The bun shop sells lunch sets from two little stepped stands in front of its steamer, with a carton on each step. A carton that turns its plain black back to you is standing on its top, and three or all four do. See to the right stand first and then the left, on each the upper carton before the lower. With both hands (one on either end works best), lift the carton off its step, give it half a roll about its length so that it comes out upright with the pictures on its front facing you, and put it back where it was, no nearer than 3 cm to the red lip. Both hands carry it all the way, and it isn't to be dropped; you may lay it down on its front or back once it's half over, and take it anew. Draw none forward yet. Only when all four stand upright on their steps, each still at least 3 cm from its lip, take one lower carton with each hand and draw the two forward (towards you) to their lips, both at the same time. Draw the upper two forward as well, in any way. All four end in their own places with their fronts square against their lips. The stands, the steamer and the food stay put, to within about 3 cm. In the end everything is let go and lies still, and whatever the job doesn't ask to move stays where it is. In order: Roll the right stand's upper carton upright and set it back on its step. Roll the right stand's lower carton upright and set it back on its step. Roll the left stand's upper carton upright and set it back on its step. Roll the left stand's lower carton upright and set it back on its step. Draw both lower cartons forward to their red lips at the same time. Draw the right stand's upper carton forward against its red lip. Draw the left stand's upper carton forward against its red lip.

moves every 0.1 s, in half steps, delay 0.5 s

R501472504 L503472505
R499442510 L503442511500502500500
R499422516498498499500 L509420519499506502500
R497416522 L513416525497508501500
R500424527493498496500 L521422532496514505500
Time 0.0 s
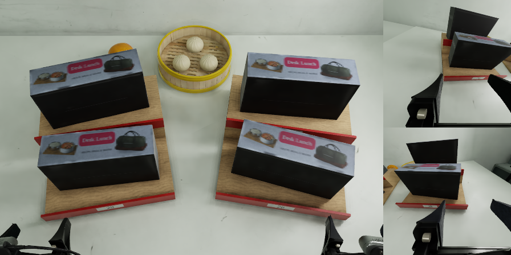C557 R578657295508539592599504490100 L425657296501541591599485506100

R498432533491496495500 L528428538496518507500
R498442539489494494500 L540438546494524511500
R497450543487494494500 L547444551496530513500
R498460546487492494500 L556450555497534516500
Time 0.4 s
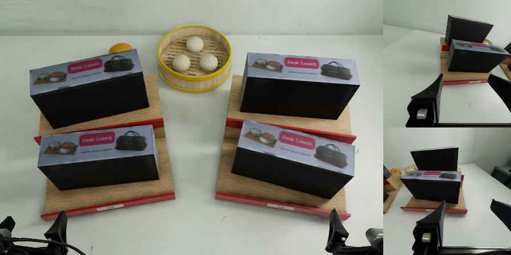C557 R578648297507539592599504491100 L425648298502541591599486504100

R498468547487490494500 L559454559499536516500
R501474551487490494489 L563460560498536512489
R502476553489488494489 L564464562499536510489
R506478554491488495484 L564468564501534511484
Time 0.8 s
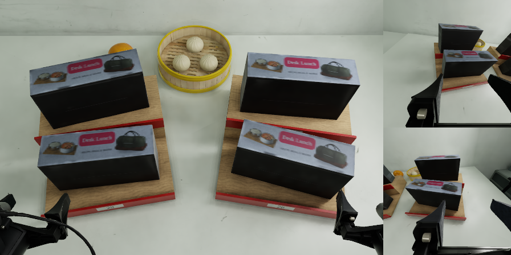C557 R578637301506542591600502493100 L429638302508544589599489496100

R506480554491486495489 L563470566501530509489
R507482557492486498485 L561474565501528509485
R509484557492486498490 L566478565501528509489
R512488556494486498486 L566482565503528509485
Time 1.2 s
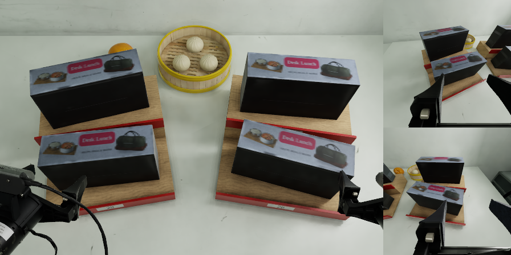C557 R577632309503548588600499498094 L438632311521549585597498477095

R514492557494484498490 L568484563503528509490
R514494555494484498485 L568488563504528508485
R514496555496482499489 L568490563504528508489
R514498555496482499486 L571496560504530508485
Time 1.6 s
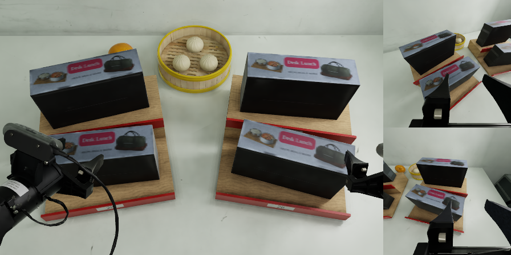C557 R578628319497553585600497505072 L450628322534553578591504458072

R515500553498482499490 L572496558504530508490
R517502554498480499485 L575502555504532508485
R519504552500480500490 L575506553504532508489
R519502552502480501486 L576508551505534506485
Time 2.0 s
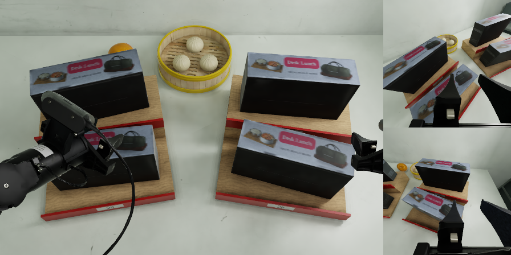C557 R581627328491556582599497513052 L460628333543555571582509444053

R519502552503480503490 L577510549505534506490
R519504552503478503485 L577510548505534504485
R520506550505478504489 L577512548506532502489
R518508548506478502489 L578514546508532502489
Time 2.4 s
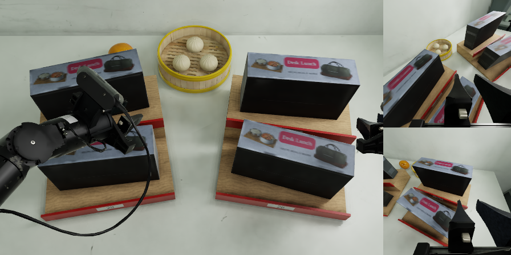C557 R584628337483558579597497523033 L471628343551556565571515432034

R520510548506478502494 L578516546508534501494
R520510548508478502494 L578518544510534501494
R520512548508478502500 L579518542510534501500
R518514548510476503500 L580520540511536499500
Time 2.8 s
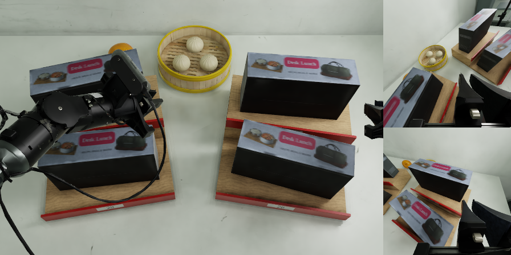C557 R588630346475557578595498532014 L482630353560556557557520421015

R519514546511476504500 L580522538513536498500
R519516546513474504500 L581524536515538498500
R517516545513474504500 L582524532518540497500
R513516540515476505500 L578524525518538497500
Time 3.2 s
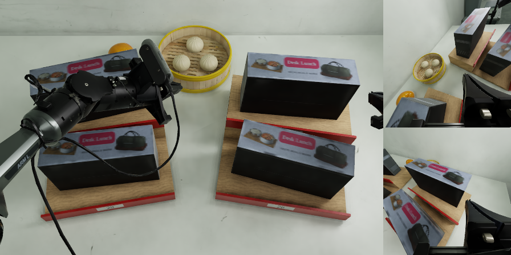C557 R592632354466555576591498542000 L493634362567555550543526414000

R508516534513480504500 L568524517516532497500
R506512527511482504500 L558520510514526496500
R503504518510488503500 L541508503508518496500
R498504514508490502500 L534506498506514495500
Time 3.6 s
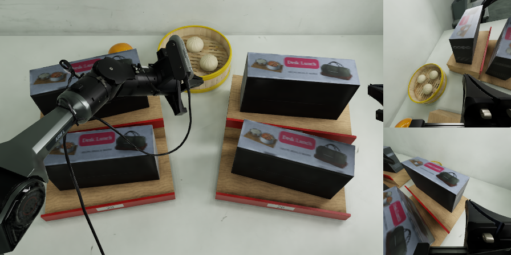C557 R595636362456551574585496553000 L505639370575552541526534409000

R494506513508492502500 L532504498504510495500
R492506512505494504500 L532506498503510497500
R491504510505494504500 L531508495501510496500
R493502510505494504500 L529506494501508496500
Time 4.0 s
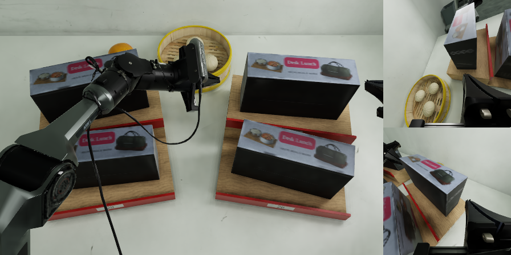C557 R597640368448546572580495560000 L513644375581549533512542410000

R490502512506494502500 L527506494501508496500
R488502511504494501500 L527504496501508496500
R488504511504494501500 L525504495501508496500
R491500508504494501500 L521500494499506496500
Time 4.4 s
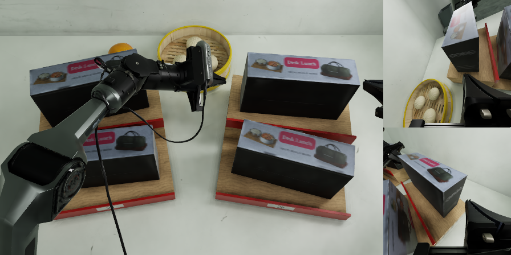C557 R597642370446544572578494562000 L517646376583547531508545411000

R494498505503496503500 L516498490499506497500
R495496503 L514494490499504497500
R493494502 L513492492
R493494502 L511494491
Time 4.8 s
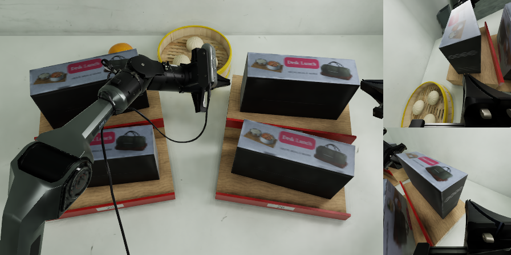C557 R597644371445544571577493563000 L520648377583546530505547412000

R494496500 L511494491
R494496500 L509496492
R496496501 L506498494
L503498497
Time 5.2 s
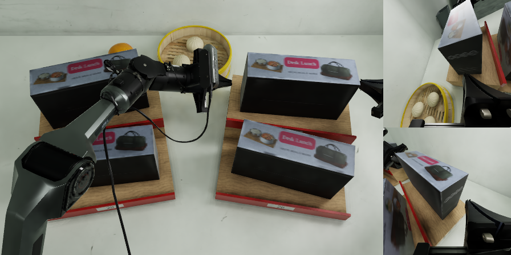C557 R597644372445543571577493564000 L521648377584546529505547412000

hold
hold
hold
R482500505 L518508504496500499500
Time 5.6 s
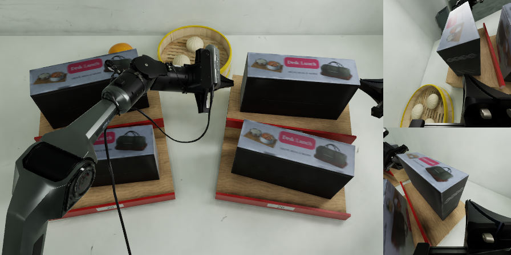C557 R596644372444542571576493564000 L522648376584546528504547412000

R462500509501502504500 L536516505
R449502503498498506500 L545510491494502498500
R449502496499494504500 L545500477496504499500
R451496489499490502500 L541488469499506497500
R436496482499482504500 L549482457499510496500
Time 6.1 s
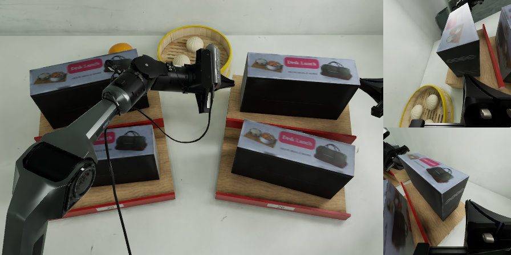C557 R595643372443542571576493565000 L523648376585545528504546411000

R422496475498476506500 L560476443500514494500
R408498471498470506500 L570470430501516492500
R410498472498470506500 L570472432501516492500
R412496472498470506500 L568472431501518492500
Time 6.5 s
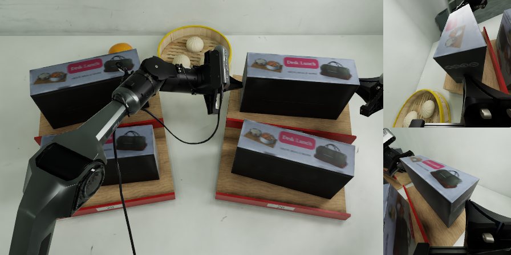C557 R590644373442540571576496565000 L527649375585545526505543410000

R410476472501472511500 L568444431500520485500
R406454472502474515500 L568416431502520480500
R397438467497478524500 L561398427494520471500
R386424464492480533500 L551378424487520462500
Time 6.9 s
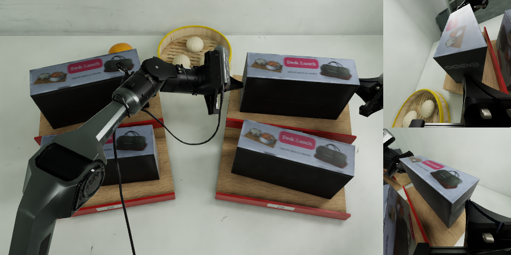C557 R590644373442540571576496564000 L527649375585545527506543410000

R387436464493476527500 L551388426491518468500
R376448461486476531500 L542394427482518469500
R368456454478476535500 L536402425474518471500
R359458449470476541500 L530410424465518470500
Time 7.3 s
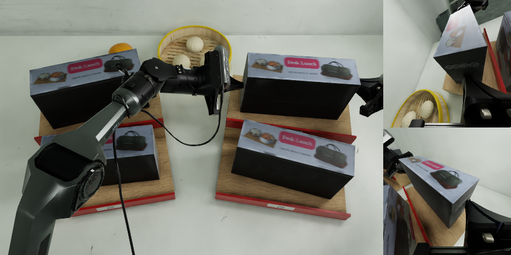C557 R590643373443540572577497563000 L528648375586543526506542409000

R368462454480472531500 L538420426476518476500
R368462452480470531500 L541424425474518477500
R366464447477470535500 L539430422469518478500
R359462443471472539500 L536432419463518478500
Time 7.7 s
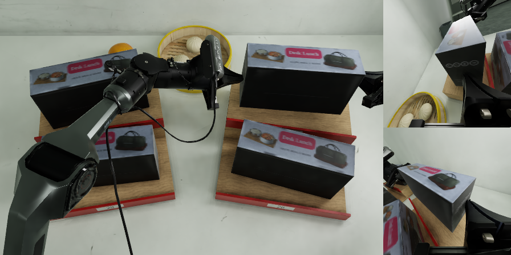C557 R589637372443536574581508558000 L526641374590536524511535407000

R370464448480470531500 L543438423474520481500
R370462448482470532500 L545442424474520483500
R372456447481472534500 L548450421471522485500
R377454451484470531500 L552456422477522486500
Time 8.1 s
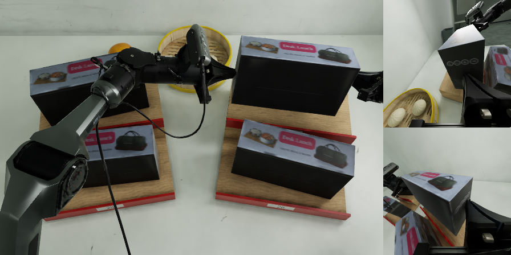C557 R584634370442536573582528550000 L522635373593531520515518403000

R379452451485472533500 L552458422475522486500
R382452450485472533500 L552458422477522486500
R382452450485472535500 L553460420475522486500
R385450453487472536500 L552460422477522486500
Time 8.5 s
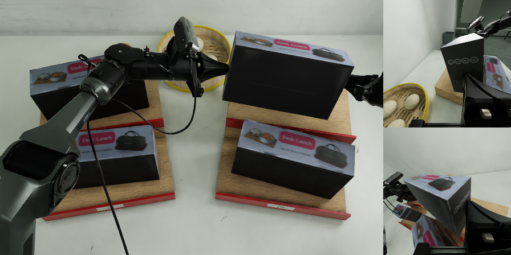C557 R578634368440537571578548540000 L517631372595527518519497402000

R387448452487474536500 L553462425477520486500
R389448452487474536500 L553462425476520488500
R391448453492472531500 L555464427483522488500
R394452456499468523500 L558464428488522490500
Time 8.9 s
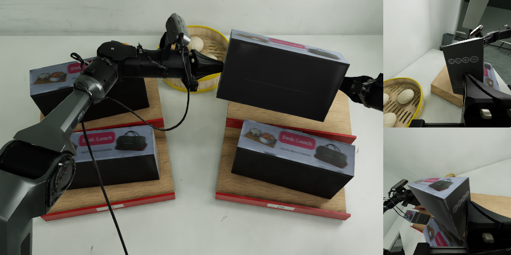C557 R575633366439538569573561531000 L514629372596524516521483404000

R398454457503466518500 L561466427497524491500
R400454458506466514500 L563466428499524491500
R402454459506466514500 L565468428501524492500
R401454460507466513500 L565468428501524492500
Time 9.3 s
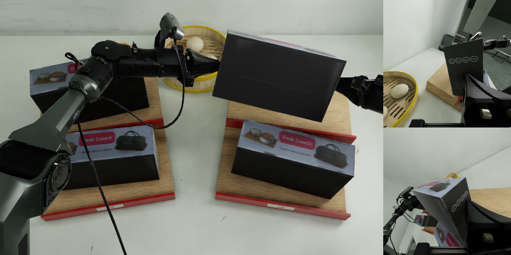C557 R574633365438537569566572521000 L513627372596523516522471407000

R401454460507466513500 L565468428501524492500
R401454460507464513500 L565468428501524492500
R401456460507464513500 L565466428501524492500
R397452455497470524500 L558464428488520490500
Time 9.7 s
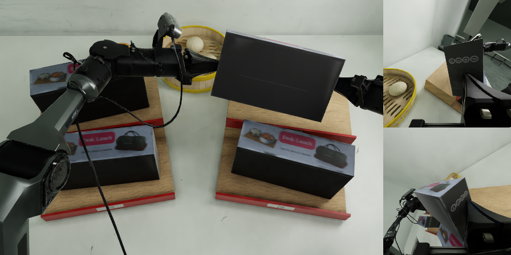C557 R573632364437536569563575518000 L512627372596522515522466409000

R394448452487474536500 L551460430475518486500
R392446449480478544500 L547458431463516484500
R392444449476480549500 L547456431459514483500
R396444450476480549500 L549458432457514482500
R400444452475480547500 L549458432457514484500
R403446455475480547500 L553460433457514484500
R405446455475482547500 L553460433456516486500
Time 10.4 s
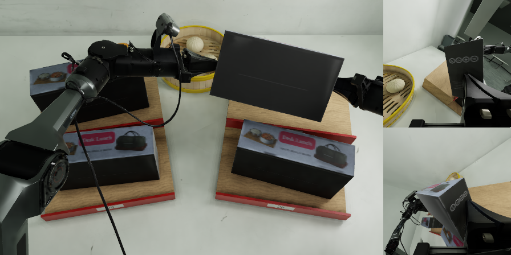C557 R572632364437535569558581512000 L511627372596521515523458412000

R409448457475482545500 L555462431456516486500
R413450458473482544500 L557462432456516486500
R416452461473484544500 L562462429456516486500
R420452462473484544500 L562460429456516488500
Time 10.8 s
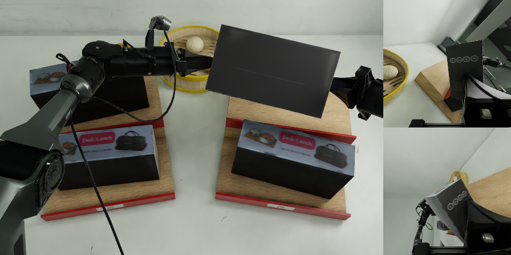C557 R569630362436532570539592493000 L509625372597519517525436427000

R422454463473484544500 L565460428456518488500
R423454465474484542500 L568462429456518488500
R425454466474486542500 L571462428457520489500
R429454467476486543500 L573466427459520491500
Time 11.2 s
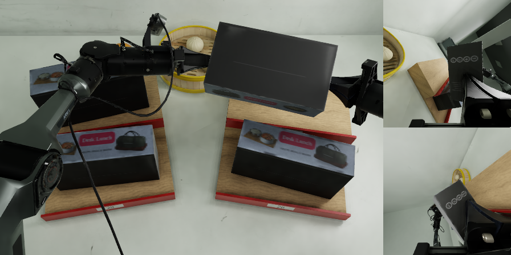C557 R569628361436531570518595475000 L508625373597518518525418448000

R432456470476486543500 L576472425459520491500
R436458471476486543500 L579478424458522493500
R435458473473488544500 L580482425458522493500
R435460473473486544500 L582484425456522492500
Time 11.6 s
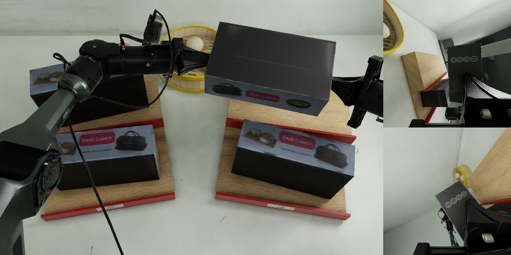C557 R568627361436530571496591458000 L508624373597517518522406474000

R436462476473486546500 L582488425456522492500
R436464478473486544500 L585492424456522492500
R435468480473484544500 L587494425458522495500
R433470481473484544500 L587494423458522495500
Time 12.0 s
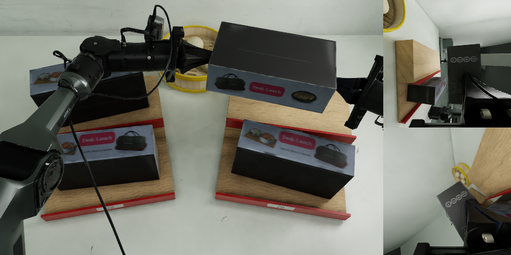C557 R569627361437529572475580445000 L509622373597517517517402499000

R431472480472484543500 L589496423458522495500
R429472480470482543500 L591496424458520495500
R429474480468482540500 L593500425457518497500
R429478480466482540500 L595500425456518499500
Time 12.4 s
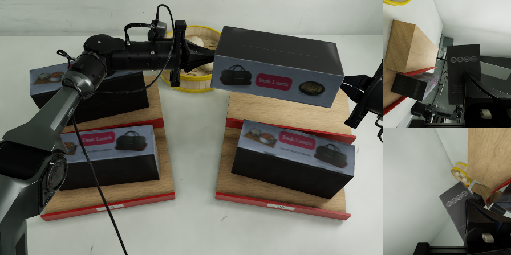C557 R571627362438529573457565437000 L511621372597517517513403521000

R427482479465480537500 L596502428456516499500
R424484480464480535500 L596502430458514499500
R424484480464480535500 L597504432458510499500
R425484478462480534500 L596506434458508499500
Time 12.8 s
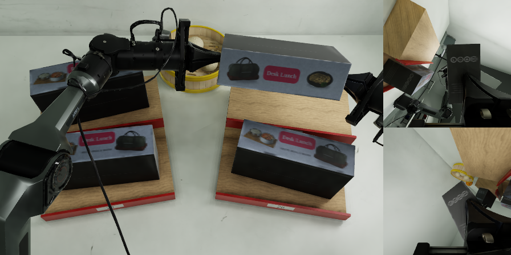C557 R574629364439530574438541433000 L513623372597518515508413548000

R427486479463482532500 L598508436458506499500
R427486479463482532500 L596510440458506501500
R429486480463484532500 L595512444460502502500
R429486480460486534500 L595512444460500502500
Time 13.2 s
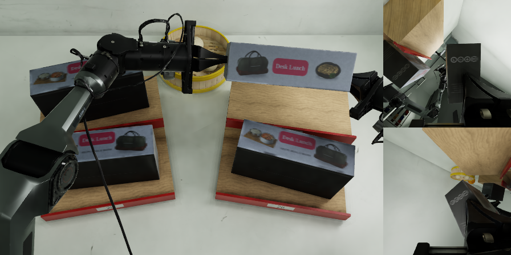C557 R577631365441534573428519433000 L516624372597520515505425566000

R429488480460488534500 L595514446460496502500
R431490480460488534500 L593514450460494500500
R431492480462488534500 L593516452462492501500
R431494480463490532500 L592518454462492501500
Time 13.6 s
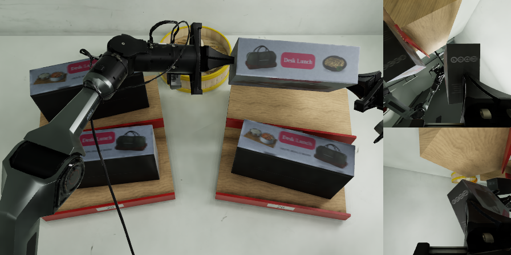C557 R581635367443542570421493439000 L520627373595525518498446584000

R431498480465490531500 L592520454464488501500
R432500483466488529500 L591524451465486504500
R430506482471484524500 L588532446471490506500
R426510481477480520500 L586534441479498508500
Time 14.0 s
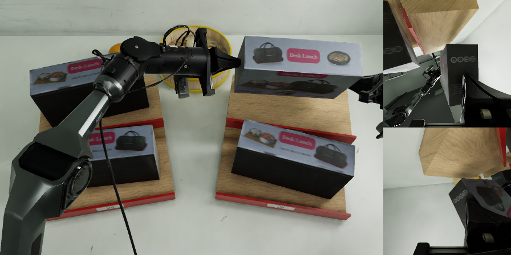C557 R585638368445550567417472452000 L524631375592532525487466593000

R424506480482480517500 L583534438485504508500
R422492482489478515500 L580518433491510503500
R421486484493478515500 L579510430493514502500
R421482485495478515500 L577506428496518501500
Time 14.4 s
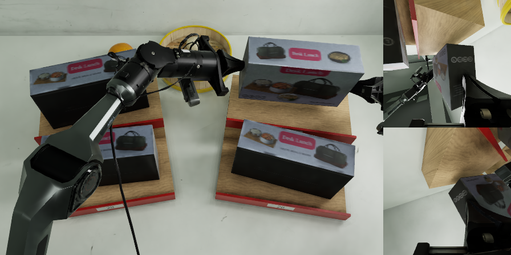C557 R588643368445556562417456466000 L527637378585540534470484594000

R421484485496478513500 L577506428496518501500
R421486485496478513500 L577506428497518501500
R423486486496478513500 L577504428497518501500
R423488486494478513500 L577510428497518501500
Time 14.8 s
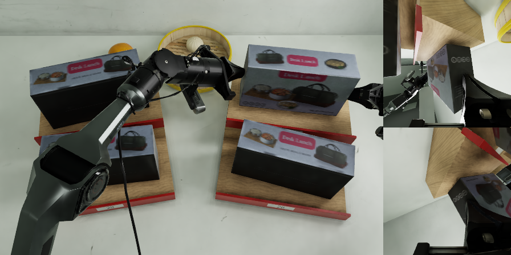C557 R589649368445561557417452471000 L528644380579548538462490592000

R423492486494476513500 L578516426495520503500
R421492485494478513500 L576516425495520503500
R421492484494478513500 L576516425495520503500
R421492484494478513500 L576516425495520503500
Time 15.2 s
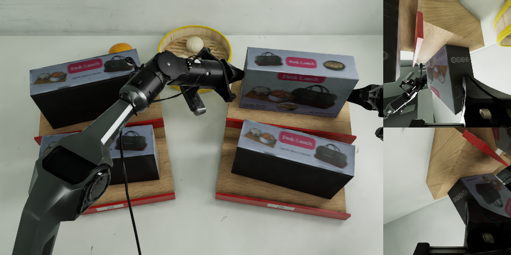C557 R589649367445561557417452471000 L528646380578549538461490592000

R421492484494478513500 L576516425495520503500
R421492484494478513500 L576516425496520501500
R421492484494478513500 L576516425496520501500
R421492484493478515500 L576516425496522501500
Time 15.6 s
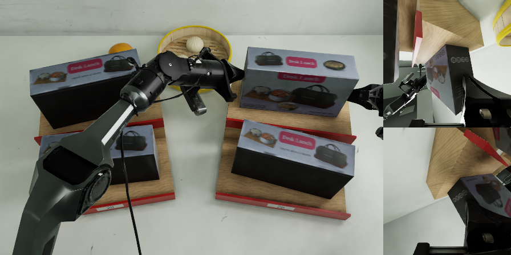C557 R589650368445561556417452471000 L528646380577550539461490591000

R421492484493478515500 L577516424494522500500
R421492484494478513500 L577516424494522500500
R443496488495484509500 L555510444496516501500
R464500493496490505500 L536506465498510499500
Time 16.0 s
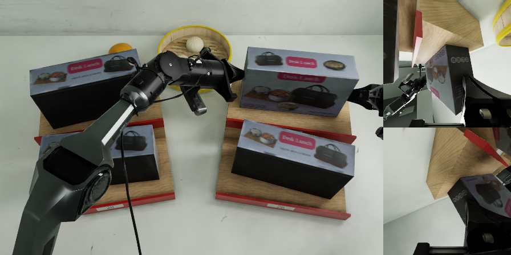C557 R589650368445561556417452471000 L528646380577550539460490591000

R485500495497494503500 L516504482498506499500
R505502497500498500500 L495500496500502500500
R526492491 L473494498
R546484487 L451488497
R547490477506506489500 L445476489493492496500
R546506466509514478500 L445464483486482491500
R529526448502514475500 L460472479480474485500
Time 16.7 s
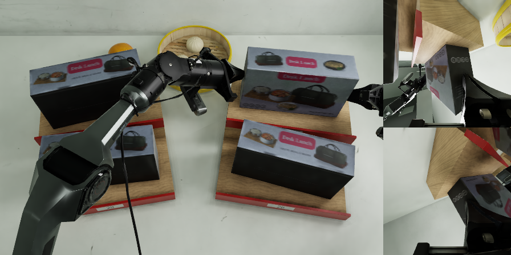C557 R589650367444561556417452470000 L528646380577550539460490591000

R518532436494512479500 L476484478476468482500
R511528426485506489500 L483500474476468484500
R507524418478502497500 L487508469477470486500
R506522414477502499500 L485514462481472488500
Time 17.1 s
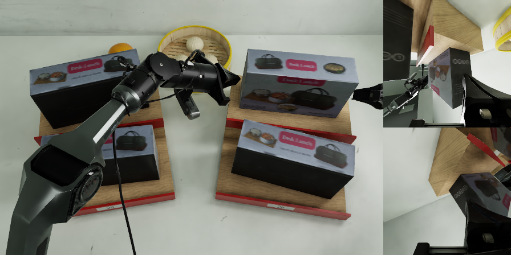C557 R593648366444561557417453469000 L524647376578551535461496592000

R500524408477500501500 L479518460482472490500
R497526411477500499500 L488516458483470488500
R496530413480500498500 L498512460483468486500
R495530417480502498500 L511514457482464484500
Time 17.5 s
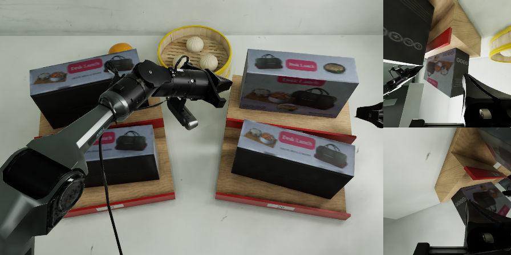C557 R594652356451567556413459473000 L520646371576551539447514584000

R494530418480502498500 L518520455482464484500
R492528418479500500500 L509530451480482491500
R490526419478500504500 L496538446478502497500
R493518441482500503500 L491526463485508500500
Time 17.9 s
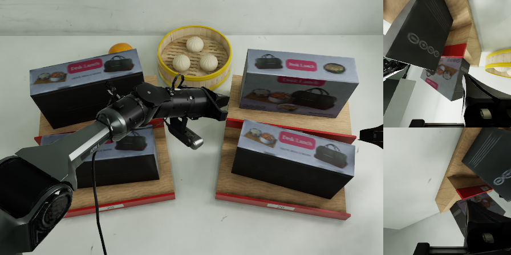C557 R593656342450573547413456476000 L519651363574552544437530571000

R494514454485500502500 L484524465489518503500
R495514463487500500500 L479522468490522505500
R494514465489500501500 L474526469489524507500
R496510472491502501500 L478520476494518506500
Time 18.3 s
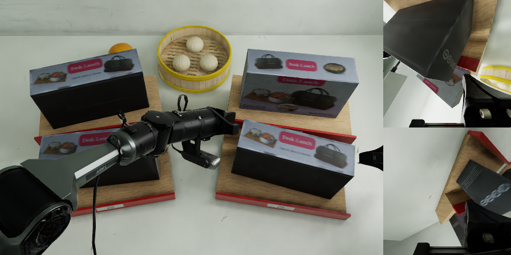C557 R592660330449577539414454480000 L522656355570552548430543556000

R494512479494502500500 L485522481494514505500
R493514483494502500500 L488526486494512506500
R492516485 L490530486496510507500
R495516488 L489530488496508507500
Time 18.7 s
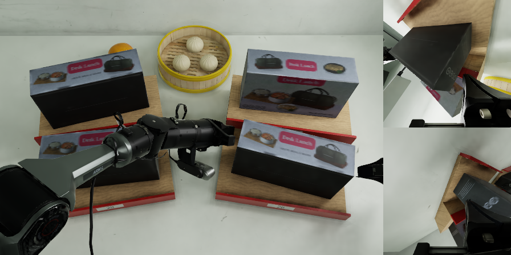C557 R590663324447578533415451481000 L521660348574556537435548559000

R497518491 L490526493496508505500
R496518492497502497500 L490526493496508505500
R495518494 L490528493496508505500
R495516494 L492522493498508506500
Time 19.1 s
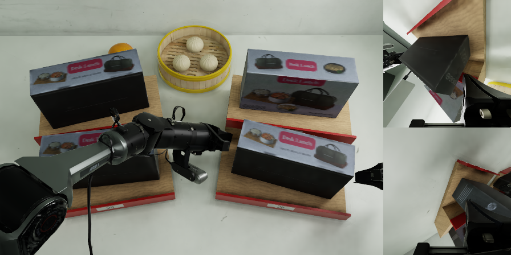C557 R589664322446578531416449482000 L520662345576558529439550562000

R497512495 L490516497501506504500
R501510496 L491510501
R501508496 L491506503
R501508496 L491506503
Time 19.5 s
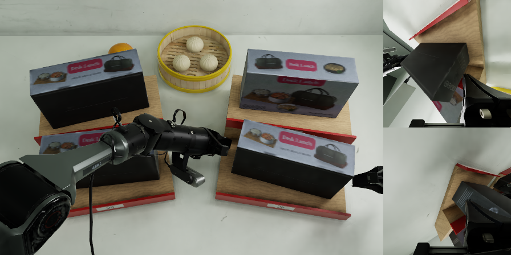C557 R588666320446579530416448484000 L520665343577560524441551563000

R501508496 L491506503
R501506496 L493506502
L496506501
L498504499
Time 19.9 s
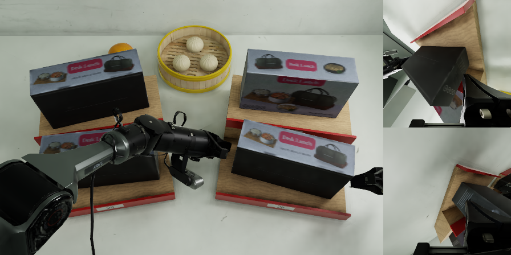C557 R587667320446579530416449484000 L520667342577560522442551563000

hold
hold
hold
R487498508 L520496504500502500500
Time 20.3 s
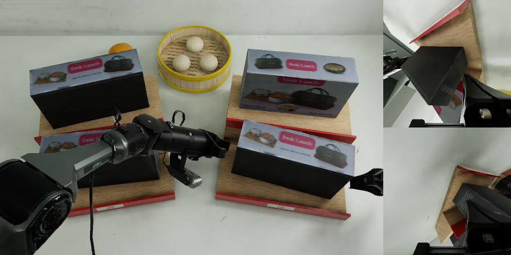C557 R587668320447579530415449485000 L519667343576561522442550564000

R472496516502502501500 L541490509501504498500
R462494515501500504500 L550486493497508495500
R457488510499500508500 L554484469496510492500
R459484504500500513500 L550484449494514492500
R460482500500498515500 L548482442494516492500
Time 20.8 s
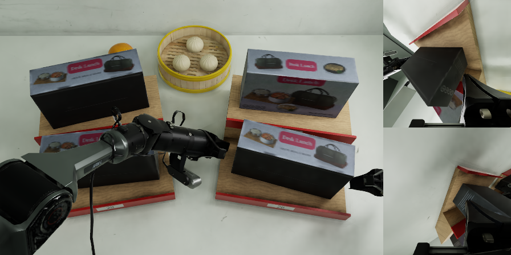C557 R587668320447579530415449485000 L519668343576561522442549565000

R451478497498496518500 L558478424493520489500
R440472496499492523500 L566474405489526488500
R440474496499492523500 L564474409491524489500
R443474495498492520500 L564474411491524489500
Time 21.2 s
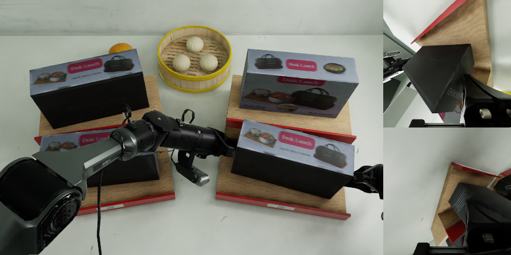C557 R582668322446579529416449483000 L524667343577560519444550566000

R440456498502496521500 L566448410493530483500
R439440500505500525500 L568420412496536478500
R437424501512500523500 L567398408503548476500
R437436499510496522500 L568402410505546478500
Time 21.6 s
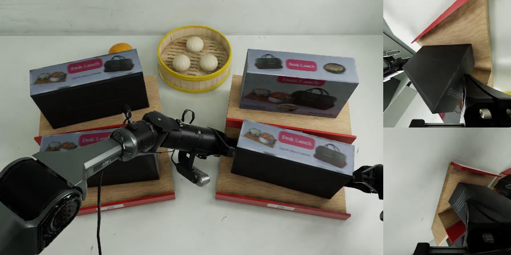C557 R582668322446579530416449484000 L524667343578560520444551566000

R434432496514494523500 L569390408512552476500
R435448494507490523500 L569406407507546479500
R431442493517486520500 L569400402515552478500
R432452491512484521500 L569412402510546480500
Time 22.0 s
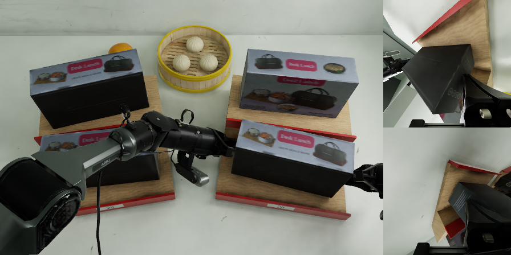C557 R582665322448579534415450486000 L524666343578559518446552566000

R429444492519482519500 L567404402517552478500
R431452493514482521500 L569414402510546480500
R427446494522476517500 L565408399519550481500
R427452492517478520500 L567418400512544481500
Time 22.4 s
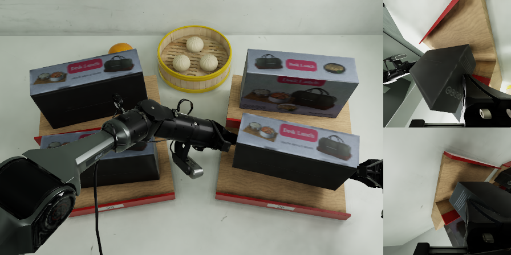C557 R582659323451577541413452485000 L523659343582556513455549575000

R423446490524474516500 L565412399519550481500
R425452491519476519500 L567420400512544481500
R421446492526472517500 L565414401519548481500
R417438491533468515500 L563410400526552479500
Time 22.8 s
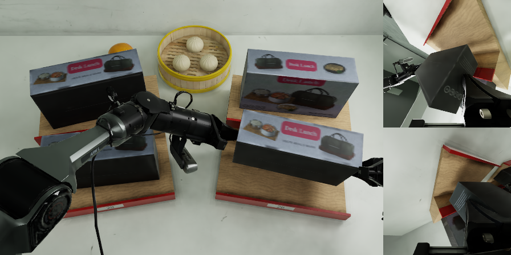C557 R582656323453575547412456482000 L523655343584554510463543582000

R411432491541464511500 L558406403534554479500
R407428489545462510500 L556404402536556478500
R403426488548462509500 L553408406538554479500
R401426488548460509500 L550410409540554481500
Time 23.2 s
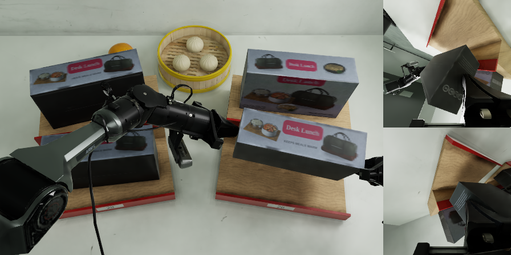C557 R582653324455572553411462476000 L523650343585552507471534590000

R399426487548460507500 L547416412540552481500
R398426485549458505500 L544418415540550481500
R404438484534460511500 L551432413526542483500
R411448482522464515500 L557442413513536485500
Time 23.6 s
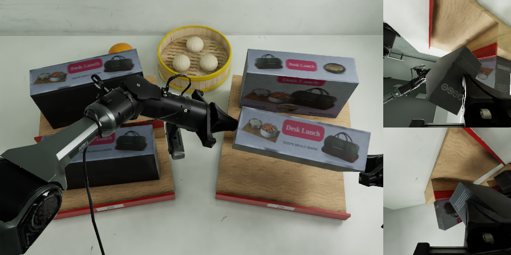C557 R580647325457564564410476464000 L521643343587549504487515598000

R414458481513466519500 L561448414502530486500
R414460479509466519500 L563450415498528485500
R414462479508466521500 L563452415498526485500
R414462479508466521500 L563452415498526485500
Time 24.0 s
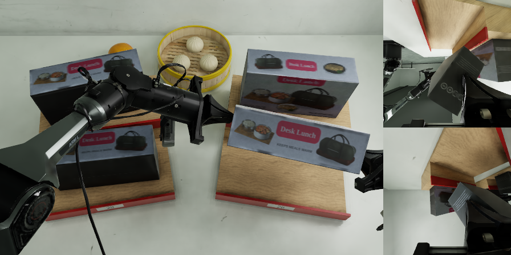C557 R577642326459554574411493455000 L518637343588547503501492600000

R414462479508466521500 L564452417496526486500
R414462479508466521500 L564452417496526486500
R414462479508466521500 L564452417496526486500
R414462479508466521500 L564454417496524486500
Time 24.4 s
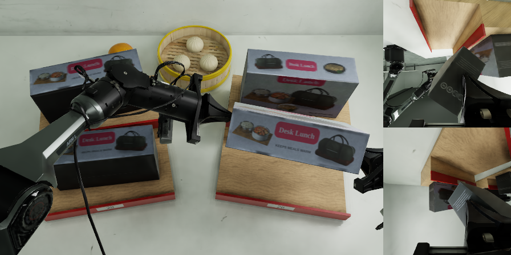C557 R577640326459551575411496454000 L518637343588547502504488599000

R414462479508466521500 L564454417496524486500
R415464477508466521500 L564456417496524486500
R408452479521462513500 L554448423511530485500
R402440479534456505500 L544440428526536483500
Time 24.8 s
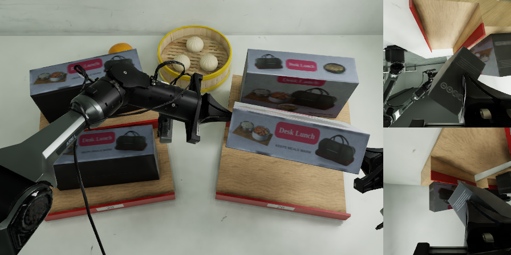C557 R577640326459551575411496454000 L518636343588547502505487599000

R397434480543450497500 L536436432537542482500
R395432479544448493500 L533434435541542484500
R397434480545448491500 L533436437543542484500
R398438478543448489500 L532436439545542485500
R400442477542446486500 L534438439547540485500
R403446476541446484500 L535438442547540485500
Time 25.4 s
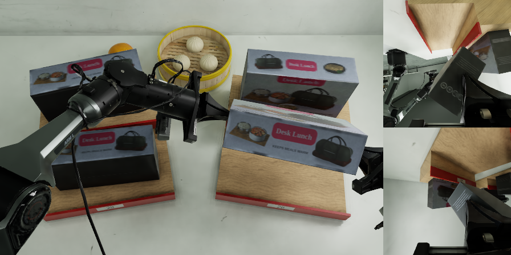C557 R576638326458548577413504451000 L516635343589546502509479597000

R407450475539446483500 L536440440547540485500
R410452474540448481500 L539442437547542485500
R414456473540448481500 L541442435547542485500
R418458474540450479500 L542444434547542485500
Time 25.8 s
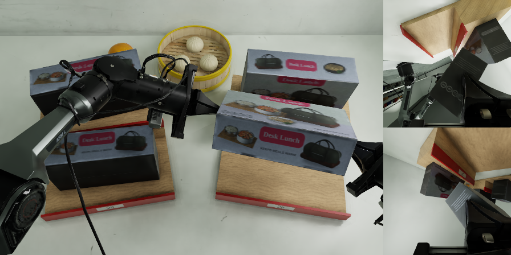C557 R571634327456540580422527443000 L512634345589546502521457588000

R420462475538450479500 L544446432547542485500
R422464473538452479500 L545448430546542487500
R426466475538452479500 L550452430546544487500
R429468473538454479500 L550454430544544487500
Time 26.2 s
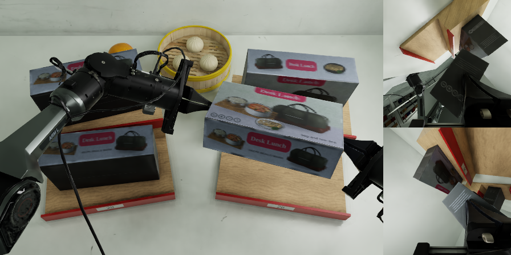C557 R567632327451537579438549439000 L509632347589546504530437572000

R431470474538454479500 L551456430545544485500
R431472474536454478500 L554458429545544485500
R434474475537454476500 L556458430545544483500
R438476476537454476500 L558456428543544482500
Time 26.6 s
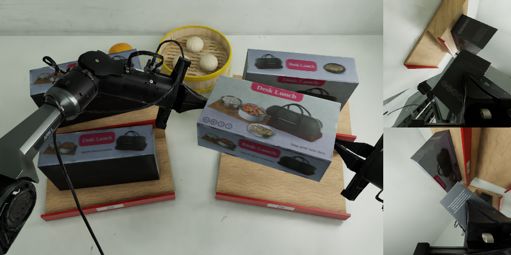C557 R565631327448536578455566440000 L507631349589546506537423552000

R441480475537454476500 L562458429543544482500
R443484476535454475500 L564460430541544482500
R445488476533454475500 L566464431542544480500
R447488477533454475500 L568470429540544479500
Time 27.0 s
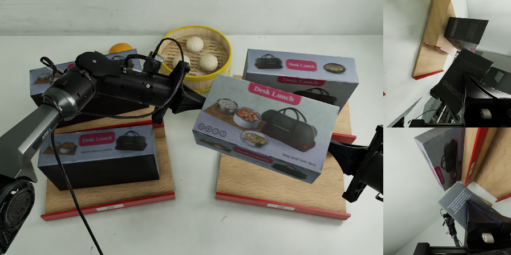C557 R563632327446536576480583447000 L505632349589546507543413522000

R448490477531452474500 L573478429540546481500
R450492478531452474500 L573482429538546480500
R452490479531452474500 L576484425537546482500
R456488480531452474500 L577484422537546482500
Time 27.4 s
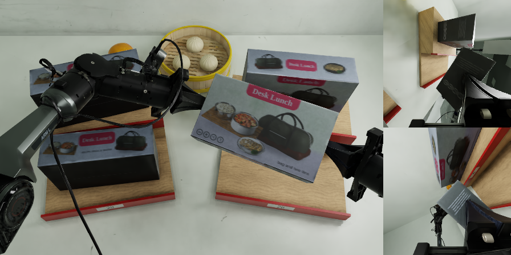C557 R562633326445537575505591459000 L505632350590544507544410494000

R457488482531452476500 L580486418537546482500
R461486485531452476500 L581488417538546485500
R464484489531452476500 L583490415538546485500
R464482489531452476500 L584490413538544487500
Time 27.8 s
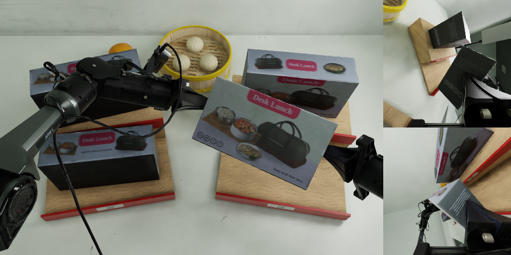C557 R563637326444541572530591472000 L506633351591540506540414467000

R464482489529450476500 L587492412537544489500
R463482490528450477500 L587492410537544489500
R467482492528450477500 L589494404537544491500
R467484492529450480500 L590496402536544492500
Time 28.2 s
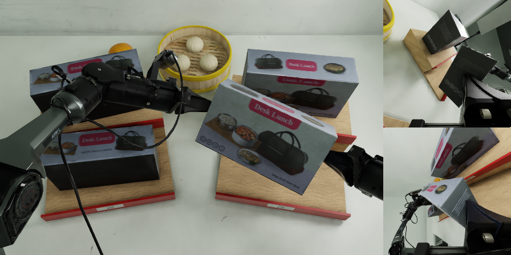C557 R564641325444546569553584487000 L508636350592538505534425444000

R466484494529450480500 L591494399536544492500
R464488493529448480500 L591492399536544492500
R463490492529446480500 L592492395535546494500
R461492492529446480500 L595494392537546495500
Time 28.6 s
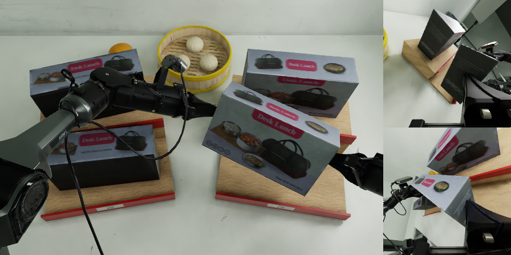C557 R567644325445552565569572502000 L511638350592539504529439427000

R458494493531446481500 L598500388537546497500
R454498492533444483500 L599504387537546497500
R448506492530444486500 L596510390532544500500
R440508491526446491500 L593514393525540500500
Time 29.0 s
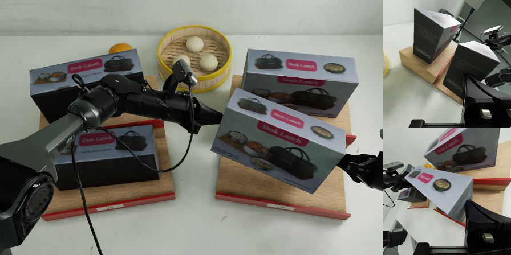C557 R573648326448557563583552521000 L515642347591542504522460411000

R430502488521450500500 L586510399517536499500
R421492485513456511500 L580508408507530498500
R411486482509460518500 L571506413501526498500
R406484479505462523500 L568500419497524497500
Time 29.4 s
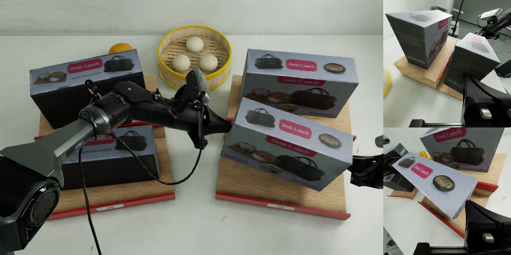C557 R579653328453562563588529537000 L519647344589546504513482403000

R404484478505462525500 L566496422495522496500
R402484477503462524500 L566492424495520494500
R403488476501462523500 L566490424495520494500
R403492476501462523500 L568488425495520494500
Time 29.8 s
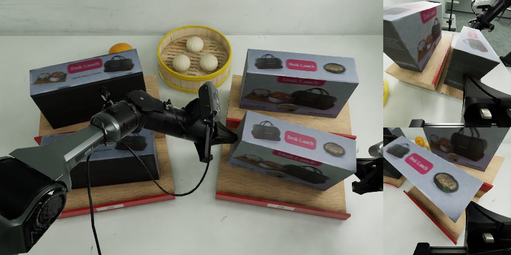C557 R583659329457566562588513547000 L522652340586551502507494400000

R403492474501462523500 L568482425496520492500
R403492474498464525500 L570476426495520490500
R404492472498464525500 L570470426493520487500
R404490472498464525500 L571464428493518487500
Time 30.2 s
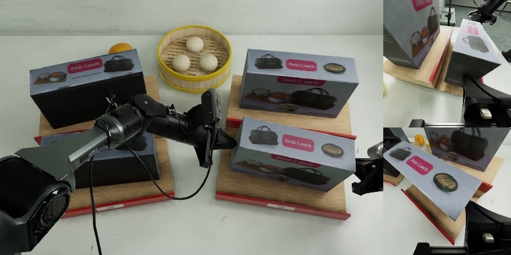C557 R584659329458565563587511548000 L522657339583555501505494400000

R404490472498464527500 L571460428496518486500
R404490472498464527500 L570458430496518486500
R404490472498464525500 L570456430496518486500
R404490472498464525500 L570454430496518486500
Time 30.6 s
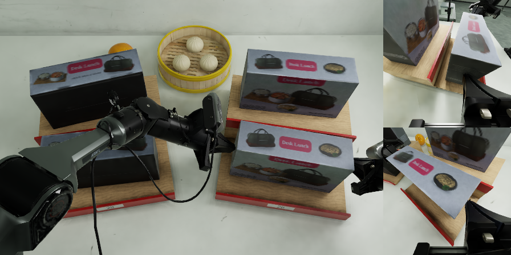C557 R583660329458565563587509549000 L521660339582558501505495400000

R404490472498464525500 L570454430497518484500
R404490472498464525500 L572454432497518484500
R404490472498464525500 L572454432495518484500
R431494480498474518500 L554466450497514489500
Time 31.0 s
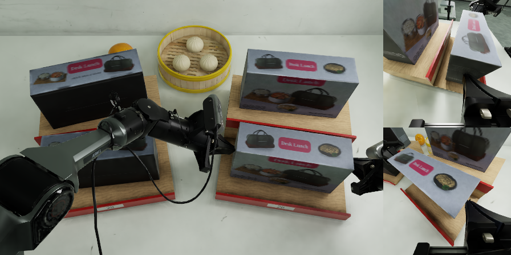C557 R583660329458565563587509549000 L521661338581558501505494400000

R457498491501484511500 L535476469498508493500
R482500496501492504500 L516486484501504496500
R506502500500500500500 L498494499503500499500
R525494493 L474488502
R543488489 L453482504
R538466493504492499500 L441462509501498498500
R523446501508488496500 L438442516503494497500
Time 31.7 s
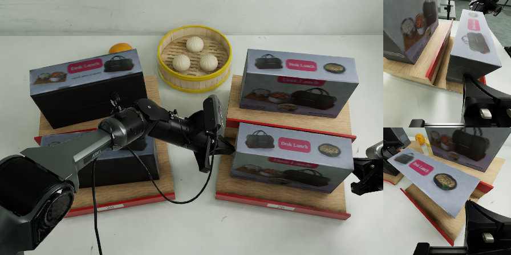C557 R583660329458565563587509549000 L521661338581559500505494400000

R501436511509484492500 L440434517507492498500
R492432518512484489500 L438434516507490498500
R481434526514482488500 L436440517507488498500
R471436531515480486500 L433444519507488498500
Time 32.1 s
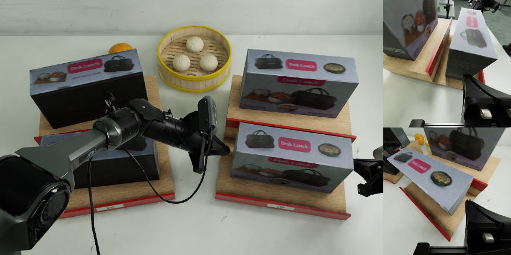C557 R587659328458565563587508549000 L517661338581559500504494400000

R463442532514478488500 L433448521507486498500
R458446535514478488500 L431450518507486498500
R451454535514478490500 L429454518509484499500
R447458536512478489500 L428456517509484499500
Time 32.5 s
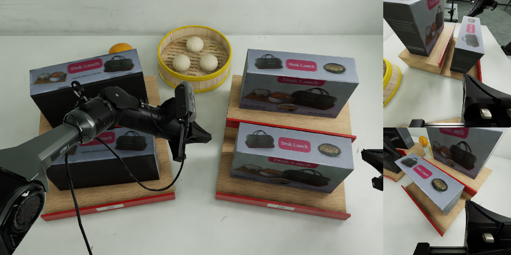C557 R589651330457565563584502555000 L508653342581558504507497400000

R445466535511480491500 L428458517509486499500
R444472537511482491500 L426460516507486498500
R442478538509484492500 L424462514506486500500
R439484541509484492500 L425464512508486501500
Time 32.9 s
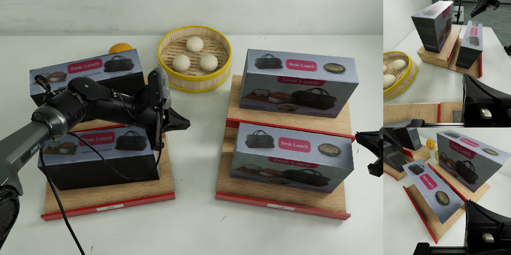C557 R584643336454563563576491564000 L496646346581558512515501401000

R436490543508484494500 L425466512509486499500
R434492542507484492500 L424466509509486499500
R430492541509484492500 L424468509509486499500
R430492541509484492500 L424466509509484499500
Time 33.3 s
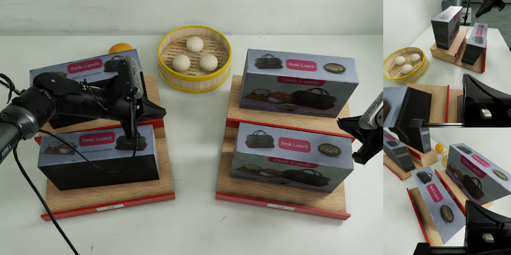C557 R573637341449561560565482574000 L482640350579557523525504403000

R429494538509484492500 L424468509509484499500
R429494540511484493500 L424468509509484499500
R429496540511484491500 L426468508508484501500
R427496540511484491500 L429468507508484501500
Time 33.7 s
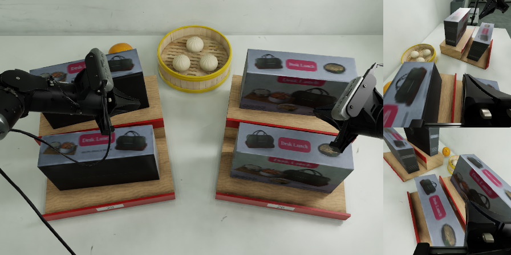C557 R561636347445561557555476580000 L468636353577556531533507406000

R427496540513484492500 L429466507510484501500
R425496537513486492500 L426464508510484501500
R425498537513486492500 L426464508512484502500
R425498537515486492500 L428464509512484502500
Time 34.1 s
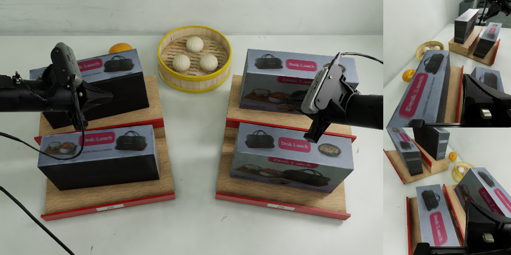C557 R548635352441561553545470584000 L454632355573555540542510410000

R425500537515486492500 L428464509512484502500
R425502537515488492500 L430464509512482502500
R425502539515488492500 L431466507512482502500
R425504539515490492500 L432468508512482502500
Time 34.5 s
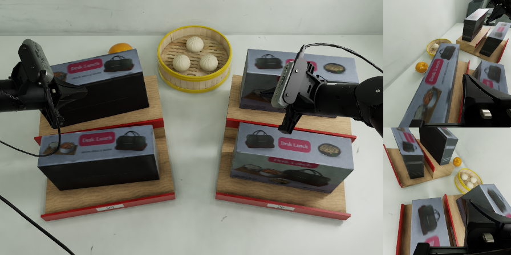C557 R537635357439560551537465586000 L443630356570554547549512414000

R425504537517490493500 L434470509513484500500
R425506537517490493500 L436474509513484500500
R425506537519490491500 L440484510509486499500
R425506539519490491500 L442494511507486498500
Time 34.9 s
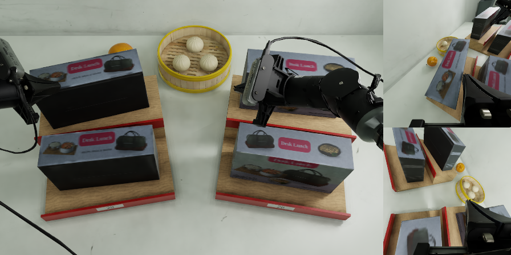C557 R522636362436559549527457586000 L428627358563553557558516420000

R423508539521490492500 L448508513503488497500
R423508537522490490500 L450518513501490496500
R423510537524490491500 L455528515500492494500
R425510537524490491500 L459534516500494494500
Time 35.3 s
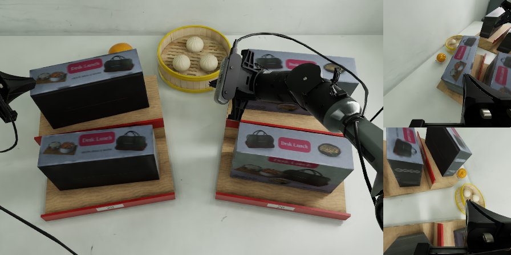C557 R509638367435558549519449584000 L417625358556551565565521427000

R452504527519494493500 L475522513502496494500
R457504524516494495500 L484522512501498496500
R457504524516496495500 L488522513502498494500
R456504526518496495500 L489528513500498494500
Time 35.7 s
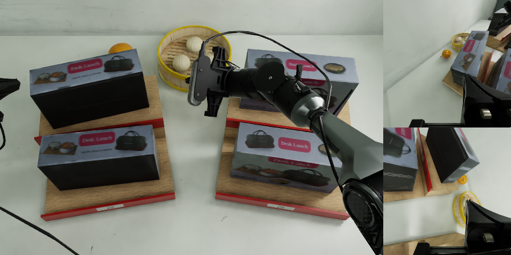C557 R495641372434556550510440580000 L408628359553551568570520431000

R467502517513498498500 L492520512
R474502515511498497500 L496516511
R478502516509500499500 L500516513
R478502516506500500500 L502516513501496496500
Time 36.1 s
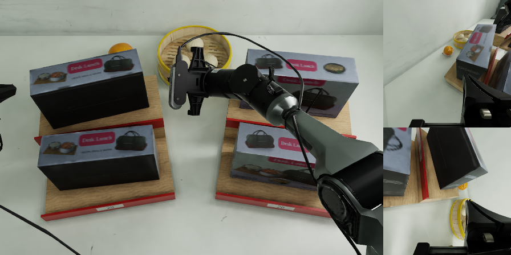C557 R486644375434554552504433575000 L403634361553551568571517432000

R481502515506500500500 L502516513
R483502514 L502514513
R483500514506500502500 L504514514499496497500
R483498514506500500500 L504514514
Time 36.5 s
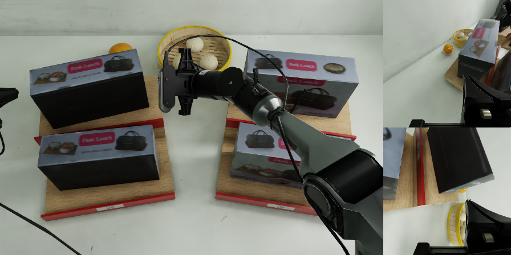C557 R481646377434553553500429571000 L403638362554550567571515431000

R484498512506500500500 L506514514
R489496509 L505508512
R493494508 L503504509
R497492510 L501500509
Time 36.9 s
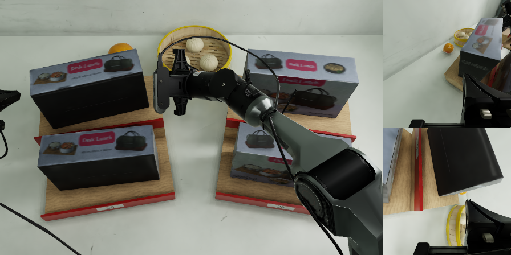C557 R478648378434552553499428569000 L402640362554550568572514432000

R497492510 L501500509
R499492508 L502500507
R499492508 L502500507
R498494506 L502500507
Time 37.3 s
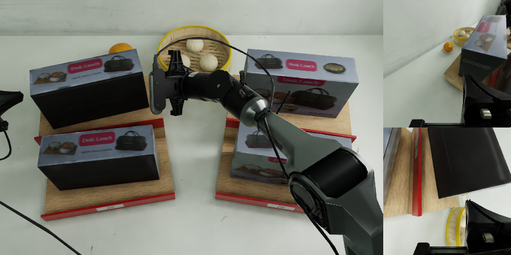C557 R476649379433552553498427568000 L403642363554550567572513432000

R499494504 L503500505
hold
hold
hold
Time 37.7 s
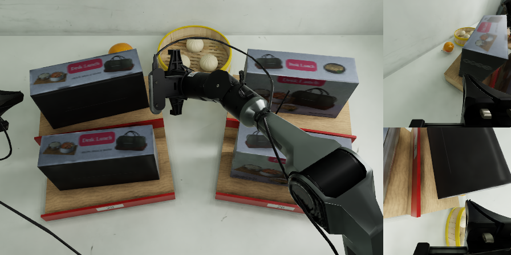C557 R475648379433552554498426568000 L403642363554550568572513432000

hold
R487506502501500498500 L521502507499500497500
R475510505500498494500 L539504515
R461506490499496496500 L551504510499504496500
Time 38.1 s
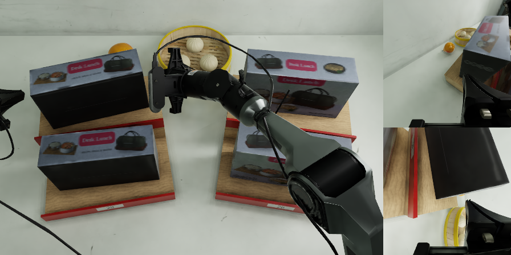C557 R475648380433551555499426567000 L403642364554550568573513433000

R457502472496492499500 L552498502500508494500
R453498456495488503500 L548492494500512494500
R448494446495486503500 L554488488500516494500
R436490431494482505500 L568488484499520491500
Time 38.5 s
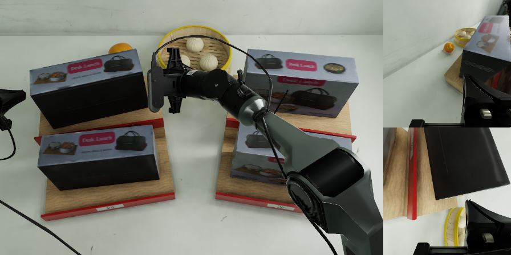C557 R475648380433551555499426567000 L403643364554550568573513433000

R423488417492478504500 L582486480499526489500
R425488418492478504500 L580486479499526491500
R430488423494480505500 L578486479499526491500
R430460423495480509500 L579466481502522486500
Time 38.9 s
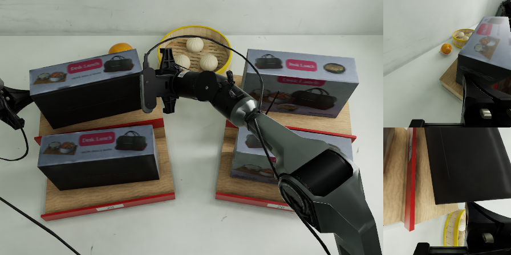C557 R471648380434551555497425566000 L409644366556549567573511432000

R431432426498478514500 L583448482504520480500
R439412420489476522500 L590430482501516469500
R445394415483472528500 L596414482500514460500
R453388410475472534500 L605412479494512454500
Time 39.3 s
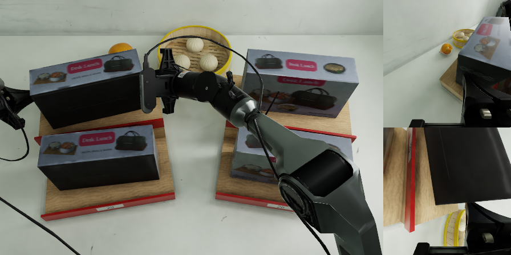C557 R471648380434551556498425566000 L409644366555549567573511432000

R462390408468472536500 L613418475488514450500
R466398408463472539500 L620430471483514448500
R467408406459472537500 L622436467478516449500
R468414404457474537500 L624440466476518450500
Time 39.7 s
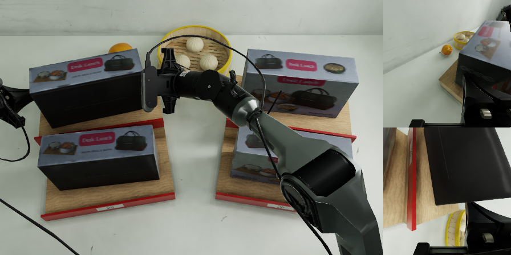C557 R472647379432551553501428570000 L410642366555547569576506436000

R466418401455474536500 L624440466476518450500
R464422401455474536500 L623440463475518452500
R460430399456474534500 L621442463479520454500
R451440403466474527500 L610446465486524464500
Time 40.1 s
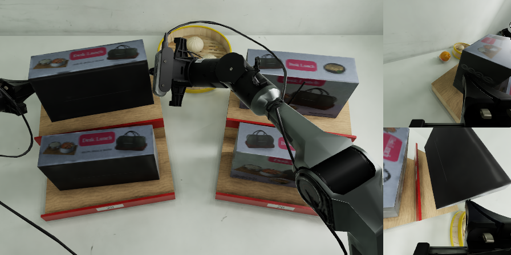C557 R477639377424548543509442581000 L415635366557540572581484444000

R447442403469474526500 L604448464487524467500
R444446405471474524500 L602446463489524467500
R444448405471472524500 L602446461489524467500
R441452408476472522500 L600446462494526473500
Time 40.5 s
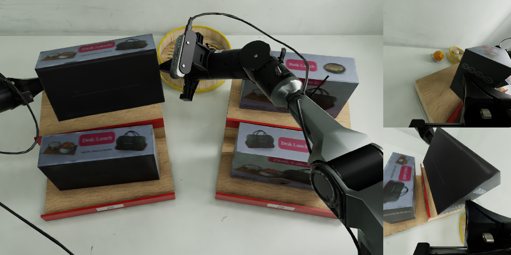C557 R483633375417545534518463591000 L421632365560537571579457456000

R441452408477472520500 L600446462494526473500
R443452409476472522500 L600446462493526470500
R444450407474474523500 L601446460491524468500
R441450408476472522500 L599446460494526471500
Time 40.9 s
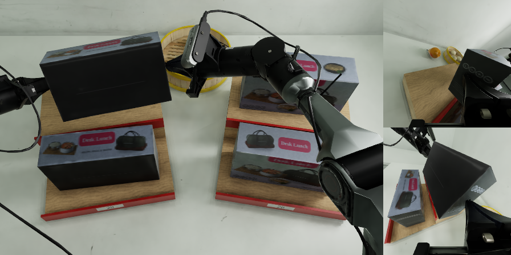C557 R486631374414541530523480595000 L424631364562536570574442465000

R436452411484472518500 L594446462500528479500
R433454412491470514500 L591448466505530485500
R432456411496470511500 L589448465508530488500
R430456411498470512500 L586450466508532488500
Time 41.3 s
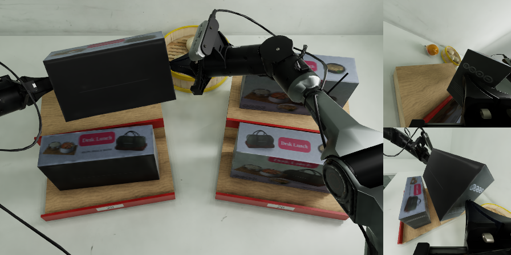C557 R488629373412539527526492596000 L426630363563535569568432472000

R429458413498470512500 L586450466510532488500
R429458413498470512500 L586450466510532488500
R429458413498470512500 L586450466509532490500
R429460413498470512500 L586452466509532490500
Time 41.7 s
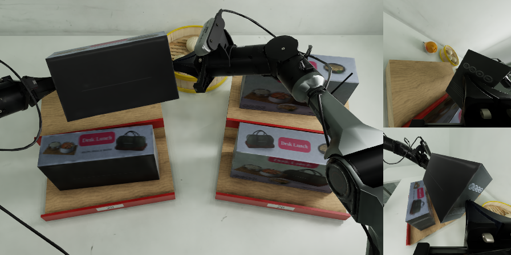C557 R489629373411537525528501596000 L428630363564534569564427477000

R436456411484472518500 L592448462499528477500
R442450410469474524500 L600446456488524465500
R447448410458474527500 L603444453480520456500
R449446410455476530500 L603442453477520453500
R446446414453476529500 L599442454477518453500
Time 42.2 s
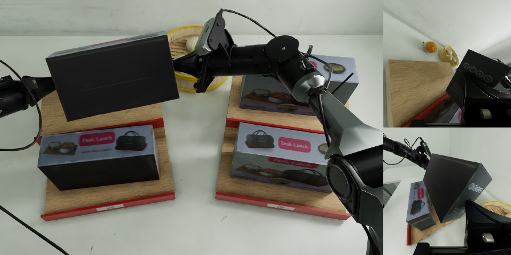C557 R489628372411537525528501596000 L428629363563534569564427478000

R443448415453476529500 L594444454477518453500
R442450417454478527500 L590446455477518455500
R442452419454478525500 L585448458477518455500
R439456422452478525500 L582448459477516455500
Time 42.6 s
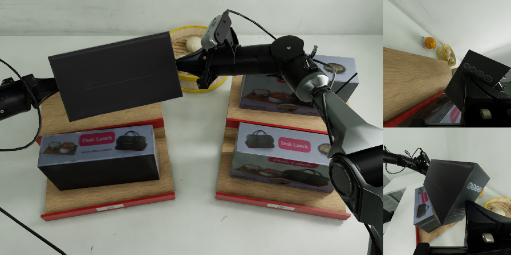C557 R491627372409533523530517594000 L430629362564533569555417489000

R439460422452478525500 L580448458477516455500
R438462424451478522500 L578446460478516455500
R436466425452478520500 L575446463478516457500
R433472426452478518500 L572444466478514457500
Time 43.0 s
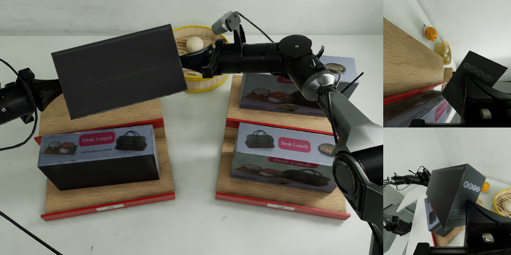C557 R493624372406528521532543584000 L432628360565531569536407508000

R433474426450478518500 L569444467478514457500
R429478425451478516500 L567444469478514455500
R427478425451478516500 L564444470478514455500
R424478423451476516500 L560446471478512455500
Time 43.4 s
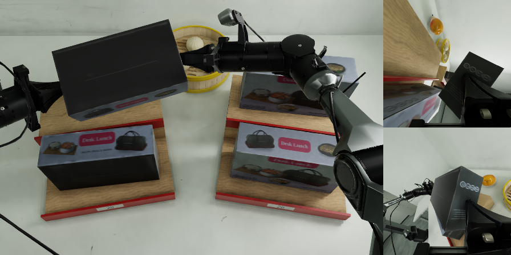C557 R493622371405524520531566568000 L433629359565530570514405527000

R422478421452476514500 L557448472478512457500
R418478420453476515500 L555450473478512457500
R419480418453476515500 L554450475478512457500
R417482417454476513500 L554452475478514457500
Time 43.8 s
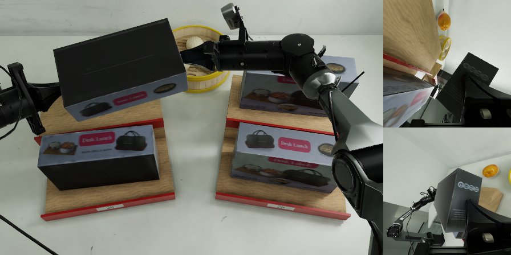C557 R493622372405523520530582549000 L433628359565529570495410543000

R415482418454476513500 L555454478478514457500
R415482418452476512500 L557458480476514457500
R413484418454476513500 L556462482476516457500
R411486415454474513500 L558464483474516456500
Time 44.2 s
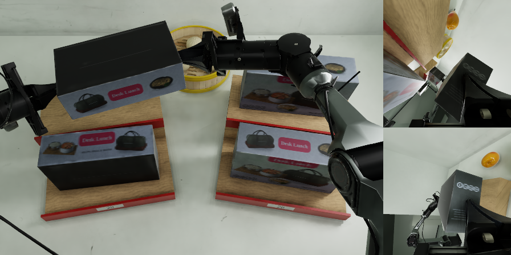C557 R491622373404522519526594521000 L432628359564529571470424557000

R408488414455474511500 L558464483473516458500
R408488414453476510500 L562466484473518460500
R404490413453476510500 L562470484472520462500
R402492412453478508500 L562472484470520463500
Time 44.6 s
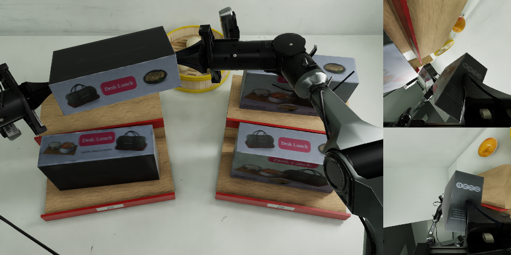C557 R489623373404521518521598494000 L429629359562529573451442565000

R401494414453478508500 L564474483470520463500
R401494416456480507500 L564474483467518464500
R398494417456482507500 L566476485467518466500
R398494419456486505500 L564478484466518468500
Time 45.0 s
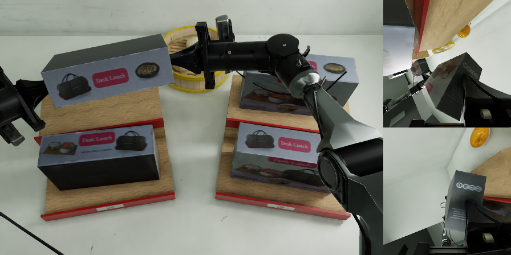C557 R486624373404521517515594468000 L426630361561530573435466568000

R397494421456488505500 L564480484464518468500
R398494424457490503500 L562480484464516468500
R400494426457490503500 L561480486464516468500
R398498430457494503500 L559480485464514468500
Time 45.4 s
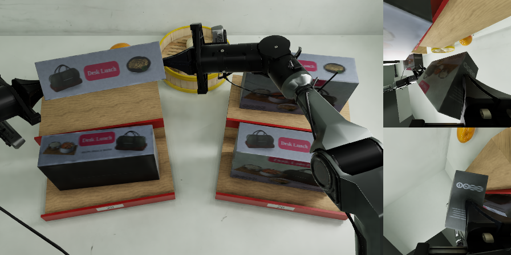C557 R483627374404523517511584447000 L423633362560535572427488567000

R400500433457498503500 L559480485464512468500
R403506436457502503500 L559482485464512468500
R404508440459504504500 L559484485466512468500
R405514443460506502500 L559488485467512471500
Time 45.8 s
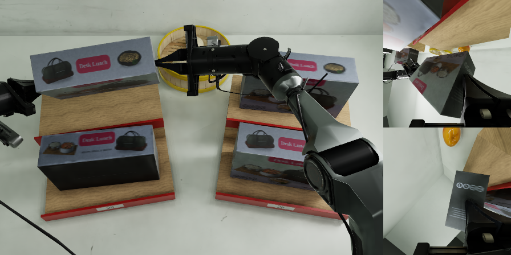C557 R480629375406526520504569428000 L419636364558542570420512559000

R405520443462508501500 L559492487469512473500
R410530438468504496500 L561498486473516479500
R414532435475500494500 L564500484478520483500
R417530432479494493500 L566496483486522485500
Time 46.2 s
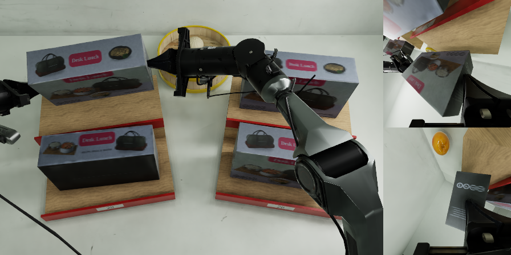C557 R475633377409532527491549413000 L415640366556550566417536543000

R422512429486486498500 L571484482492524485500
R425504426492482499500 L572478483496526486500
R425500424494480500500 L574476486498526487500
R424498421496480501500 L572478485497526489500
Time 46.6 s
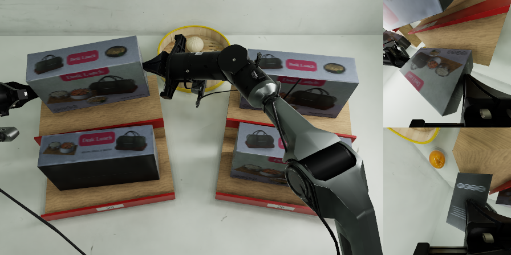C557 R472638380415539536478535409000 L412645367555556561418548530000

R426500422494480500500 L572480485497526489500
R426502422494480500500 L572482485497526489500
R426506422494478500500 L572484483497524489500
R427510420492478499500 L572488483497524489500
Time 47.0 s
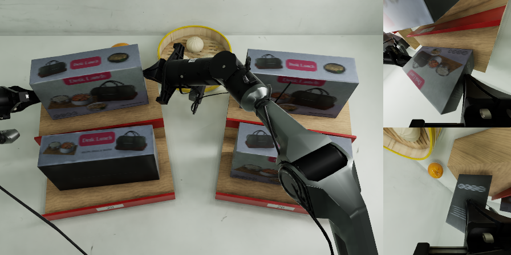C557 R471646381420547538473529408000 L411649366556560557418551526000

R427512420492478499500 L572490483497524489500
R427510420492478499500 L572490483497524489500
R427510420492478499500 L572490483497524489500
R427510420492478499500 L572490483495524488500
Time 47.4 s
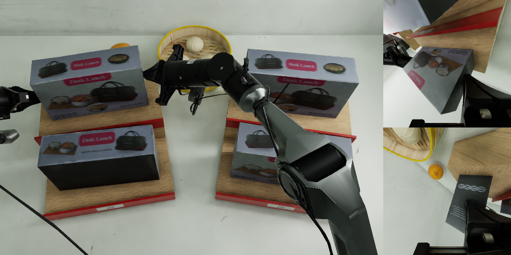C557 R471647381421548539473530408000 L411650366556561556418550527000

R427510420492478499500 L572490483495524488500
R427510420492478499500 L572488483495524488500
R427510420491478501500 L572488483495524488500
R427510420491476501500 L572488483495524488500
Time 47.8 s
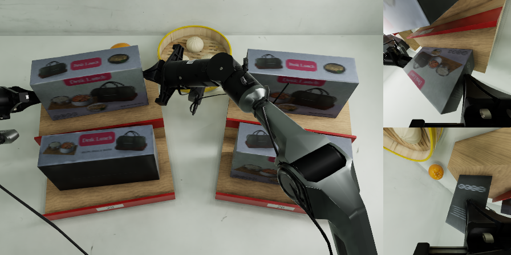C557 R471647381422548539473530409000 L411650366556561556418550527000

R427510420492476499500 L572488483495524488500
R445508441494482500500 L554492488497518491500
R463504463496488501500 L534496492497512495500
R481502481498494499500 L516498495499506497500
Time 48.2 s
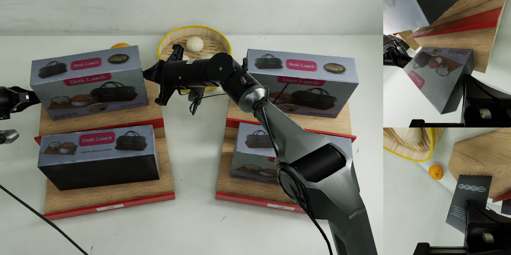C557 R471647381422548540472530409000 L411650366556561556418550527000

R499500497500498500500 L499502497500502500500
R522496496 L477494493
R544494495 L456488488
R552478476490502505500 L454484481504498508500
R551456464482510509500 L453484475509494518500
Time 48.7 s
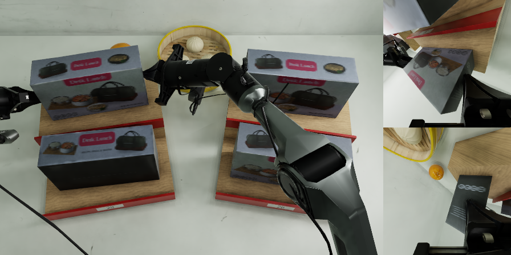C557 R471647381422549540472530409000 L411650366556561556418550528000

R535452450475516513500 L472502468507494523500
R521458441471522518500 L482514465506494527500
R513472433466528521500 L489518455498496520500
R509482425466528521500 L495516444492500512500
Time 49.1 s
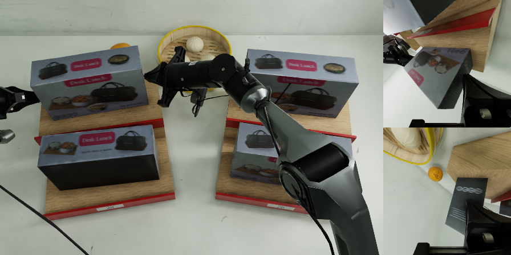C557 R473648380422550538473528408000 L408649366557560556418551528000

R509486419467528519500 L498508434486504506500
R513488418469528518500 L498506428482506503500
R519496420472528516500 L502508427481508500500
R521502421472528514500 L505512426481508500500
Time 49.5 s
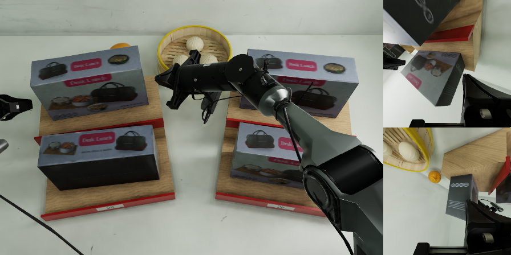C557 R480643373423550539462514408000 L405651361549564559413542527000

R518512422470528516500 L507514431482506503500
R513518425469530518500 L506514435484506503500
R510528428467530517500 L507514439486504504500
R508536433465530516500 L505514443486504504500
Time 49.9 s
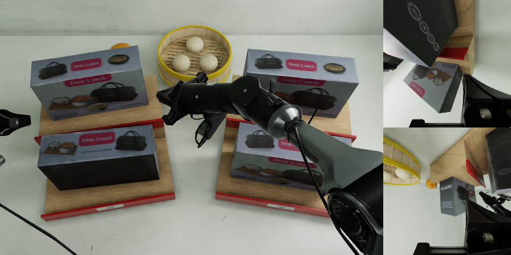C557 R481642359426551543447494415000 L405654352548569553413542525000

R507548445465520512500 L509516440484506503500
R505558458464510508500 L510518434481506500500
R505538472475502505500 L507510450485504500500
R504542487481488500500 L508510456487504500500
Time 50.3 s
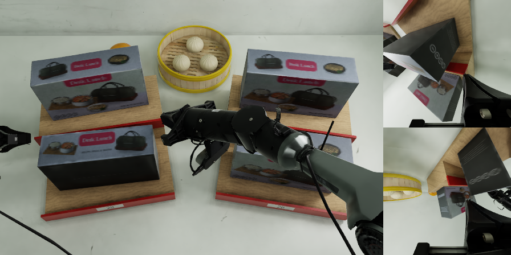C557 R483644348429553546437479426000 L406657343550574546413543524000

R506552495485476495500 L508510463489506501500
R508554502487472494500 L510512463488506498500
R504536499490478497500 L507506471492504499500
R499526496492484498500 L507506479494504500500
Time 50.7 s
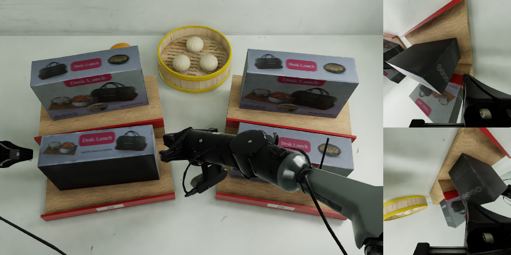C557 R484652339432558545428462441000 L408661333550578538414545523000

R497522497494486498500 L509508484
R497524497494488498500 L509510486
R499524497494490498500 L506510489
R499522497496490499500 L504510493497502501500
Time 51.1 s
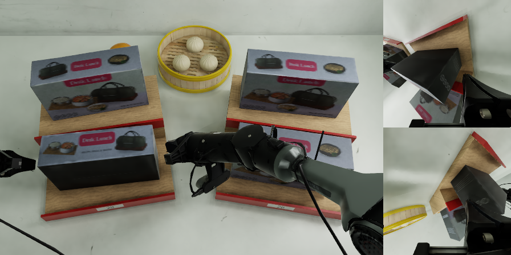C557 R485660339430563534433459438000 L410664329552579532414547522000

R499520497496490499500 L506508495
R499518497496490499500 L506510495
R499516497496490499500 L506510495
R501510496497492501500 L503508497
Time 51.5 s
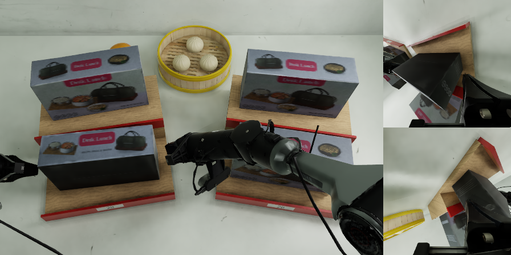C557 R485663339429564529436459435000 L411665326553579530415548521000

R502506494497494501500 L501504498
R502502492
R502502492
R502502494
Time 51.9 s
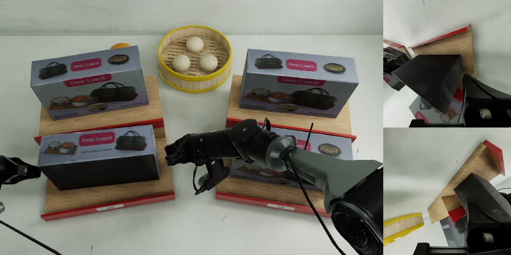C557 R484666340429566526437459434000 L412667326553580529415548522000

R502502494
R502502494
R501502496
R501502498
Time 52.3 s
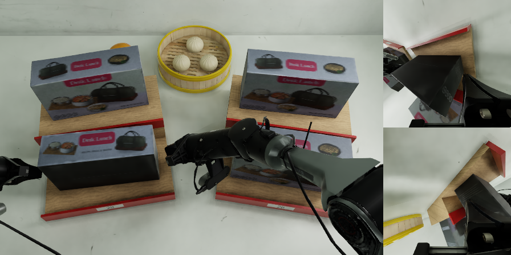C557 R484667340429566525438459433000 L413667326552580529415548522000

R501502498
hold
R481502500501502498500 L520498509501502503500
R463504505503502499500 L540494519503504503500
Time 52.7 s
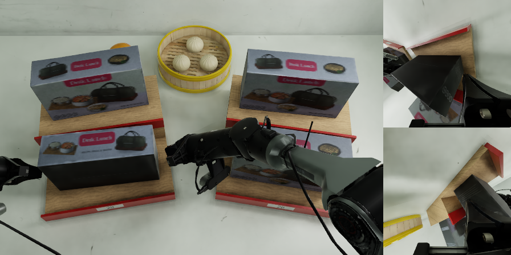C557 R485667340429566524439458433000 L413667326552580529415548522000

R452496491502498501500 L550490514501504496500
R449488475501494503500 L551482506501502492500
R453480462498490506500 L549478499500504487500
R452476453498488508500 L557474493500506481500
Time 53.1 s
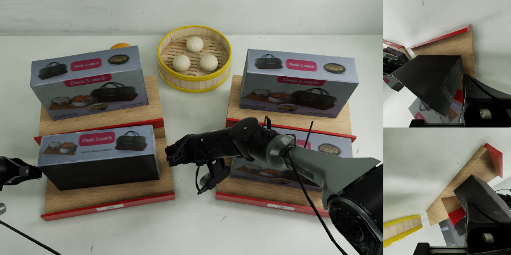C557 R484667340428566523439458433000 L413667326552580529415548522000

R443472436495482509500 L569468488497510476500
R431466419494478513500 L583464484496512472500
R433466420494478511500 L581464484496512472500
R434468423494478511500 L579464483496512472500
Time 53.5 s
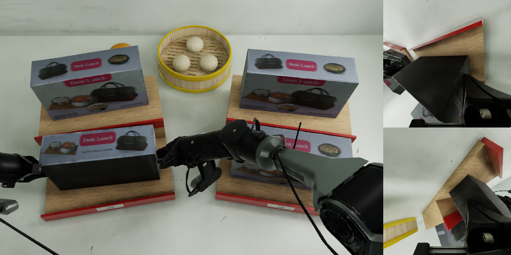C557 R480668338428566522440457432000 L418668327553580527415548524000

R431440426498474518500 L580446485501510471500
R429412427500470525500 L581428490503504470500
R428390429511460531500 L580408487513504471500
R427396427510460528500 L578422485511508472500
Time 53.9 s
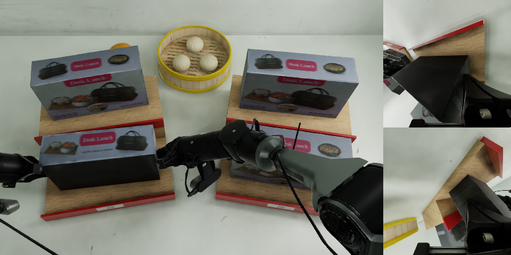C557 R479668338428566523440457433000 L419668327553580528415547524000

R424380428518454531500 L576420480517510474500
R426392430512462529500 L576436478510514474500
R427382433522456530500 L577432476518518476500
R427394431517462526500 L579444477514522477500
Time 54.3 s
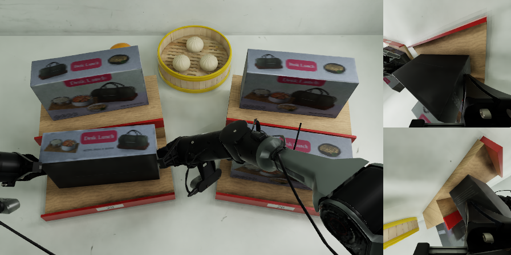C557 R480667338427565523440457432000 L419665328551579532414547522000

R427386433524456529500 L577436476521524479500
R429394432519462527500 L577446476515524478500
R429388432525456527500 L577440476524528483500
R431382432531452527500 L579434475531532487500
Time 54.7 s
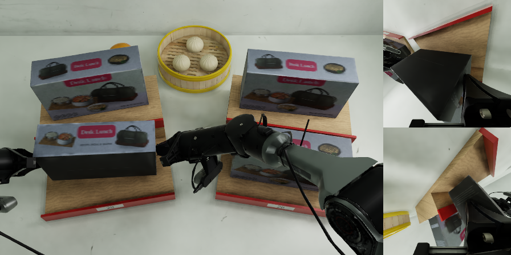C557 R479662339422560520449459424000 L418657329549576542413544521000

R432392430526458525500 L579442475524530484500
R435394427530456524500 L581440477528532486500
R436392425534452525500 L581436477533532489500
R439388428540448525500 L583430476540536494500
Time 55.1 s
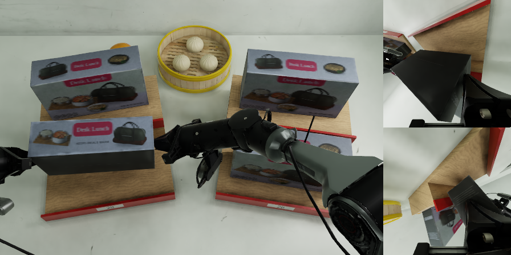C557 R478657340419556519456465417000 L418653329547573549412540525000

R441386427545446525500 L584426478544538495500
R446390424545446523500 L588428480545538495500
R449396423546446521500 L591428478545540497500
R455400423546448521500 L595428478544542499500
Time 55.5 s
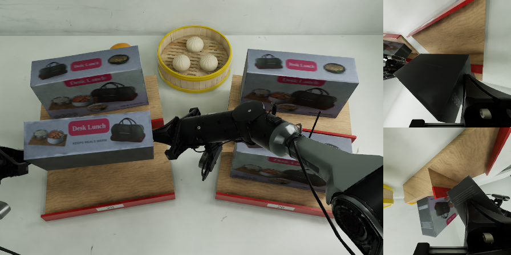C557 R478651342415550518467477408000 L418648328545568557411530534000

R458404420546448519500 L597430478546542500500
R453418416533454517500 L591442478533538494500
R446428414519462514500 L582452480521534488500
R440438410508466513500 L576458480512530483500
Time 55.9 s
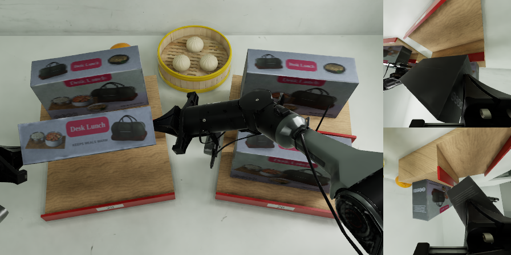C557 R478645344412545516480495402000 L419643327543561566411515544000

R440442410505468512500 L576460480510528482500
R440442410504468514500 L576460480510528482500
R440442412504468514500 L576462480510528482500
R440442412504468514500 L576462480508528482500
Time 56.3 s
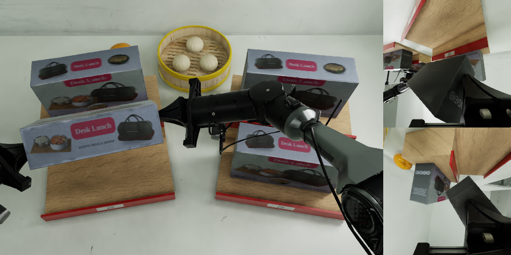C557 R481638346409539514492517402000 L422638327543552574415496552000

R438442411502468513500 L574462479508528482500
R438442411502470513500 L574462479507528483500
R440442412502470513500 L574462479507530483500
R440444412502470513500 L574462479507530483500
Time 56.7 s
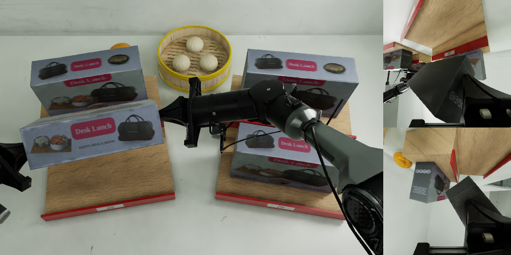C557 R481638346409540514493519402000 L422638327543552574415495553000

R438444411502470513500 L576462480507528483500
R448436412517462514500 L583452478520534490500
R458428415531456514500 L591442478532540498500
R465422418544452514500 L600438477542546505500
R469420419548450513500 L604436476546550506500
R471424419551450512500 L602438476545550510500
R471428419551452510500 L602440476545550510500
R470434421551452510500 L601442473544552514500
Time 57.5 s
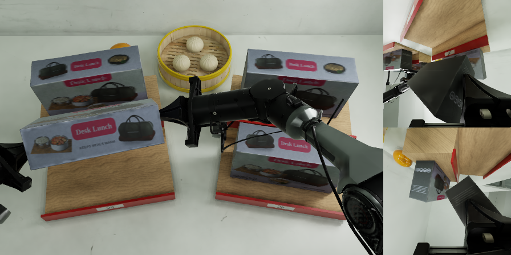C557 R481638346409539513494520402000 L422637327543551574415495553000

R468438421549452509500 L599444473544552514500
R466440420550452507500 L595446471543552516500
R466440420550452507500 L593448471543550518500
R464442421552454508500 L589450470542550520500
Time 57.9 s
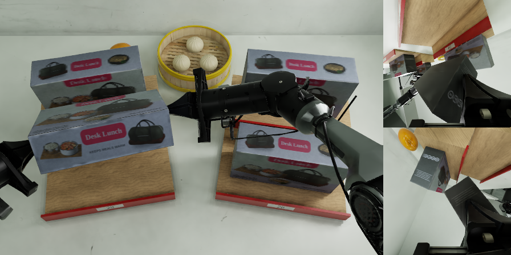C557 R485634346408537511506541409000 L426634327545544578423475558000

R461444423552454508500 L587452469541550521500
R458448422552454508500 L583456470541550521500
R456450421550452507500 L581458469541548521500
R454452420550452507500 L579460468541548521500
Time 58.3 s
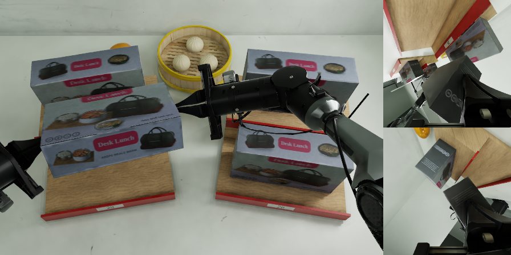C557 R490632346408538509519565426000 L431631328549538579439450562000

R454454420550452507500 L577460468541548523500
R449456421552454508500 L573462469541548523500
R449456421552454508500 L571464468541548523500
R448460420550454507500 L569466467538546525500
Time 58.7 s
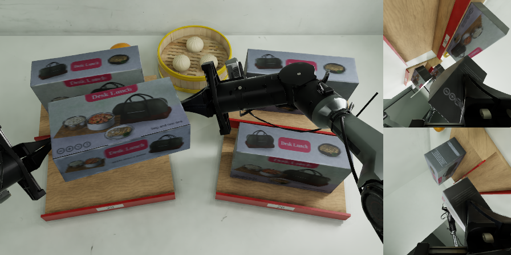C557 R492630347408538509527579445000 L434630327552536578456433560000

R447464422549454509500 L568468469538546525500
R443470423549454509500 L566472471538548525500
R441472422549454509500 L562474469538548527500
R438474424547454511500 L560478471535548528500
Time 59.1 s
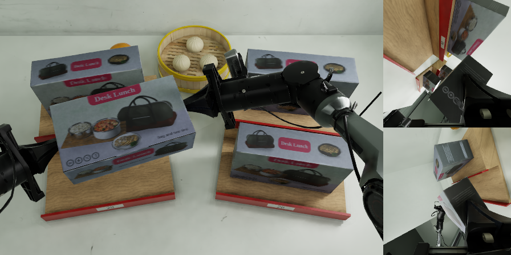C557 R494630347408539509535589470000 L436631327554536576479418553000

R436478425544454512500 L559482473533548527500
R431482426544452514500 L557484474534548525500
R431486428544452514500 L554484475534548525500
R427488425542452513500 L552484476532548525500
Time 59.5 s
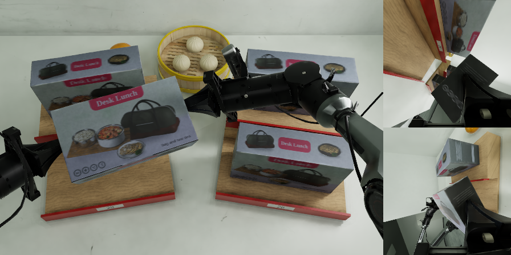C557 R495631348408539509540592503000 L437632326555536575506408540000

R426486422541452515500 L549486478532548525500
R423486419541450515500 L546486479532548525500
R420488414544450514500 L543484482532548525500
R417488411543450511500 L540482485530550524500
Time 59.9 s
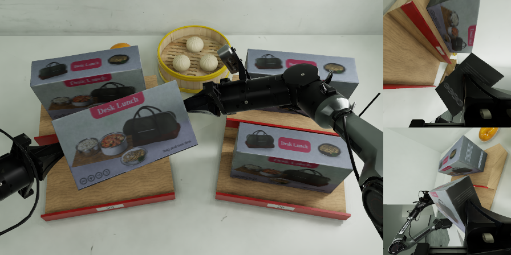C557 R494632348408538509539587532000 L437634326556540573532409526000

R416486408543450511500 L540482487530550524500
R414488408543450511500 L538480487531550522500
R412488405543450509500 L537478489531550522500
R411488403542450507500 L535478490529550522500
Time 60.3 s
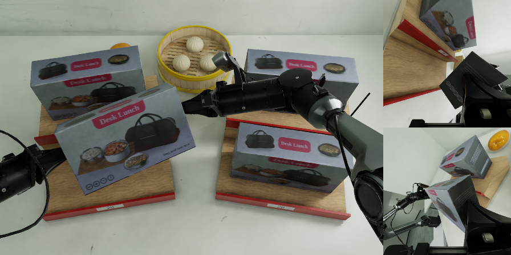C557 R493636349407537508534576555000 L436639325557545569554416510000

R411488403542452505500 L537478491529550520500
R410488400542452505500 L537482491529552522500
R409488398543452503500 L538486491529552522500
R407494391542450501500 L538486491529552522500
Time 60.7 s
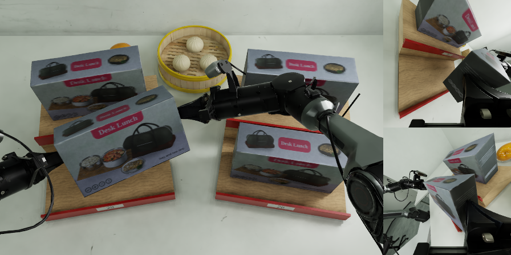C557 R490640349407537505528560575000 L434643325557551565572431492000

R406498386540448500500 L540488494529552520500
R405502384540448500500 L544490495530552518500
R403506383538450499500 L547494496530552518500
R403516388533452496500 L552500493527550515500
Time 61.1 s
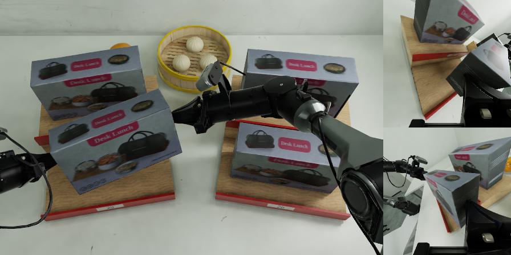C557 R487642348408539505521539589000 L429646326555557562582449474000

R408520391527456494500 L559502491522548509500
R413516397518460495500 L568500490518546502500
R422512402509464497500 L581494484511542491500
R428506410504468499500 L588488480505540483500
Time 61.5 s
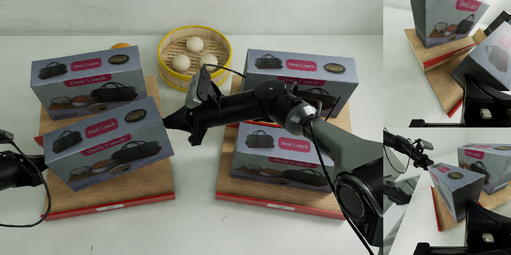C557 R484645346410543504514519597000 L425650328550563560586469460000

R432502416500472500500 L595482480503536478500
R434496418499474502500 L597480478503536476500
R433494420499474502500 L598482476501536477500
R432494418499474504500 L596486476501534477500
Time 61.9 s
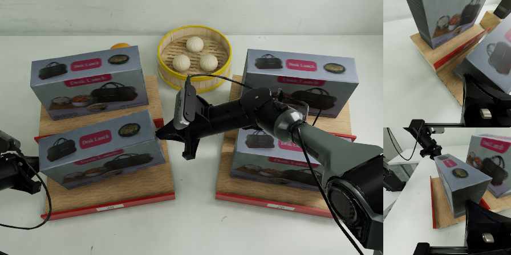C557 R480652342414551503504501600000 L419657329542568560585494448000

R432492418497476503500 L594490475499534477500
R430486417496474505500 L593492473497534476500
R429478419498474508500 L593490473497534476500
R429470421497476510500 L593488473497532476500
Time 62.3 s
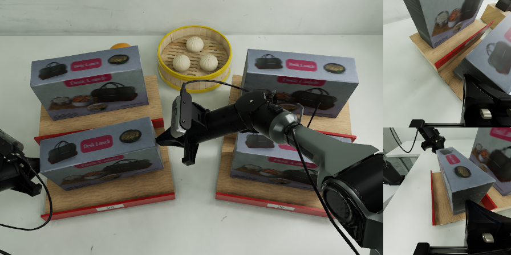C557 R480656341416555501501499600000 L418658330541569560584498446000

R429468421497476510500 L593488471497532476500
R429470421497476510500 L593488471497532476500
R427468420497476510500 L593488471498532474500
R429468421497476510500 L593490471498532474500
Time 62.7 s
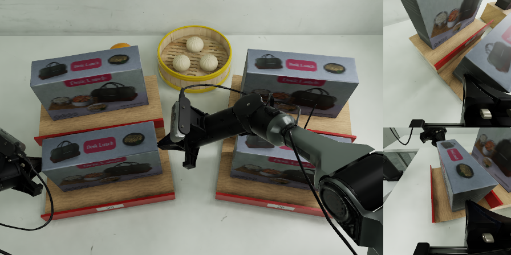C557 R481660340419558501501499600000 L418659330541569560583499445000

R429468421497476510500 L593488471496532473500
R427468420497476510500 L593488471496532473500
R447478441498482508500 L569492480498524480500
R466488462501488504500 L543496489497516489500
R484494478501492503500 L521498494500508494500
R502500494503498499500 L499500497501502498500
R525494495 L477492493
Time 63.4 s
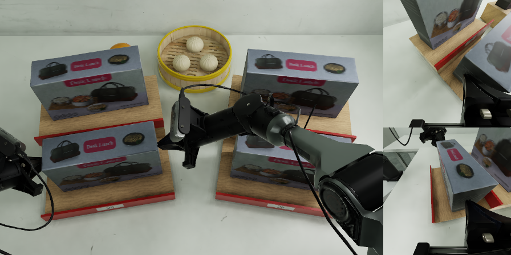C557 R481660340419558501501499600000 L418659330540569560583500445000

R547486498499498502500 L456484486
R560464496501498498500 L463458484502508501500
R569444501 L475436488503514505500
R571440493507502492500 L499426491501520509500
R574446486504504487500 L513422493503522511500
R577454482505506485517 L524430497502522513517
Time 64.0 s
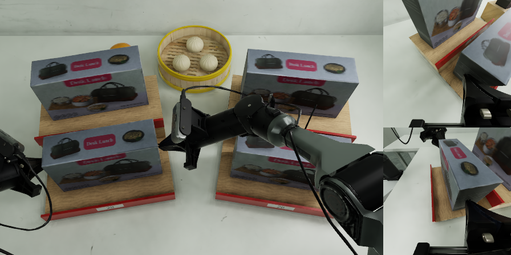C557 R482661339419558500500500600000 L417659330541569560583499444000

R579458481505506485517 L532438500500524513517
R580462479505506485529 L539448502499524510529
R580464479505506485518 L544456501499524510519
R583468478505508485526 L549464503499524510527
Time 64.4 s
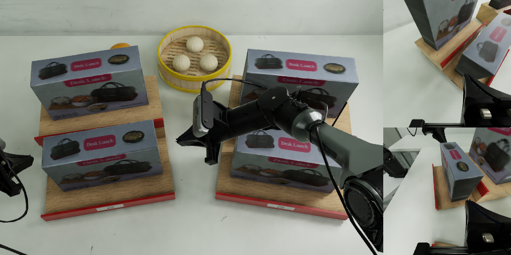C557 R493654340420560501501499600000 L413651328543570557578502438000

R583472478505508485519 L553470504499524510519
R584478480505508483528 L557476505499526510528
R586482481506508481519 L560480504499526510520
R587486483506510481528 L561486505499526510529
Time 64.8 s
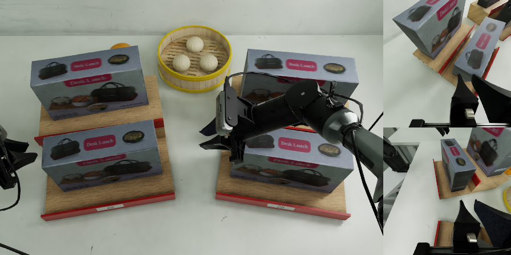C557 R505648337424565504503497600026 L416644329545573551570506429026

R587490483506510481520 L561490507496526511520
R588494486504510480518 L560494509496524511519
R586498485504510480510 L557496512497524510511
R560498490505508485505 L537496510498514506505
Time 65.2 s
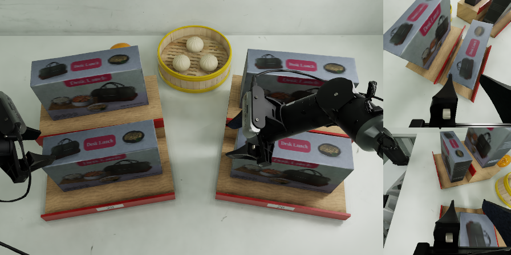C557 R520644334431571509507494600066 L426641330548577542557509418066

R553496492504508487500 L532494510500514506500
R550496493504506487500 L531494510499514508500
R552496493504506487500 L532494510499516508500
R540496494504504489500 L523494507500510506500
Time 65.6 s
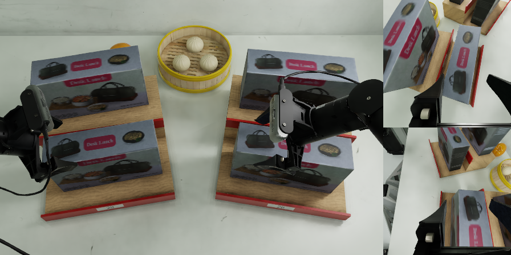C557 R532642332438577513511492599094 L436640330549580534544511411094

R532496500503504490500 L518496510501508504500
R526496504503504490500 L515496513501508503500
R525496506505504491500 L514496515501508503500
R525494508504504493500 L512496514501506503500
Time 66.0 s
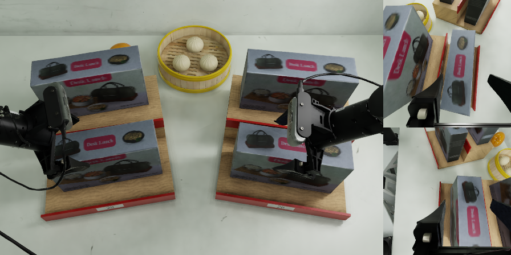C557 R543643331445582517514489598099 L444641332549583526532511406099

R524492510504504493500 L513496512501506503500
R522492511504502493500 L513496512501506503500
R522492511504502493500 L513494512501506503500
R518494510504502495500 L509494511
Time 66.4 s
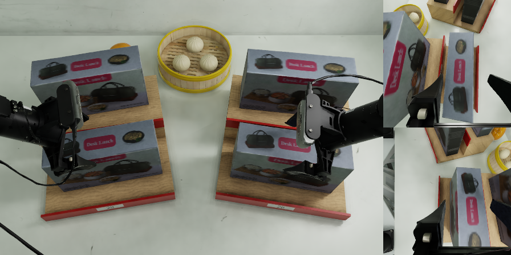C557 R548644330449584517515489598099 L447641333548585523526511404099

R512496508 L504492508
R506496506 L501492504
R505496506 L501492504
R505496506 L501492503
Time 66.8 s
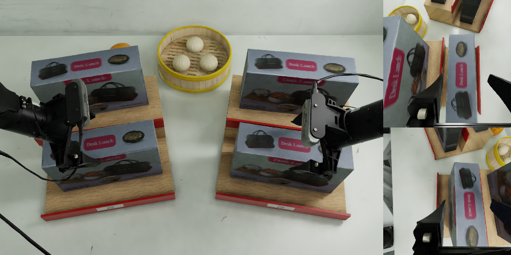C557 R551643331451585519516488598099 L449642334548585521522512403099

R503498503 L501492503
L499494502
L500496500
hold
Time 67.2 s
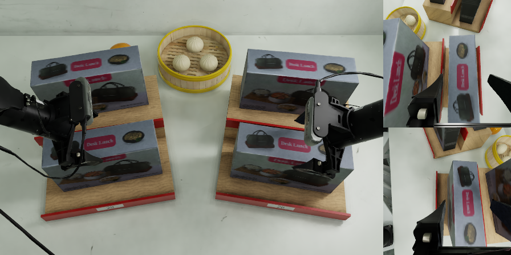C557 R553643331452586520517487598099 L450642335547586520520512403099

hold
hold
hold
hold
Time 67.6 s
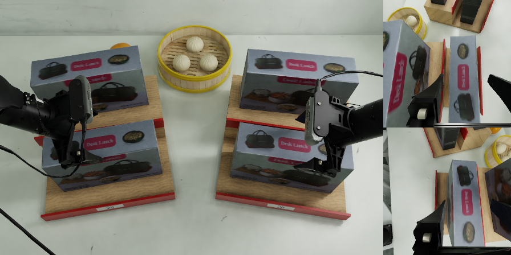C557 R553643332453586520517486598099 L450642336547586521521512403099

R498516512494500500500 L497520503496502501500
R493534521487500500500 L494542505492502499500
R495552517482500503500 L494558505486502498500
R497560510482500503500 L496566505484502497500
R497556503486498504495 L499562504487500496495
R496548501489498503495 L499554504489498496495
R494532500493498502491 L499534504495498496491
R494518500497500503491 L496518505499498497491
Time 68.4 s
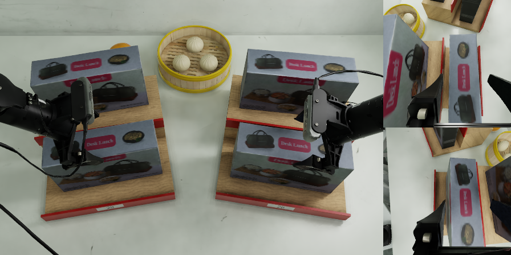C557 R553645334453586518517489598099 L450644336547586519520510403099

R496508499499500502491 L497508503501498498491
R494506498499498502491 L499506504503498499491
R492504487497498503491 L502504492499500497491
R489504476494496505491 L505504478497500497491
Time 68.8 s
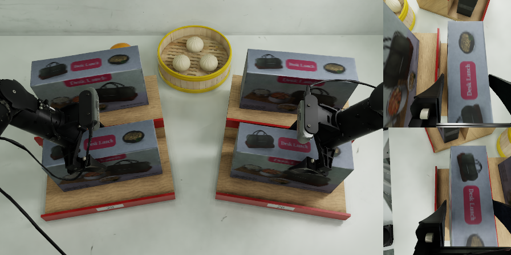C557 R553654334452587509517500599093 L450654335549587509518500402094

R488502465494496505491 L507502464495502496491
R489498457494496505491 L509500451492504498491
R488498450492496504491 L510504442490504497491
R488498450491496503495 L510502442490504497495
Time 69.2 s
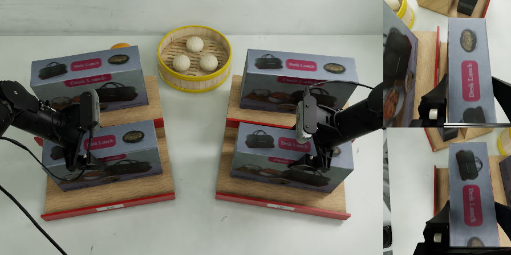C557 R553655335452587508517500599079 L450655335549587508518499402080

R489498455491496503495 L509502446490504499495
R491496462493496502495 L508502461492504499495
R492496464493496502505 L508502463492504498505
R492496464491496503500 L508502463490504497500
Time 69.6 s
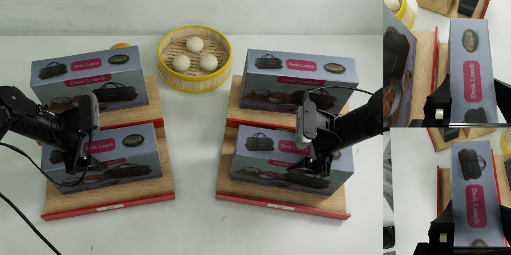C557 R552656331451587507517501599072 L450655333550586509519499402072

R491496463491496503500 L509502459490504499500
R491496462491496503500 L509502459490504499500
R490496459491496503500 L509502457488504498500
R491496462491496503500 L510502461489504496500
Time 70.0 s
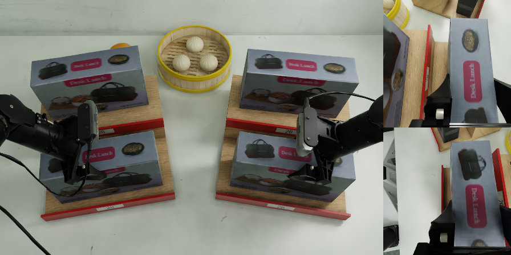C557 R552656328451587506516502599071 L451655329550586508519498402072

R492496466491498503500 L509502465490504497500
R492496472491498503500 L508502467490504497500
R491496474491498503500 L510502469490504497500
R493496475491498503500 L508500473490502497500
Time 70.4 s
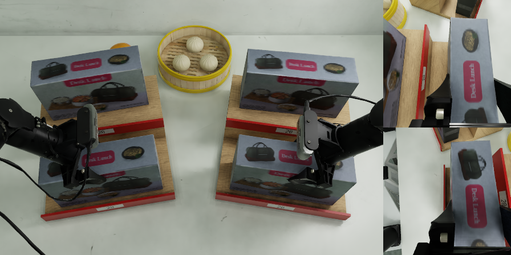C557 R552656326451587506516502599071 L451655327550586508519498402072

R493496475491498503500 L508500473490502497500
R494496479493498502500 L508500475490502497500
R496498486 L506502481492502498500
R496498492 L506502489494500498500
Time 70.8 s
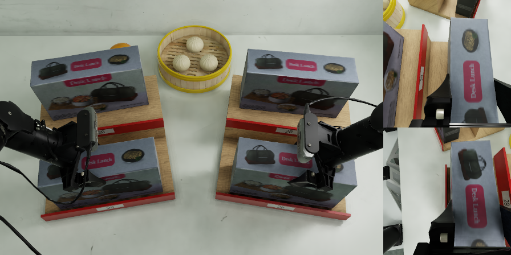C557 R552656325451587506516503599071 L451655325550586507518498402072

R497498495 L504502493
R497498495 L504502495
R497500495 L504502495
R497500497 L502502494
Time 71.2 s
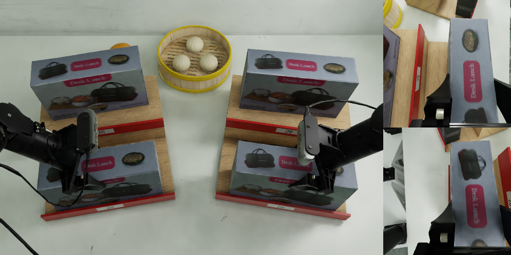C557 R551656322450587503516506599071 L451655323550586505517496402072

R497498497 L502502494
R497498497 L502502494
R499498497500498500529 L502500494497500501529
R499498497499498502529 L502500494498500499529
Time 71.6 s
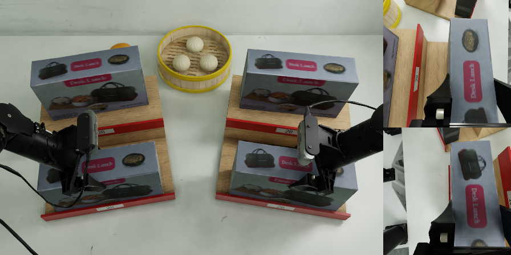C557 R551656322450587503516506598071 L451655322551586505517495402072

R503500505502500501517 L498498508504502501517
R509502519507506498500 L494496519510502503500
R509476519518506495500 L492468518520500504500
R507450517529506494500 L493440517529500507500
R507432511530512497500 L503422516534498505500
R510430507527518500500 L515418519534498500500
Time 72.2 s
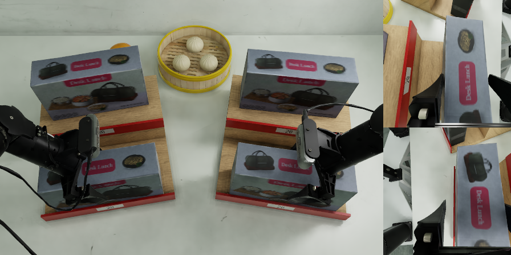C557 R550655319449586498513510599098 L453656319552586500518489402098

R514440509519530506500 L532424525528496492500
R517446512515538511500 L545428531525496487500
R524456518510542516495 L554436540522494482495
R530464526505542516495 L560440548522494482495
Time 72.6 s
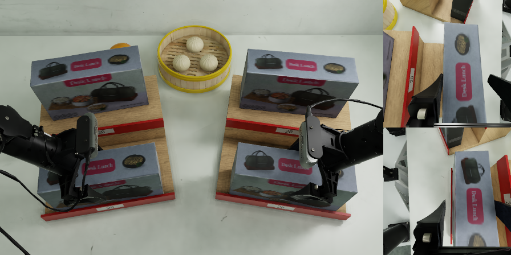C557 R550650320450586506514501599099 L453651319551586505517495402099

R538478539502540515491 L560456563522494484491
R544490547500538515491 L556470576519492485491
R551500556498534514491 L552488588516492488491
R553508563496530513491 L549498591516490490491
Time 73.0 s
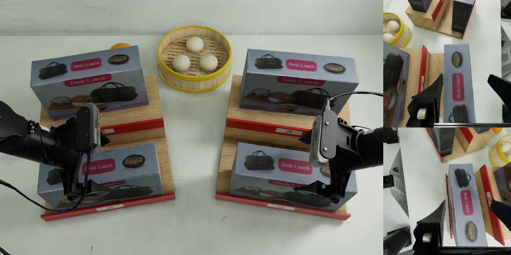C557 R551640319449583521526492596098 L459641320555583513516505401098

R557514566496530511491 L549502591516490490491
R557516566496528511491 L549502591516490490491
R559514565496530511491 L549502591516490490491
R560512563498530514491 L551500590516490488491
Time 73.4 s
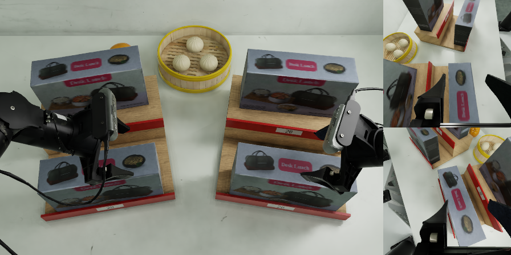C557 R556637322448580530543494590087 L468636324561577517515509402088

R560510563498530514491 L552498588518490489491
R560508561500530515491 L554496588518490489491
R562508562500530515491 L554496586518490489491
R563510560500530515491 L553496586518490489491
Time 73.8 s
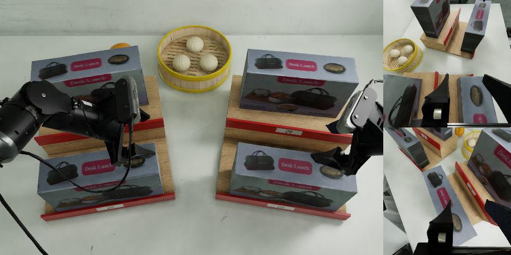C557 R564639331447577535557501582072 L478639336565573520518511402074

R565512558500528515491 L553496586518488489491
R565514558500528515491 L553498586518488489491
R565516558500528515491 L553500586518488489491
R564518558500528515491 L551502585518488489491
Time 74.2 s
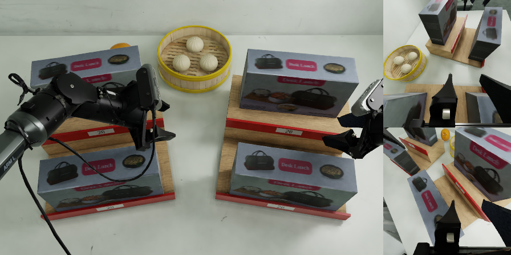C557 R572641339446574541567508574059 L488641346569568523520513403061

R561520559500528515491 L550502587518486491491
R560520561500528515491 L548502587518486491491
R558520562501528517491 L549502585518484489491
R555520566500530519491 L547502584518484489491
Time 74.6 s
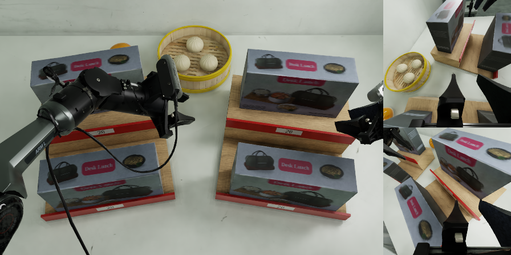C557 R580643347446570547575515564045 L498643355572563528523516404047

R542514547500522513491 L529496566515486492491
R534514544500520513491 L525496560515486492491
R530514545500520513491 L523494560515486492491
R531518548500520513491 L525496560514486494491
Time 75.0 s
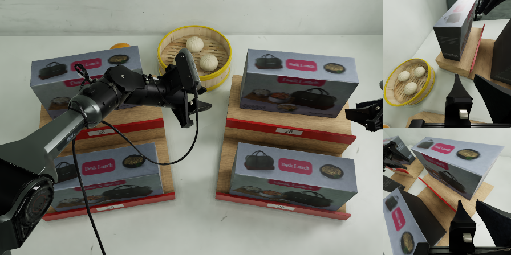C557 R587645354447566553581521555033 L507647364574559532526519405036

R526514536501516509493 L514494548512488495491
R518514529501512504494 L510494541511488497493
R513516525501510503495 L508492540511488497495
R511516526501510503495 L508492540511490497495
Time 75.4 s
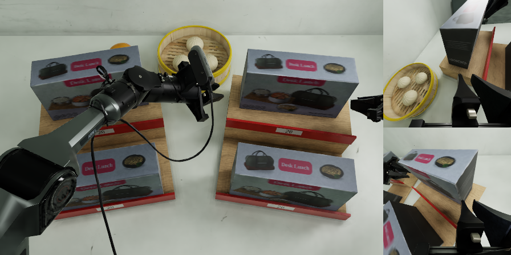C557 R592648362447562558584529545018 L515650372576553537531520407021

R511516524501508503500 L507494538509490497495
R507516523501508503500 L504494535509490497500
R508516521501506503500 L504492535509490497500
R507514523502506501500 L504490535511490499500
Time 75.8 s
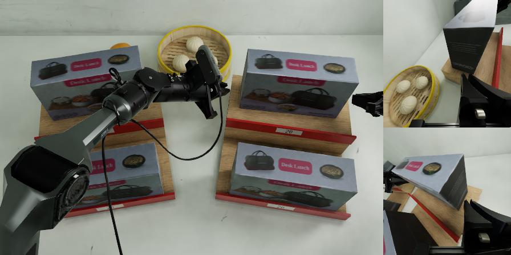C557 R594650366448559562585534540004 L519652376576551540533522408008

R508514521500506500506 L504490535511490499506
R509510518 L499488531511490499500
R510508514 L493488529509492499500
R512506510 L489484528509492499500
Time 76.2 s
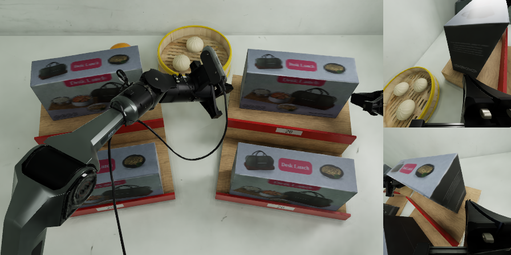C557 R594652369448558563586536537000 L522654377576550541534522409000

R512506510 L489484528508492501500
R512504510 L490482526508492501500
R510504509 L488484525508492501500
R508504507 L489488522506492500500
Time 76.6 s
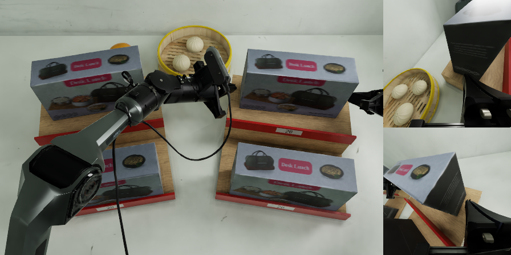C557 R594654370448558563586537536000 L524655378576549542535523409000

R505504506 L490494518504494499500
R503502503 L494496511
L496498505
hold
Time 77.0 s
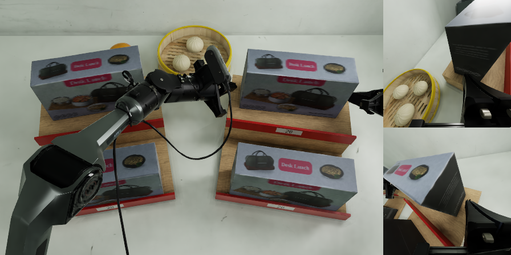C557 R594654371449558564586537536000 L524654379576549543536524410000

hold
hold
R480502502501498503500 L511506504495498496500
R463504505500496506500 L525512506490496491500
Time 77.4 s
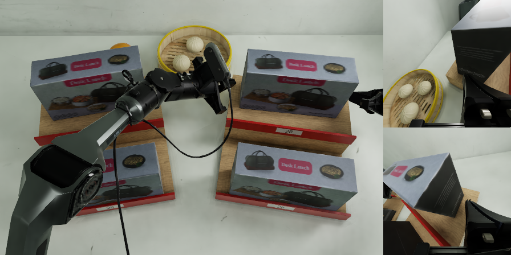C557 R595655371450558565587536535000 L524653381575548545538525411000

R449504501498492506500 L536510492490498491500
R445504495498490506500 L543506476491504495500
R449502490498488506500 L549498457493510496500
R448498486498486508500 L552494449495512496500
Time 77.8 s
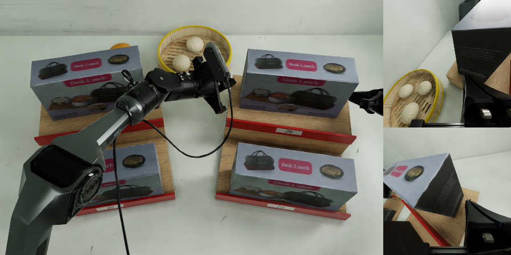C557 R595655372450557565587536535000 L524653382575547546538526411000

R436496482498480508500 L555494440495516496500
R425494478497476510500 L565494428495520496500
R427494479497478510500 L562494429495520496500
R429494480497478510500 L562494431494520498500
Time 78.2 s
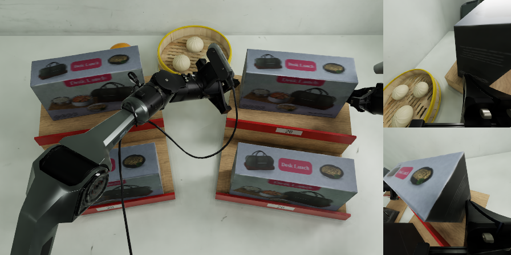C557 R590655373447556564585539536000 L527655382576546545541521411000

R426492468497476510500 L563488419495524496500
R423490459499476510500 L565482407497526497500
R423492440499476510500 L562482392497530497500
R424492430499476508500 L562484383497530497500
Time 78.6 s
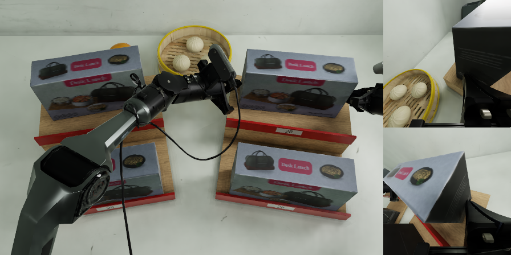C557 R589655373447556564585539536000 L527655382576546546542520411000

R427490439499476508500 L563482392497530495500
R430490444499476508500 L565480395497528495500
R431488447499478508500 L564480397497528495500
R431488447501478509500 L564480397497528495500
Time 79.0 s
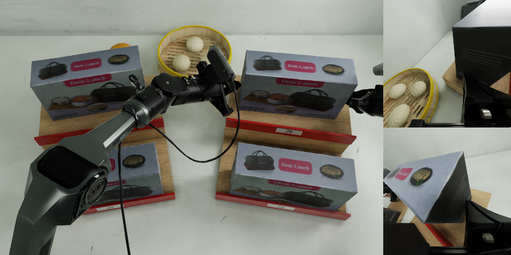C557 R589655372447556564585540535000 L527655381576546546542519411000

R433488452502478507500 L565478401500530494500
R434488462502476507500 L566478410498528493500
R436488465502476507500 L566480412498528493500
R436490465499478508500 L566482412497528495500
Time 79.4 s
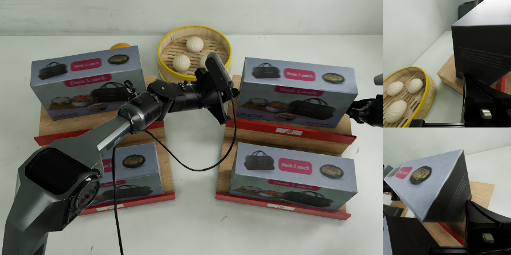C557 R587655364447556563585541535000 L525655374576547544540519410000

R437492461499478508500 L564486409497528495500
R437494459499478508500 L564488409495528494500
R439494462499476508500 L564488409495528494500
R439492468499476508500 L565488414495528494500
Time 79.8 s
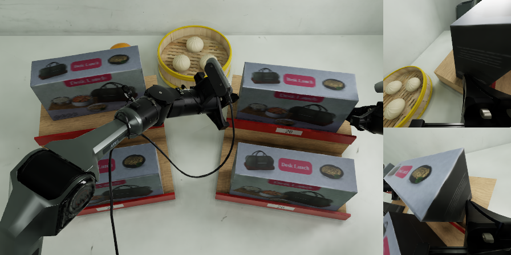C557 R586655360447556563585540534000 L525655371577547543539520410000

R438492472499476508500 L564488416495528494500
R438492472499476508500 L566488416495528494500
R438492472499476508500 L566488416497528497500
R438492472499476508500 L564488416497528497500
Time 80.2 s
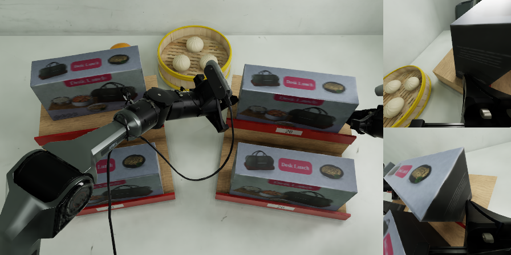C557 R586655358448557564585540534000 L525655370577547543538520410000

R439492472499476508500 L566488416495528494500
R439492472499476508500 L566488418495530494500
R439492472499478508500 L566488418495530494500
R438492472499478508500 L566488416495530494500
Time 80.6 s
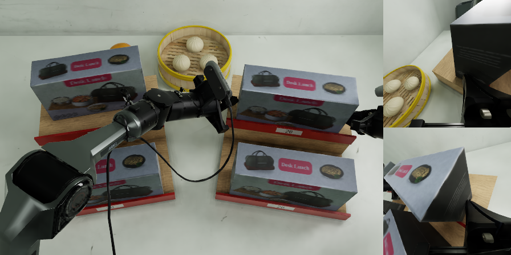C557 R586655358448557564585540534000 L525655369577547543539520410000

R459494479501484504500 L546490441497522497500
R479496487501490503500 L526494464499514497500
R494498492503496499500 L509496484500506500500
R518490491 L483490488500504500500
R541482490503498499500 L456484492
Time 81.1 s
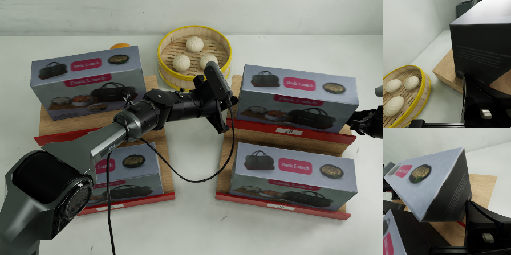C557 R586655358448557564585540534000 L525655369576548544539520410000

R547478490 L447480496500502500500
R540450513506502502500 L433452493497496495500
R525424533510502503500 L426430483495490494500
R506414546514504502500 L428426475494490492500
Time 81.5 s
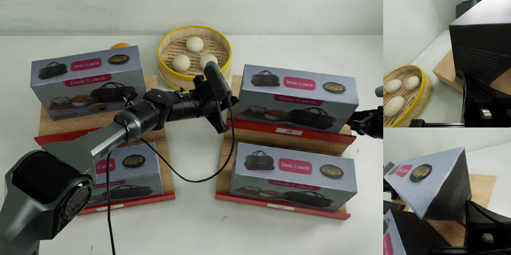C557 R586655358448557564585540534000 L524656369576548544539521410000

R491420548514502502500 L433434474494490494500
R482432545512502502500 L436450476492492493500
R469434545512500502500 L434458477492490493500
R461440544511502504500 L429460480492490493500
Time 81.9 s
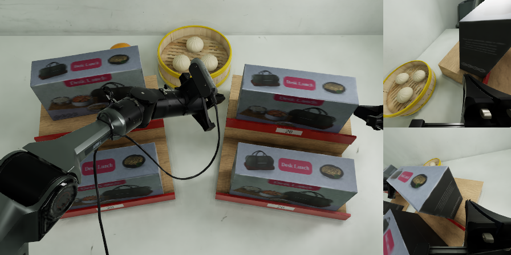C557 R594649360450554567586537535000 L515652370575548546541520411000

R457444543511502504500 L428462482492490493500
R446452538510500503500 L426464483492490493500
R437458533506498502500 L426468483492490493500
R432462529504496501500 L425470485492490493500
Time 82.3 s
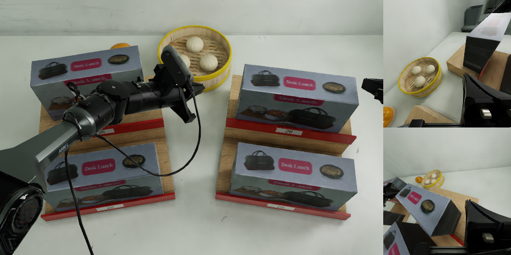C557 R594636368451549572587535535000 L502642368573546551550516415000

R427468525504496501500 L425474487492488491500
R423474520504496499500 L425476487494488492500
R420480515503494499500 L425478487494490492500
R419478512503494497500 L426478489494490492500
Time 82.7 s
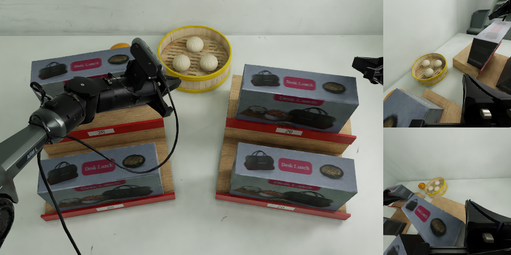C557 R588629375451544575586534537000 L491636368570546555557512418000

R417476510504494499500 L428478488492490491500
R418480508504494499500 L430482488494490492500
R417480503505494497500 L431484487494490492500
R417478503504496499500 L431486487494488492500
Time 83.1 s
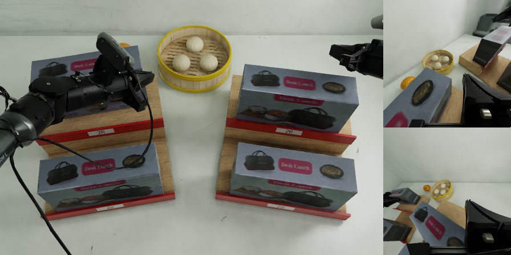C557 R573624380447542574584535541000 L475631368565545561565507425000

R417478503504496499500 L433486487494488492500
R418478501506496500500 L435486486494488492500
R416480499506496500500 L435488486494488492500
R418484499506496500500 L436490484494490492500
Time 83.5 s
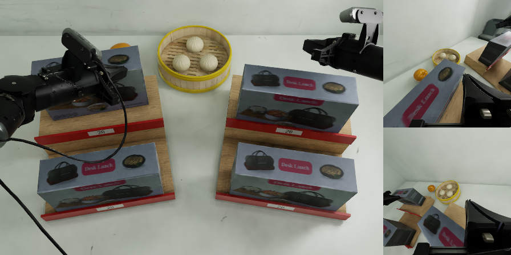C557 R558623382444541572582535545000 L461628369562543566572502431000

R416486499506496502500 L436490484494490492500
R416488499506496502500 L438490485494488492500
R418494499 L440490485494488492500
R416500499502498501500 L440492485496488492500
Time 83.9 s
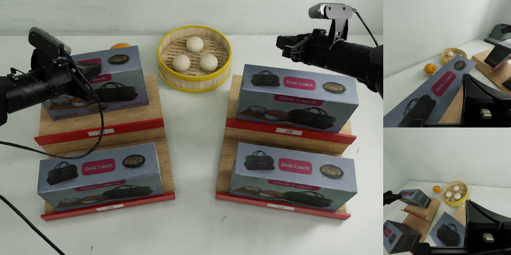C557 R544621383441540570581535548000 L448626369556542571579498439000

R417502497502498501500 L440492485496488492500
R420504496 L442490484496490492500
R420508496504500499500 L444492484496490492500
R420510496 L445494487496490492500
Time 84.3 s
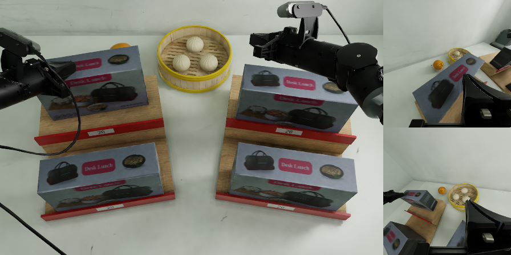C557 R529619383439538569579533552000 L435624369551542575584493447000

R420512496505500497500 L447496489498488493500
R419518497 L449506490496488492500
R421524498503498499500 L450516493493488489500
R425528497 L452522493492488487500
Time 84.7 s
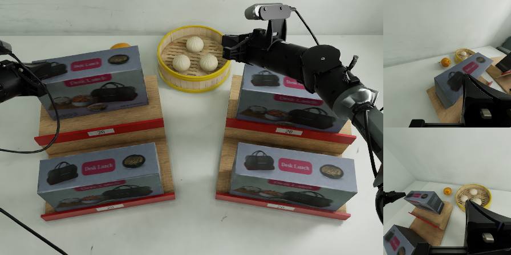C557 R516619382437536569578534553000 L424624368545541579588490454000

R430538501497498501500 L459540497488490484500
R436546505496498501500 L464552501488490484500
R439552508496498501500 L470558501486490483500
R448560513494498500500 L480572502485492483500
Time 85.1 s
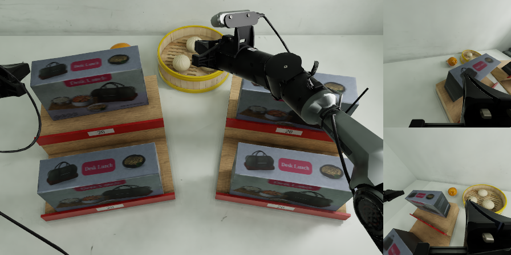C557 R500623381437536569577532555000 L411623367538541583592487464000

R453564515493498502500 L486580504483492482500
R462562515493498502500 L490580505484492484500
R476542511 L494560505487492488500
R480532510498498499500 L503550505490494491500
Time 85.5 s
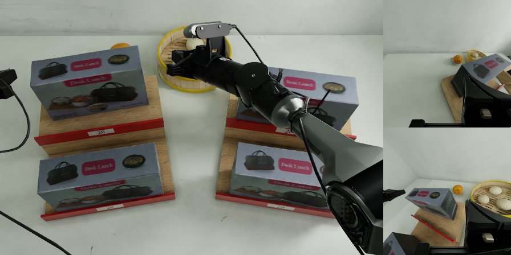C557 R487630381435537567576535555000 L403629367534543584594480472000

R482526511 L510546507492498493500
R482524511500498500500 L513544506494500494500
R482524509 L517542505493500496500
R485520508501498498500 L518534504495502496500
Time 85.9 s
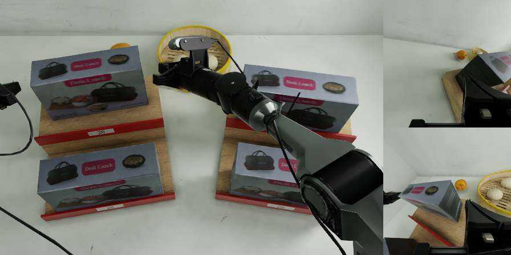C557 R480641382434539564575539553000 L400639368534547582593471478000

R488514505 L516530503495502496500
R491510503501498498500 L516526503495502496500
R491510503 L516526501495502496500
R491510503 L516526501495502496500
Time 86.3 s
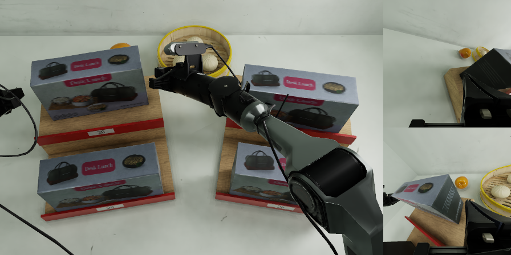C557 R477648385434540563575542552000 L399647369532549581593466484000

R491510503501498498500 L516524501495502496500
R493506502 L515520500
L515514498
R497498497 L513510498
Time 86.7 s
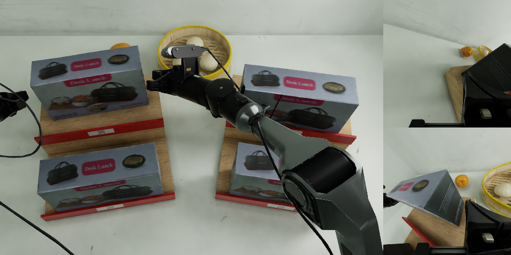C557 R475651386433541562574542552000 L399650370531550581593465486000

R499496497 L513508498
R499496497 L514508496
R499496497 L514508496
R499496497 L511508497
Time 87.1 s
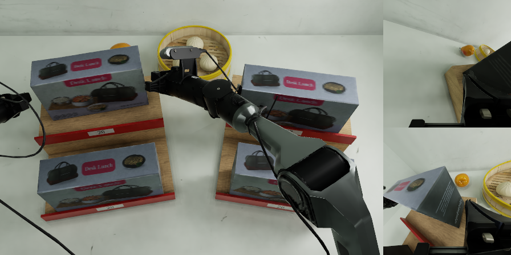C557 R474653386433541562574543551000 L400653371531551580592464487000

R499496497 L509504499
R498496499 L504502499
hold
hold
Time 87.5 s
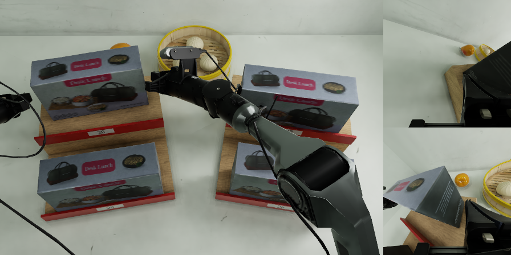C557 R474653386433541562574543551000 L400653371532551580592464487000

R500496500
R500496500
hold
hold
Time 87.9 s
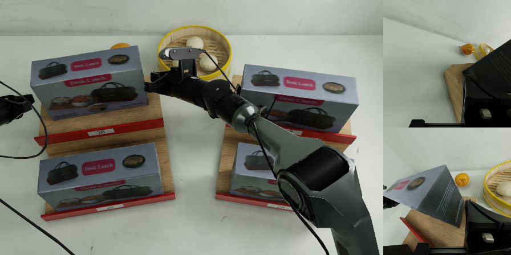C557 R474653386433542562574542552000 L401654371532552579592463486000

hold
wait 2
R492498499499498497500 L525502502499510496500
R483496501497496497500 L547504502496520492500
R468500488494494498500 L560500504496520492500
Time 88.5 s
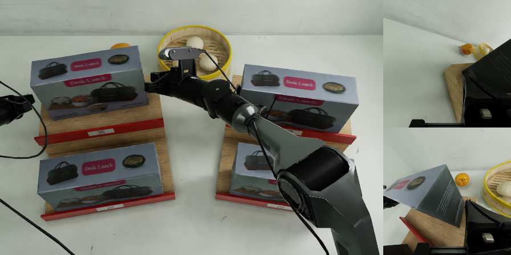C557 R474653386433542562574542552000 L401654370533552579592463486000

R455514475492494498500 L560494504497518495500
R448528458490488497500 L554492500499514496500
R447530450490486499500 L549488497502514494500
R438530436489480501500 L561488492501518492500
R427530420487476500500 L576486491501522490500
R428530423487478500500 L574486490501522490500
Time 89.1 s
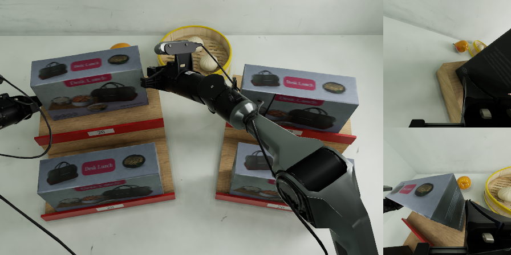C557 R471649386433541562574540554000 L408655371541551575589459479000

R430530423488478498500 L573486489501522492500
R429526413488474498500 L575482482501524490500
R426518401490472499500 L577480474503526490500
R430520382491472495500 L579482456503528490500
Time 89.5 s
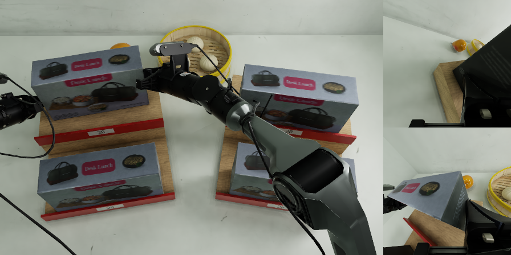C557 R470649386433541561574540554000 L410655371543552574588459478000

R432520371492470493500 L579482443502528492500
R429518381491470495500 L576482453503528490500
R428516383492470498500 L573480456503528490500
R429514385492470498500 L573480456503528490500
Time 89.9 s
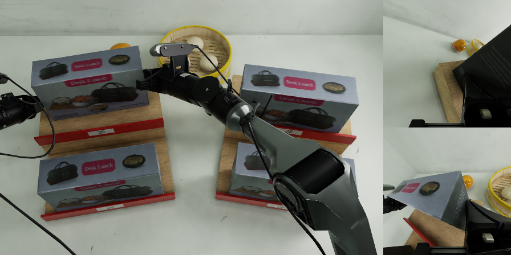C557 R470649385433542562574540554000 L410655370543552574588459478000

R429514385492470498500 L571478455502528492500
R427512391492470499500 L570478459504526493500
R426512401493472502500 L568478469504526493500
R427514406493472502500 L567478473505526491500
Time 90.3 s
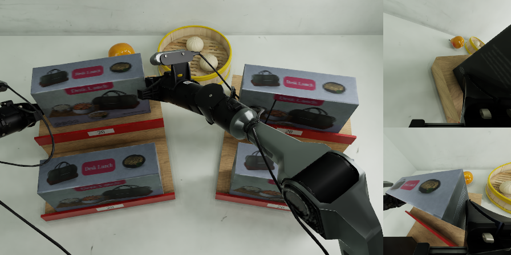C557 R472650378434544561575537555000 L411655365544552573588458476000

R427514406491472501500 L567480473503526490500
R428518404491470501500 L568482469503526490500
R430520404489470501500 L567484469502524492500
R430520404492470499500 L567484469502526492500
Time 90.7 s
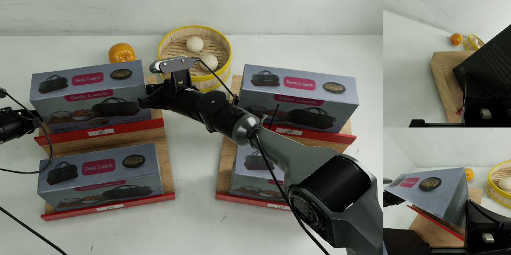C557 R473650373435546560576534555000 L412656361545552572588458475000

R428520408491472501500 L565484472502524492500
R427520414491472501500 L564482476502524492500
R426518416491472503500 L565484481501524490500
R427518418488472505500 L565484481501524490500
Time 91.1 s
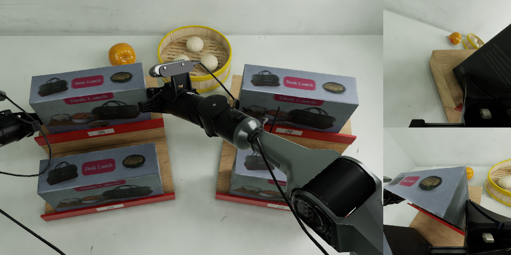C557 R473650371436547561576533556000 L412656359546552572587458474000

R427518418488470505500 L565482481503524490500
R427518418488470505500 L564482483503524490500
R427518418488472505500 L564484483501524490500
R425518418488470505500 L564484483501524490500
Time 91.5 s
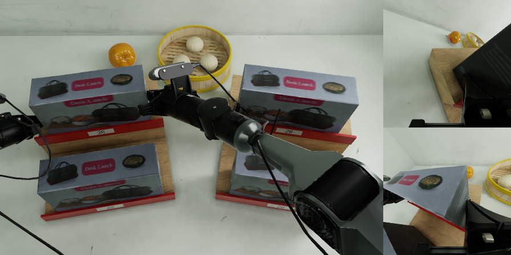C557 R473650370436547561577532556000 L413656357546552572587459474000

R441510440492478504500 L550488487501518492500
R458500460495484503500 L537494491500514494500
R476500478497492501500 L521496494501508498500
R493502496497498501500 L505498497500502500500
R517502499499498502514 L481498494500502500514
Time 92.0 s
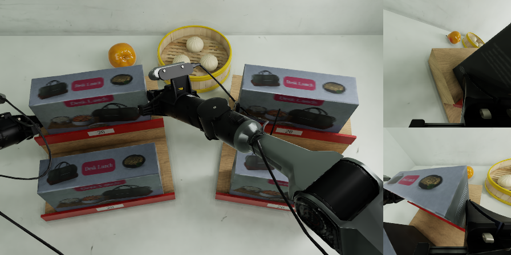C557 R473650370436547561577532556000 L413656357546552571587459474000

R540502500497498501505 L457496489500502500505
R548480488497496501515 L457472476500504500515
R544458474497498501514 L460450466500502500514
R546446468497500501529 L465436459499500502529
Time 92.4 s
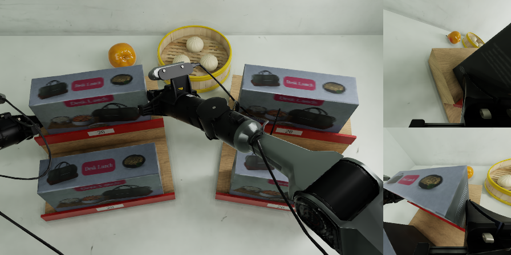C557 R473650370436548561577531556000 L413656357546552571587459474000

R543446463497500501521 L467424458501500503521
R529470474496500501509 L477444472501500503510
R519492487 L488468486
R509508497 L494484494
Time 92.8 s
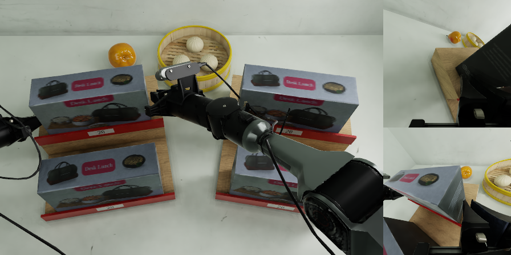C557 R478648368436548560576531557015 L408655355548552571586458473015

R509514499 L493488496
R507512498 L492488498
R506512500 L492488498
R506508500 L494490498
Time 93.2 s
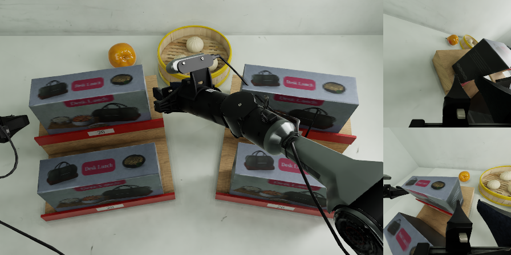C557 R483638364435546560575531558040 L404646350549552570586457472039

R504506499 L496494501
R502504501 L497496501
hold
hold
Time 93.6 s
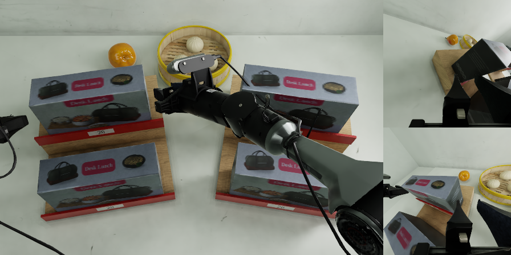C557 R483638363435547560576531558040 L404646349549552570586457472039

hold
hold
hold
hold
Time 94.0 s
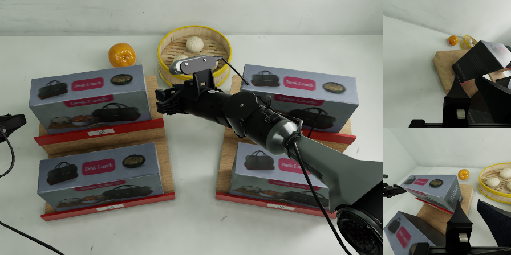C557 R484640363435548559576532557040 L403644349548552571587458472039

hold
hold
hold
hold
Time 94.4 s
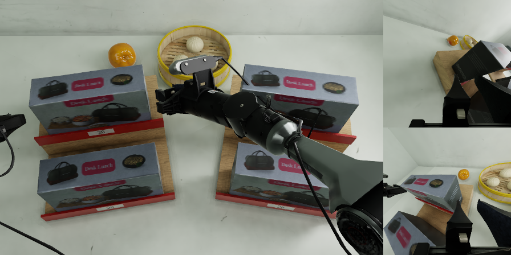C557 R484640363435548559576532557040 L403644349548552571587458472039

hold
hold
hold
hold
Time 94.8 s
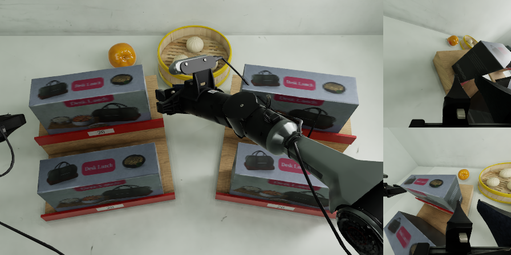C557 R484640363435548559576532557040 L403644349548552571587458472039

done
